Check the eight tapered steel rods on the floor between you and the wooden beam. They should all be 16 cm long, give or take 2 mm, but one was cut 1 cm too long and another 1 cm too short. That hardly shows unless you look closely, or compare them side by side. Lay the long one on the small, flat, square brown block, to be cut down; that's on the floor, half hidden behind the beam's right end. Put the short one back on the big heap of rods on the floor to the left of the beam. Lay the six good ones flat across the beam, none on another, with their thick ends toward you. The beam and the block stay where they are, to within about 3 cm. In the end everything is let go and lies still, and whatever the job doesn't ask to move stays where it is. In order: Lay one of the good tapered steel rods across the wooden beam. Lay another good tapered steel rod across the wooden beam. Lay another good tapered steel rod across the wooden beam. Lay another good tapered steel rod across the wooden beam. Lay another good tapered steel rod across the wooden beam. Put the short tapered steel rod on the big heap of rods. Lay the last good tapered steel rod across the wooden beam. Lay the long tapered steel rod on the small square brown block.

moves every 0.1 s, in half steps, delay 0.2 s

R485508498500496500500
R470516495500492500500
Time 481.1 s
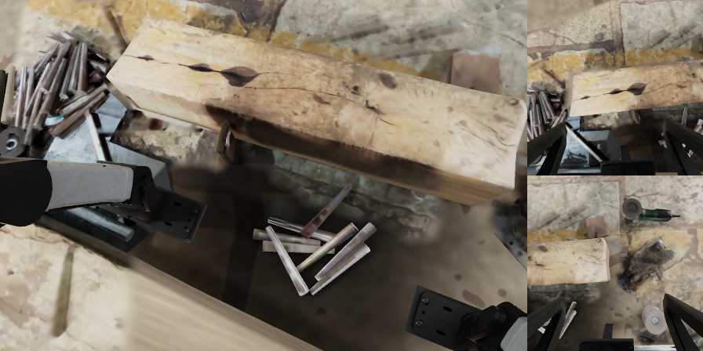C575 R605599284515588545595500468098 L441600347517589542593498464098

R437536485498486500500
R406544480500480498500
R379556470500478498500
R372562465500478500500
R368572464498480500500
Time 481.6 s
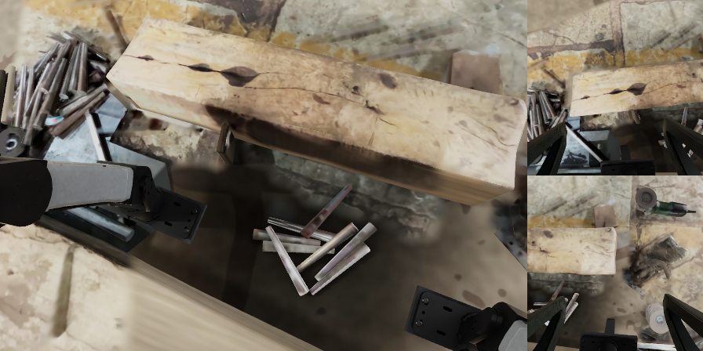C575 R590608281508590543598500481098 L441600347517589542593498464098

R368576466496482501500
R365578471496482501500
R368576475498486500500
R367576477499488502500
R363576480501490504500
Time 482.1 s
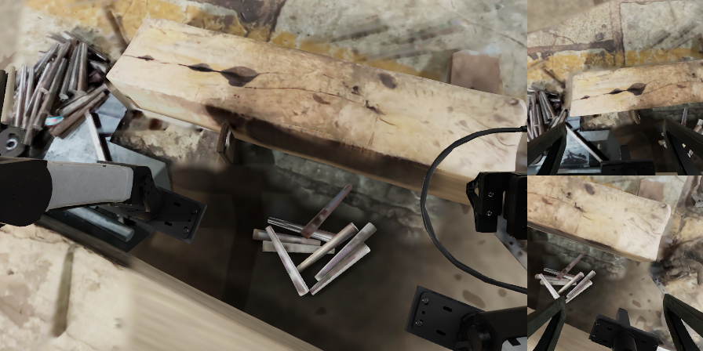C575 R561623273497592538600500508098 L441600347517589542593498464098

R359576481501492506500
R356578482501492506500
R355578480499492506500
R357576479499490506500
R372570480499490504500
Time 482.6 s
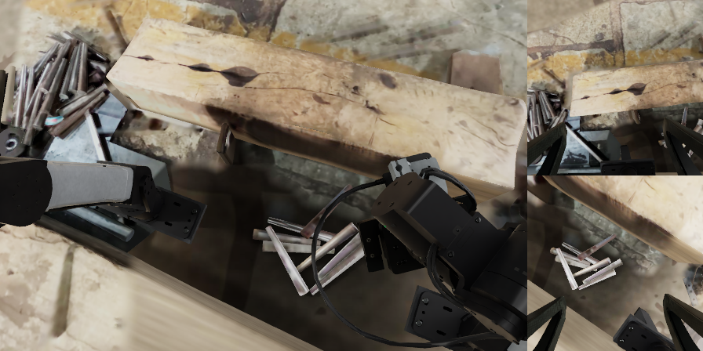C575 R529643264490595530595500530098 L441600347517589542593498464098

R384566479500488502500
R416550484500492498500
R439534486500492498500
R462508497
R478494501
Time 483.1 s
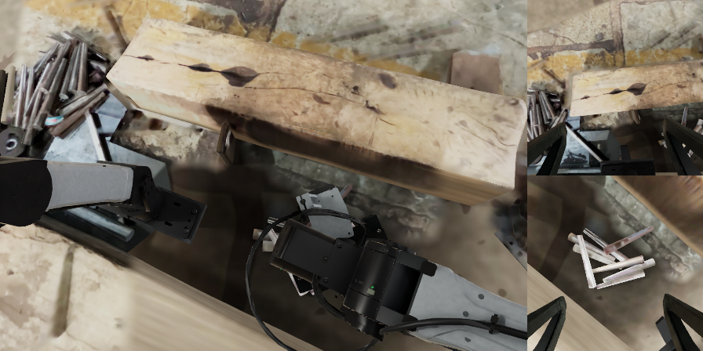C575 R510658258491597524591498540098 L441600347517589542593498464098

R488490503
R493490504
R494492501
R496494501
hold
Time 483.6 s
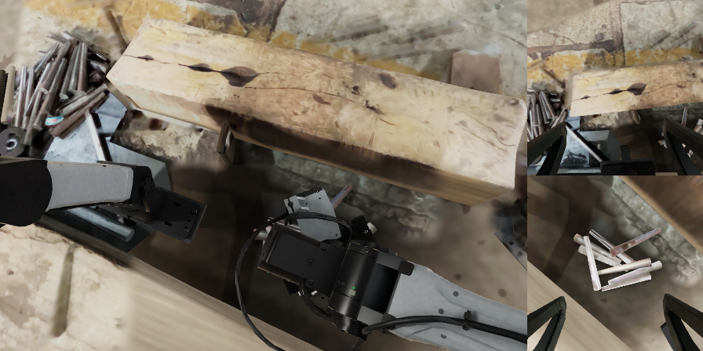C575 R506658258489596524591500541098 L441600347517589542593498464098

hold
hold
hold
R502498501
R505500503
R506500501
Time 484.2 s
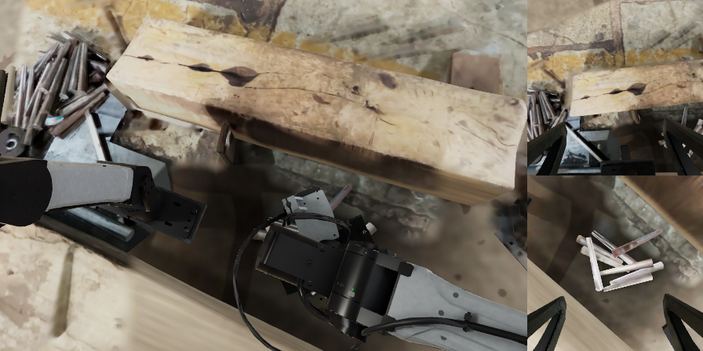C575 R505658258489596525591500541098 L441600347517589542593498464098

R504500501
hold
hold
hold
R489516497496496499460
R476532494491492498460
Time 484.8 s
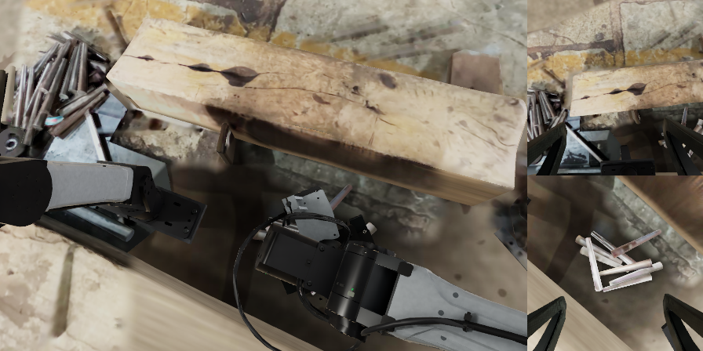C575 R506658258489596525591500541098 L441600347517589542593498464098

R456566482484488496465
R439590470479482497487
R432606459472478495493
R433610455470478495500
R445588460472480496500
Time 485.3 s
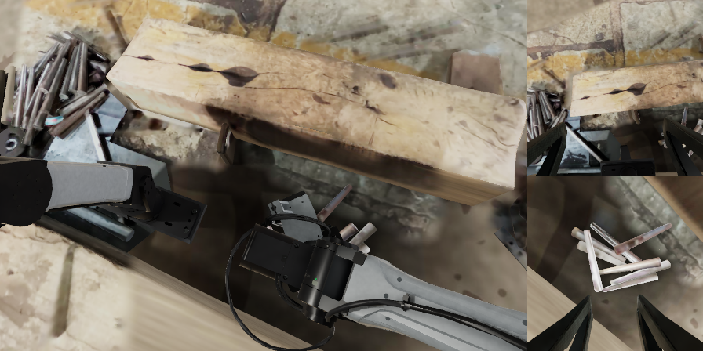C575 R501669256496598518590496544046 L441600347517589542593498464098

R456566463474482496500
R471532474482486500500
R481514482486490503500
R494504485490492502500
R497502488492494502500
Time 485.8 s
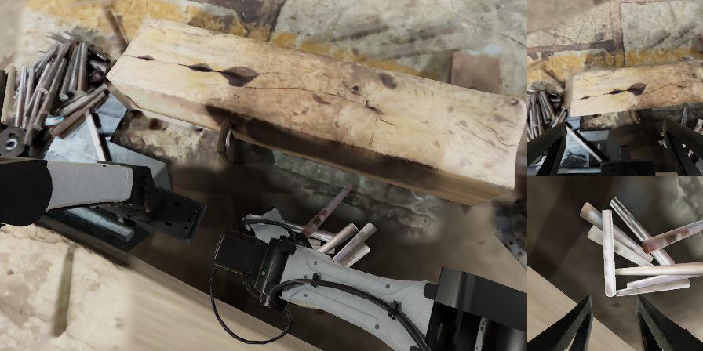C575 R493684251500600505585497552046 L441600347517589542593498464098

R497502488494494501500
R500502490494496501500
R500502490494496501500
R500504490494496501500
R500504490494496501500
R500504490494496501500
R500502490494496501500
R500502490494496501500
R502504491494496501500
R502502491494496501500
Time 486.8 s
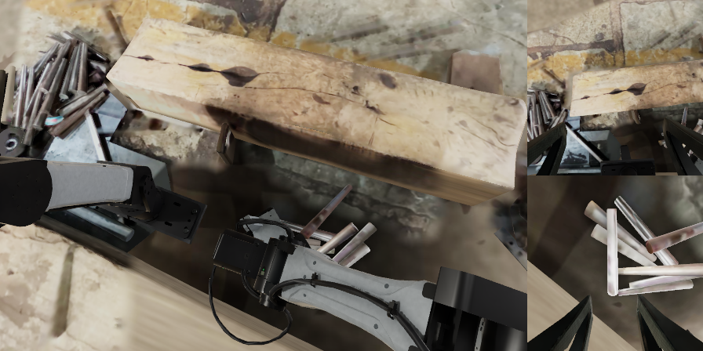C575 R492684250499600504585499553046 L441600347517589542593498464098

R502502491496496501500
R502502493
R502502493
R502502493
R502502493
R502502493
R502502493
R502502493
R505502495
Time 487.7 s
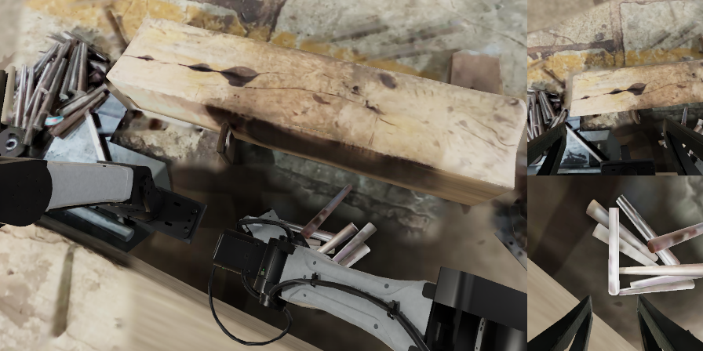C575 R492684250499600503584500554046 L441600347517589542593498464098

R505502495
R505502497
R506502499
R506502499
R506502499
R494520499504502507500
R482536500511504518500
R485566498513506518500
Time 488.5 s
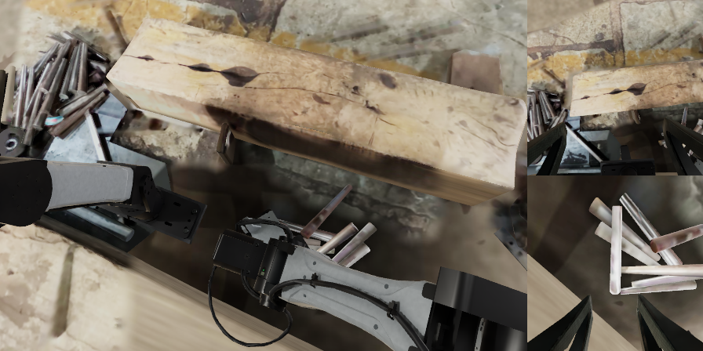C575 R492685249498600502584501555046 L441600347517589542593498464098

R488588501516508517500
R494594510513510509500
R498592515511508503500
R495570520509508502500
R493556520507508502500
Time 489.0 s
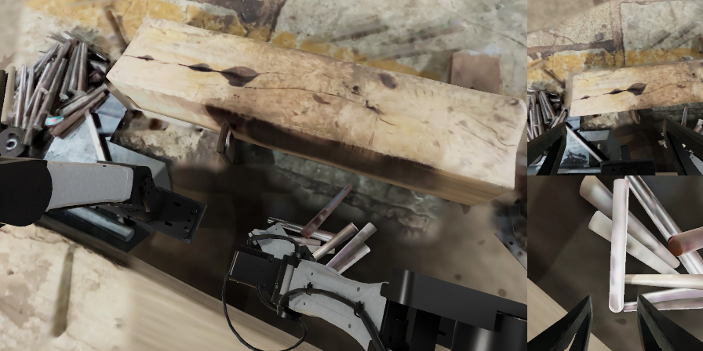C575 R494701246495600505583502555046 L441600347517589542593498464098

R498538517506506501500
R502528516506506499500
R503516514504506499500
R503512514504506499500
R503508514504506499460
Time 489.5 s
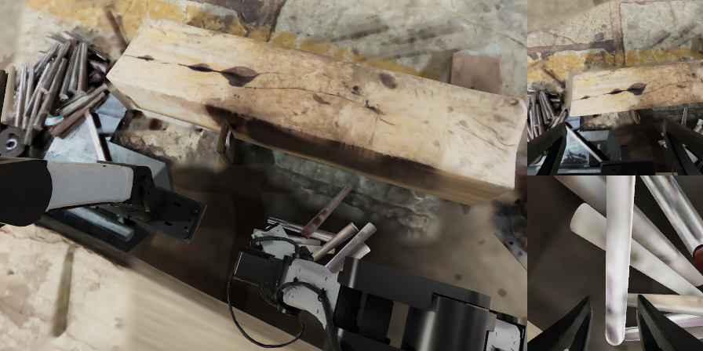C575 R493709247495600506584501555046 L441600347517589542593498464098

R505508511503506497460
R507506511503506497475
R504506509503506497481
R505506511503506497481
R505506511503506497481
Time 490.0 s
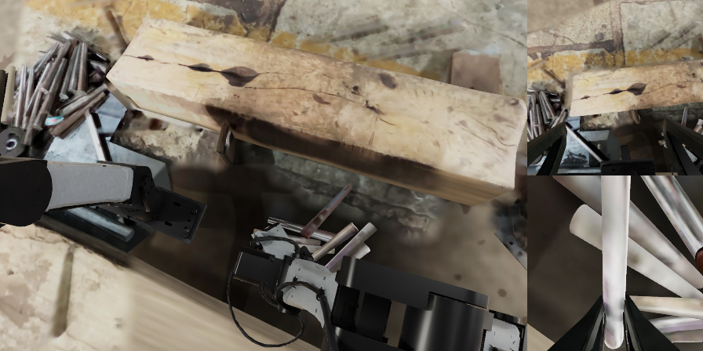C575 R493709247495600506584501555020 L441600347517589542593498464098

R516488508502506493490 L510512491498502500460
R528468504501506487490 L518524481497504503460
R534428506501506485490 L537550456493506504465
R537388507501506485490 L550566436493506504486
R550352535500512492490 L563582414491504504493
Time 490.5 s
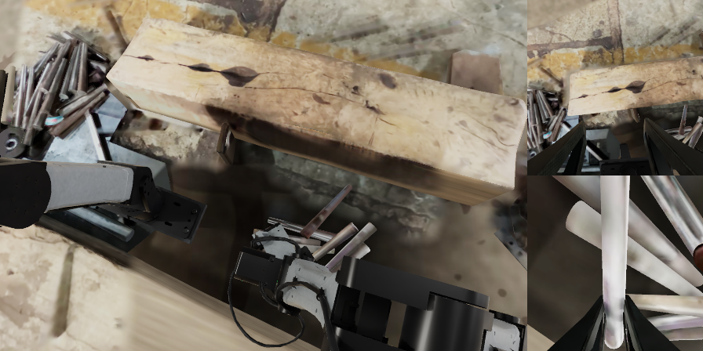C575 R496708246499600505584498555020 L444605344517591538592498462053

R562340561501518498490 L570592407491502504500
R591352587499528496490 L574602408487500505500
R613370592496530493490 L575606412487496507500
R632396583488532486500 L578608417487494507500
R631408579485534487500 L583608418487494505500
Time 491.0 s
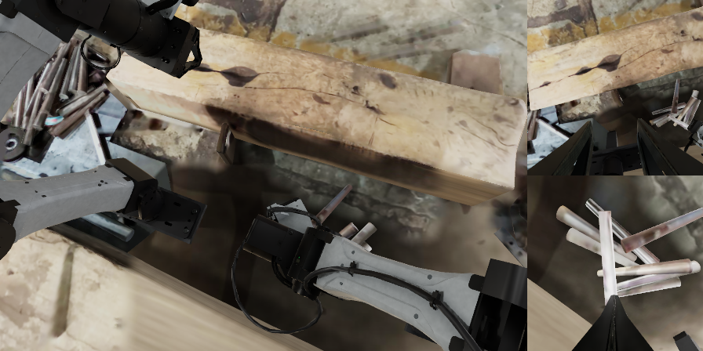C575 R504682257497600506590500544000 L458623325517595525587498450046

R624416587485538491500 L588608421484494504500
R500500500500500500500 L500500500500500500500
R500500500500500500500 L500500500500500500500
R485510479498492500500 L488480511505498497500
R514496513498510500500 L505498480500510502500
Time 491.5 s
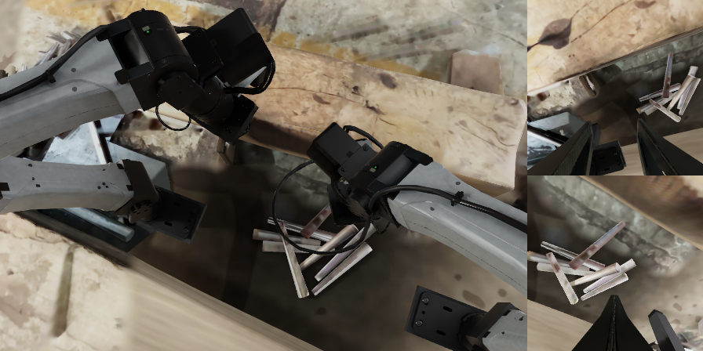C575 R522670272501600503597498525000 L471641311512598514584498446046

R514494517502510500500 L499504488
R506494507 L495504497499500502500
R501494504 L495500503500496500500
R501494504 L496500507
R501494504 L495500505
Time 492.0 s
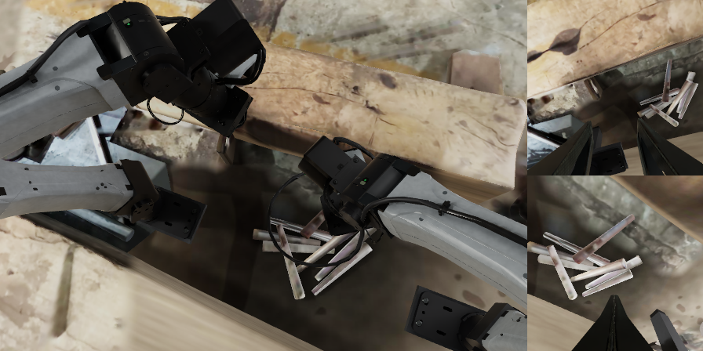C575 R521671271501600501597499525000 L471639311514598516583497444046

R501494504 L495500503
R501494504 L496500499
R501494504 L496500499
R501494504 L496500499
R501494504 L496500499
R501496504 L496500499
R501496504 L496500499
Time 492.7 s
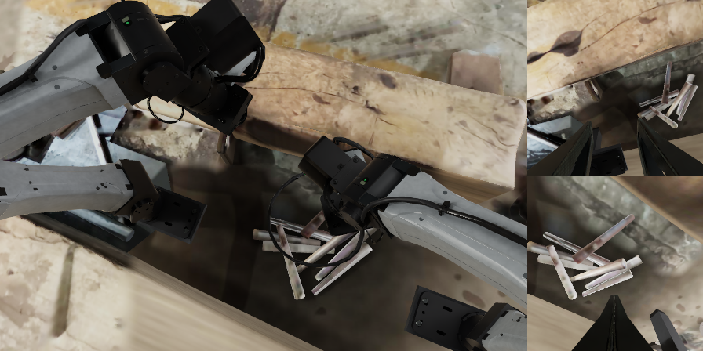C575 R521671271501600501597499525000 L471639312515597517583497445046

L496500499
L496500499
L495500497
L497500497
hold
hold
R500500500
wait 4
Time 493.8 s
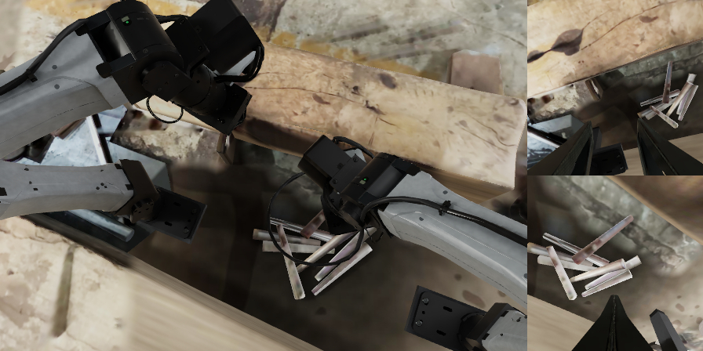C575 R521670272501600502597498525000 L470639312514598516584497445046

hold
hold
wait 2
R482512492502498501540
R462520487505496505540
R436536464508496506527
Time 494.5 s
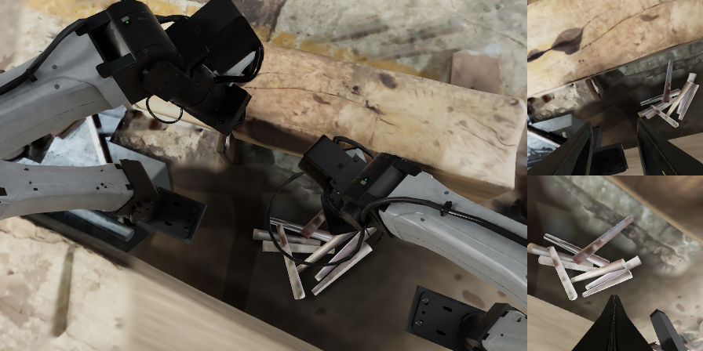C575 R521670272501600502597499524006 L470639311514598516584497445046

R423554447506496507500
R414570428505498505500
R411580423
R414578424505504503500
R419574431505506503500
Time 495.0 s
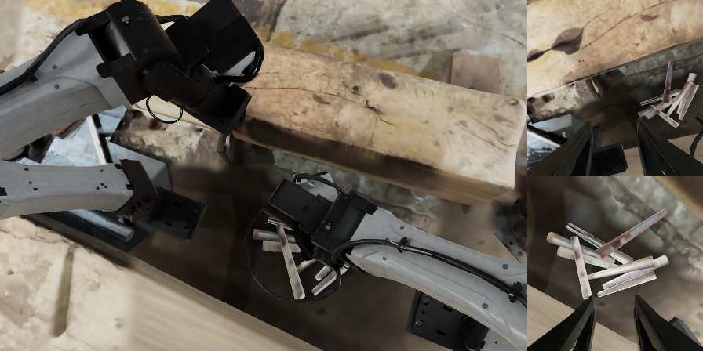C575 R508676262497600506595501531040 L470639311514598516584497445046

R436558450506508501500
R450544463506508501500
R468528485504508501500
R485518498504506499500
R495514505
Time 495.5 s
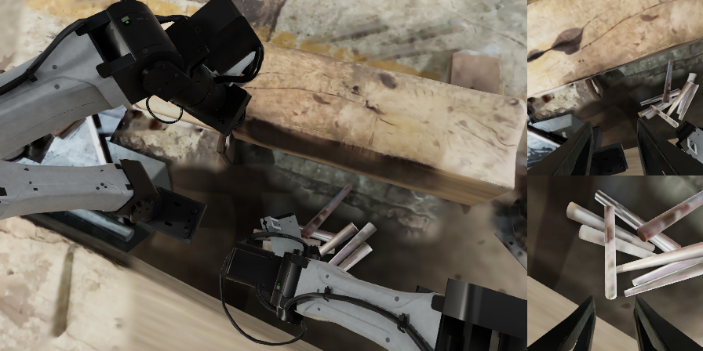C575 R494687247496600509595501533040 L470639311514598516584497445046

R499514506
R499514504
R500514502
R500516502
R500516502
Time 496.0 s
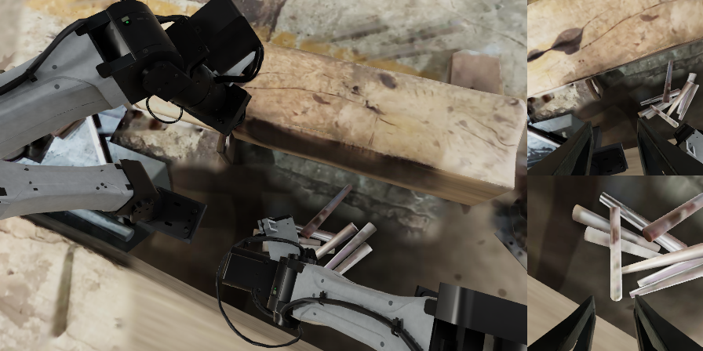C575 R494687248495599510595501531040 L470639311514598516584497445046

R500516502
R500516502
R500514502
R502512501
R502506501
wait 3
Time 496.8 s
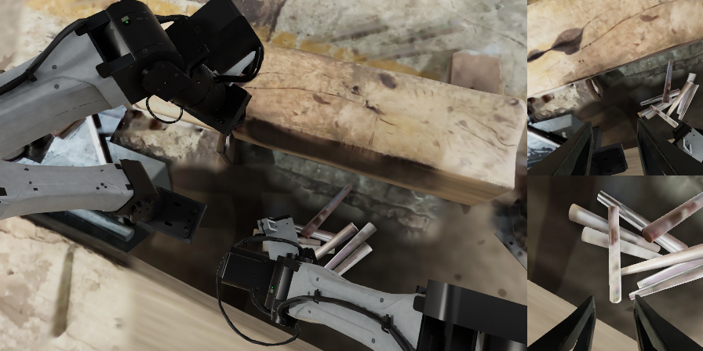C575 R494689248497599510595500531040 L470639311514598516584497445046

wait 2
R488518503501500504500
R479532507502500508500
R478556510502500508500
R482572511501500506500
R490574511
R498570507499498502500
R503556505498498500500
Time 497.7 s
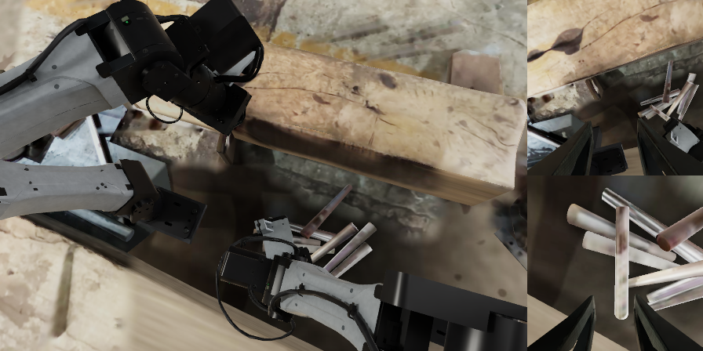C575 R491700249496599510595501531040 L470639311514598516584497445046

R507546504
R511534502
R510524500498496499500
R514516497
R514512497
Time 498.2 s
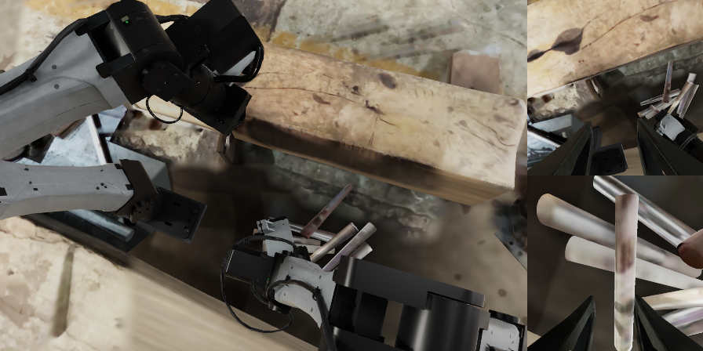C575 R491708250496599510595501530040 L470639311514598516584497445046

R514508497
R516508496
R516506496
R515504494
R515504494
R515504494
R516504496
R515504494
R511502495
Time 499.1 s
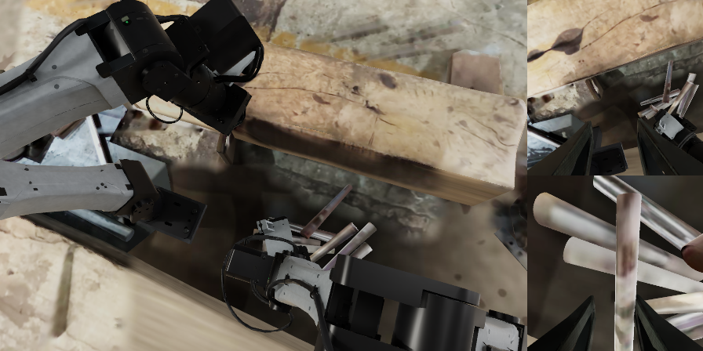C575 R491709250496599510595501531040 L470639311514598516584497445046

R509502496
R509502496
R509502496
R509502496
R509502496
R509502496
R507502496
R503500497
hold
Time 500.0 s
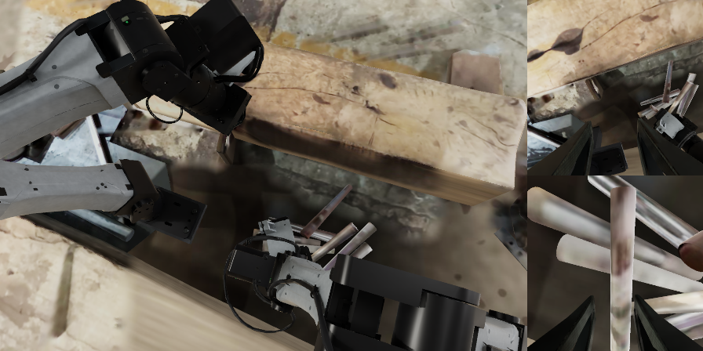C575 R492709250497599510595500531040 L470639311514598516584497445046

hold
hold
R500498498498500499460
R500498500500500500460
R498498500500500500481
R496498501500500500482
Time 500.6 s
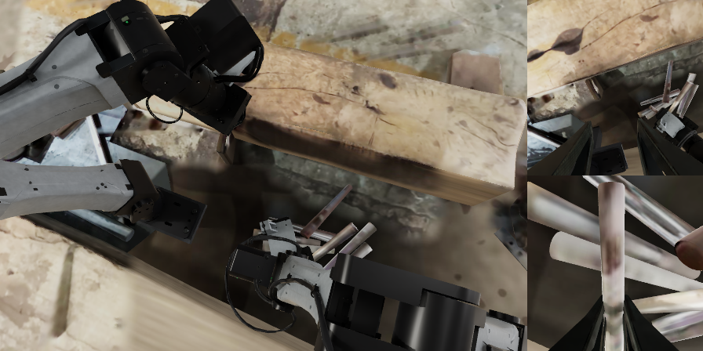C575 R493709249498600509595499532019 L470639311514598516584497445046

R496498499500500500482
R496498501
R507478496499500496490 L487496491499502502500
R521460493498500490490 L476492477495504505500
R528416495497502488490 L467488465493506506500
R529372501498502490490 L464486453493508506500
R548346527498508499490 L472494445493510504500
R574344552499514502490 L477506440491510504500
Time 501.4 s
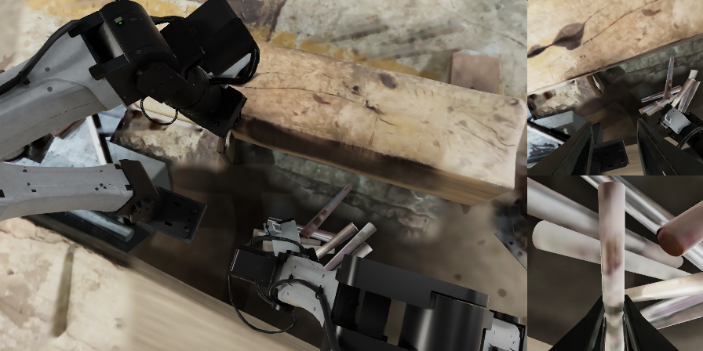C575 R497703248504600507595494531019 L468638309513598515583498444046

R615366566496522499490 L493528436491506504500
R642388566492526492490 L504550433489504505500
R645404563487528491490 L527578427487502505500
R637406565486528493490 L553594431488498501500
R627410574487528497490 L583614428486496501500
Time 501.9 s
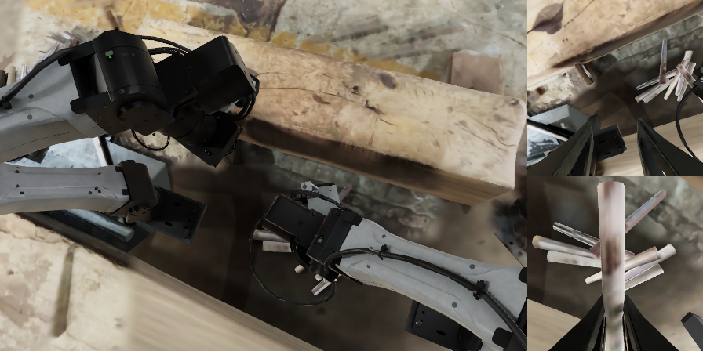C575 R513679262501600506599498515019 L468640298513599511578497438046

R619408582488526501490 L604626427486494501500
R607422601489524505490 L615628433485494506500
R600434615489520507490 L617626440485496506500
R595458625485516508490 L624614453483498508500
R589480627481512507490 L635598463485502508500
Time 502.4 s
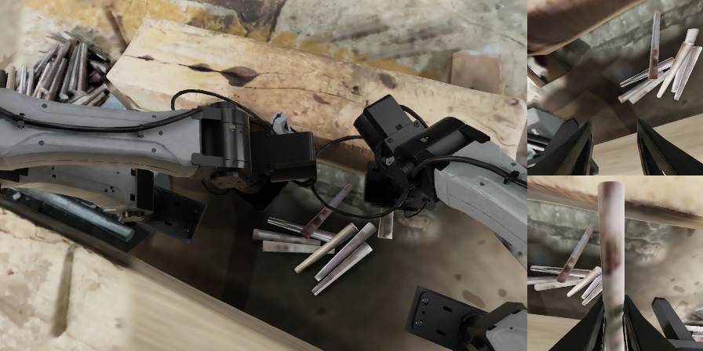C575 R543664284502600498599498485019 L485667283501600502576500435046

R571496621481508507490 L642580473486504503500
R555498614485506508490 L631572478486508503500
R532496595491504506490 L570564483489506505500
R510494576496502507490 L519560487492506508500
R497488538495500505490 L481540490494504510500
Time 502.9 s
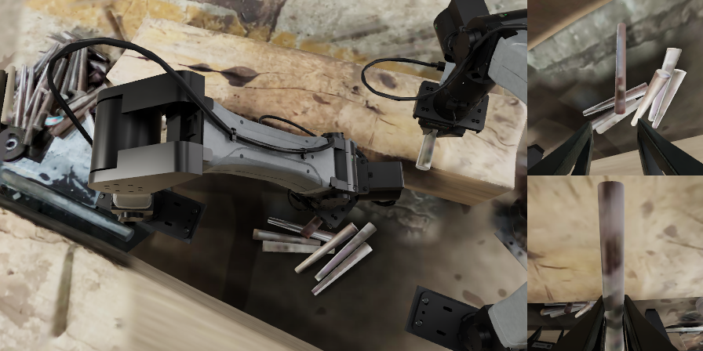C575 R560666310499600490596498472019 L511683279498600496576499435046

R492484510495498505490 L477526491496504509500
R492480494 L476518494496504509500
R494480491 L474516494498504509500
R493480498 L474516494498504511500
R494480499 L472516495498504511500
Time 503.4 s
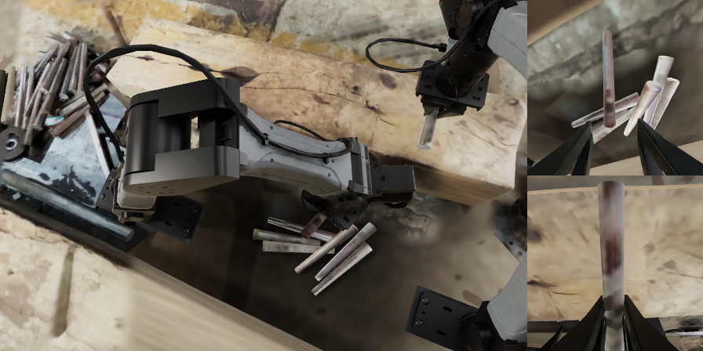C575 R561667317497599488596499472019 L514687279499600494576497435046

R494480501 L472516495498504511500
R494480501 L472516495498504511500
R494480501 L472516495498504511500
R494480501 L472516495498504511500
R494480501 L472516495498504511500
R494484501 L472516495498504511500
R496488501 L476514496498504509500
R498490500 L484506496497502505500
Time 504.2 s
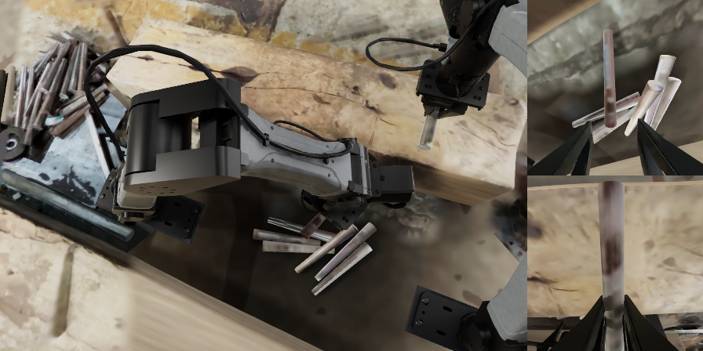C575 R560666317497599488596500472019 L513688278497600494575498434046

R498490500 L493500498
R498490500
R497490503
R499490502
R499490502
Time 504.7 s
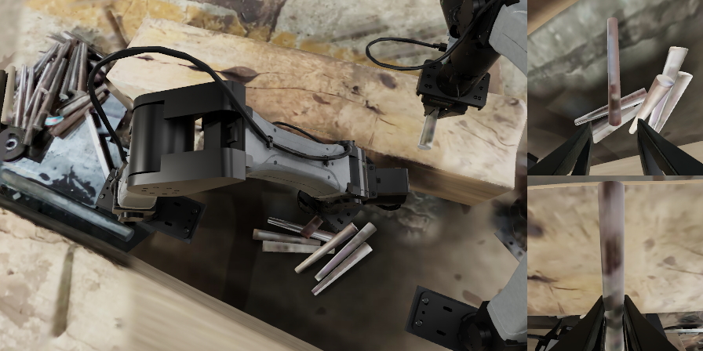C575 R560666317496599487596500472019 L511690278494600493575499433046

R499490502
R497490503
R497490503
R499492502
R498494500
R498494500
R498494500
R498494500
R498494500
R498494500
R498494500
R498494500
R499494502
R500496502
R499510513510500500490 L510514500501500496500
R499524521516500498490 L519530502500502492500
R498542519516500498490 L519556502500502492500
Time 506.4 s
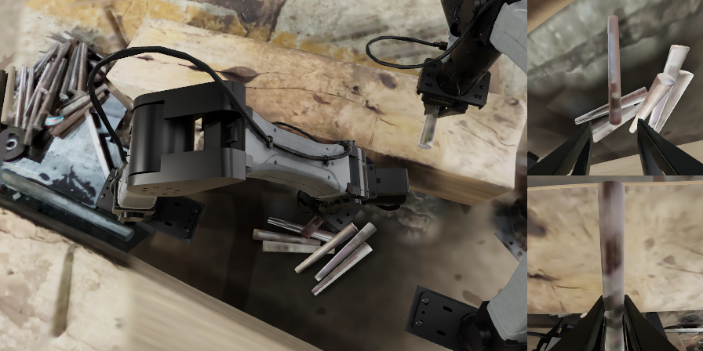C575 R560665317496599488596500472019 L510690278494600493575499433046

R500550510512502497490 L515582501
R499546506510502498490 L504594499
R499542502505500497490 L500588498500500500500
R499534502 L500570498502500500500
R500528500 L503556497
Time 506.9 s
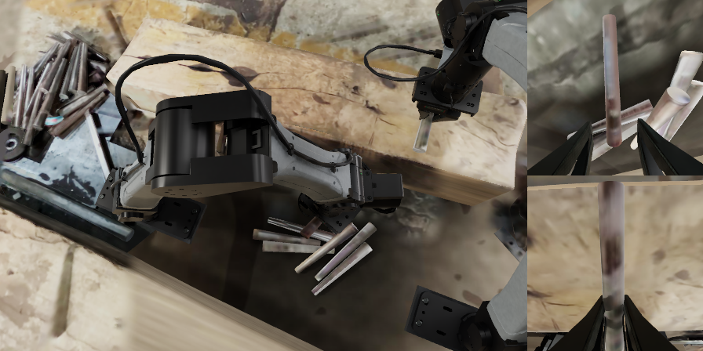C575 R560672318496599491596502472019 L511700278495600493574499433046

R501526498 L501542498502500500500
R503524495499502496490 L497534497
R501520496 L497526497
R501518498 L497522497
R501518498499502496520 L496520499500500502460
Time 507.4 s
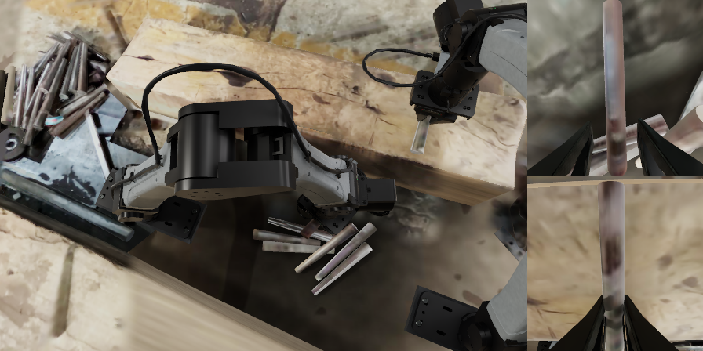C575 R560674318496600492596502473019 L511707278495600493574499433046

R501518498499502496520 L494520499501500504460
R501518498499502496517 L493518498501500504473
R501518498 L494518499501500504482
R501518498 L494518499501500504482
R503516495 L494518499501500504482
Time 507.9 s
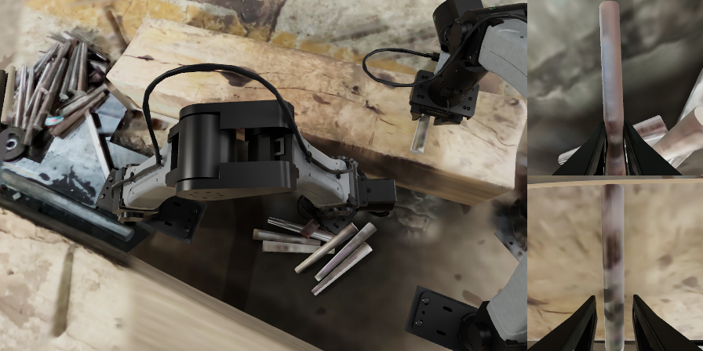C575 R560674318496600492596502472037 L511707278496600493574498433019

R505496486493500498500 L485506499501500506490
R505474478489500498500 L478492501500500510490
R504452483491492498500 L465458498502500510490
R502434491496486499500 L453422493503502512490
R487438497502456500500 L429374487505502511490
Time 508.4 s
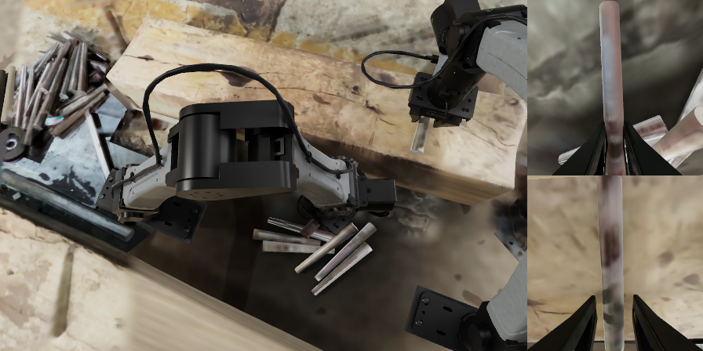C575 R560674316497599490596500472037 L510707278495600493574499433019

R473444492504426501500 L427334481507502502490
R456456482504402501508 L424318500509498496490
R448464480505390503508 L411324524510494498490
R447470470505386503505 L402348561508488500490
R449478461504384501500 L396368589509484502490
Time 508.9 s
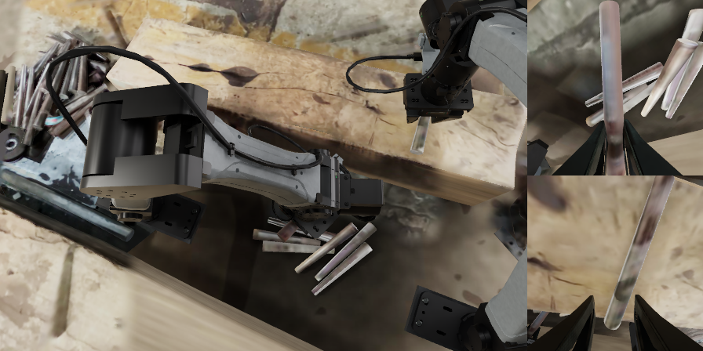C575 R554669315500599489600500504043 L499683275494600494572500431019

R455484449504384501500 L406394622509480502490
R455484449506384501500 L418412637508482500490
R458488436507384502500 L437438653510482498490
R455492427509384502500 L456454665509484494490
R446504404509384502500 L492472669512484491490
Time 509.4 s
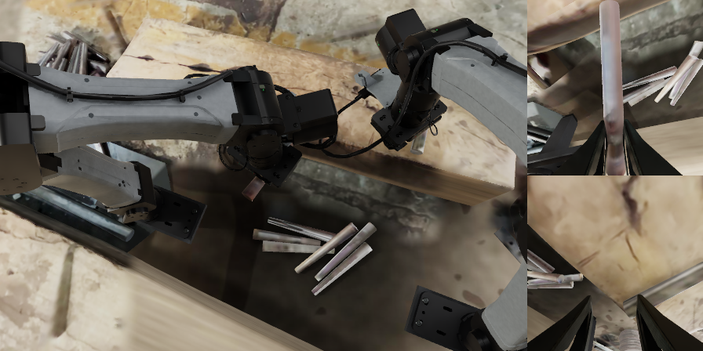C575 R543668305506599491574502567045 L482661295497600495583500445019

R433512395509384502500 L521488670514484488490
R415522387507384502500 L543512652511484493490
R404528388507386504500 L556526635509482494490
R400536395507390504500 L554522604511482493490
R401540399505394505500 L549514581511480493490
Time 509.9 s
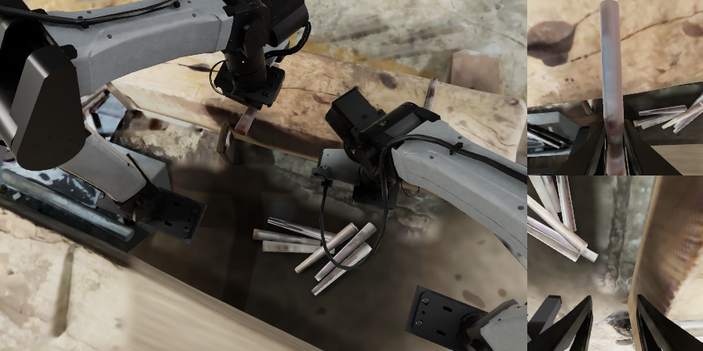C575 R528673278512599498503501600045 L480662328497600495593501463019

R412544419505402505500 L535498551511486493490
R422550433505410505500 L525488535509490494490
R465558459502440500500 L515484527509492494490
R499560480497464495500 L512484524509494494490
R512540497497484495500 L512484522509494494490
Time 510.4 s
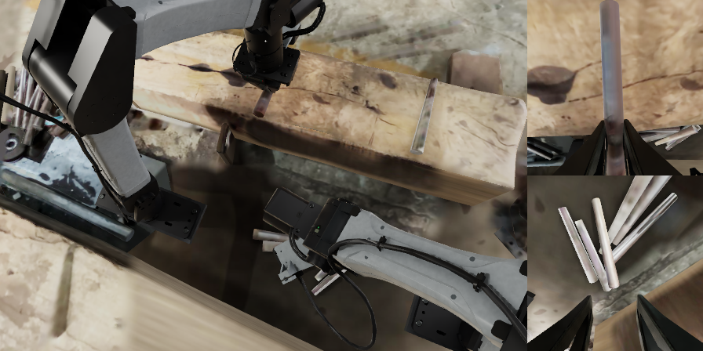C575 R512681260509599507447499585045 L484666335498600496595501468019

R508520506498492499500 L513484521509496494490
R501506506 L513484521509496494490
R505504503 L513484521509496494490
R506504501 L513484521509496494490
R508504498 L513484521509496494490
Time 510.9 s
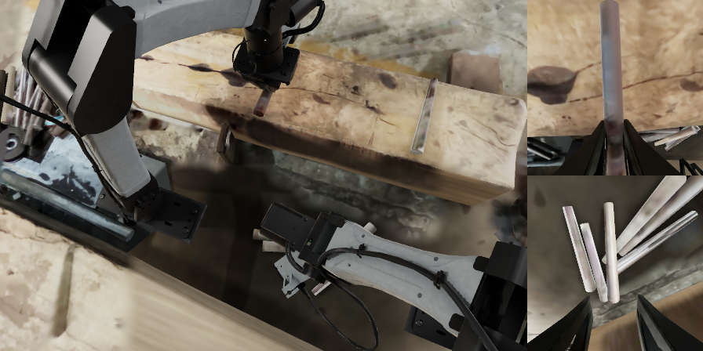C575 R512686258510599508439500579045 L484666335498600496595501469019

R508504498 L513484519509496494490
R510504498 L510488516507496496490
R510504498 L505492511
R510504498 L501494506
R510504498 L501494506
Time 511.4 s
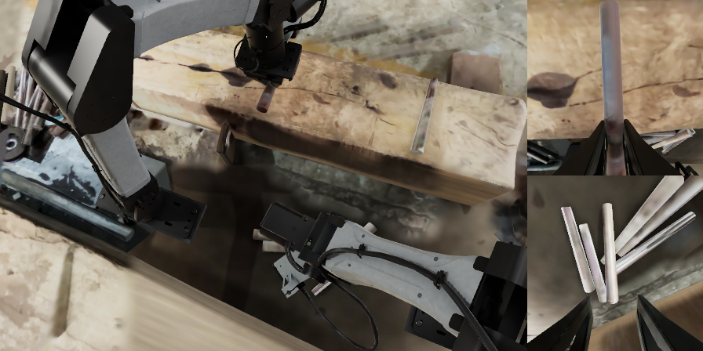C575 R512686259509599508439500579045 L486665337500600498596499471019

R510504498 L501494506
R508502498 L501494506
R506502499 L501494504
L501494504
L499496504
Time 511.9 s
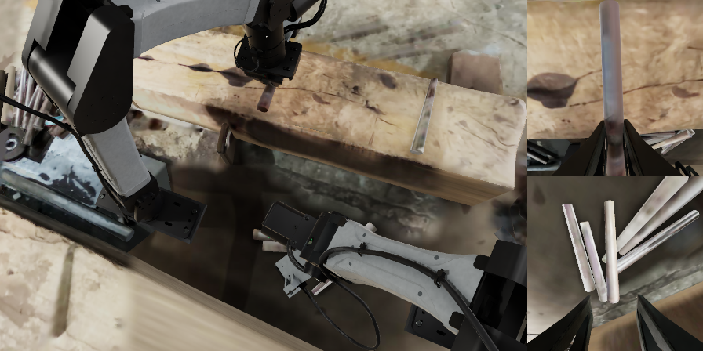C575 R513687259510599508438500579045 L486665337500600499596499471019

L501496504
L501496504
L500496502
L500496502
L501496504
L500496502
L500496502
R495516503502500501500 L505508505503500497490
R488532509506498507500 L510522508507500494490
R490558511506498507500 L508542506505500495490
R489572515506498509500 L500560500
R490574517506500507500 L494562493499502502490
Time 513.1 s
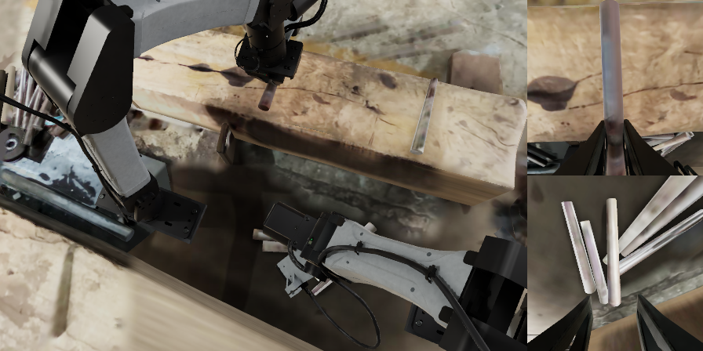C575 R514691258511599507437501578045 L487666339503600501596498471019

R490568517506500507500 L491558490
R487552515506500507500 L491544490497502505490
R489542513504498507500 L494532491
R488526511504498507500 L494524491
R490518511503500505500 L491522490
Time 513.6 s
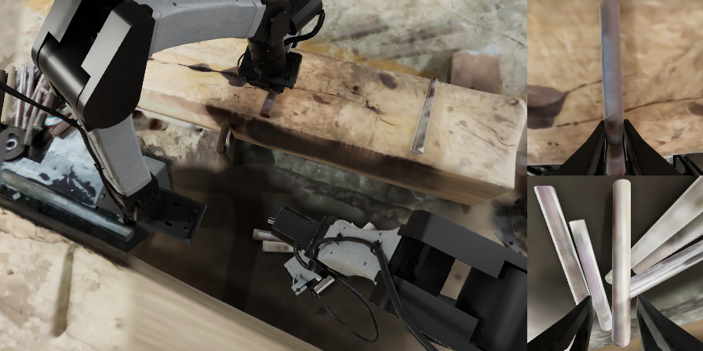C575 R516705258513599506438504578045 L486673338502600500596498471019

R492508508 L489522488497500505490
R491506506 L486522487495500505490
R491502506 L488518486495500505490
R493502506 L488516486495500505490
R493500506 L488516486497502505490
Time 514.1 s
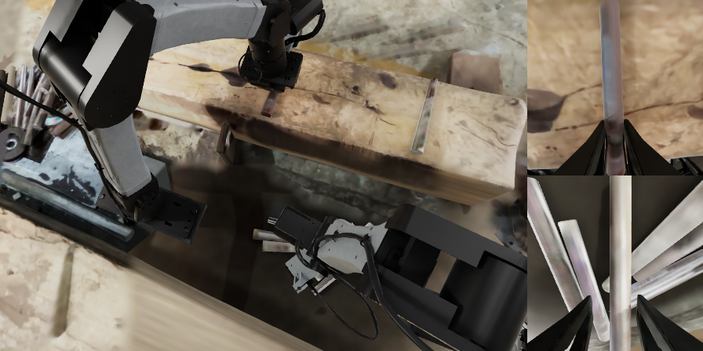C575 R516707259512599506438503578045 L487674338502600501596498471019

R493498506 L489516488497502505490
R493498506 L489516488497500505490
R493498506 L488516486497500505490
R493498506 L488516486495500505490
R493498506 L488516486495500505490
R493498504 L489516488497500505490
R493498504 L489516488
R495498503 L489516488
R495500503 L489516488497500505490
R495500503 L488516486495500505490
R495498503 L488516486497500505490
R496498501 L489516488497500505490
R496498501 L489516488497502505490
R496498501 L486516487495500505490
R496498501 L488516486495500505490
R496498501 L488516486497502505490
R497498503 L489516488
R497498503 L489516488
L488516486497500505490
L488516486495502505490
R496500501500500500460 L488516486495500505519
R496500501500500500460 L489516488497500505519
R498498500500500500475 L489516488497502505517
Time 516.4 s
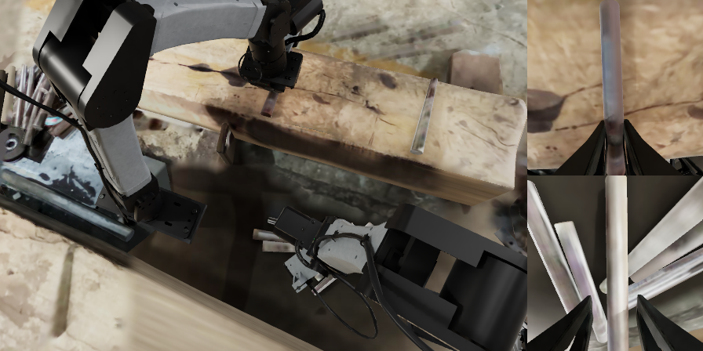C575 R516707259511599507438502578025 L487674338502600501596498471020

R500498500500500500482 L489516488
R498500500500500500482 L489516488497502505500
R498500500500500500482 L488516486495502505500
L488516486495502505500
R507482494497500497490 L483498481494502508500
R516464490496498491490 L477480475490502511500
R521438487494504491490 L478458477492502508500
R520412489494508493490 L483440481495504505500
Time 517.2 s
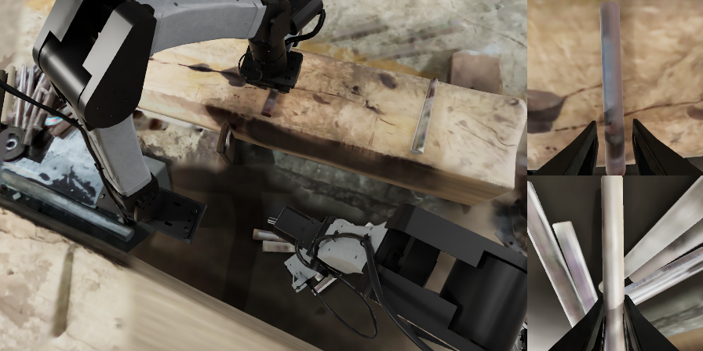C575 R517707259512599506438503578019 L486673338501600500596499471037

R524392498498538499490 L480440470499514502494
R536386504498564499490 L473448455500524500494
R555384513496590499490 L462472427500540502500
R568384516494602501490 L453492402499552504500
R576384525495608503490 L455516377497564505500
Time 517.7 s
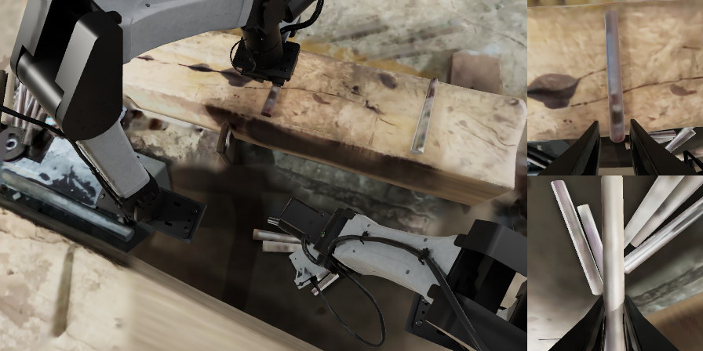C575 R521692260514599504452503588019 L485663336503600502595498467032

R577384528497608505490 L465526373499570502500
R572388542498608507490 L479542363500576500500
R566394552500606508490 L494550357502580500500
R555406567502606510490 L514560346501582498500
R546414577505606511490 L527564343501580496500
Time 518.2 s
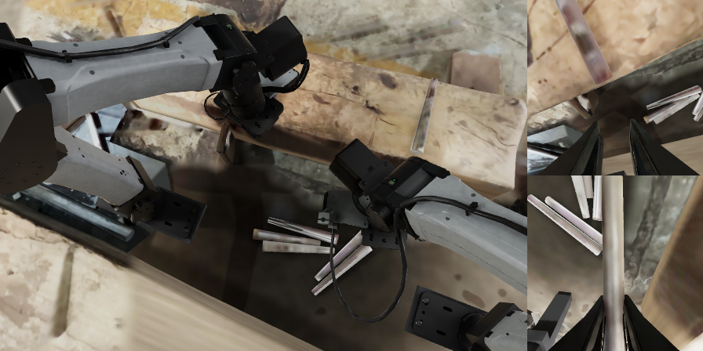C575 R538670271509600496525502597019 L479665309502600501571499429032

R529430592507604511490 L540566342499576496500
R517444603509606510490 L548568342500572498500
R506470608506606509490 L552574349498564500500
R500486611506608507490 L550576358499558502500
R494496609506610507490 L554566384500546498500
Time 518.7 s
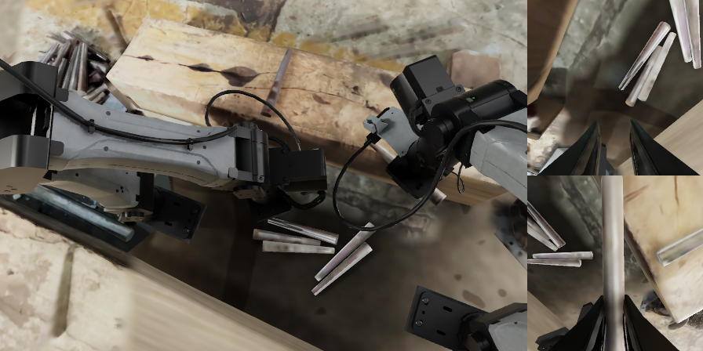C575 R546659289503600499576499566019 L486675279503600500526499404032

R488500612508612506490 L556562400499540494500
R489504606510608506490 L529562441498524499500
R489508599509602504490 L500564475501512506500
R489508583509584502490 L485546498502506508500
R491506574509568502490 L484530500501504506500
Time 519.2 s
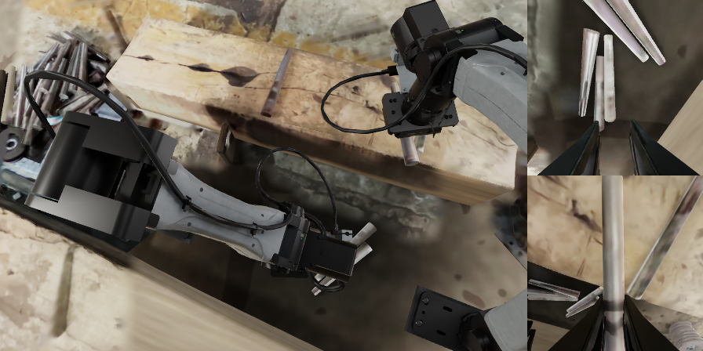C575 R546663311501600499600499502019 L496689258502600499498499400032

R493496549509544502490 L484518502
R497488532507528502490 L482516502501504504500
R500482518506516501490 L480516503501504506500
R498480517506510501490 L478516503501504506500
R498482517506506501490 L476516504502504508500
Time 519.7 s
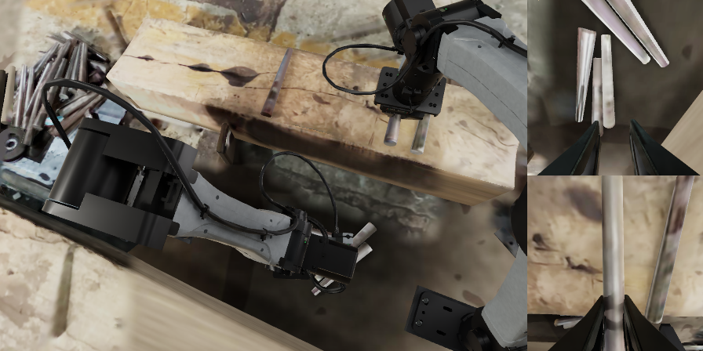C575 R544666318501600500597499476019 L497690258502600499498499400032

R499482515506504501490 L476516504502504508500
R499484515506504501490 L477516506502504508500
R498484517506504501490 L479516505502504508500
R498484517506504501490 L478516503502504508500
R500484516506504501490 L478516503501504506500
R498484515506504501490 L478516503501504506500
R498484515506504501490 L478516503501504506500
R500484516506504501490 L476516504502504508500
R499484515506504501490 L476516504502504508500
R496496528513504501490 L479528505501504506500
R494506541517504502490 L485540506499506504500
R495524540517506502490 L481564507499506506500
R498542533513506501490 L473582509500506508500
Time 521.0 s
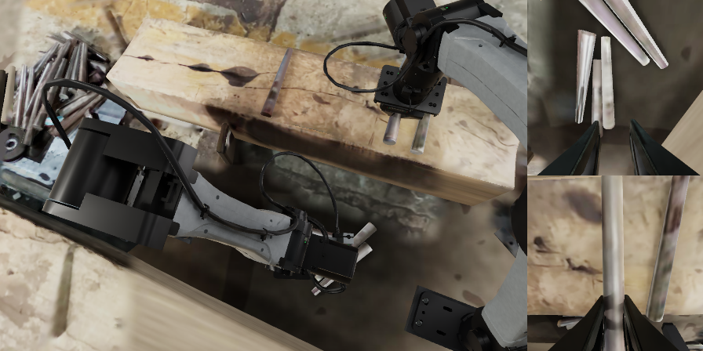C575 R544666318501600500597499474019 L497691258503600499498499400032

R501546520508506500490 L467586510500506510500
R503540514506504499490 L469578508500506508500
R503522514506504499490 L474564504499506506500
R503510514506504501490 L474554502499504506500
R501504514506504501490 L472544505500504508500
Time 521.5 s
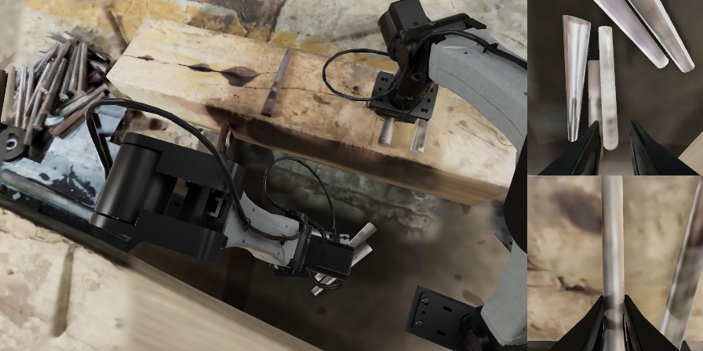C575 R544675319500600502596500473019 L496704259500600500497500400032

R503502512506504499490 L468538506500504508500
R503502512 L468534506500504508500
R502502510 L468532506500504508500
R503502503501502498490 L467532506500504510500
R505502497498500499490 L465532507500504510500
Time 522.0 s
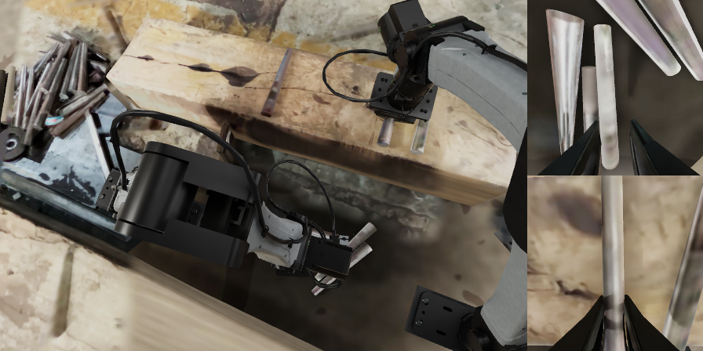C575 R544675320500600503596501473019 L497708258501600499497499400032

R505502497 L463530499500504510500
L461528493503504512500
L458526488503504512500
L459526483503504512500
L460526479501502512500
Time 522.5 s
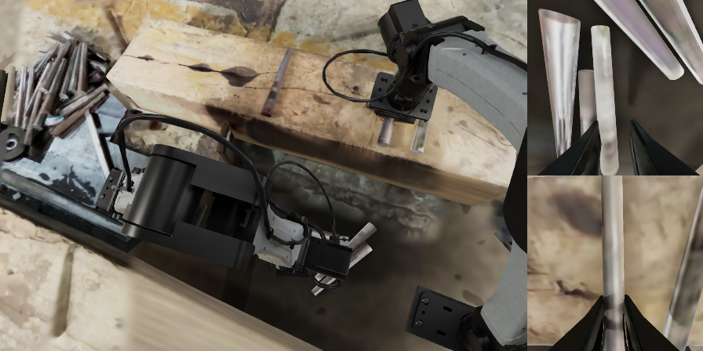C575 R544675320500600503596501473019 L497709258501600500496500400032

L465520476498502511500
L472520478498500509500
L472520480496500509500
L474522494496500509500
L476526502496502509500
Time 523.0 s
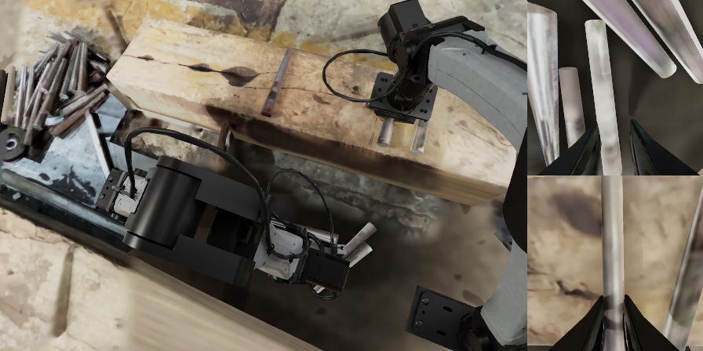C575 R544675320500600503596501473019 L496711255501600502496502400032

L474526512498502509500
L472524519498504509500
L471520517498504509500
L468518514498504509500
L470510505498504509500
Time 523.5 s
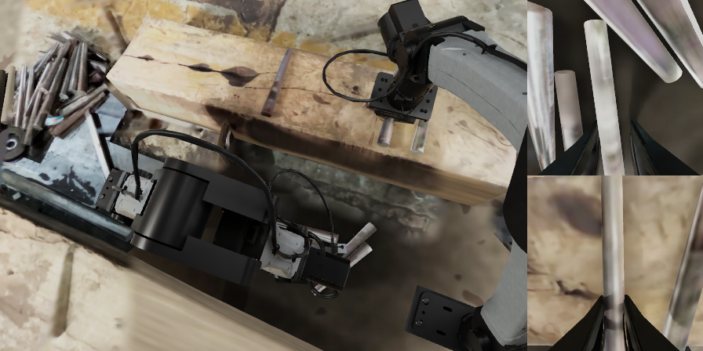C575 R544675320500600503596501473019 L496712256501600501497501400032

L474502502499504506500
L474502502499502506500
L474502504499502506500
L474502502498504507500
L474502502498504507500
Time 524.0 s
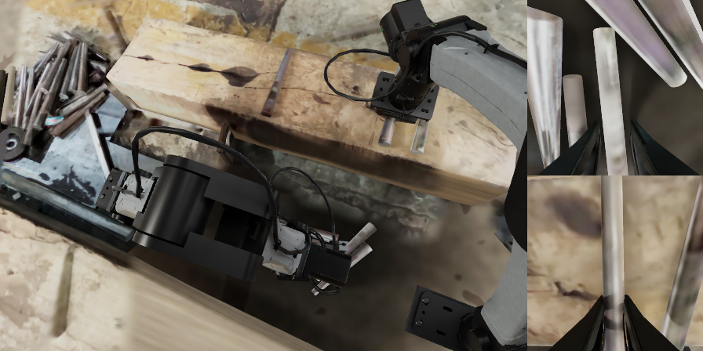C575 R545675320500600503596501473019 L497712256502600500497500400032

L474502502498504507500
L474502502499504506500
L474502502499504506500
L474502502499504506500
L474502502498504507500
L474502502498504507500
L478502501499502506500
L482500500
L482500502
L482500502
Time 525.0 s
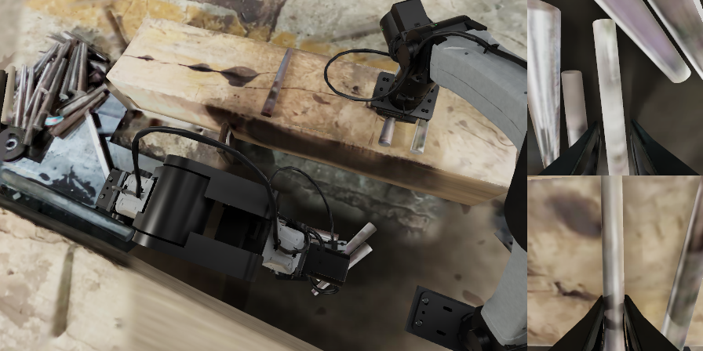C575 R545675320500600503596501473019 L496713257500600500497501400032

L482500500
L482500500
L482500500
L482500502
L482500502
L484500502
L485500499
L485500499
L488500501
L490500502
L490500502
L490500500
L490500500
L490500500
L490500500
L490500500
L494500499
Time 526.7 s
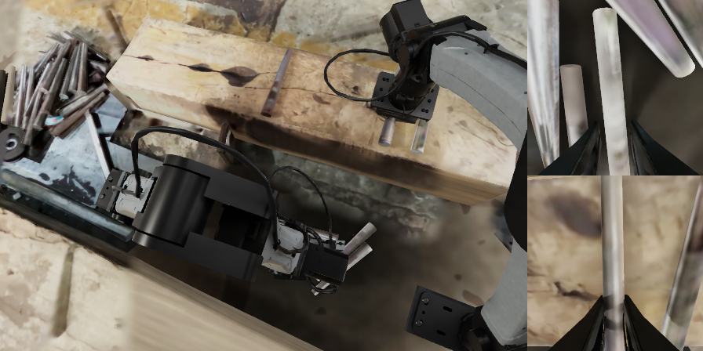C575 R545675320500600503596501473019 L495713257500600501497501400032

hold
hold
hold
hold
R500500500500500500520 L500500500500502500468
R498500500500500500520 L500500500500502500468
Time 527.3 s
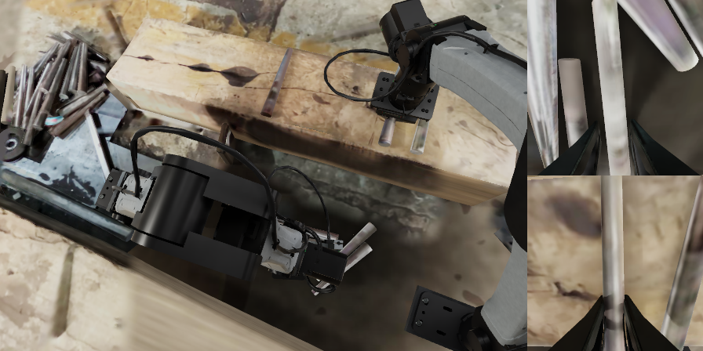C575 R545675320500600503596500473019 L494713257499600500497500400032

R500500500500500500517 L500500502500502500481
R492496502 L500500502500500500481
R492496502 L500500502500500500481
R490496502
R492480494497500505500 L484478504503502505490
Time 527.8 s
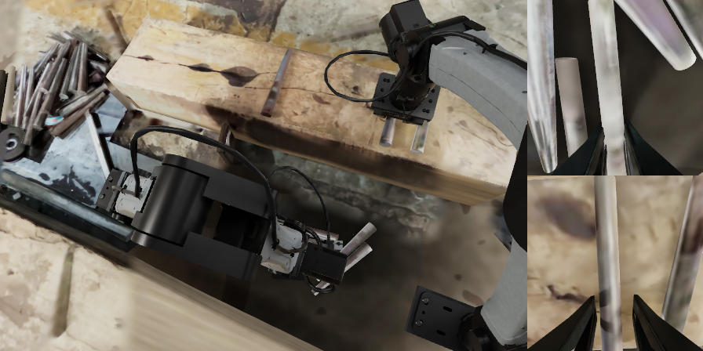C575 R546675320503600502596498473038 L494713257498600500496500400020

R495462487495500503500 L469456508505502511490
R493442487495492505500 L466412512505500511490
R488422493500484510500 L475376514504498507490
R491414463505452513493 L482356544502484500490
R493408430508424515493 L478354578503470497490
R501416386508402515500 L466368615504448499490
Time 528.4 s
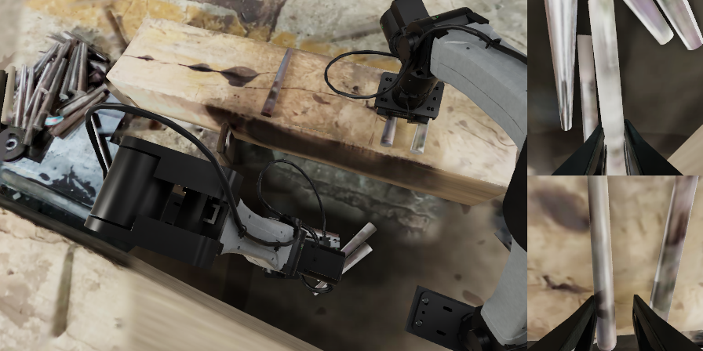C575 R547672318506600498597494477037 L491699258496600500497500400020

R501434368508390517500 L458380632507434502490
R493480370508384517500 L466392638507422504490
R479516382510380516500 L479394639507416504490
R457548399510378516500 L510406648505412503490
R442564413511378518500 L535416658504410501490
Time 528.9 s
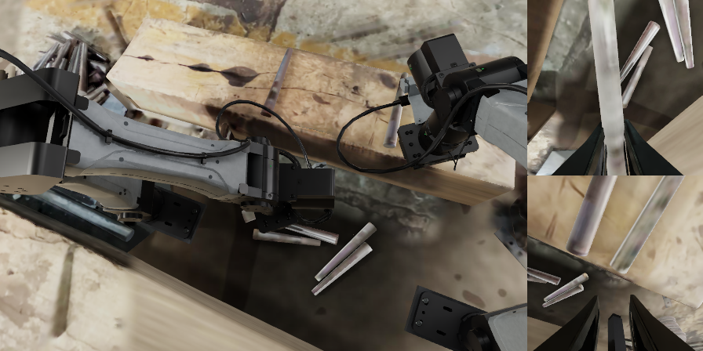C575 R553666290507600498592495538031 L486671283501600500540499408020

R425566428511378520500 L547448668501414504490
R416564434509382520500 L550482669496416509490
R406550437507384521500 L542510654491426513490
R402538437505386521500 L538516639488432511490
R404524435501388520500 L539510608489446505490
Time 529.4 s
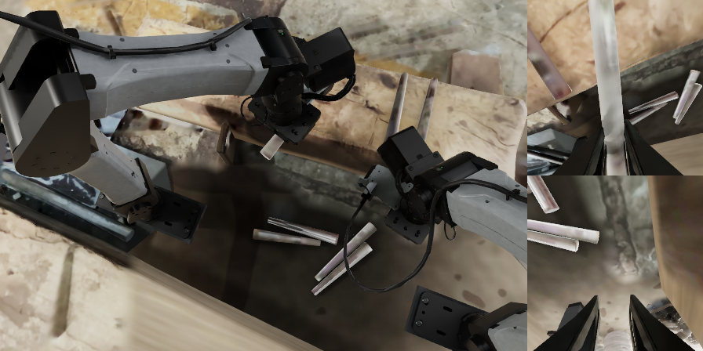C575 R548681270509600497548498588031 L494662314500600500581500441020

R407516432498388519500 L539506583492456500490
R412510433496390517500 L525502543494472499490
R416506436494390518500 L514500515494484501490
R425506446494398518500 L508498500497492503490
R429508456492404518500 L506498501499494502490
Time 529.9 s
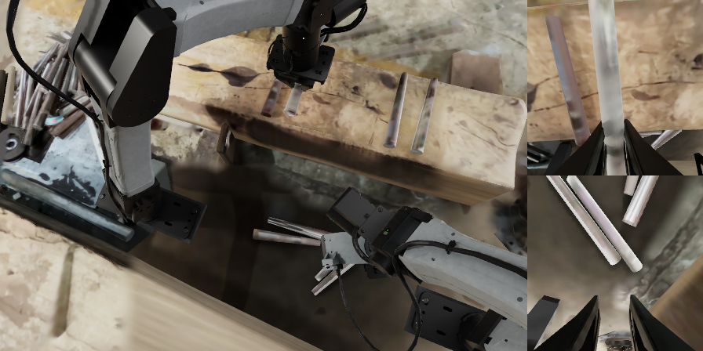C575 R532686256508600503471499596031 L499664334499600495595500469020

R453522466491434515500 L509498504
R472536472488458511500 L512500505
R478526479489478513500 L512500505
R479512481489486515500 L512500505
R471496484492492516500 L512500505
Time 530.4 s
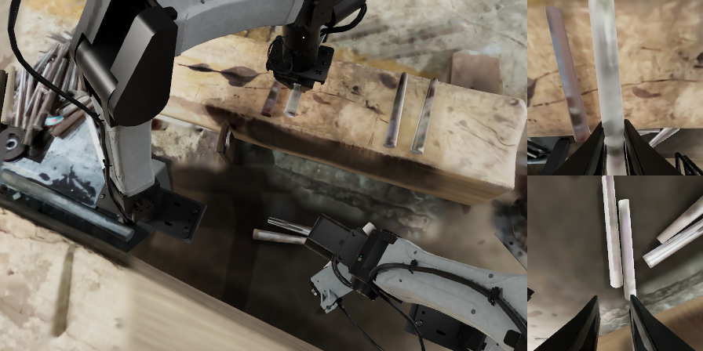C575 R528691251508600504437502578031 L498664333498600494595500470020

R471492484492494516500 L512500505
R475492483491496515500 L511500503
R477492483489496515500 L507500502
R477492483489496515500
R477492483489496515500
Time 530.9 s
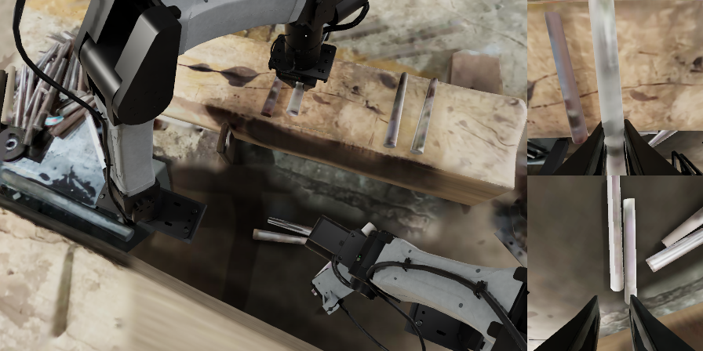C575 R527693251508600504435502576031 L500664334498600494596500471020

R477492483489496515500
R477492483489496515500
R477492483491498515500
R480492484491498515500
R480492484491500515500
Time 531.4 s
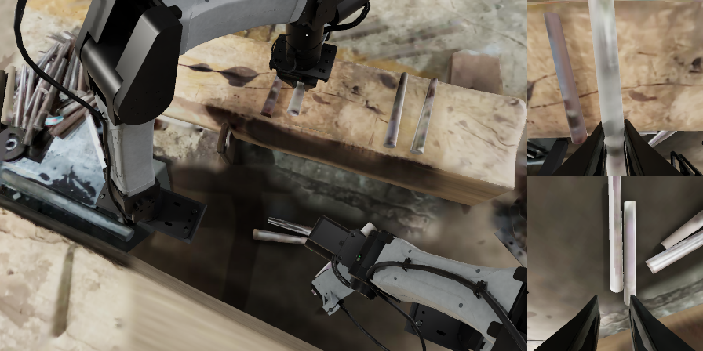C575 R527693251507600503434502575031 L500664334498600494596500472020

R482492484491500513500
R482492484491500513500
R482492484491500513500
R482492484491500513500
R482492484491500513500
R482492484491500513500
R482492486493500512500
R485494489494498510500
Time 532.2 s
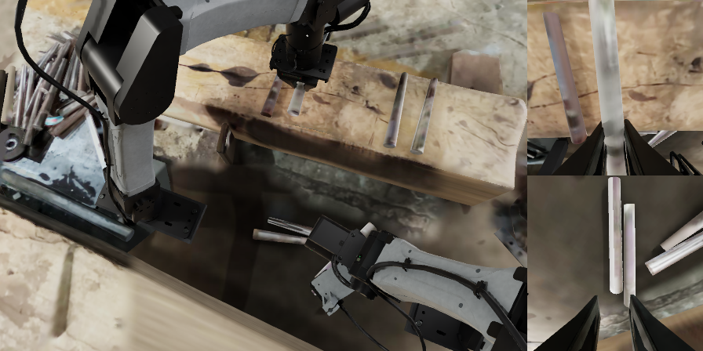C575 R526693251505600502434502575031 L500664334498600494596500472020

R492496492497498505500
R497500495
R497500497
R497500495
R497500495
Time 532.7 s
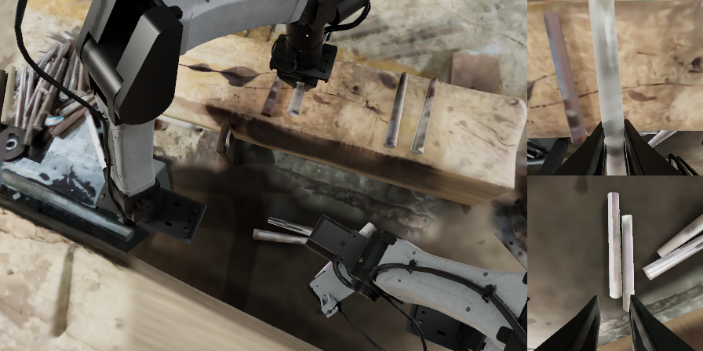C575 R525692250502600500434501575031 L500664334498600494596500472020

R497500497
R497500497
R497500497
R497500497
R497500497
R497500497
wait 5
R490510502503502505500 L504512499501500498490
R481522507504502509500 L508526500503500495490
R483544504504502509500 L508546498503500495490
R486560503503502505500 L501562494
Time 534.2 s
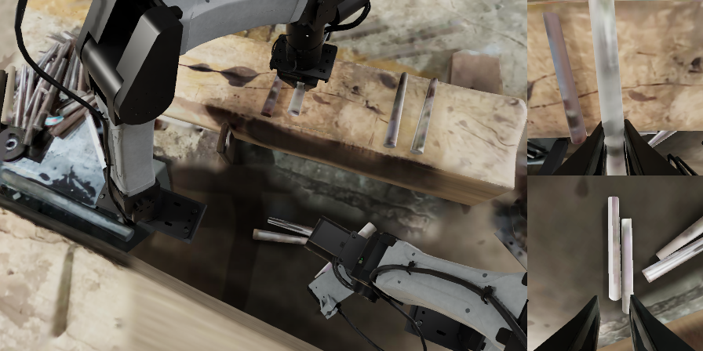C575 R523693249499600501433499574031 L501665334499600495596499472020

R496566499500502502500 L494564491
R496560501500504500500 L494556493498500500490
R495546503 L497540497
R497538503500504500500 L500528498
R500530500 L495522495500500500490
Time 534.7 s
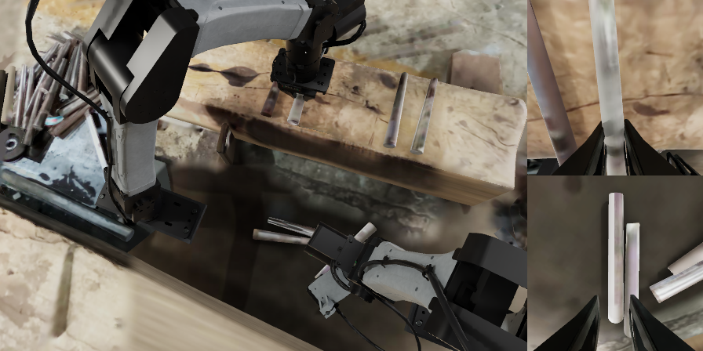C575 R524703249500600500432499574031 L500673333498600494596500471020

R502526500 L492518494
R502524500 L492516494
R504522499 L492514494
R504522499 L492510494
R505520497 L492506492
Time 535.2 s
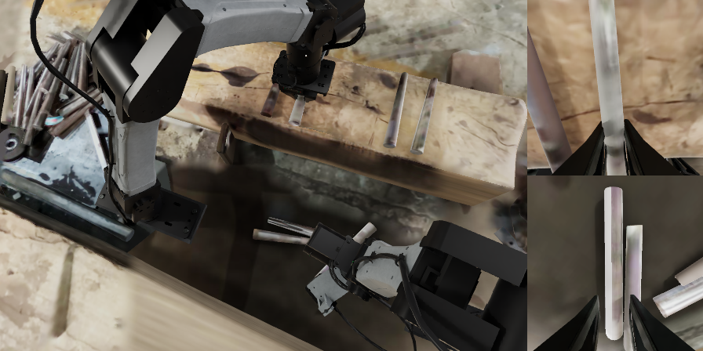C575 R523708249499600501432499574031 L500675333499600495596499471020

R508518492 L492506492
R514518488 L492506494
R520518481497504495500 L492506494
R525518477497504495500 L492506494
R526518473495504495500 L490506494
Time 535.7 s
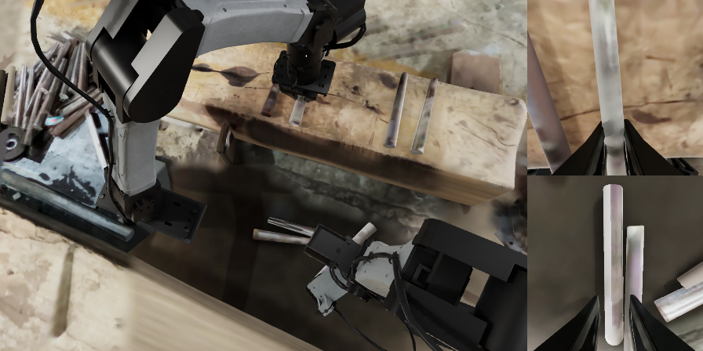C575 R523709249498600502432497574031 L500675333499600495596499471020

R530518470494504493500 L492506494
R531518468492504492500 L492506494
R532520470489504490500 L492506494
R523520484492506492500 L490506494
R518522491491506490500 L492506494
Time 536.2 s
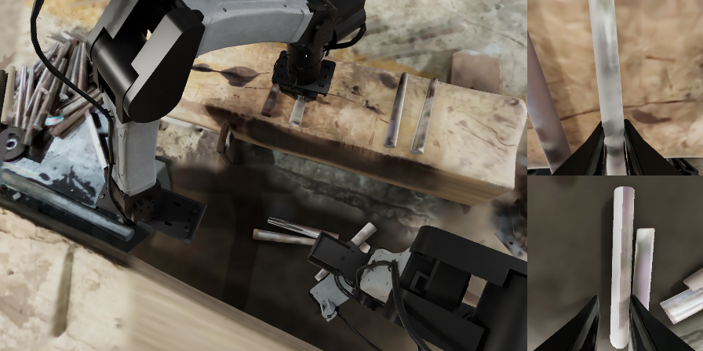C575 R524710247497600503432495573031 L500675333499600495596499471020

R512520499494506491500 L493504496
R506518507494506491500 L495502497
R505512505496504493500 L495502497
R507508504497504495500 L495502497
R510502500497504495500 L495502497
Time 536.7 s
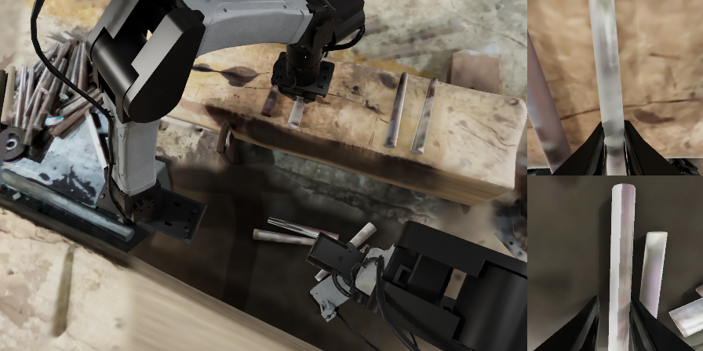C575 R524712246498600501432498573031 L500675332499600494596500471020

R512498499497504495500 L495502497
R510498500497504495500
R508498500
R504498501
R505498503
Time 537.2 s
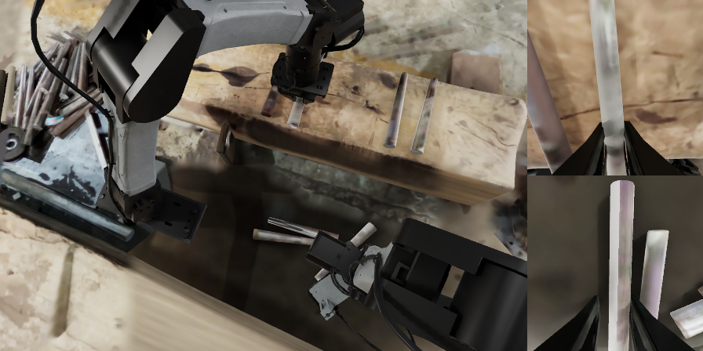C575 R525712246500600500432500574031 L500676332498600494596500471020

R505498503
R505498503
R505498503
R505498503
R502498501
hold
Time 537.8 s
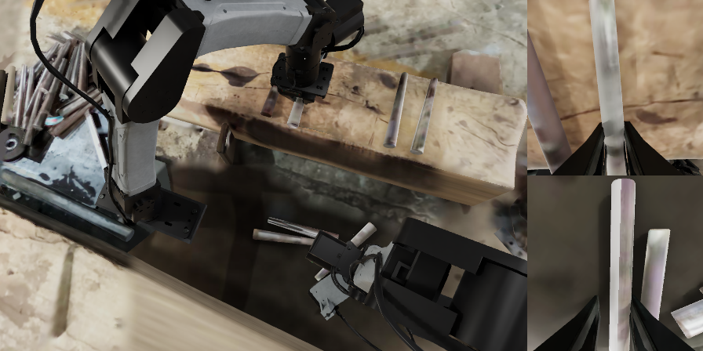C575 R525712246500600500433500574031 L500676332498600494596500471020

hold
hold
hold
R502500500500500500469 L500500498498500500519
R500500502500500500469 L500500498498500500519
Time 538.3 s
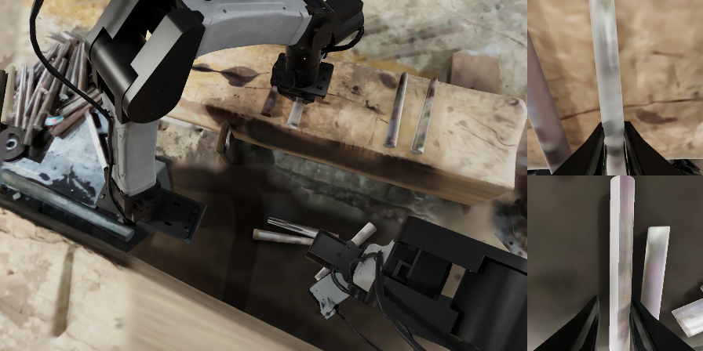C575 R525712247501600500433501574031 L500676332499600494596500471020

R502500500500500500482 L500500498498500500517
R500500502502500500482
R500500502502500500482
hold
R509490496499500496490 L496482499499500502500
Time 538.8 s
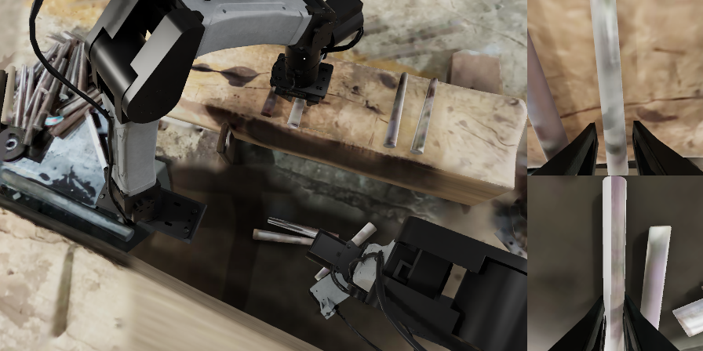C575 R525712246501600499433501574019 L499676332498600494596500471037

R520482489496500491490 L488462495495500505500
R512452483497506488490 L494442493499502502500
R499428480497510488490 L505424495503504497500
R498412490500542492490 L500426459508522490500
R503408503501570496490 L493434421511538487500
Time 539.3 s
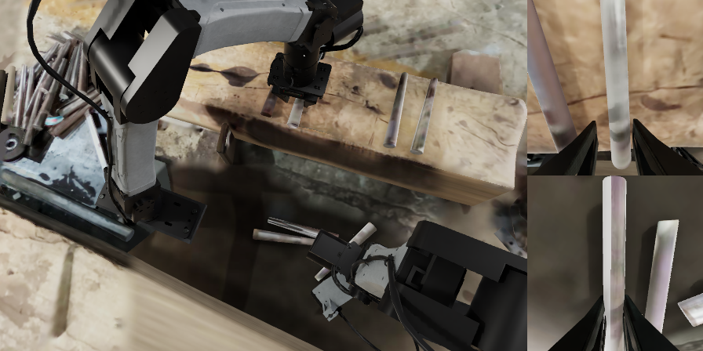C575 R527708245505600497434505575019 L498672330495600491596502471037

R531408517501594494490 L468470378510562489500
R555410524496606493490 L454502363512578489500
R573404536496612491490 L443538370512590489500
R578400543496612493490 L444558380513596486500
R577394555497610497490 L459570382513602485500
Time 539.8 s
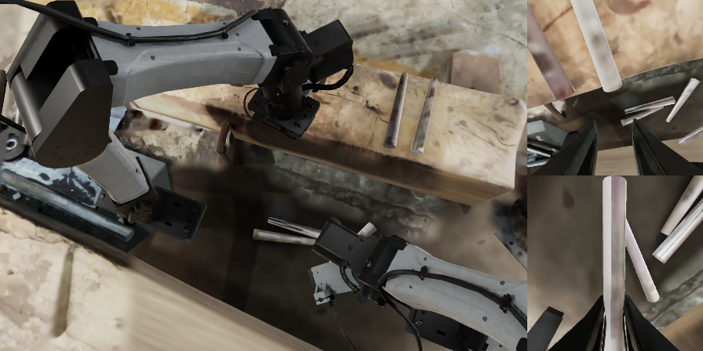C575 R530688249502600497481503598019 L488665306498600495579498439037

R575392562498606499490 L472576379512604483500
R555396581500604500490 L506574375508604484500
R534402597502602500490 L530570371506600484500
R498420618501602498490 L566560383504586484500
R476434636499604494490 L581558394503574489500
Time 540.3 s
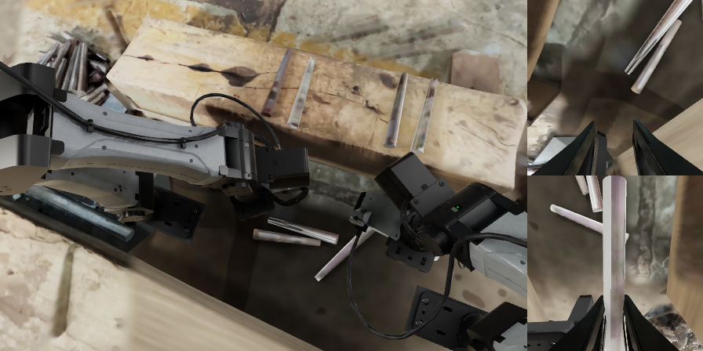C575 R544669263499600498545502589019 L477679280497600497529498404037

R457456651496606493490 L563556437502546493500
R450468658496610491490 L547550472502526493500
R454486664498614490490 L527534493502512493500
R459500662496616491490 L516520500503506495500
R473520649496610493490 L515512502503504495500
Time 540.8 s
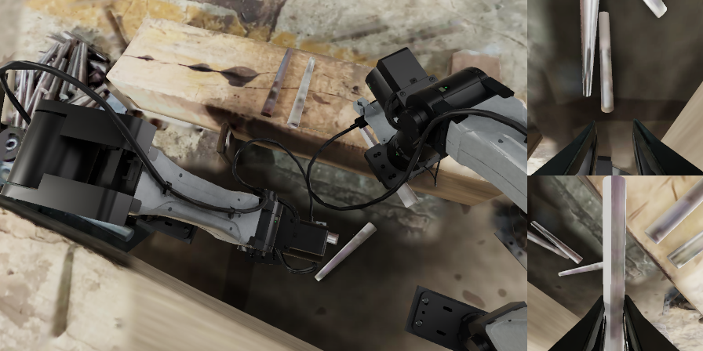C575 R536658292499600496589503546019 L484690264496600498491498400037

R482532636497602495490 L511510503
R493534605497582497490 L509510504
R496528583500566498490 L507510504
R497516548501542498490 L507508504
R497504523501524498490 L505508505
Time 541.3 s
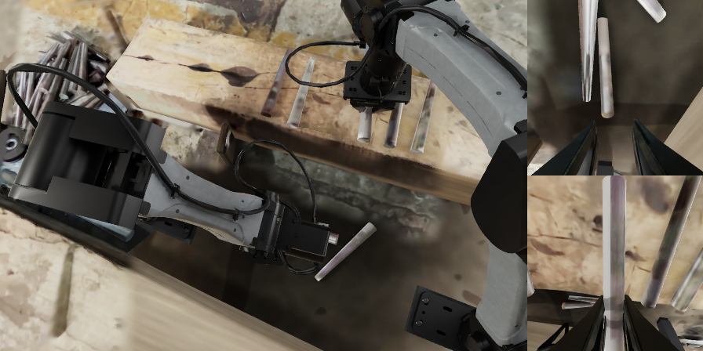C575 R530664322499600494599500483019 L485691264498600498490498401037

R498498511502512500490 L505508503
R500498510502508500490 L505508503
R499498515504506499490 L505508503
R498498515506504499490 L503508503
R498498517506502499490 L503506503
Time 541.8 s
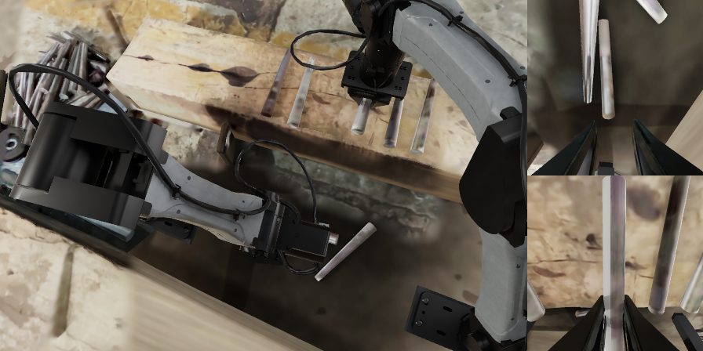C575 R531664323498600492596500474019 L485691264498600499489499401037

R498500517506502499490 L503506503
R498498517506502499490 L503506503
R498500517506502499490 L503506503
R498500517506502499490 L503506503
R498500519506500499490 L502506501
R498498519506500501490 L502504501
R498500519506500501490 L502504501
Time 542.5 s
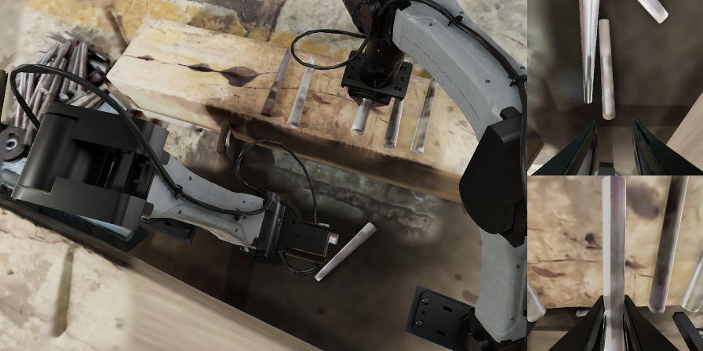C575 R531664323498600492596500473019 L486691264498600499489499401037

R498500517506500499490 L502504501
R496500517506500499490 L502504501
R496500517506500499490 L502504501
R498500517506500499490 L502504501
R498500517 L502504501
R498500517 L502504501
R498500517
R498500517
R498500517
R499502515
R500504510
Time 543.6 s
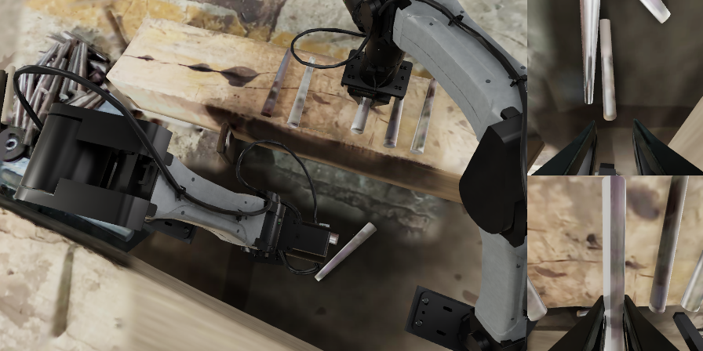C575 R530664323498600493596500473019 L486692264498600500489500401037

R502506508
R502504508
R502504508
R500502508
R500502508
R499502506
R501504506
R501504506
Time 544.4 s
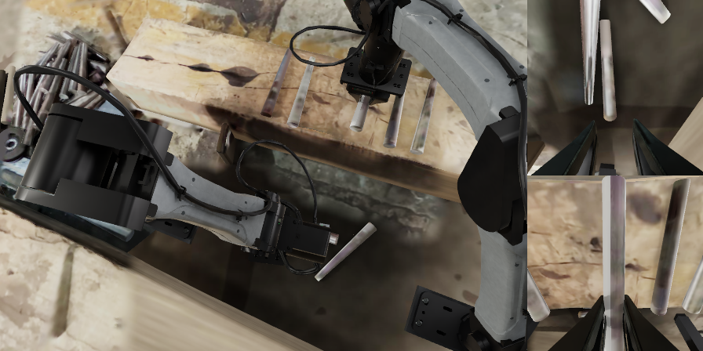C575 R530664324498600493596500473019 L486692264498600500489500401037

R503504505
R501504506
R501504506
R501504506
R501504506
R501504506
R501504506
R501502506
R501500504
R501500504
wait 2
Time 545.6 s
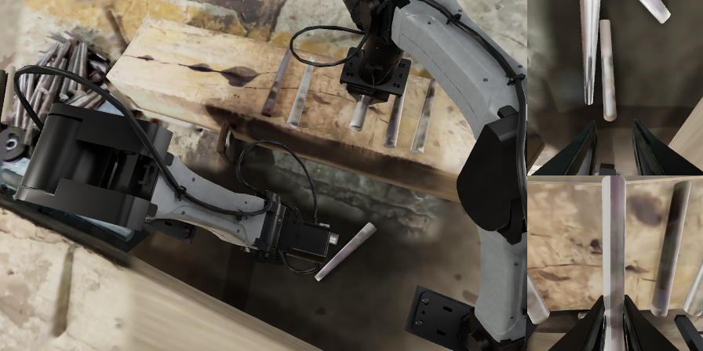C575 R530664324498600494596500473019 L486692264498600500489500401037

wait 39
R497514511504500501490 L512514499499500494500
R496528524509500504490 L525530500498500490500
R495548522509502502490 L523556501498500490500
R497564513 L517574504498500492500
R502568500 L505576505
R504562493498500499490 L497572505500500498500
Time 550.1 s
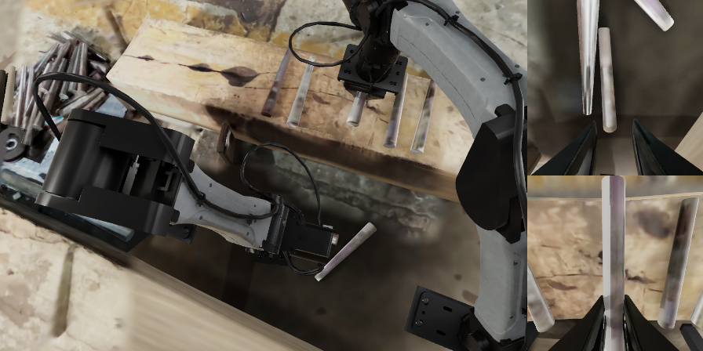C575 R529667328497600499596503472019 L488697264501600499489499401037

R505544495 L497556503
R503528495 L497546503500500498500
R503524495500500498490 L495530503500500500500
R504528491 L491522504
R505528488 L491514504
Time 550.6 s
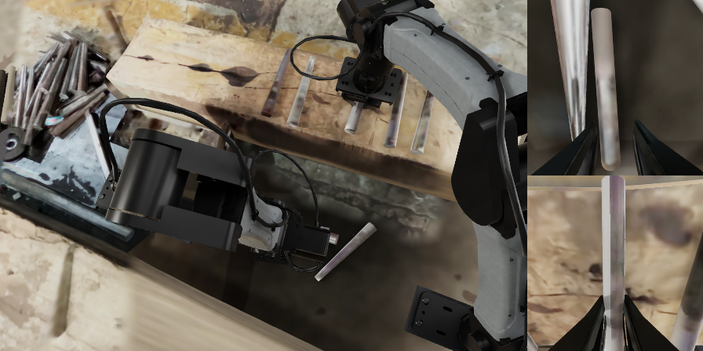C575 R529675327497600498596502472019 L487711265500600500489500401037

R505528488 L491510504500500502500
R508514482493500498490 L489508505
R508498475491500498490 L487506505
R508500475491500498490 L489500505
R505500478493498498490 L491496504
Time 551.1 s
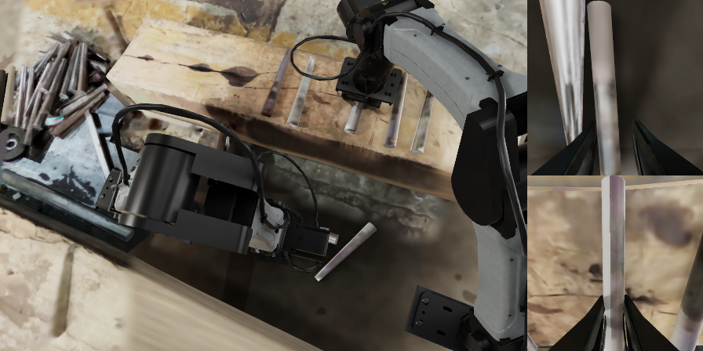C575 R529675327497600498596502472019 L487712265499600500489500401037

R507500480493498498490 L491496504
R507500480493500498490 L489496505
R508500482493500498490 L491496504
R506500482494500499490 L491496504
R504500484 L491496504
R504500484 L491496504
R504500483 L489496505
R504500483 L491496504
R504500483 L493496504
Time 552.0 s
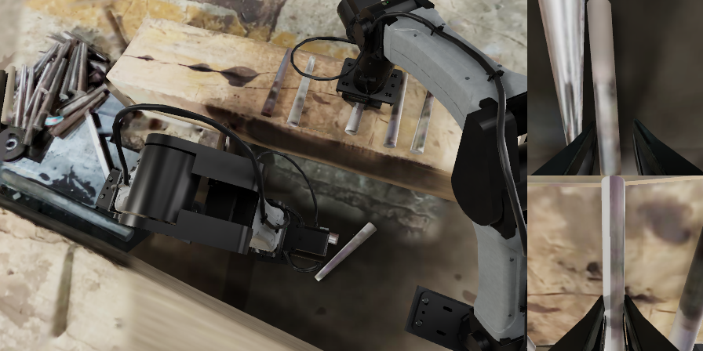C575 R530675327498600497596501472019 L487712265499600500489500401037

R504500483 L494496501
R504500483 L494496501
R504500483 L494496501
R504500484 L496496501
R504500484 L496496501
R502500485 L498496500
R502500485 L498496500
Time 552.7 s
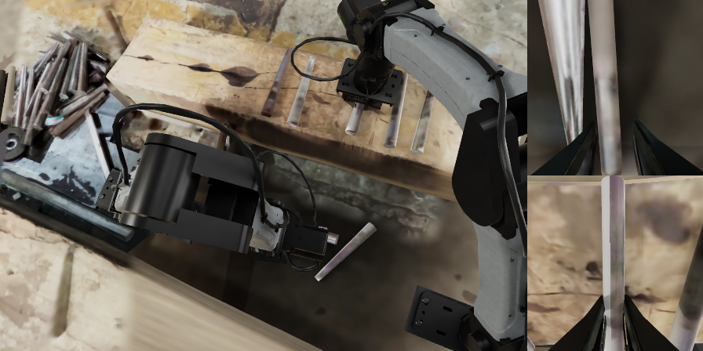C575 R530675326498600497596501472019 L486712265498600500489500401037

R502500485 L498496500
R503500487 L500496500
R503500487 L502496500
R503500487 L502496500
R503500487
R503500489
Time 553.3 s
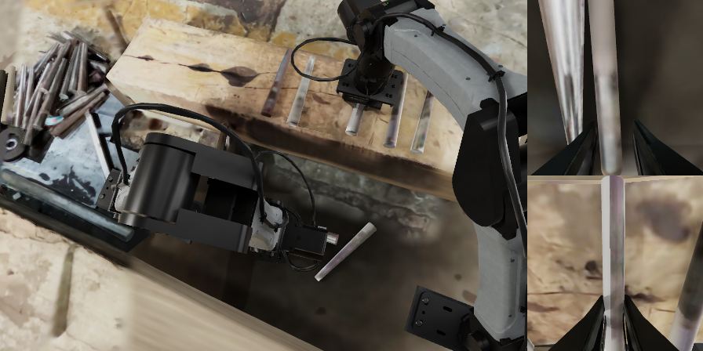C575 R530675326498600497596501472019 L486712265498600500489500401037

R503500489
R503500489
R503500489
R503500489
R503500489
R502500489
R502500491
R502500493
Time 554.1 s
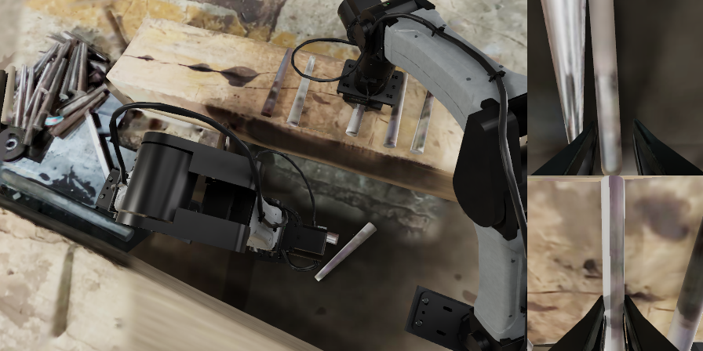C575 R530675326498600496596501472019 L486712265498600500489500401037

R502500493
R502500493
R502500493
R502500493
R501500494
R501500494
R501500496
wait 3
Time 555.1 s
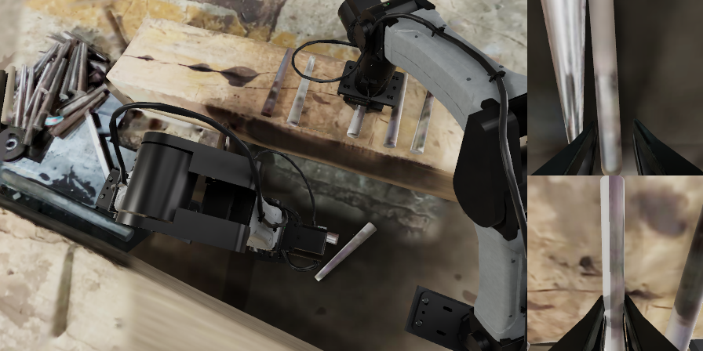C575 R530675325499600495596500472019 L486712265498600500489500401037

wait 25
R499500502502500500520 L500500500500500500462
R499500502502500500520 L500500500500500500462
R499500502502500500517 L500500498498500500480
R500500510 L501500498498500500480
R499500515506500501500 L501500498498500500480
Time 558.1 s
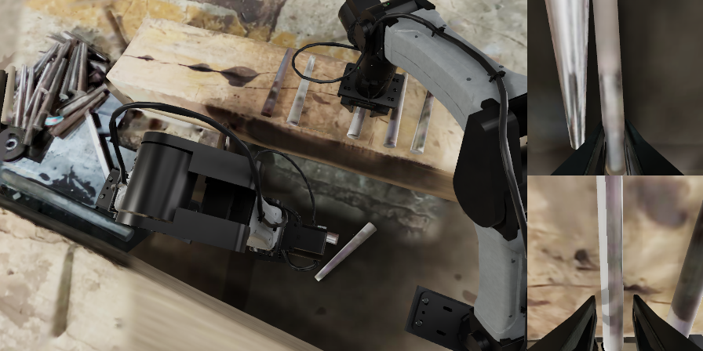C575 R530675323498600492596499472038 L486712266498600501489501401020

R500500516506500501500
R502482510504500499500 L495488497
R502466501501500498500 L491474496499502504490
R500444508506494499500 L491442498
R496426517513490501500 L500416498498502500490
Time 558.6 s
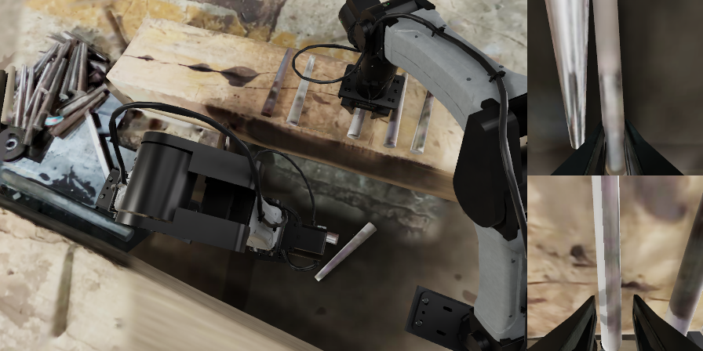C575 R531674321499599489596498472038 L485711266497600501489501401020

R498422499519464503507 L490396533497498495490
R500422473524438506507 L474392570496494493490
R497444431524414504505 L440396607497486497490
R486466411526398504500 L418402621499484502490
R467506399526388504500 L398402605499480502490
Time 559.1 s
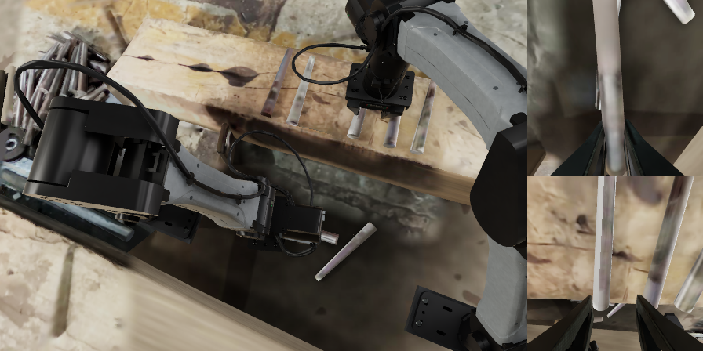C575 R532664316499600491599500487044 L485693273504600499494499400020

R455534400528386505500 L388398589497478503490
R431562410527386508500 L381402577496472499490
R410578419525388508500 L379406571496466499490
R385586434523390511500 L380426581496462499490
R370590439521392511500 L387436592498460499490
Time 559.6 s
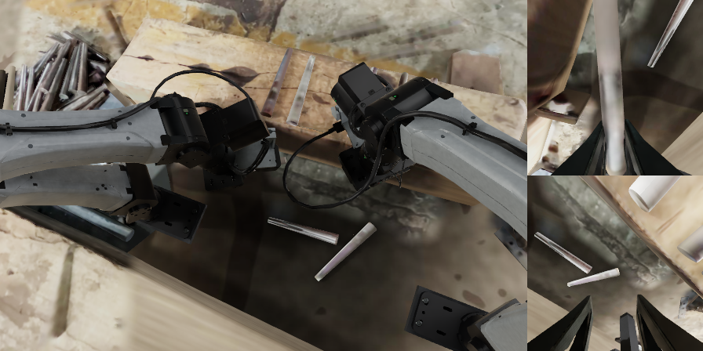C575 R528668286501600493586503551045 L466672297511599503521501402020

R373588451517400510500 L385446600501460496490
R380594457514408507500 L384450605507464494490
R428588476509438504500 L372460601507466496490
R466578496506464501500 L366468599508468498490
R485550514507484502500 L359474598508466498490
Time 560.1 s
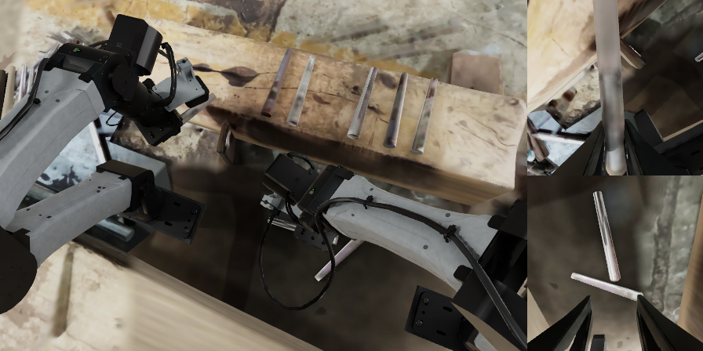C575 R506686266502600495532504595045 L433662318506600507565501424020

R490532519507492504500 L354476604510464500490
R490518519507496504500 L354478608513460501490
R490514517507496504500 L352482608511458503490
R491514515507498502500 L354488604509454504490
R491514515507498502500 L355494599505452505490
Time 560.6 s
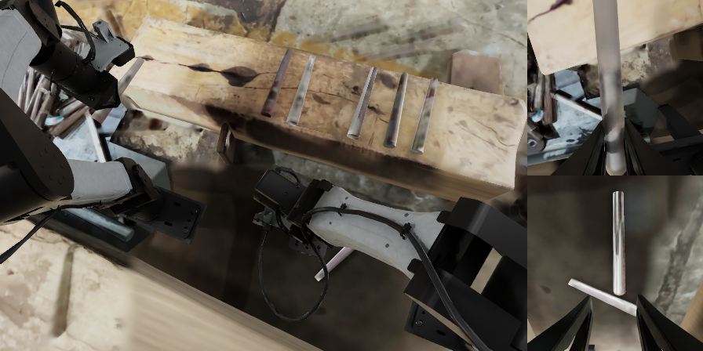C575 R505690266502600496526504596045 L402661332504600505587499452020

R493514514507498502500 L362504592503448505490
R493514514507498502500 L365512587501446506490
R493514514507498502500 L375522580499444504490
R493514514507498502500 L380528575499444504490
R493514514506498501500 L391534568497446503490
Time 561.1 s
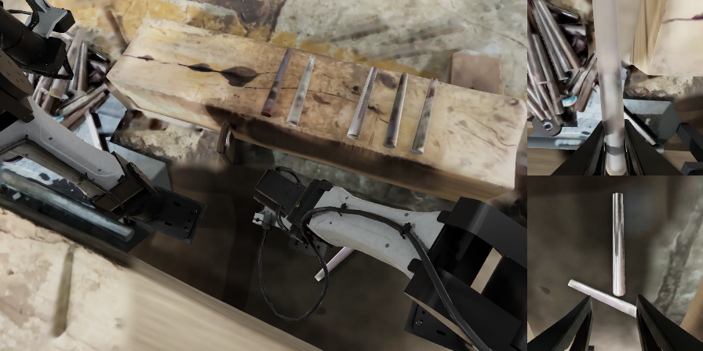C575 R505691266501600496526504597045 L378663346501600504598500478020

R495512512 L399540560496448501490
R496512509 L409546555496452501490
R496510509 L415552550496454501490
R494510510 L427556545499460502490
R494510510 L436560540499464502490
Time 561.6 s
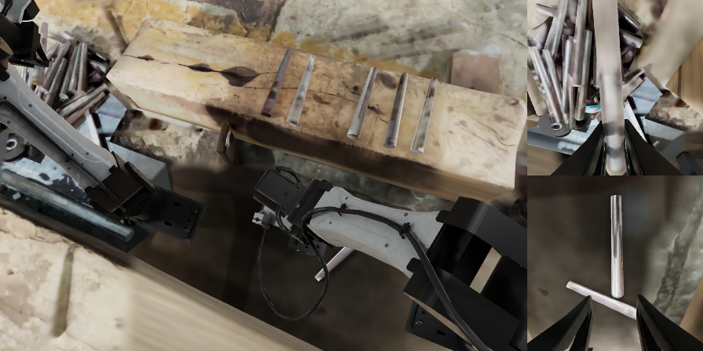C575 R504691266501600497526503597045 L355674358499600499599501511020

R494510510 L448562533500472502490
R494510510 L456566531501476504490
R494510510 L469562524503484503490
R494508510 L477558522503490505490
R492502508 L480546519505494505490
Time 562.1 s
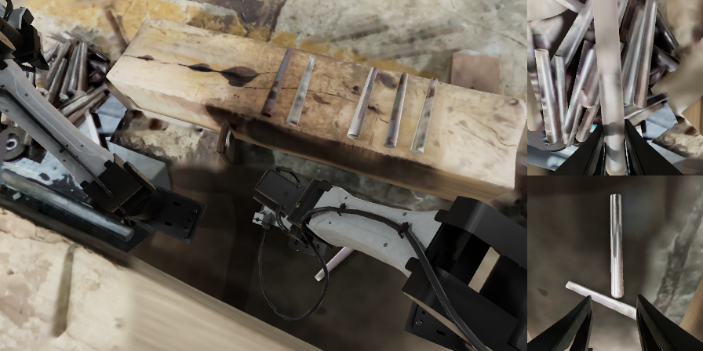C575 R505691266501600497526502597045 L348686362501600497597500526020

R492498508 L482540519506494507490
R493498506 L489538513503496503490
R493498506 L493542506
R493498504 L501544498498496499490
R493498504 L506542492495498497490
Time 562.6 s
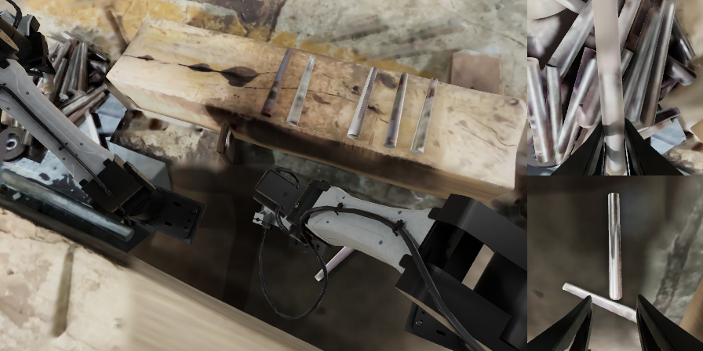C575 R505692267502600498525502597045 L347694363500600497596501529020

R493498504 L506540492495498495490
R495498505 L506536492495498497490
R495498505 L503528497
R495498505 L500522500
R493498504 L497516503
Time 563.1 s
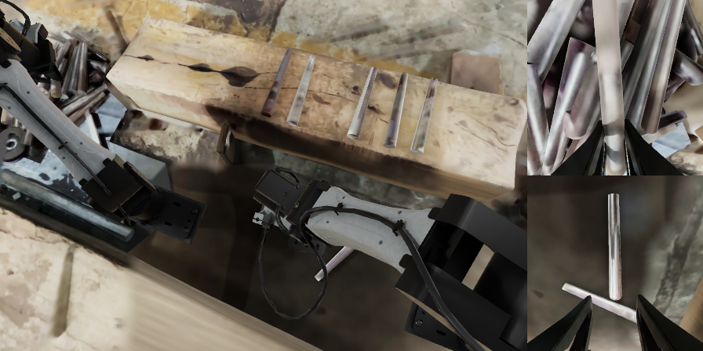C575 R505692267502600498525501597045 L348698361502600495596499529020

R493498504 L497516503
R495498503 L497516503
R495498503 L497516503
R497498503 L497516503
R497498503 L499516502
R497498503 L499516502
R497498503 L499514502
R497498503 L497508503
R496498501 L497508503
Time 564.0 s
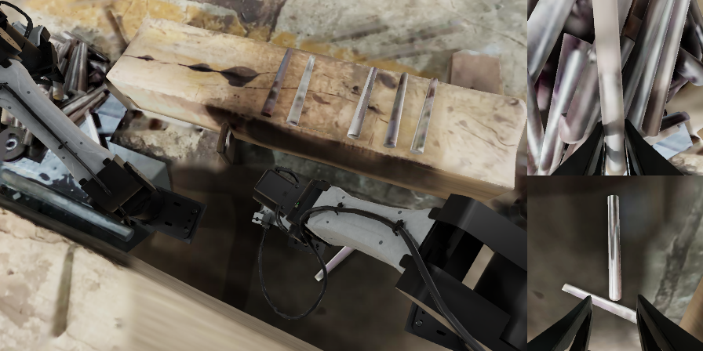C575 R504692267501600498525501597045 L349700361503600494596499529020

R497498503 L499508502
L499508502
L499506502
L499506502
L499506502
L499506502
L499506502
L499506502
L499506502
R493516504503500503500 L499506502500498500514
R486530510504500507500 L498506500
R487556507504500507500 L500504500
R493574504 L500504500500500500492
R503580497 L500504500500500498495
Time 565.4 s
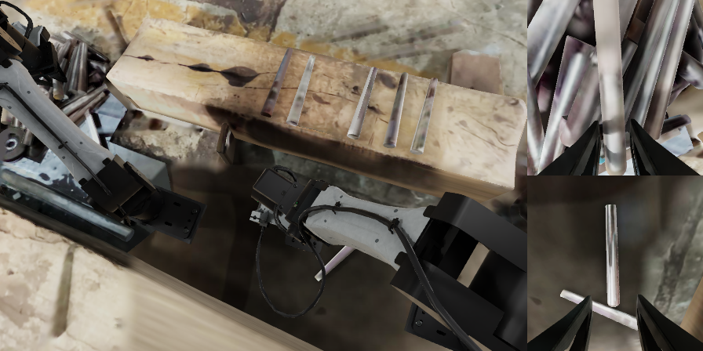C575 R502695269498600501525500597045 L348700361502600494595499530032

R509576494500500498500
R508560492 L507484494497502497500
R507548494498500499500 L513466486494502493500
R509532494 L516436488497502495500
R510524491 L512408497502502500500
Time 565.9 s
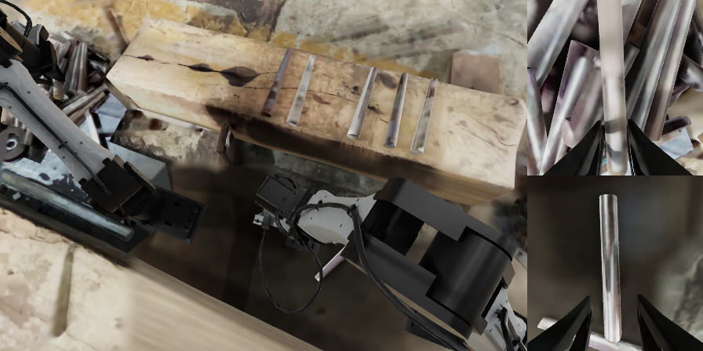C575 R502708269500600500525500597045 L348700362502600494595499530027

R508514492 L546380501509506504511
R510510491 L577360504515510509511
R514510488497500497460 L624360494516516508506
R516510488497500495460 L649376496518522506500
R517510486495500495475 L663400491519524503500
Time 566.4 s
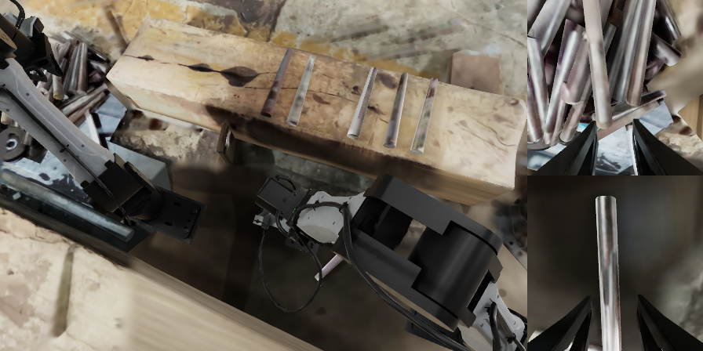C575 R502711269498600501525500597026 L358683359502600495596500527037

R518510487497500495483 L663414485521524501500
R518510487495500495483 L665426482520526499500
R516510488495500495483 L667428484522528499500
R524490482494500491490 L671434483524528498500
R533472475491500488490 L673440476522528497500
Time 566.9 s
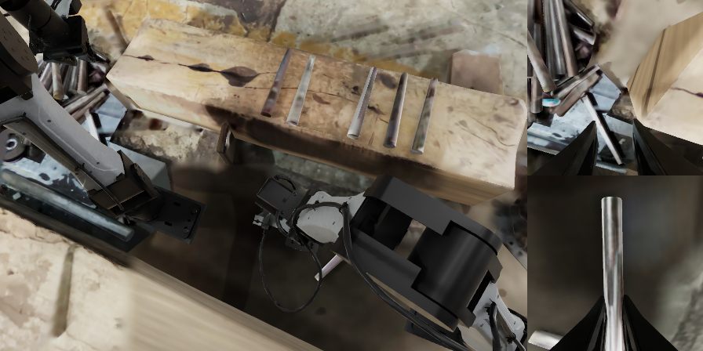C575 R502711269498600501525500597018 L388667355499600502599501510037

R538438472488502486490 L673444474521526495500
R540404472488504484490 L671448475519524493500
R550370484491514490490 L669454469517522492500
R555350497497524495490 L667456465515520492500
R578344508497540495490 L652460465513514493500
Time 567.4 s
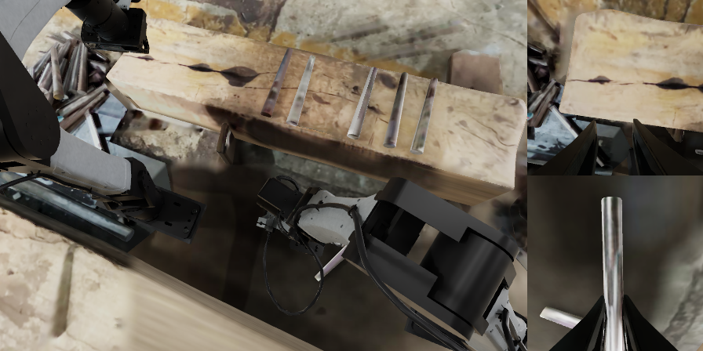C575 R506702267504600497525502597018 L427654353502598517599501484037

R603348508494552493490 L636464469513512495500
R624358509492564492490 L598468480511506495500
R634364510491572490490 L570468491514502497500
R637376520492580492490 L535470502512498497500
R633384531493584496490 L513478503510496498500
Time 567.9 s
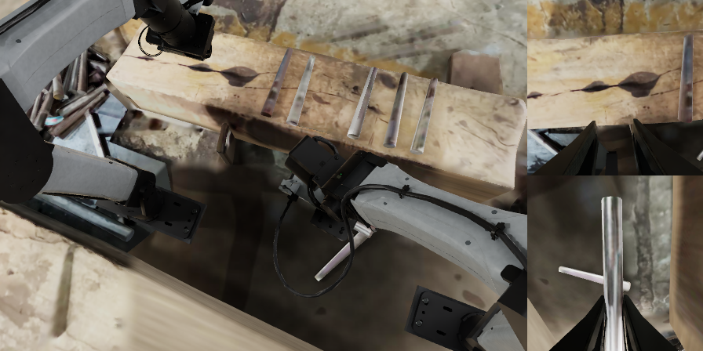C575 R521674275501600498555501584018 L456649347508597521595499469037

R626400551498586499490 L503484503508498498500
R621416565502586500490 L501486504508500498500
R614444571502584500490 L501484504508500498500
R609466576502584500490 L500486502508500498500
R600494579498580500490 L500486502508502498500
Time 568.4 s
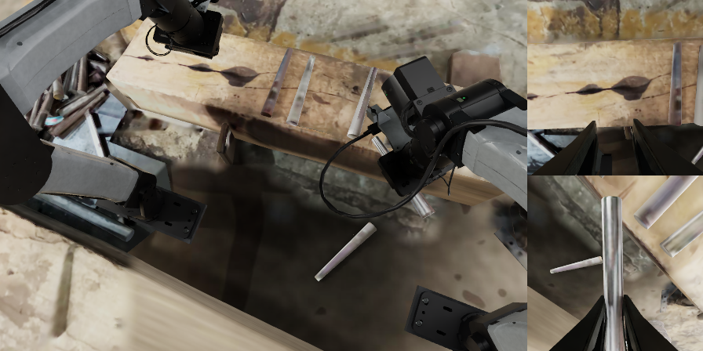C575 R545658288500600497589501546018 L457648347508597523596499471037

R593514578496578501490 L500486502506502499500
R579524571496572501490 L502486501508502498500
R570524567498566500490 L502484501508502498500
R551520557500556502490 L500486502508502498500
R539516548500548502490 L500486502508502498500
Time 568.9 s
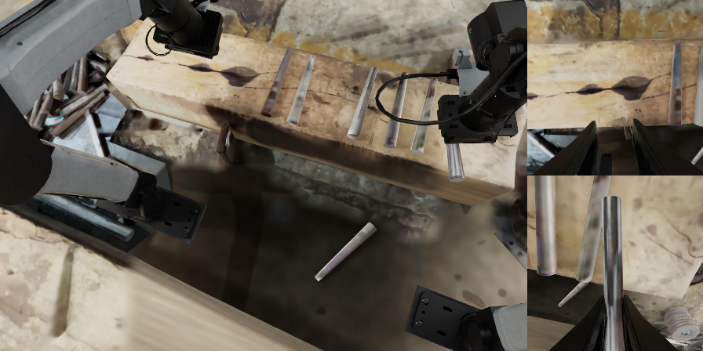C575 R567660304499600495600500497018 L457648347508597523596499472037

R517504529500532502490 L502486501508502498500
R504494516502518501490 L502486501508502498500
R495486505502510501490 L500486502506502499500
R495484503502506501490 L500486502508502498500
R495484503502506501490 L502486501508502498500
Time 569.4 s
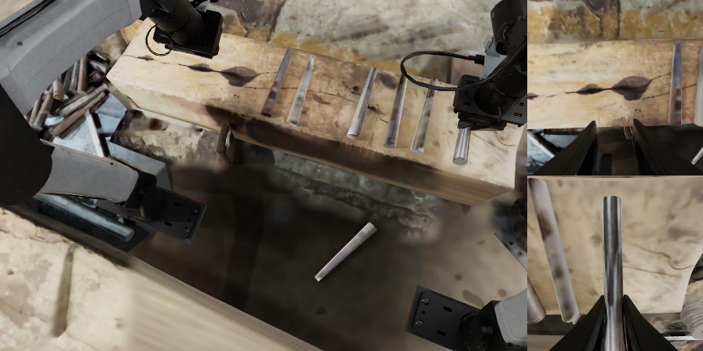C575 R574665311499600493597499475018 L457648347508597523596499472037

R495484503 L502486501508502498500
R494486501 L500486502506502499500
R494486501 L500486502506502499500
R494486499 L502486501508502498500
R494486499 L502486501508502498500
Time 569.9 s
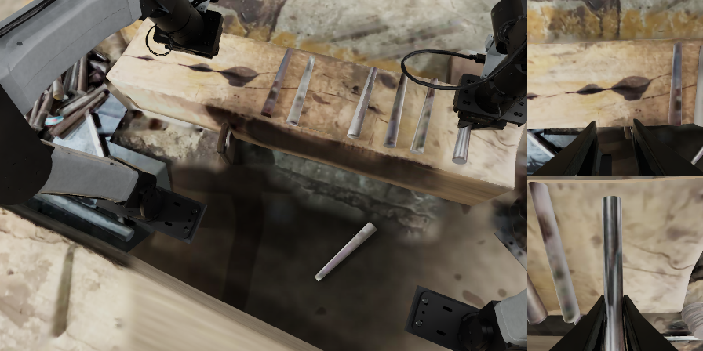C575 R574665311499600493596499474018 L457648347508597523596499472037

R494486501 L502486501508502498500
R494486499 L500486502508502498500
R494486499 L500486502506502499500
R494486499 L502486501506502499500
R494486501 L502490501
R494486499 L502490501
R494486499 L502490501
R496486499 L502490501
R496486499 L502490501
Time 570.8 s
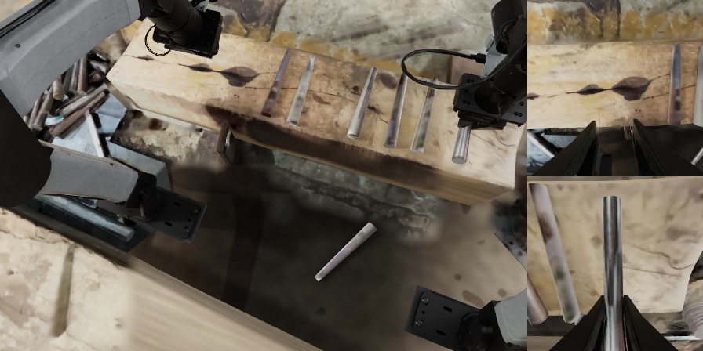C575 R574665311499600494596499473018 L457648347508597523596499472037

R496486499 L500490502
R496486499 L500492502
R496486499 L500496502
R496488499
R496488501
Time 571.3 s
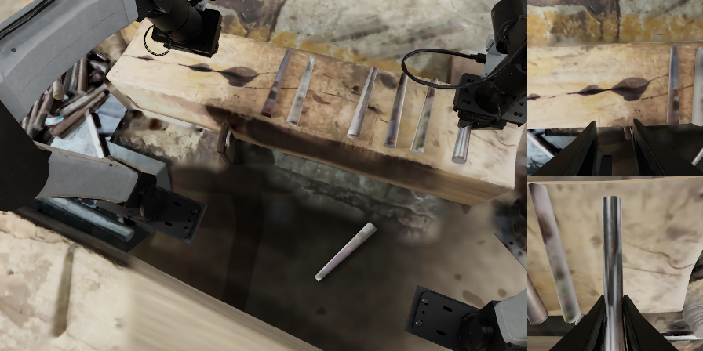C575 R574665311499600493596499472018 L457647347509596525596499472037

R496490501
R496490501
R496492501
R496492499
R496492501
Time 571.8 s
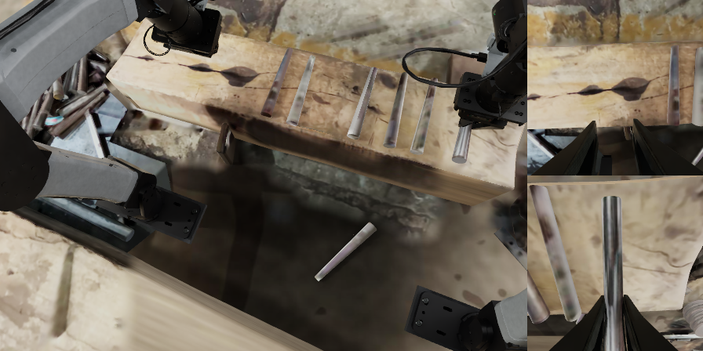C575 R574664311499600493596499472018 L457647347509596525596499471037

R496492501
R496492501
R496492501
R496492501
R496492501
R496494501
R498494500
R500494500
R500494500
R500494500
R500494500
R503506512504500501490
R506518523506500501490
R507536527506500501490
R507554527
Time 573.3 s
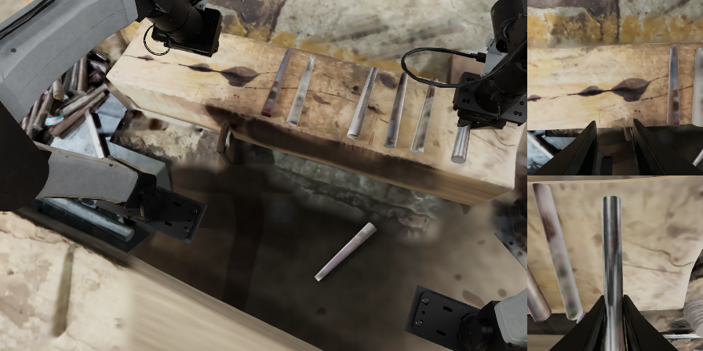C575 R574664311498600494596500472018 L457647347509596525596499471037

R506564517
R507574504
R506568492492500500490
R505558488490500500490
R506546490492500500490
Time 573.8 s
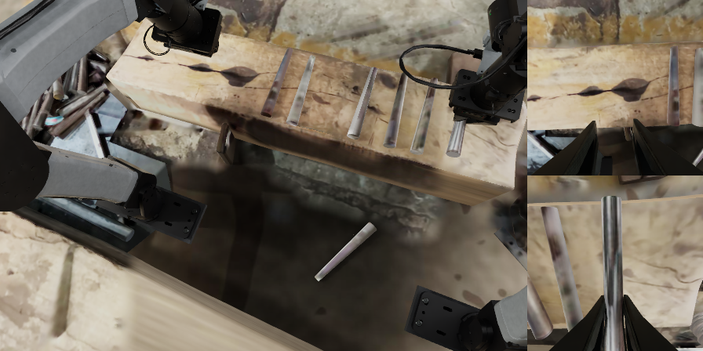C575 R574668315498600498596501472018 L457647347509596525596499471037

R506540490492500500490
R505538488492500500520
R505538488492500500520
R505538488492500500518
R505538488492500500500
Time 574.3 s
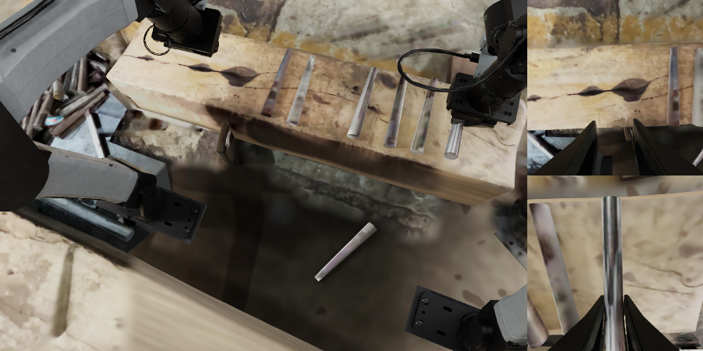C575 R574670315498600498596501472037 L457647347509596525596499471037

R505538488492500500500
R505538488492500500500
R505518480488500501500
R504494474486498501500
R500462482492488500500
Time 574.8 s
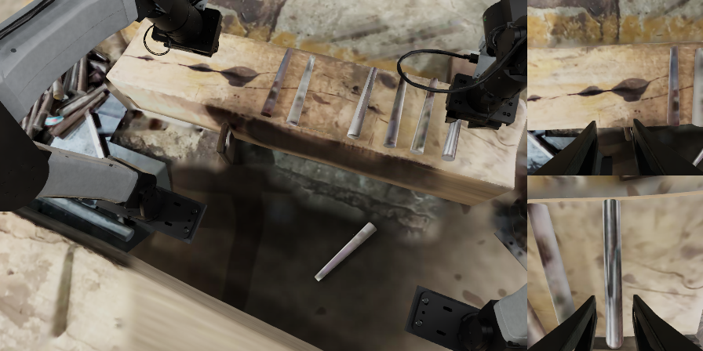C575 R574672314498600496596501472037 L457647347509596525596499471037

R498438492500478500500
R477432483510448500508
R459430467516420498508
R435438438518400500500
R419454423518388500500
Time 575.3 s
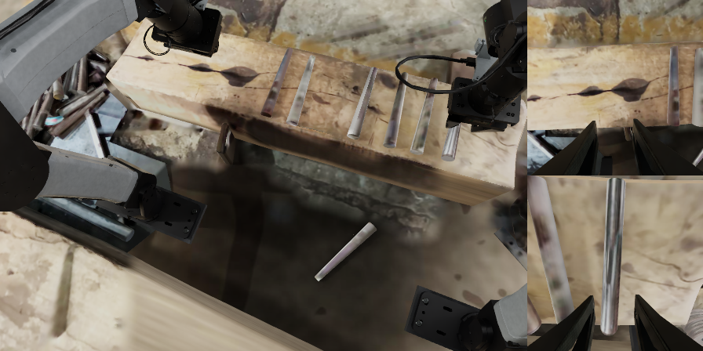C575 R573668311498600493599501483043 L457647347509596525596499471037

R416480418519384502500
R417498422519384502500
R418516427519384503500
R415526432520384507500
R417534438519384512500
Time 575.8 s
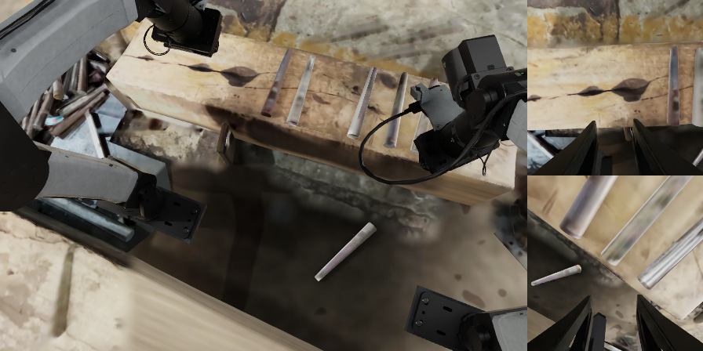C575 R556664293499600500587501549045 L457647347509596525596499471037

R418538442518384514500
R422540449516384515500
R426542450514384517500
R433542455511384518500
R438542456509384518500
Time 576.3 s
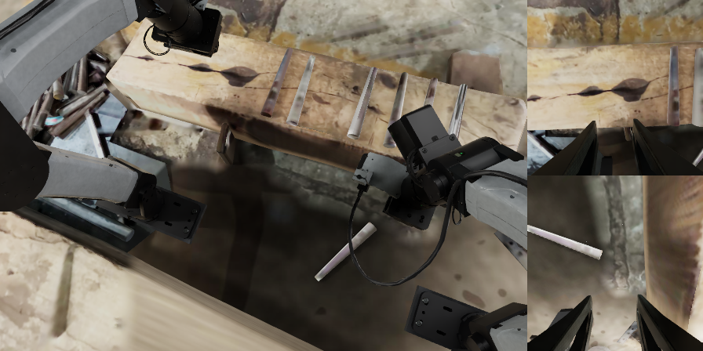C575 R542673276493600501533501594045 L457647347509596525596499471037

R445542460506384517500
R451548459502382516500
R458550465499388515500
R462548472499394515500
R473548474498424511500
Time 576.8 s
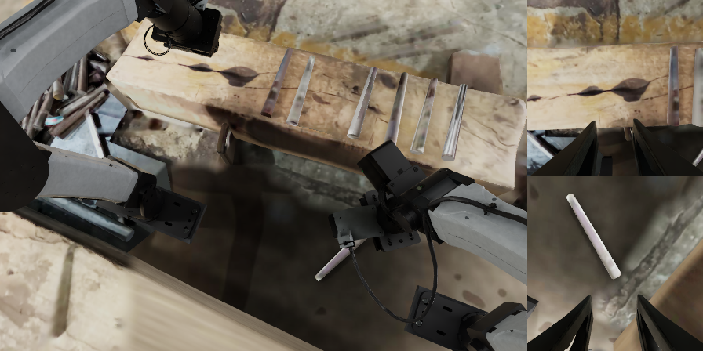C575 R532683267487599495465501594045 L457647347509596525596499471037

R483548473496450507500
R491532480497472505500
R495518487497484505500
R494504493499490504500
R494500493497494505500
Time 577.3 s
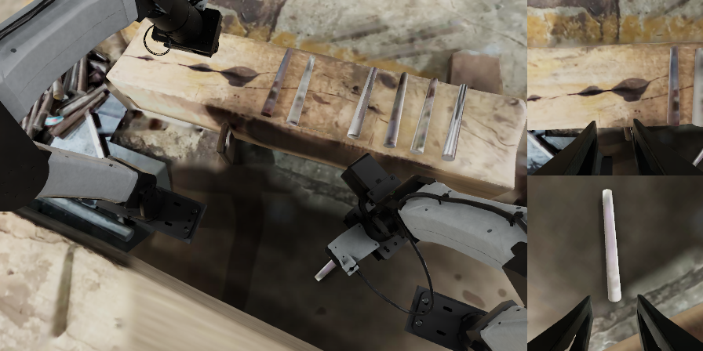C575 R530692263488599488433501574045 L457647347509596525596499471037

R496500491497496503500
R497500488497496503500
R498500490
R499500488494496501500
R499500488494496501500
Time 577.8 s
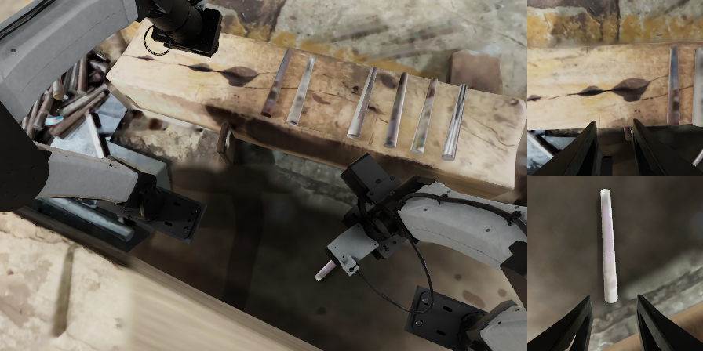C575 R529692263487599489432499573045 L457647347509596525596499471037

R499500488494496501500
R499500488
R499500488
R499500488
R502500489
R502500489
R502500491
R502500493
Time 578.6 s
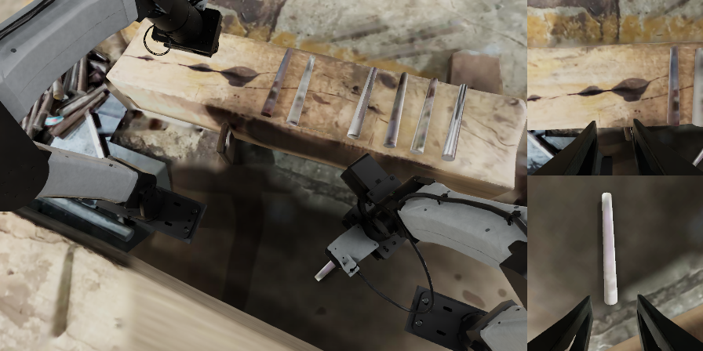C575 R528692263486598487431499572045 L457647347509596525596499471037

R503500495
R493514498502500501500
R484530502505500505500
R479554497506500507500
R478572493504500507500
R480572493503502505500
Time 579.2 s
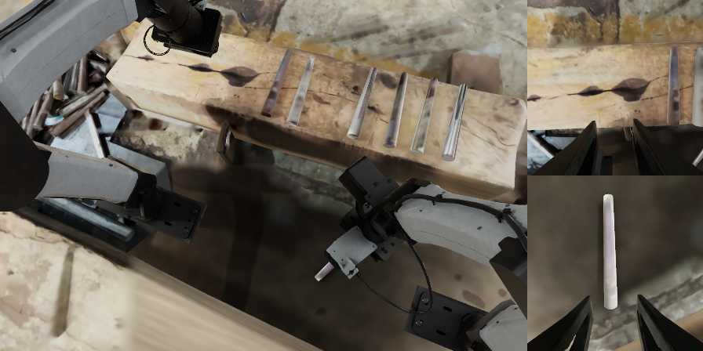C575 R528695262486598487429499571045 L457647347509596525596499471037

R480566495503504505500
R482552500503506503500
R484542500503506503500
R490528500502506501500
R490518500
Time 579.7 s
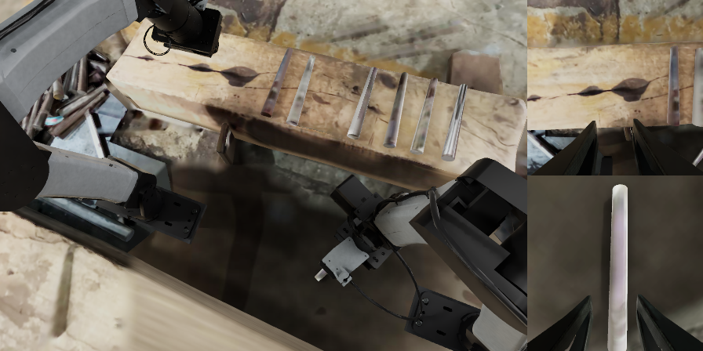C575 R527710257487598484428502570045 L457647347509596525596499471037

R494510501500504502500
R498506500
R500504498
hold
R499500506502506500500
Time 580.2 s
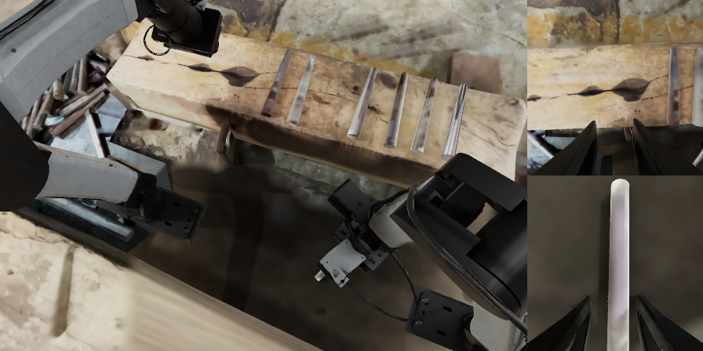C575 R526712257487598485429501570045 L457647347509596525596499471037

R498498511504506499500
R498498511504506499500
R498498511504506499500
R498498511504506499500
R498498511504506499500
R498498511504504499500
R498498511504504499500
R498498511504504499500
R498498511504504499500
R498498511504504499500
R498498511
R498498509
R499498506
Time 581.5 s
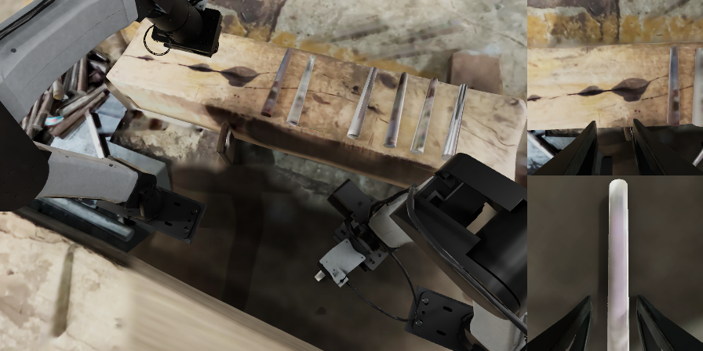C575 R526712257487598485430501571045 L457647347509596525596499471037

R499498506
R499498504
R499498504
R497498505
R497498505
R497498505
R499498504
R499498504
R499498504
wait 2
R499498502502500501460
R499498502502500501460
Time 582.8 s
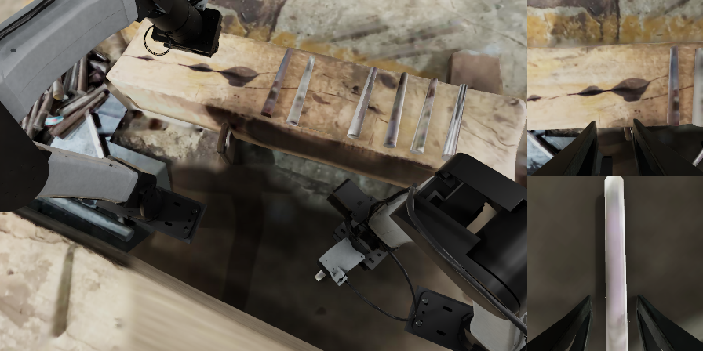C575 R526712258487598486430501572045 L457647347509596525596499471037

R499498502500500502475
R500498500500500500482
R500498498500500500482
R500498498500500500482
R504484493496500499490
R507470486493500496490
R505440486491500496490
R500414490489502497490
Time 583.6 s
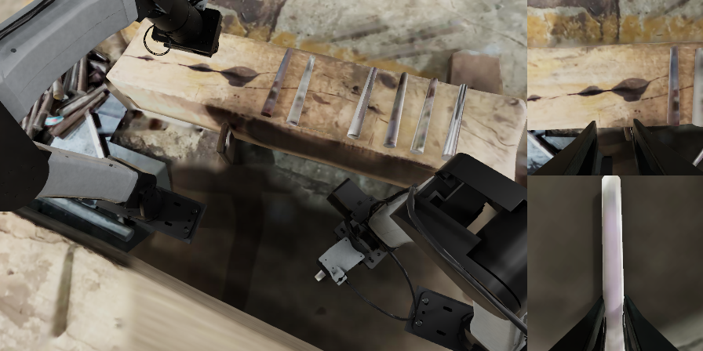C575 R526711258488598486430502572019 L457647347509596525596499471037

R509384504489510497490
R524366513488516495490
R544352526486528493490
R558346535486534493490
R565348548486542495490
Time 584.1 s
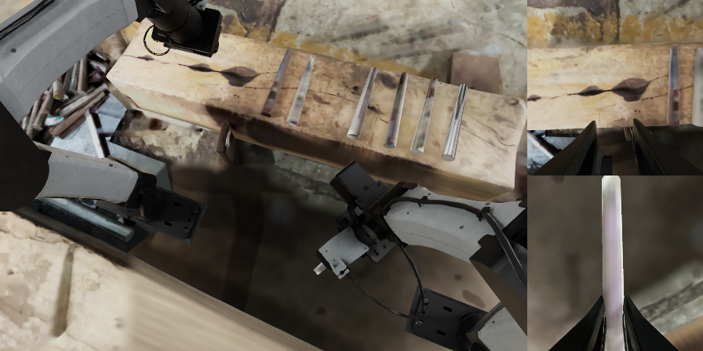C575 R526693263486598488434500575019 L457647347509596525596499471037

R568352558489546497490
R571364571491550498490
R572372583492552500490
R580392600494556501490
R583408611495558503490
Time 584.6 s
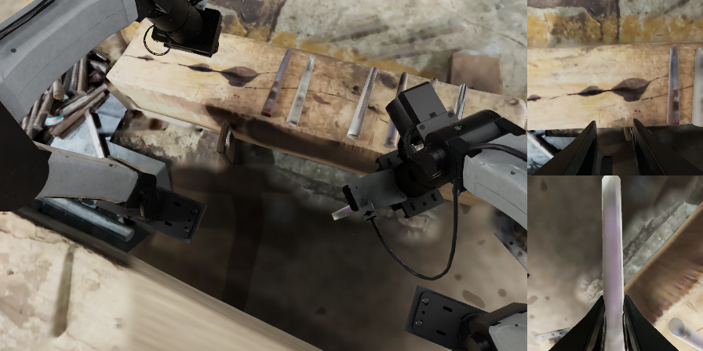C575 R539661284482598496465497594019 L457647347509596525596499471037

R587440621493562504490
R588458625493562506490
R591472628496564507490
R593480634498566509490
R593490636500568510490
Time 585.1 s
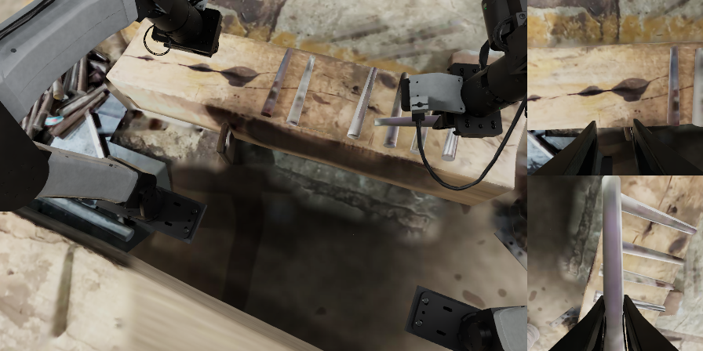C575 R557649309481598505502496600019 L457647347509596525596499471037

R593498636501570512490
R592512632501572512490
R594520631501574512490
R592534630505574511490
R592544630509576510490
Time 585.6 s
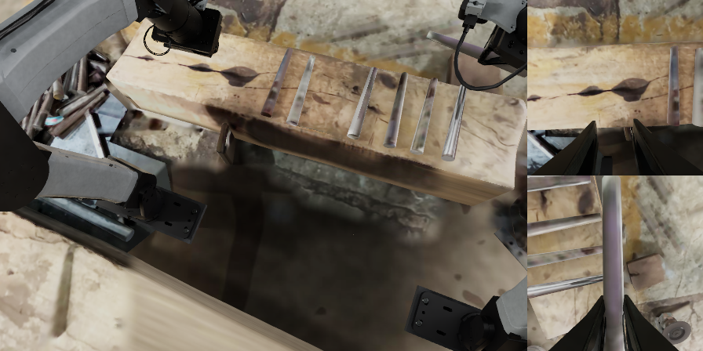C575 R579650338483597515546494589019 L457647347509596525596499471037

R584566609510576508490
R580580592512578507490
R569600561505576505490
R565606556505574503490
R558610554506566501490
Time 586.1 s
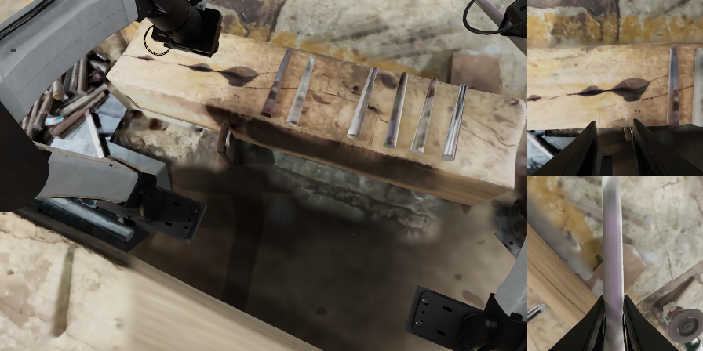C575 R597665358489597522581496558019 L457647347509596525596499471037

R553612549508560498490
R539594534510546498490
R528572522511536495490
R515556513512522497490
R512532516512514497490
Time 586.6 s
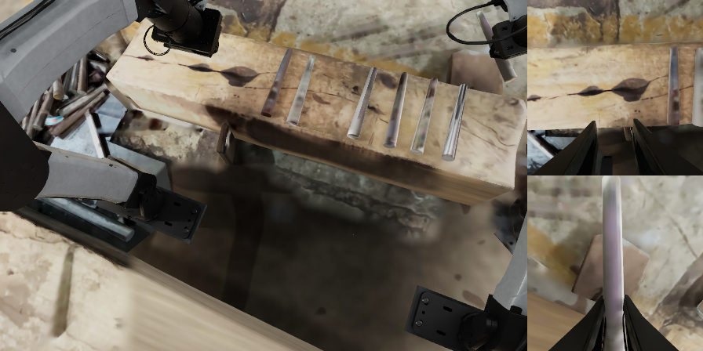C575 R605693359496598517597500524019 L457647347509596525596499471037

R512504532517508496490
R514492540519504495490
R512502532516502496490
R508514517510502498490
R505526503502502500490
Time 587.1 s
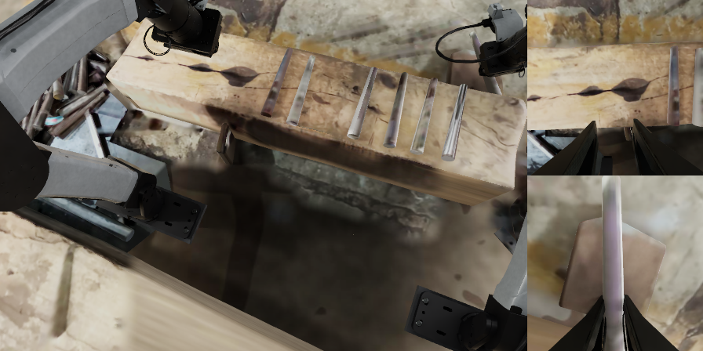C575 R605702357497599516598500519019 L457647347509596525596499471037

R502536491496502501490
R502540489494502499490
R500544484494502499490
R502532489
R501520496
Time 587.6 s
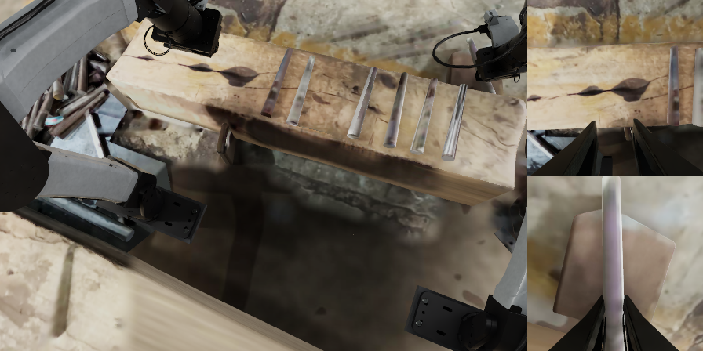C575 R605706355497599514598501519019 L457647347509596525596499471037

R504508507
R504506509
R504504509
R504504509
R504504509
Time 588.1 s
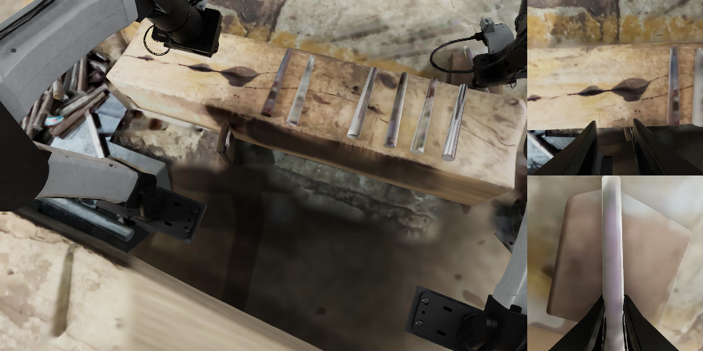C575 R605709353497599511598501518019 L457647347509596525596499471037

R504504509
R504504509
R504504507
R504504507
R501504506
R500504502
R500504502
hold
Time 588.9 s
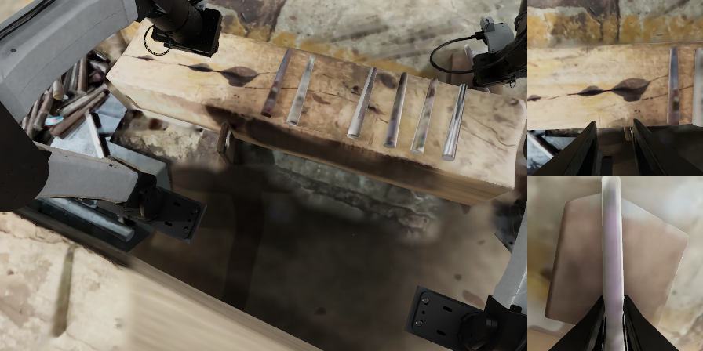C575 R605709354497599513598500518019 L457647347509596525596499471037

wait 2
R500502502500500500520
R500502502500500500520
R500502500500500500517
hold
R499504496
R499504494
R496488484492500502500
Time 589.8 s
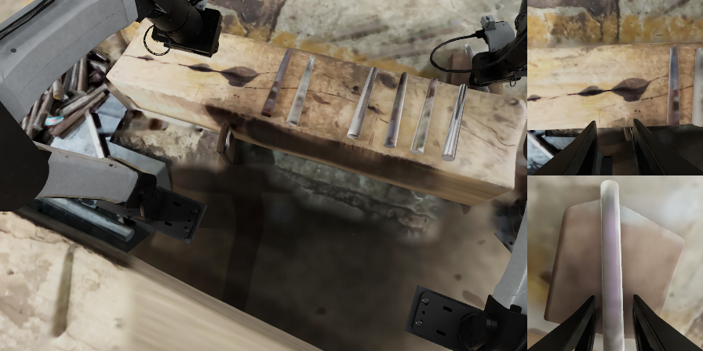C575 R605709355498599514598500518037 L457647347509596525596499471037

R494470475487500505500
R494432477487500505500
R497394486488500503500
R498354490496500501500
R497324488502500500500
R494318475504500501500
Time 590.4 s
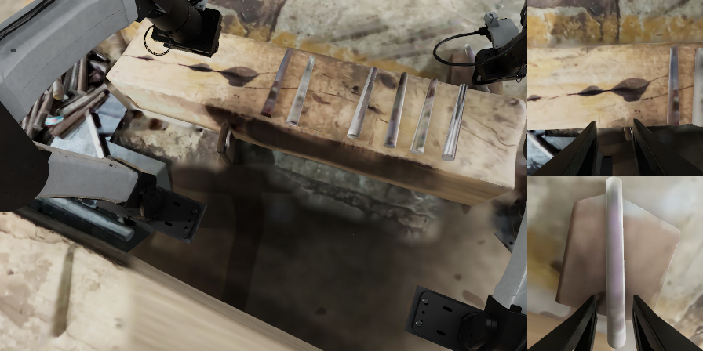C575 R605701354496599510598502518037 L457647347509596525596499471037

R493316473506500501500
R493352473506500501500
R491394473504498501500
R492442477
R493472479
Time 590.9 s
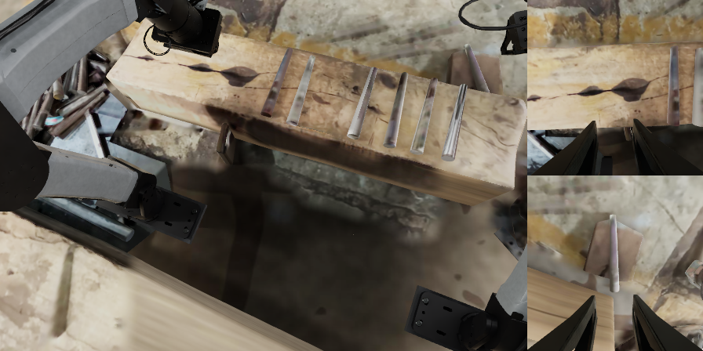C575 R605672353498599516598499518037 L457647347509596525596499471037

R494484483
R495484487
R495484489
R496480491
R496480491
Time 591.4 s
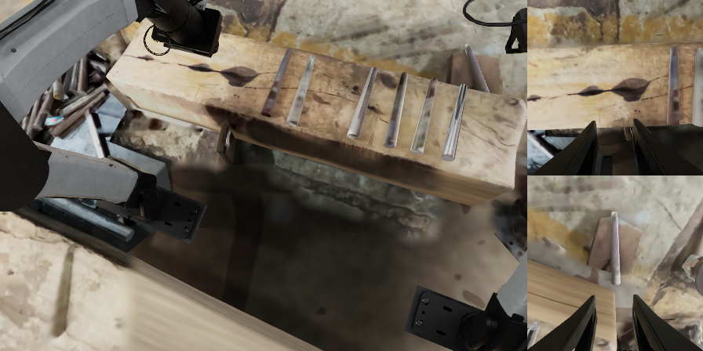C575 R605670351498599515598500518037 L457647347509596525596499471037

R496480491
R496480491
R496480491
R496480491
R496478493
R496478493
R497478495
R497478497
R497478497
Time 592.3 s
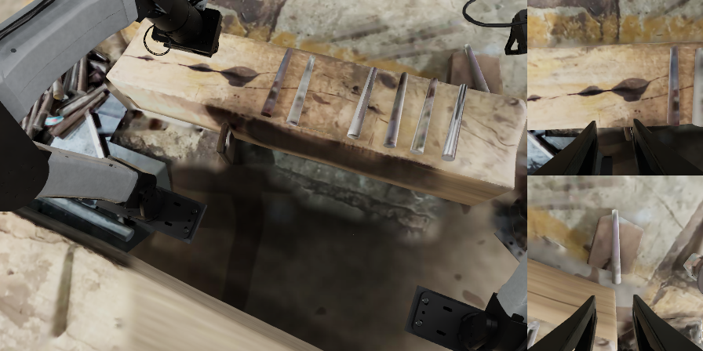C575 R605670351498599514598500518037 L457647347509596525596499471037

R497478497
R497476497
R497478497
R497478497
R497476497
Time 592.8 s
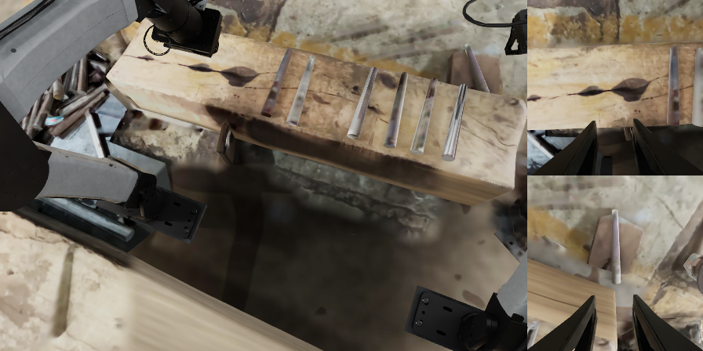C575 R605670351498599514598500518037 L457647347509596525596499471037

R497478497
R497478497
R497478497
R497478497
R497478497
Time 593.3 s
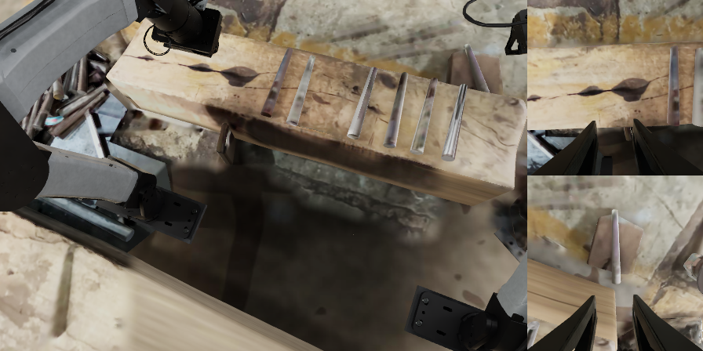C575 R605670351498599514598500518037 L457647347509596525596499471037

done
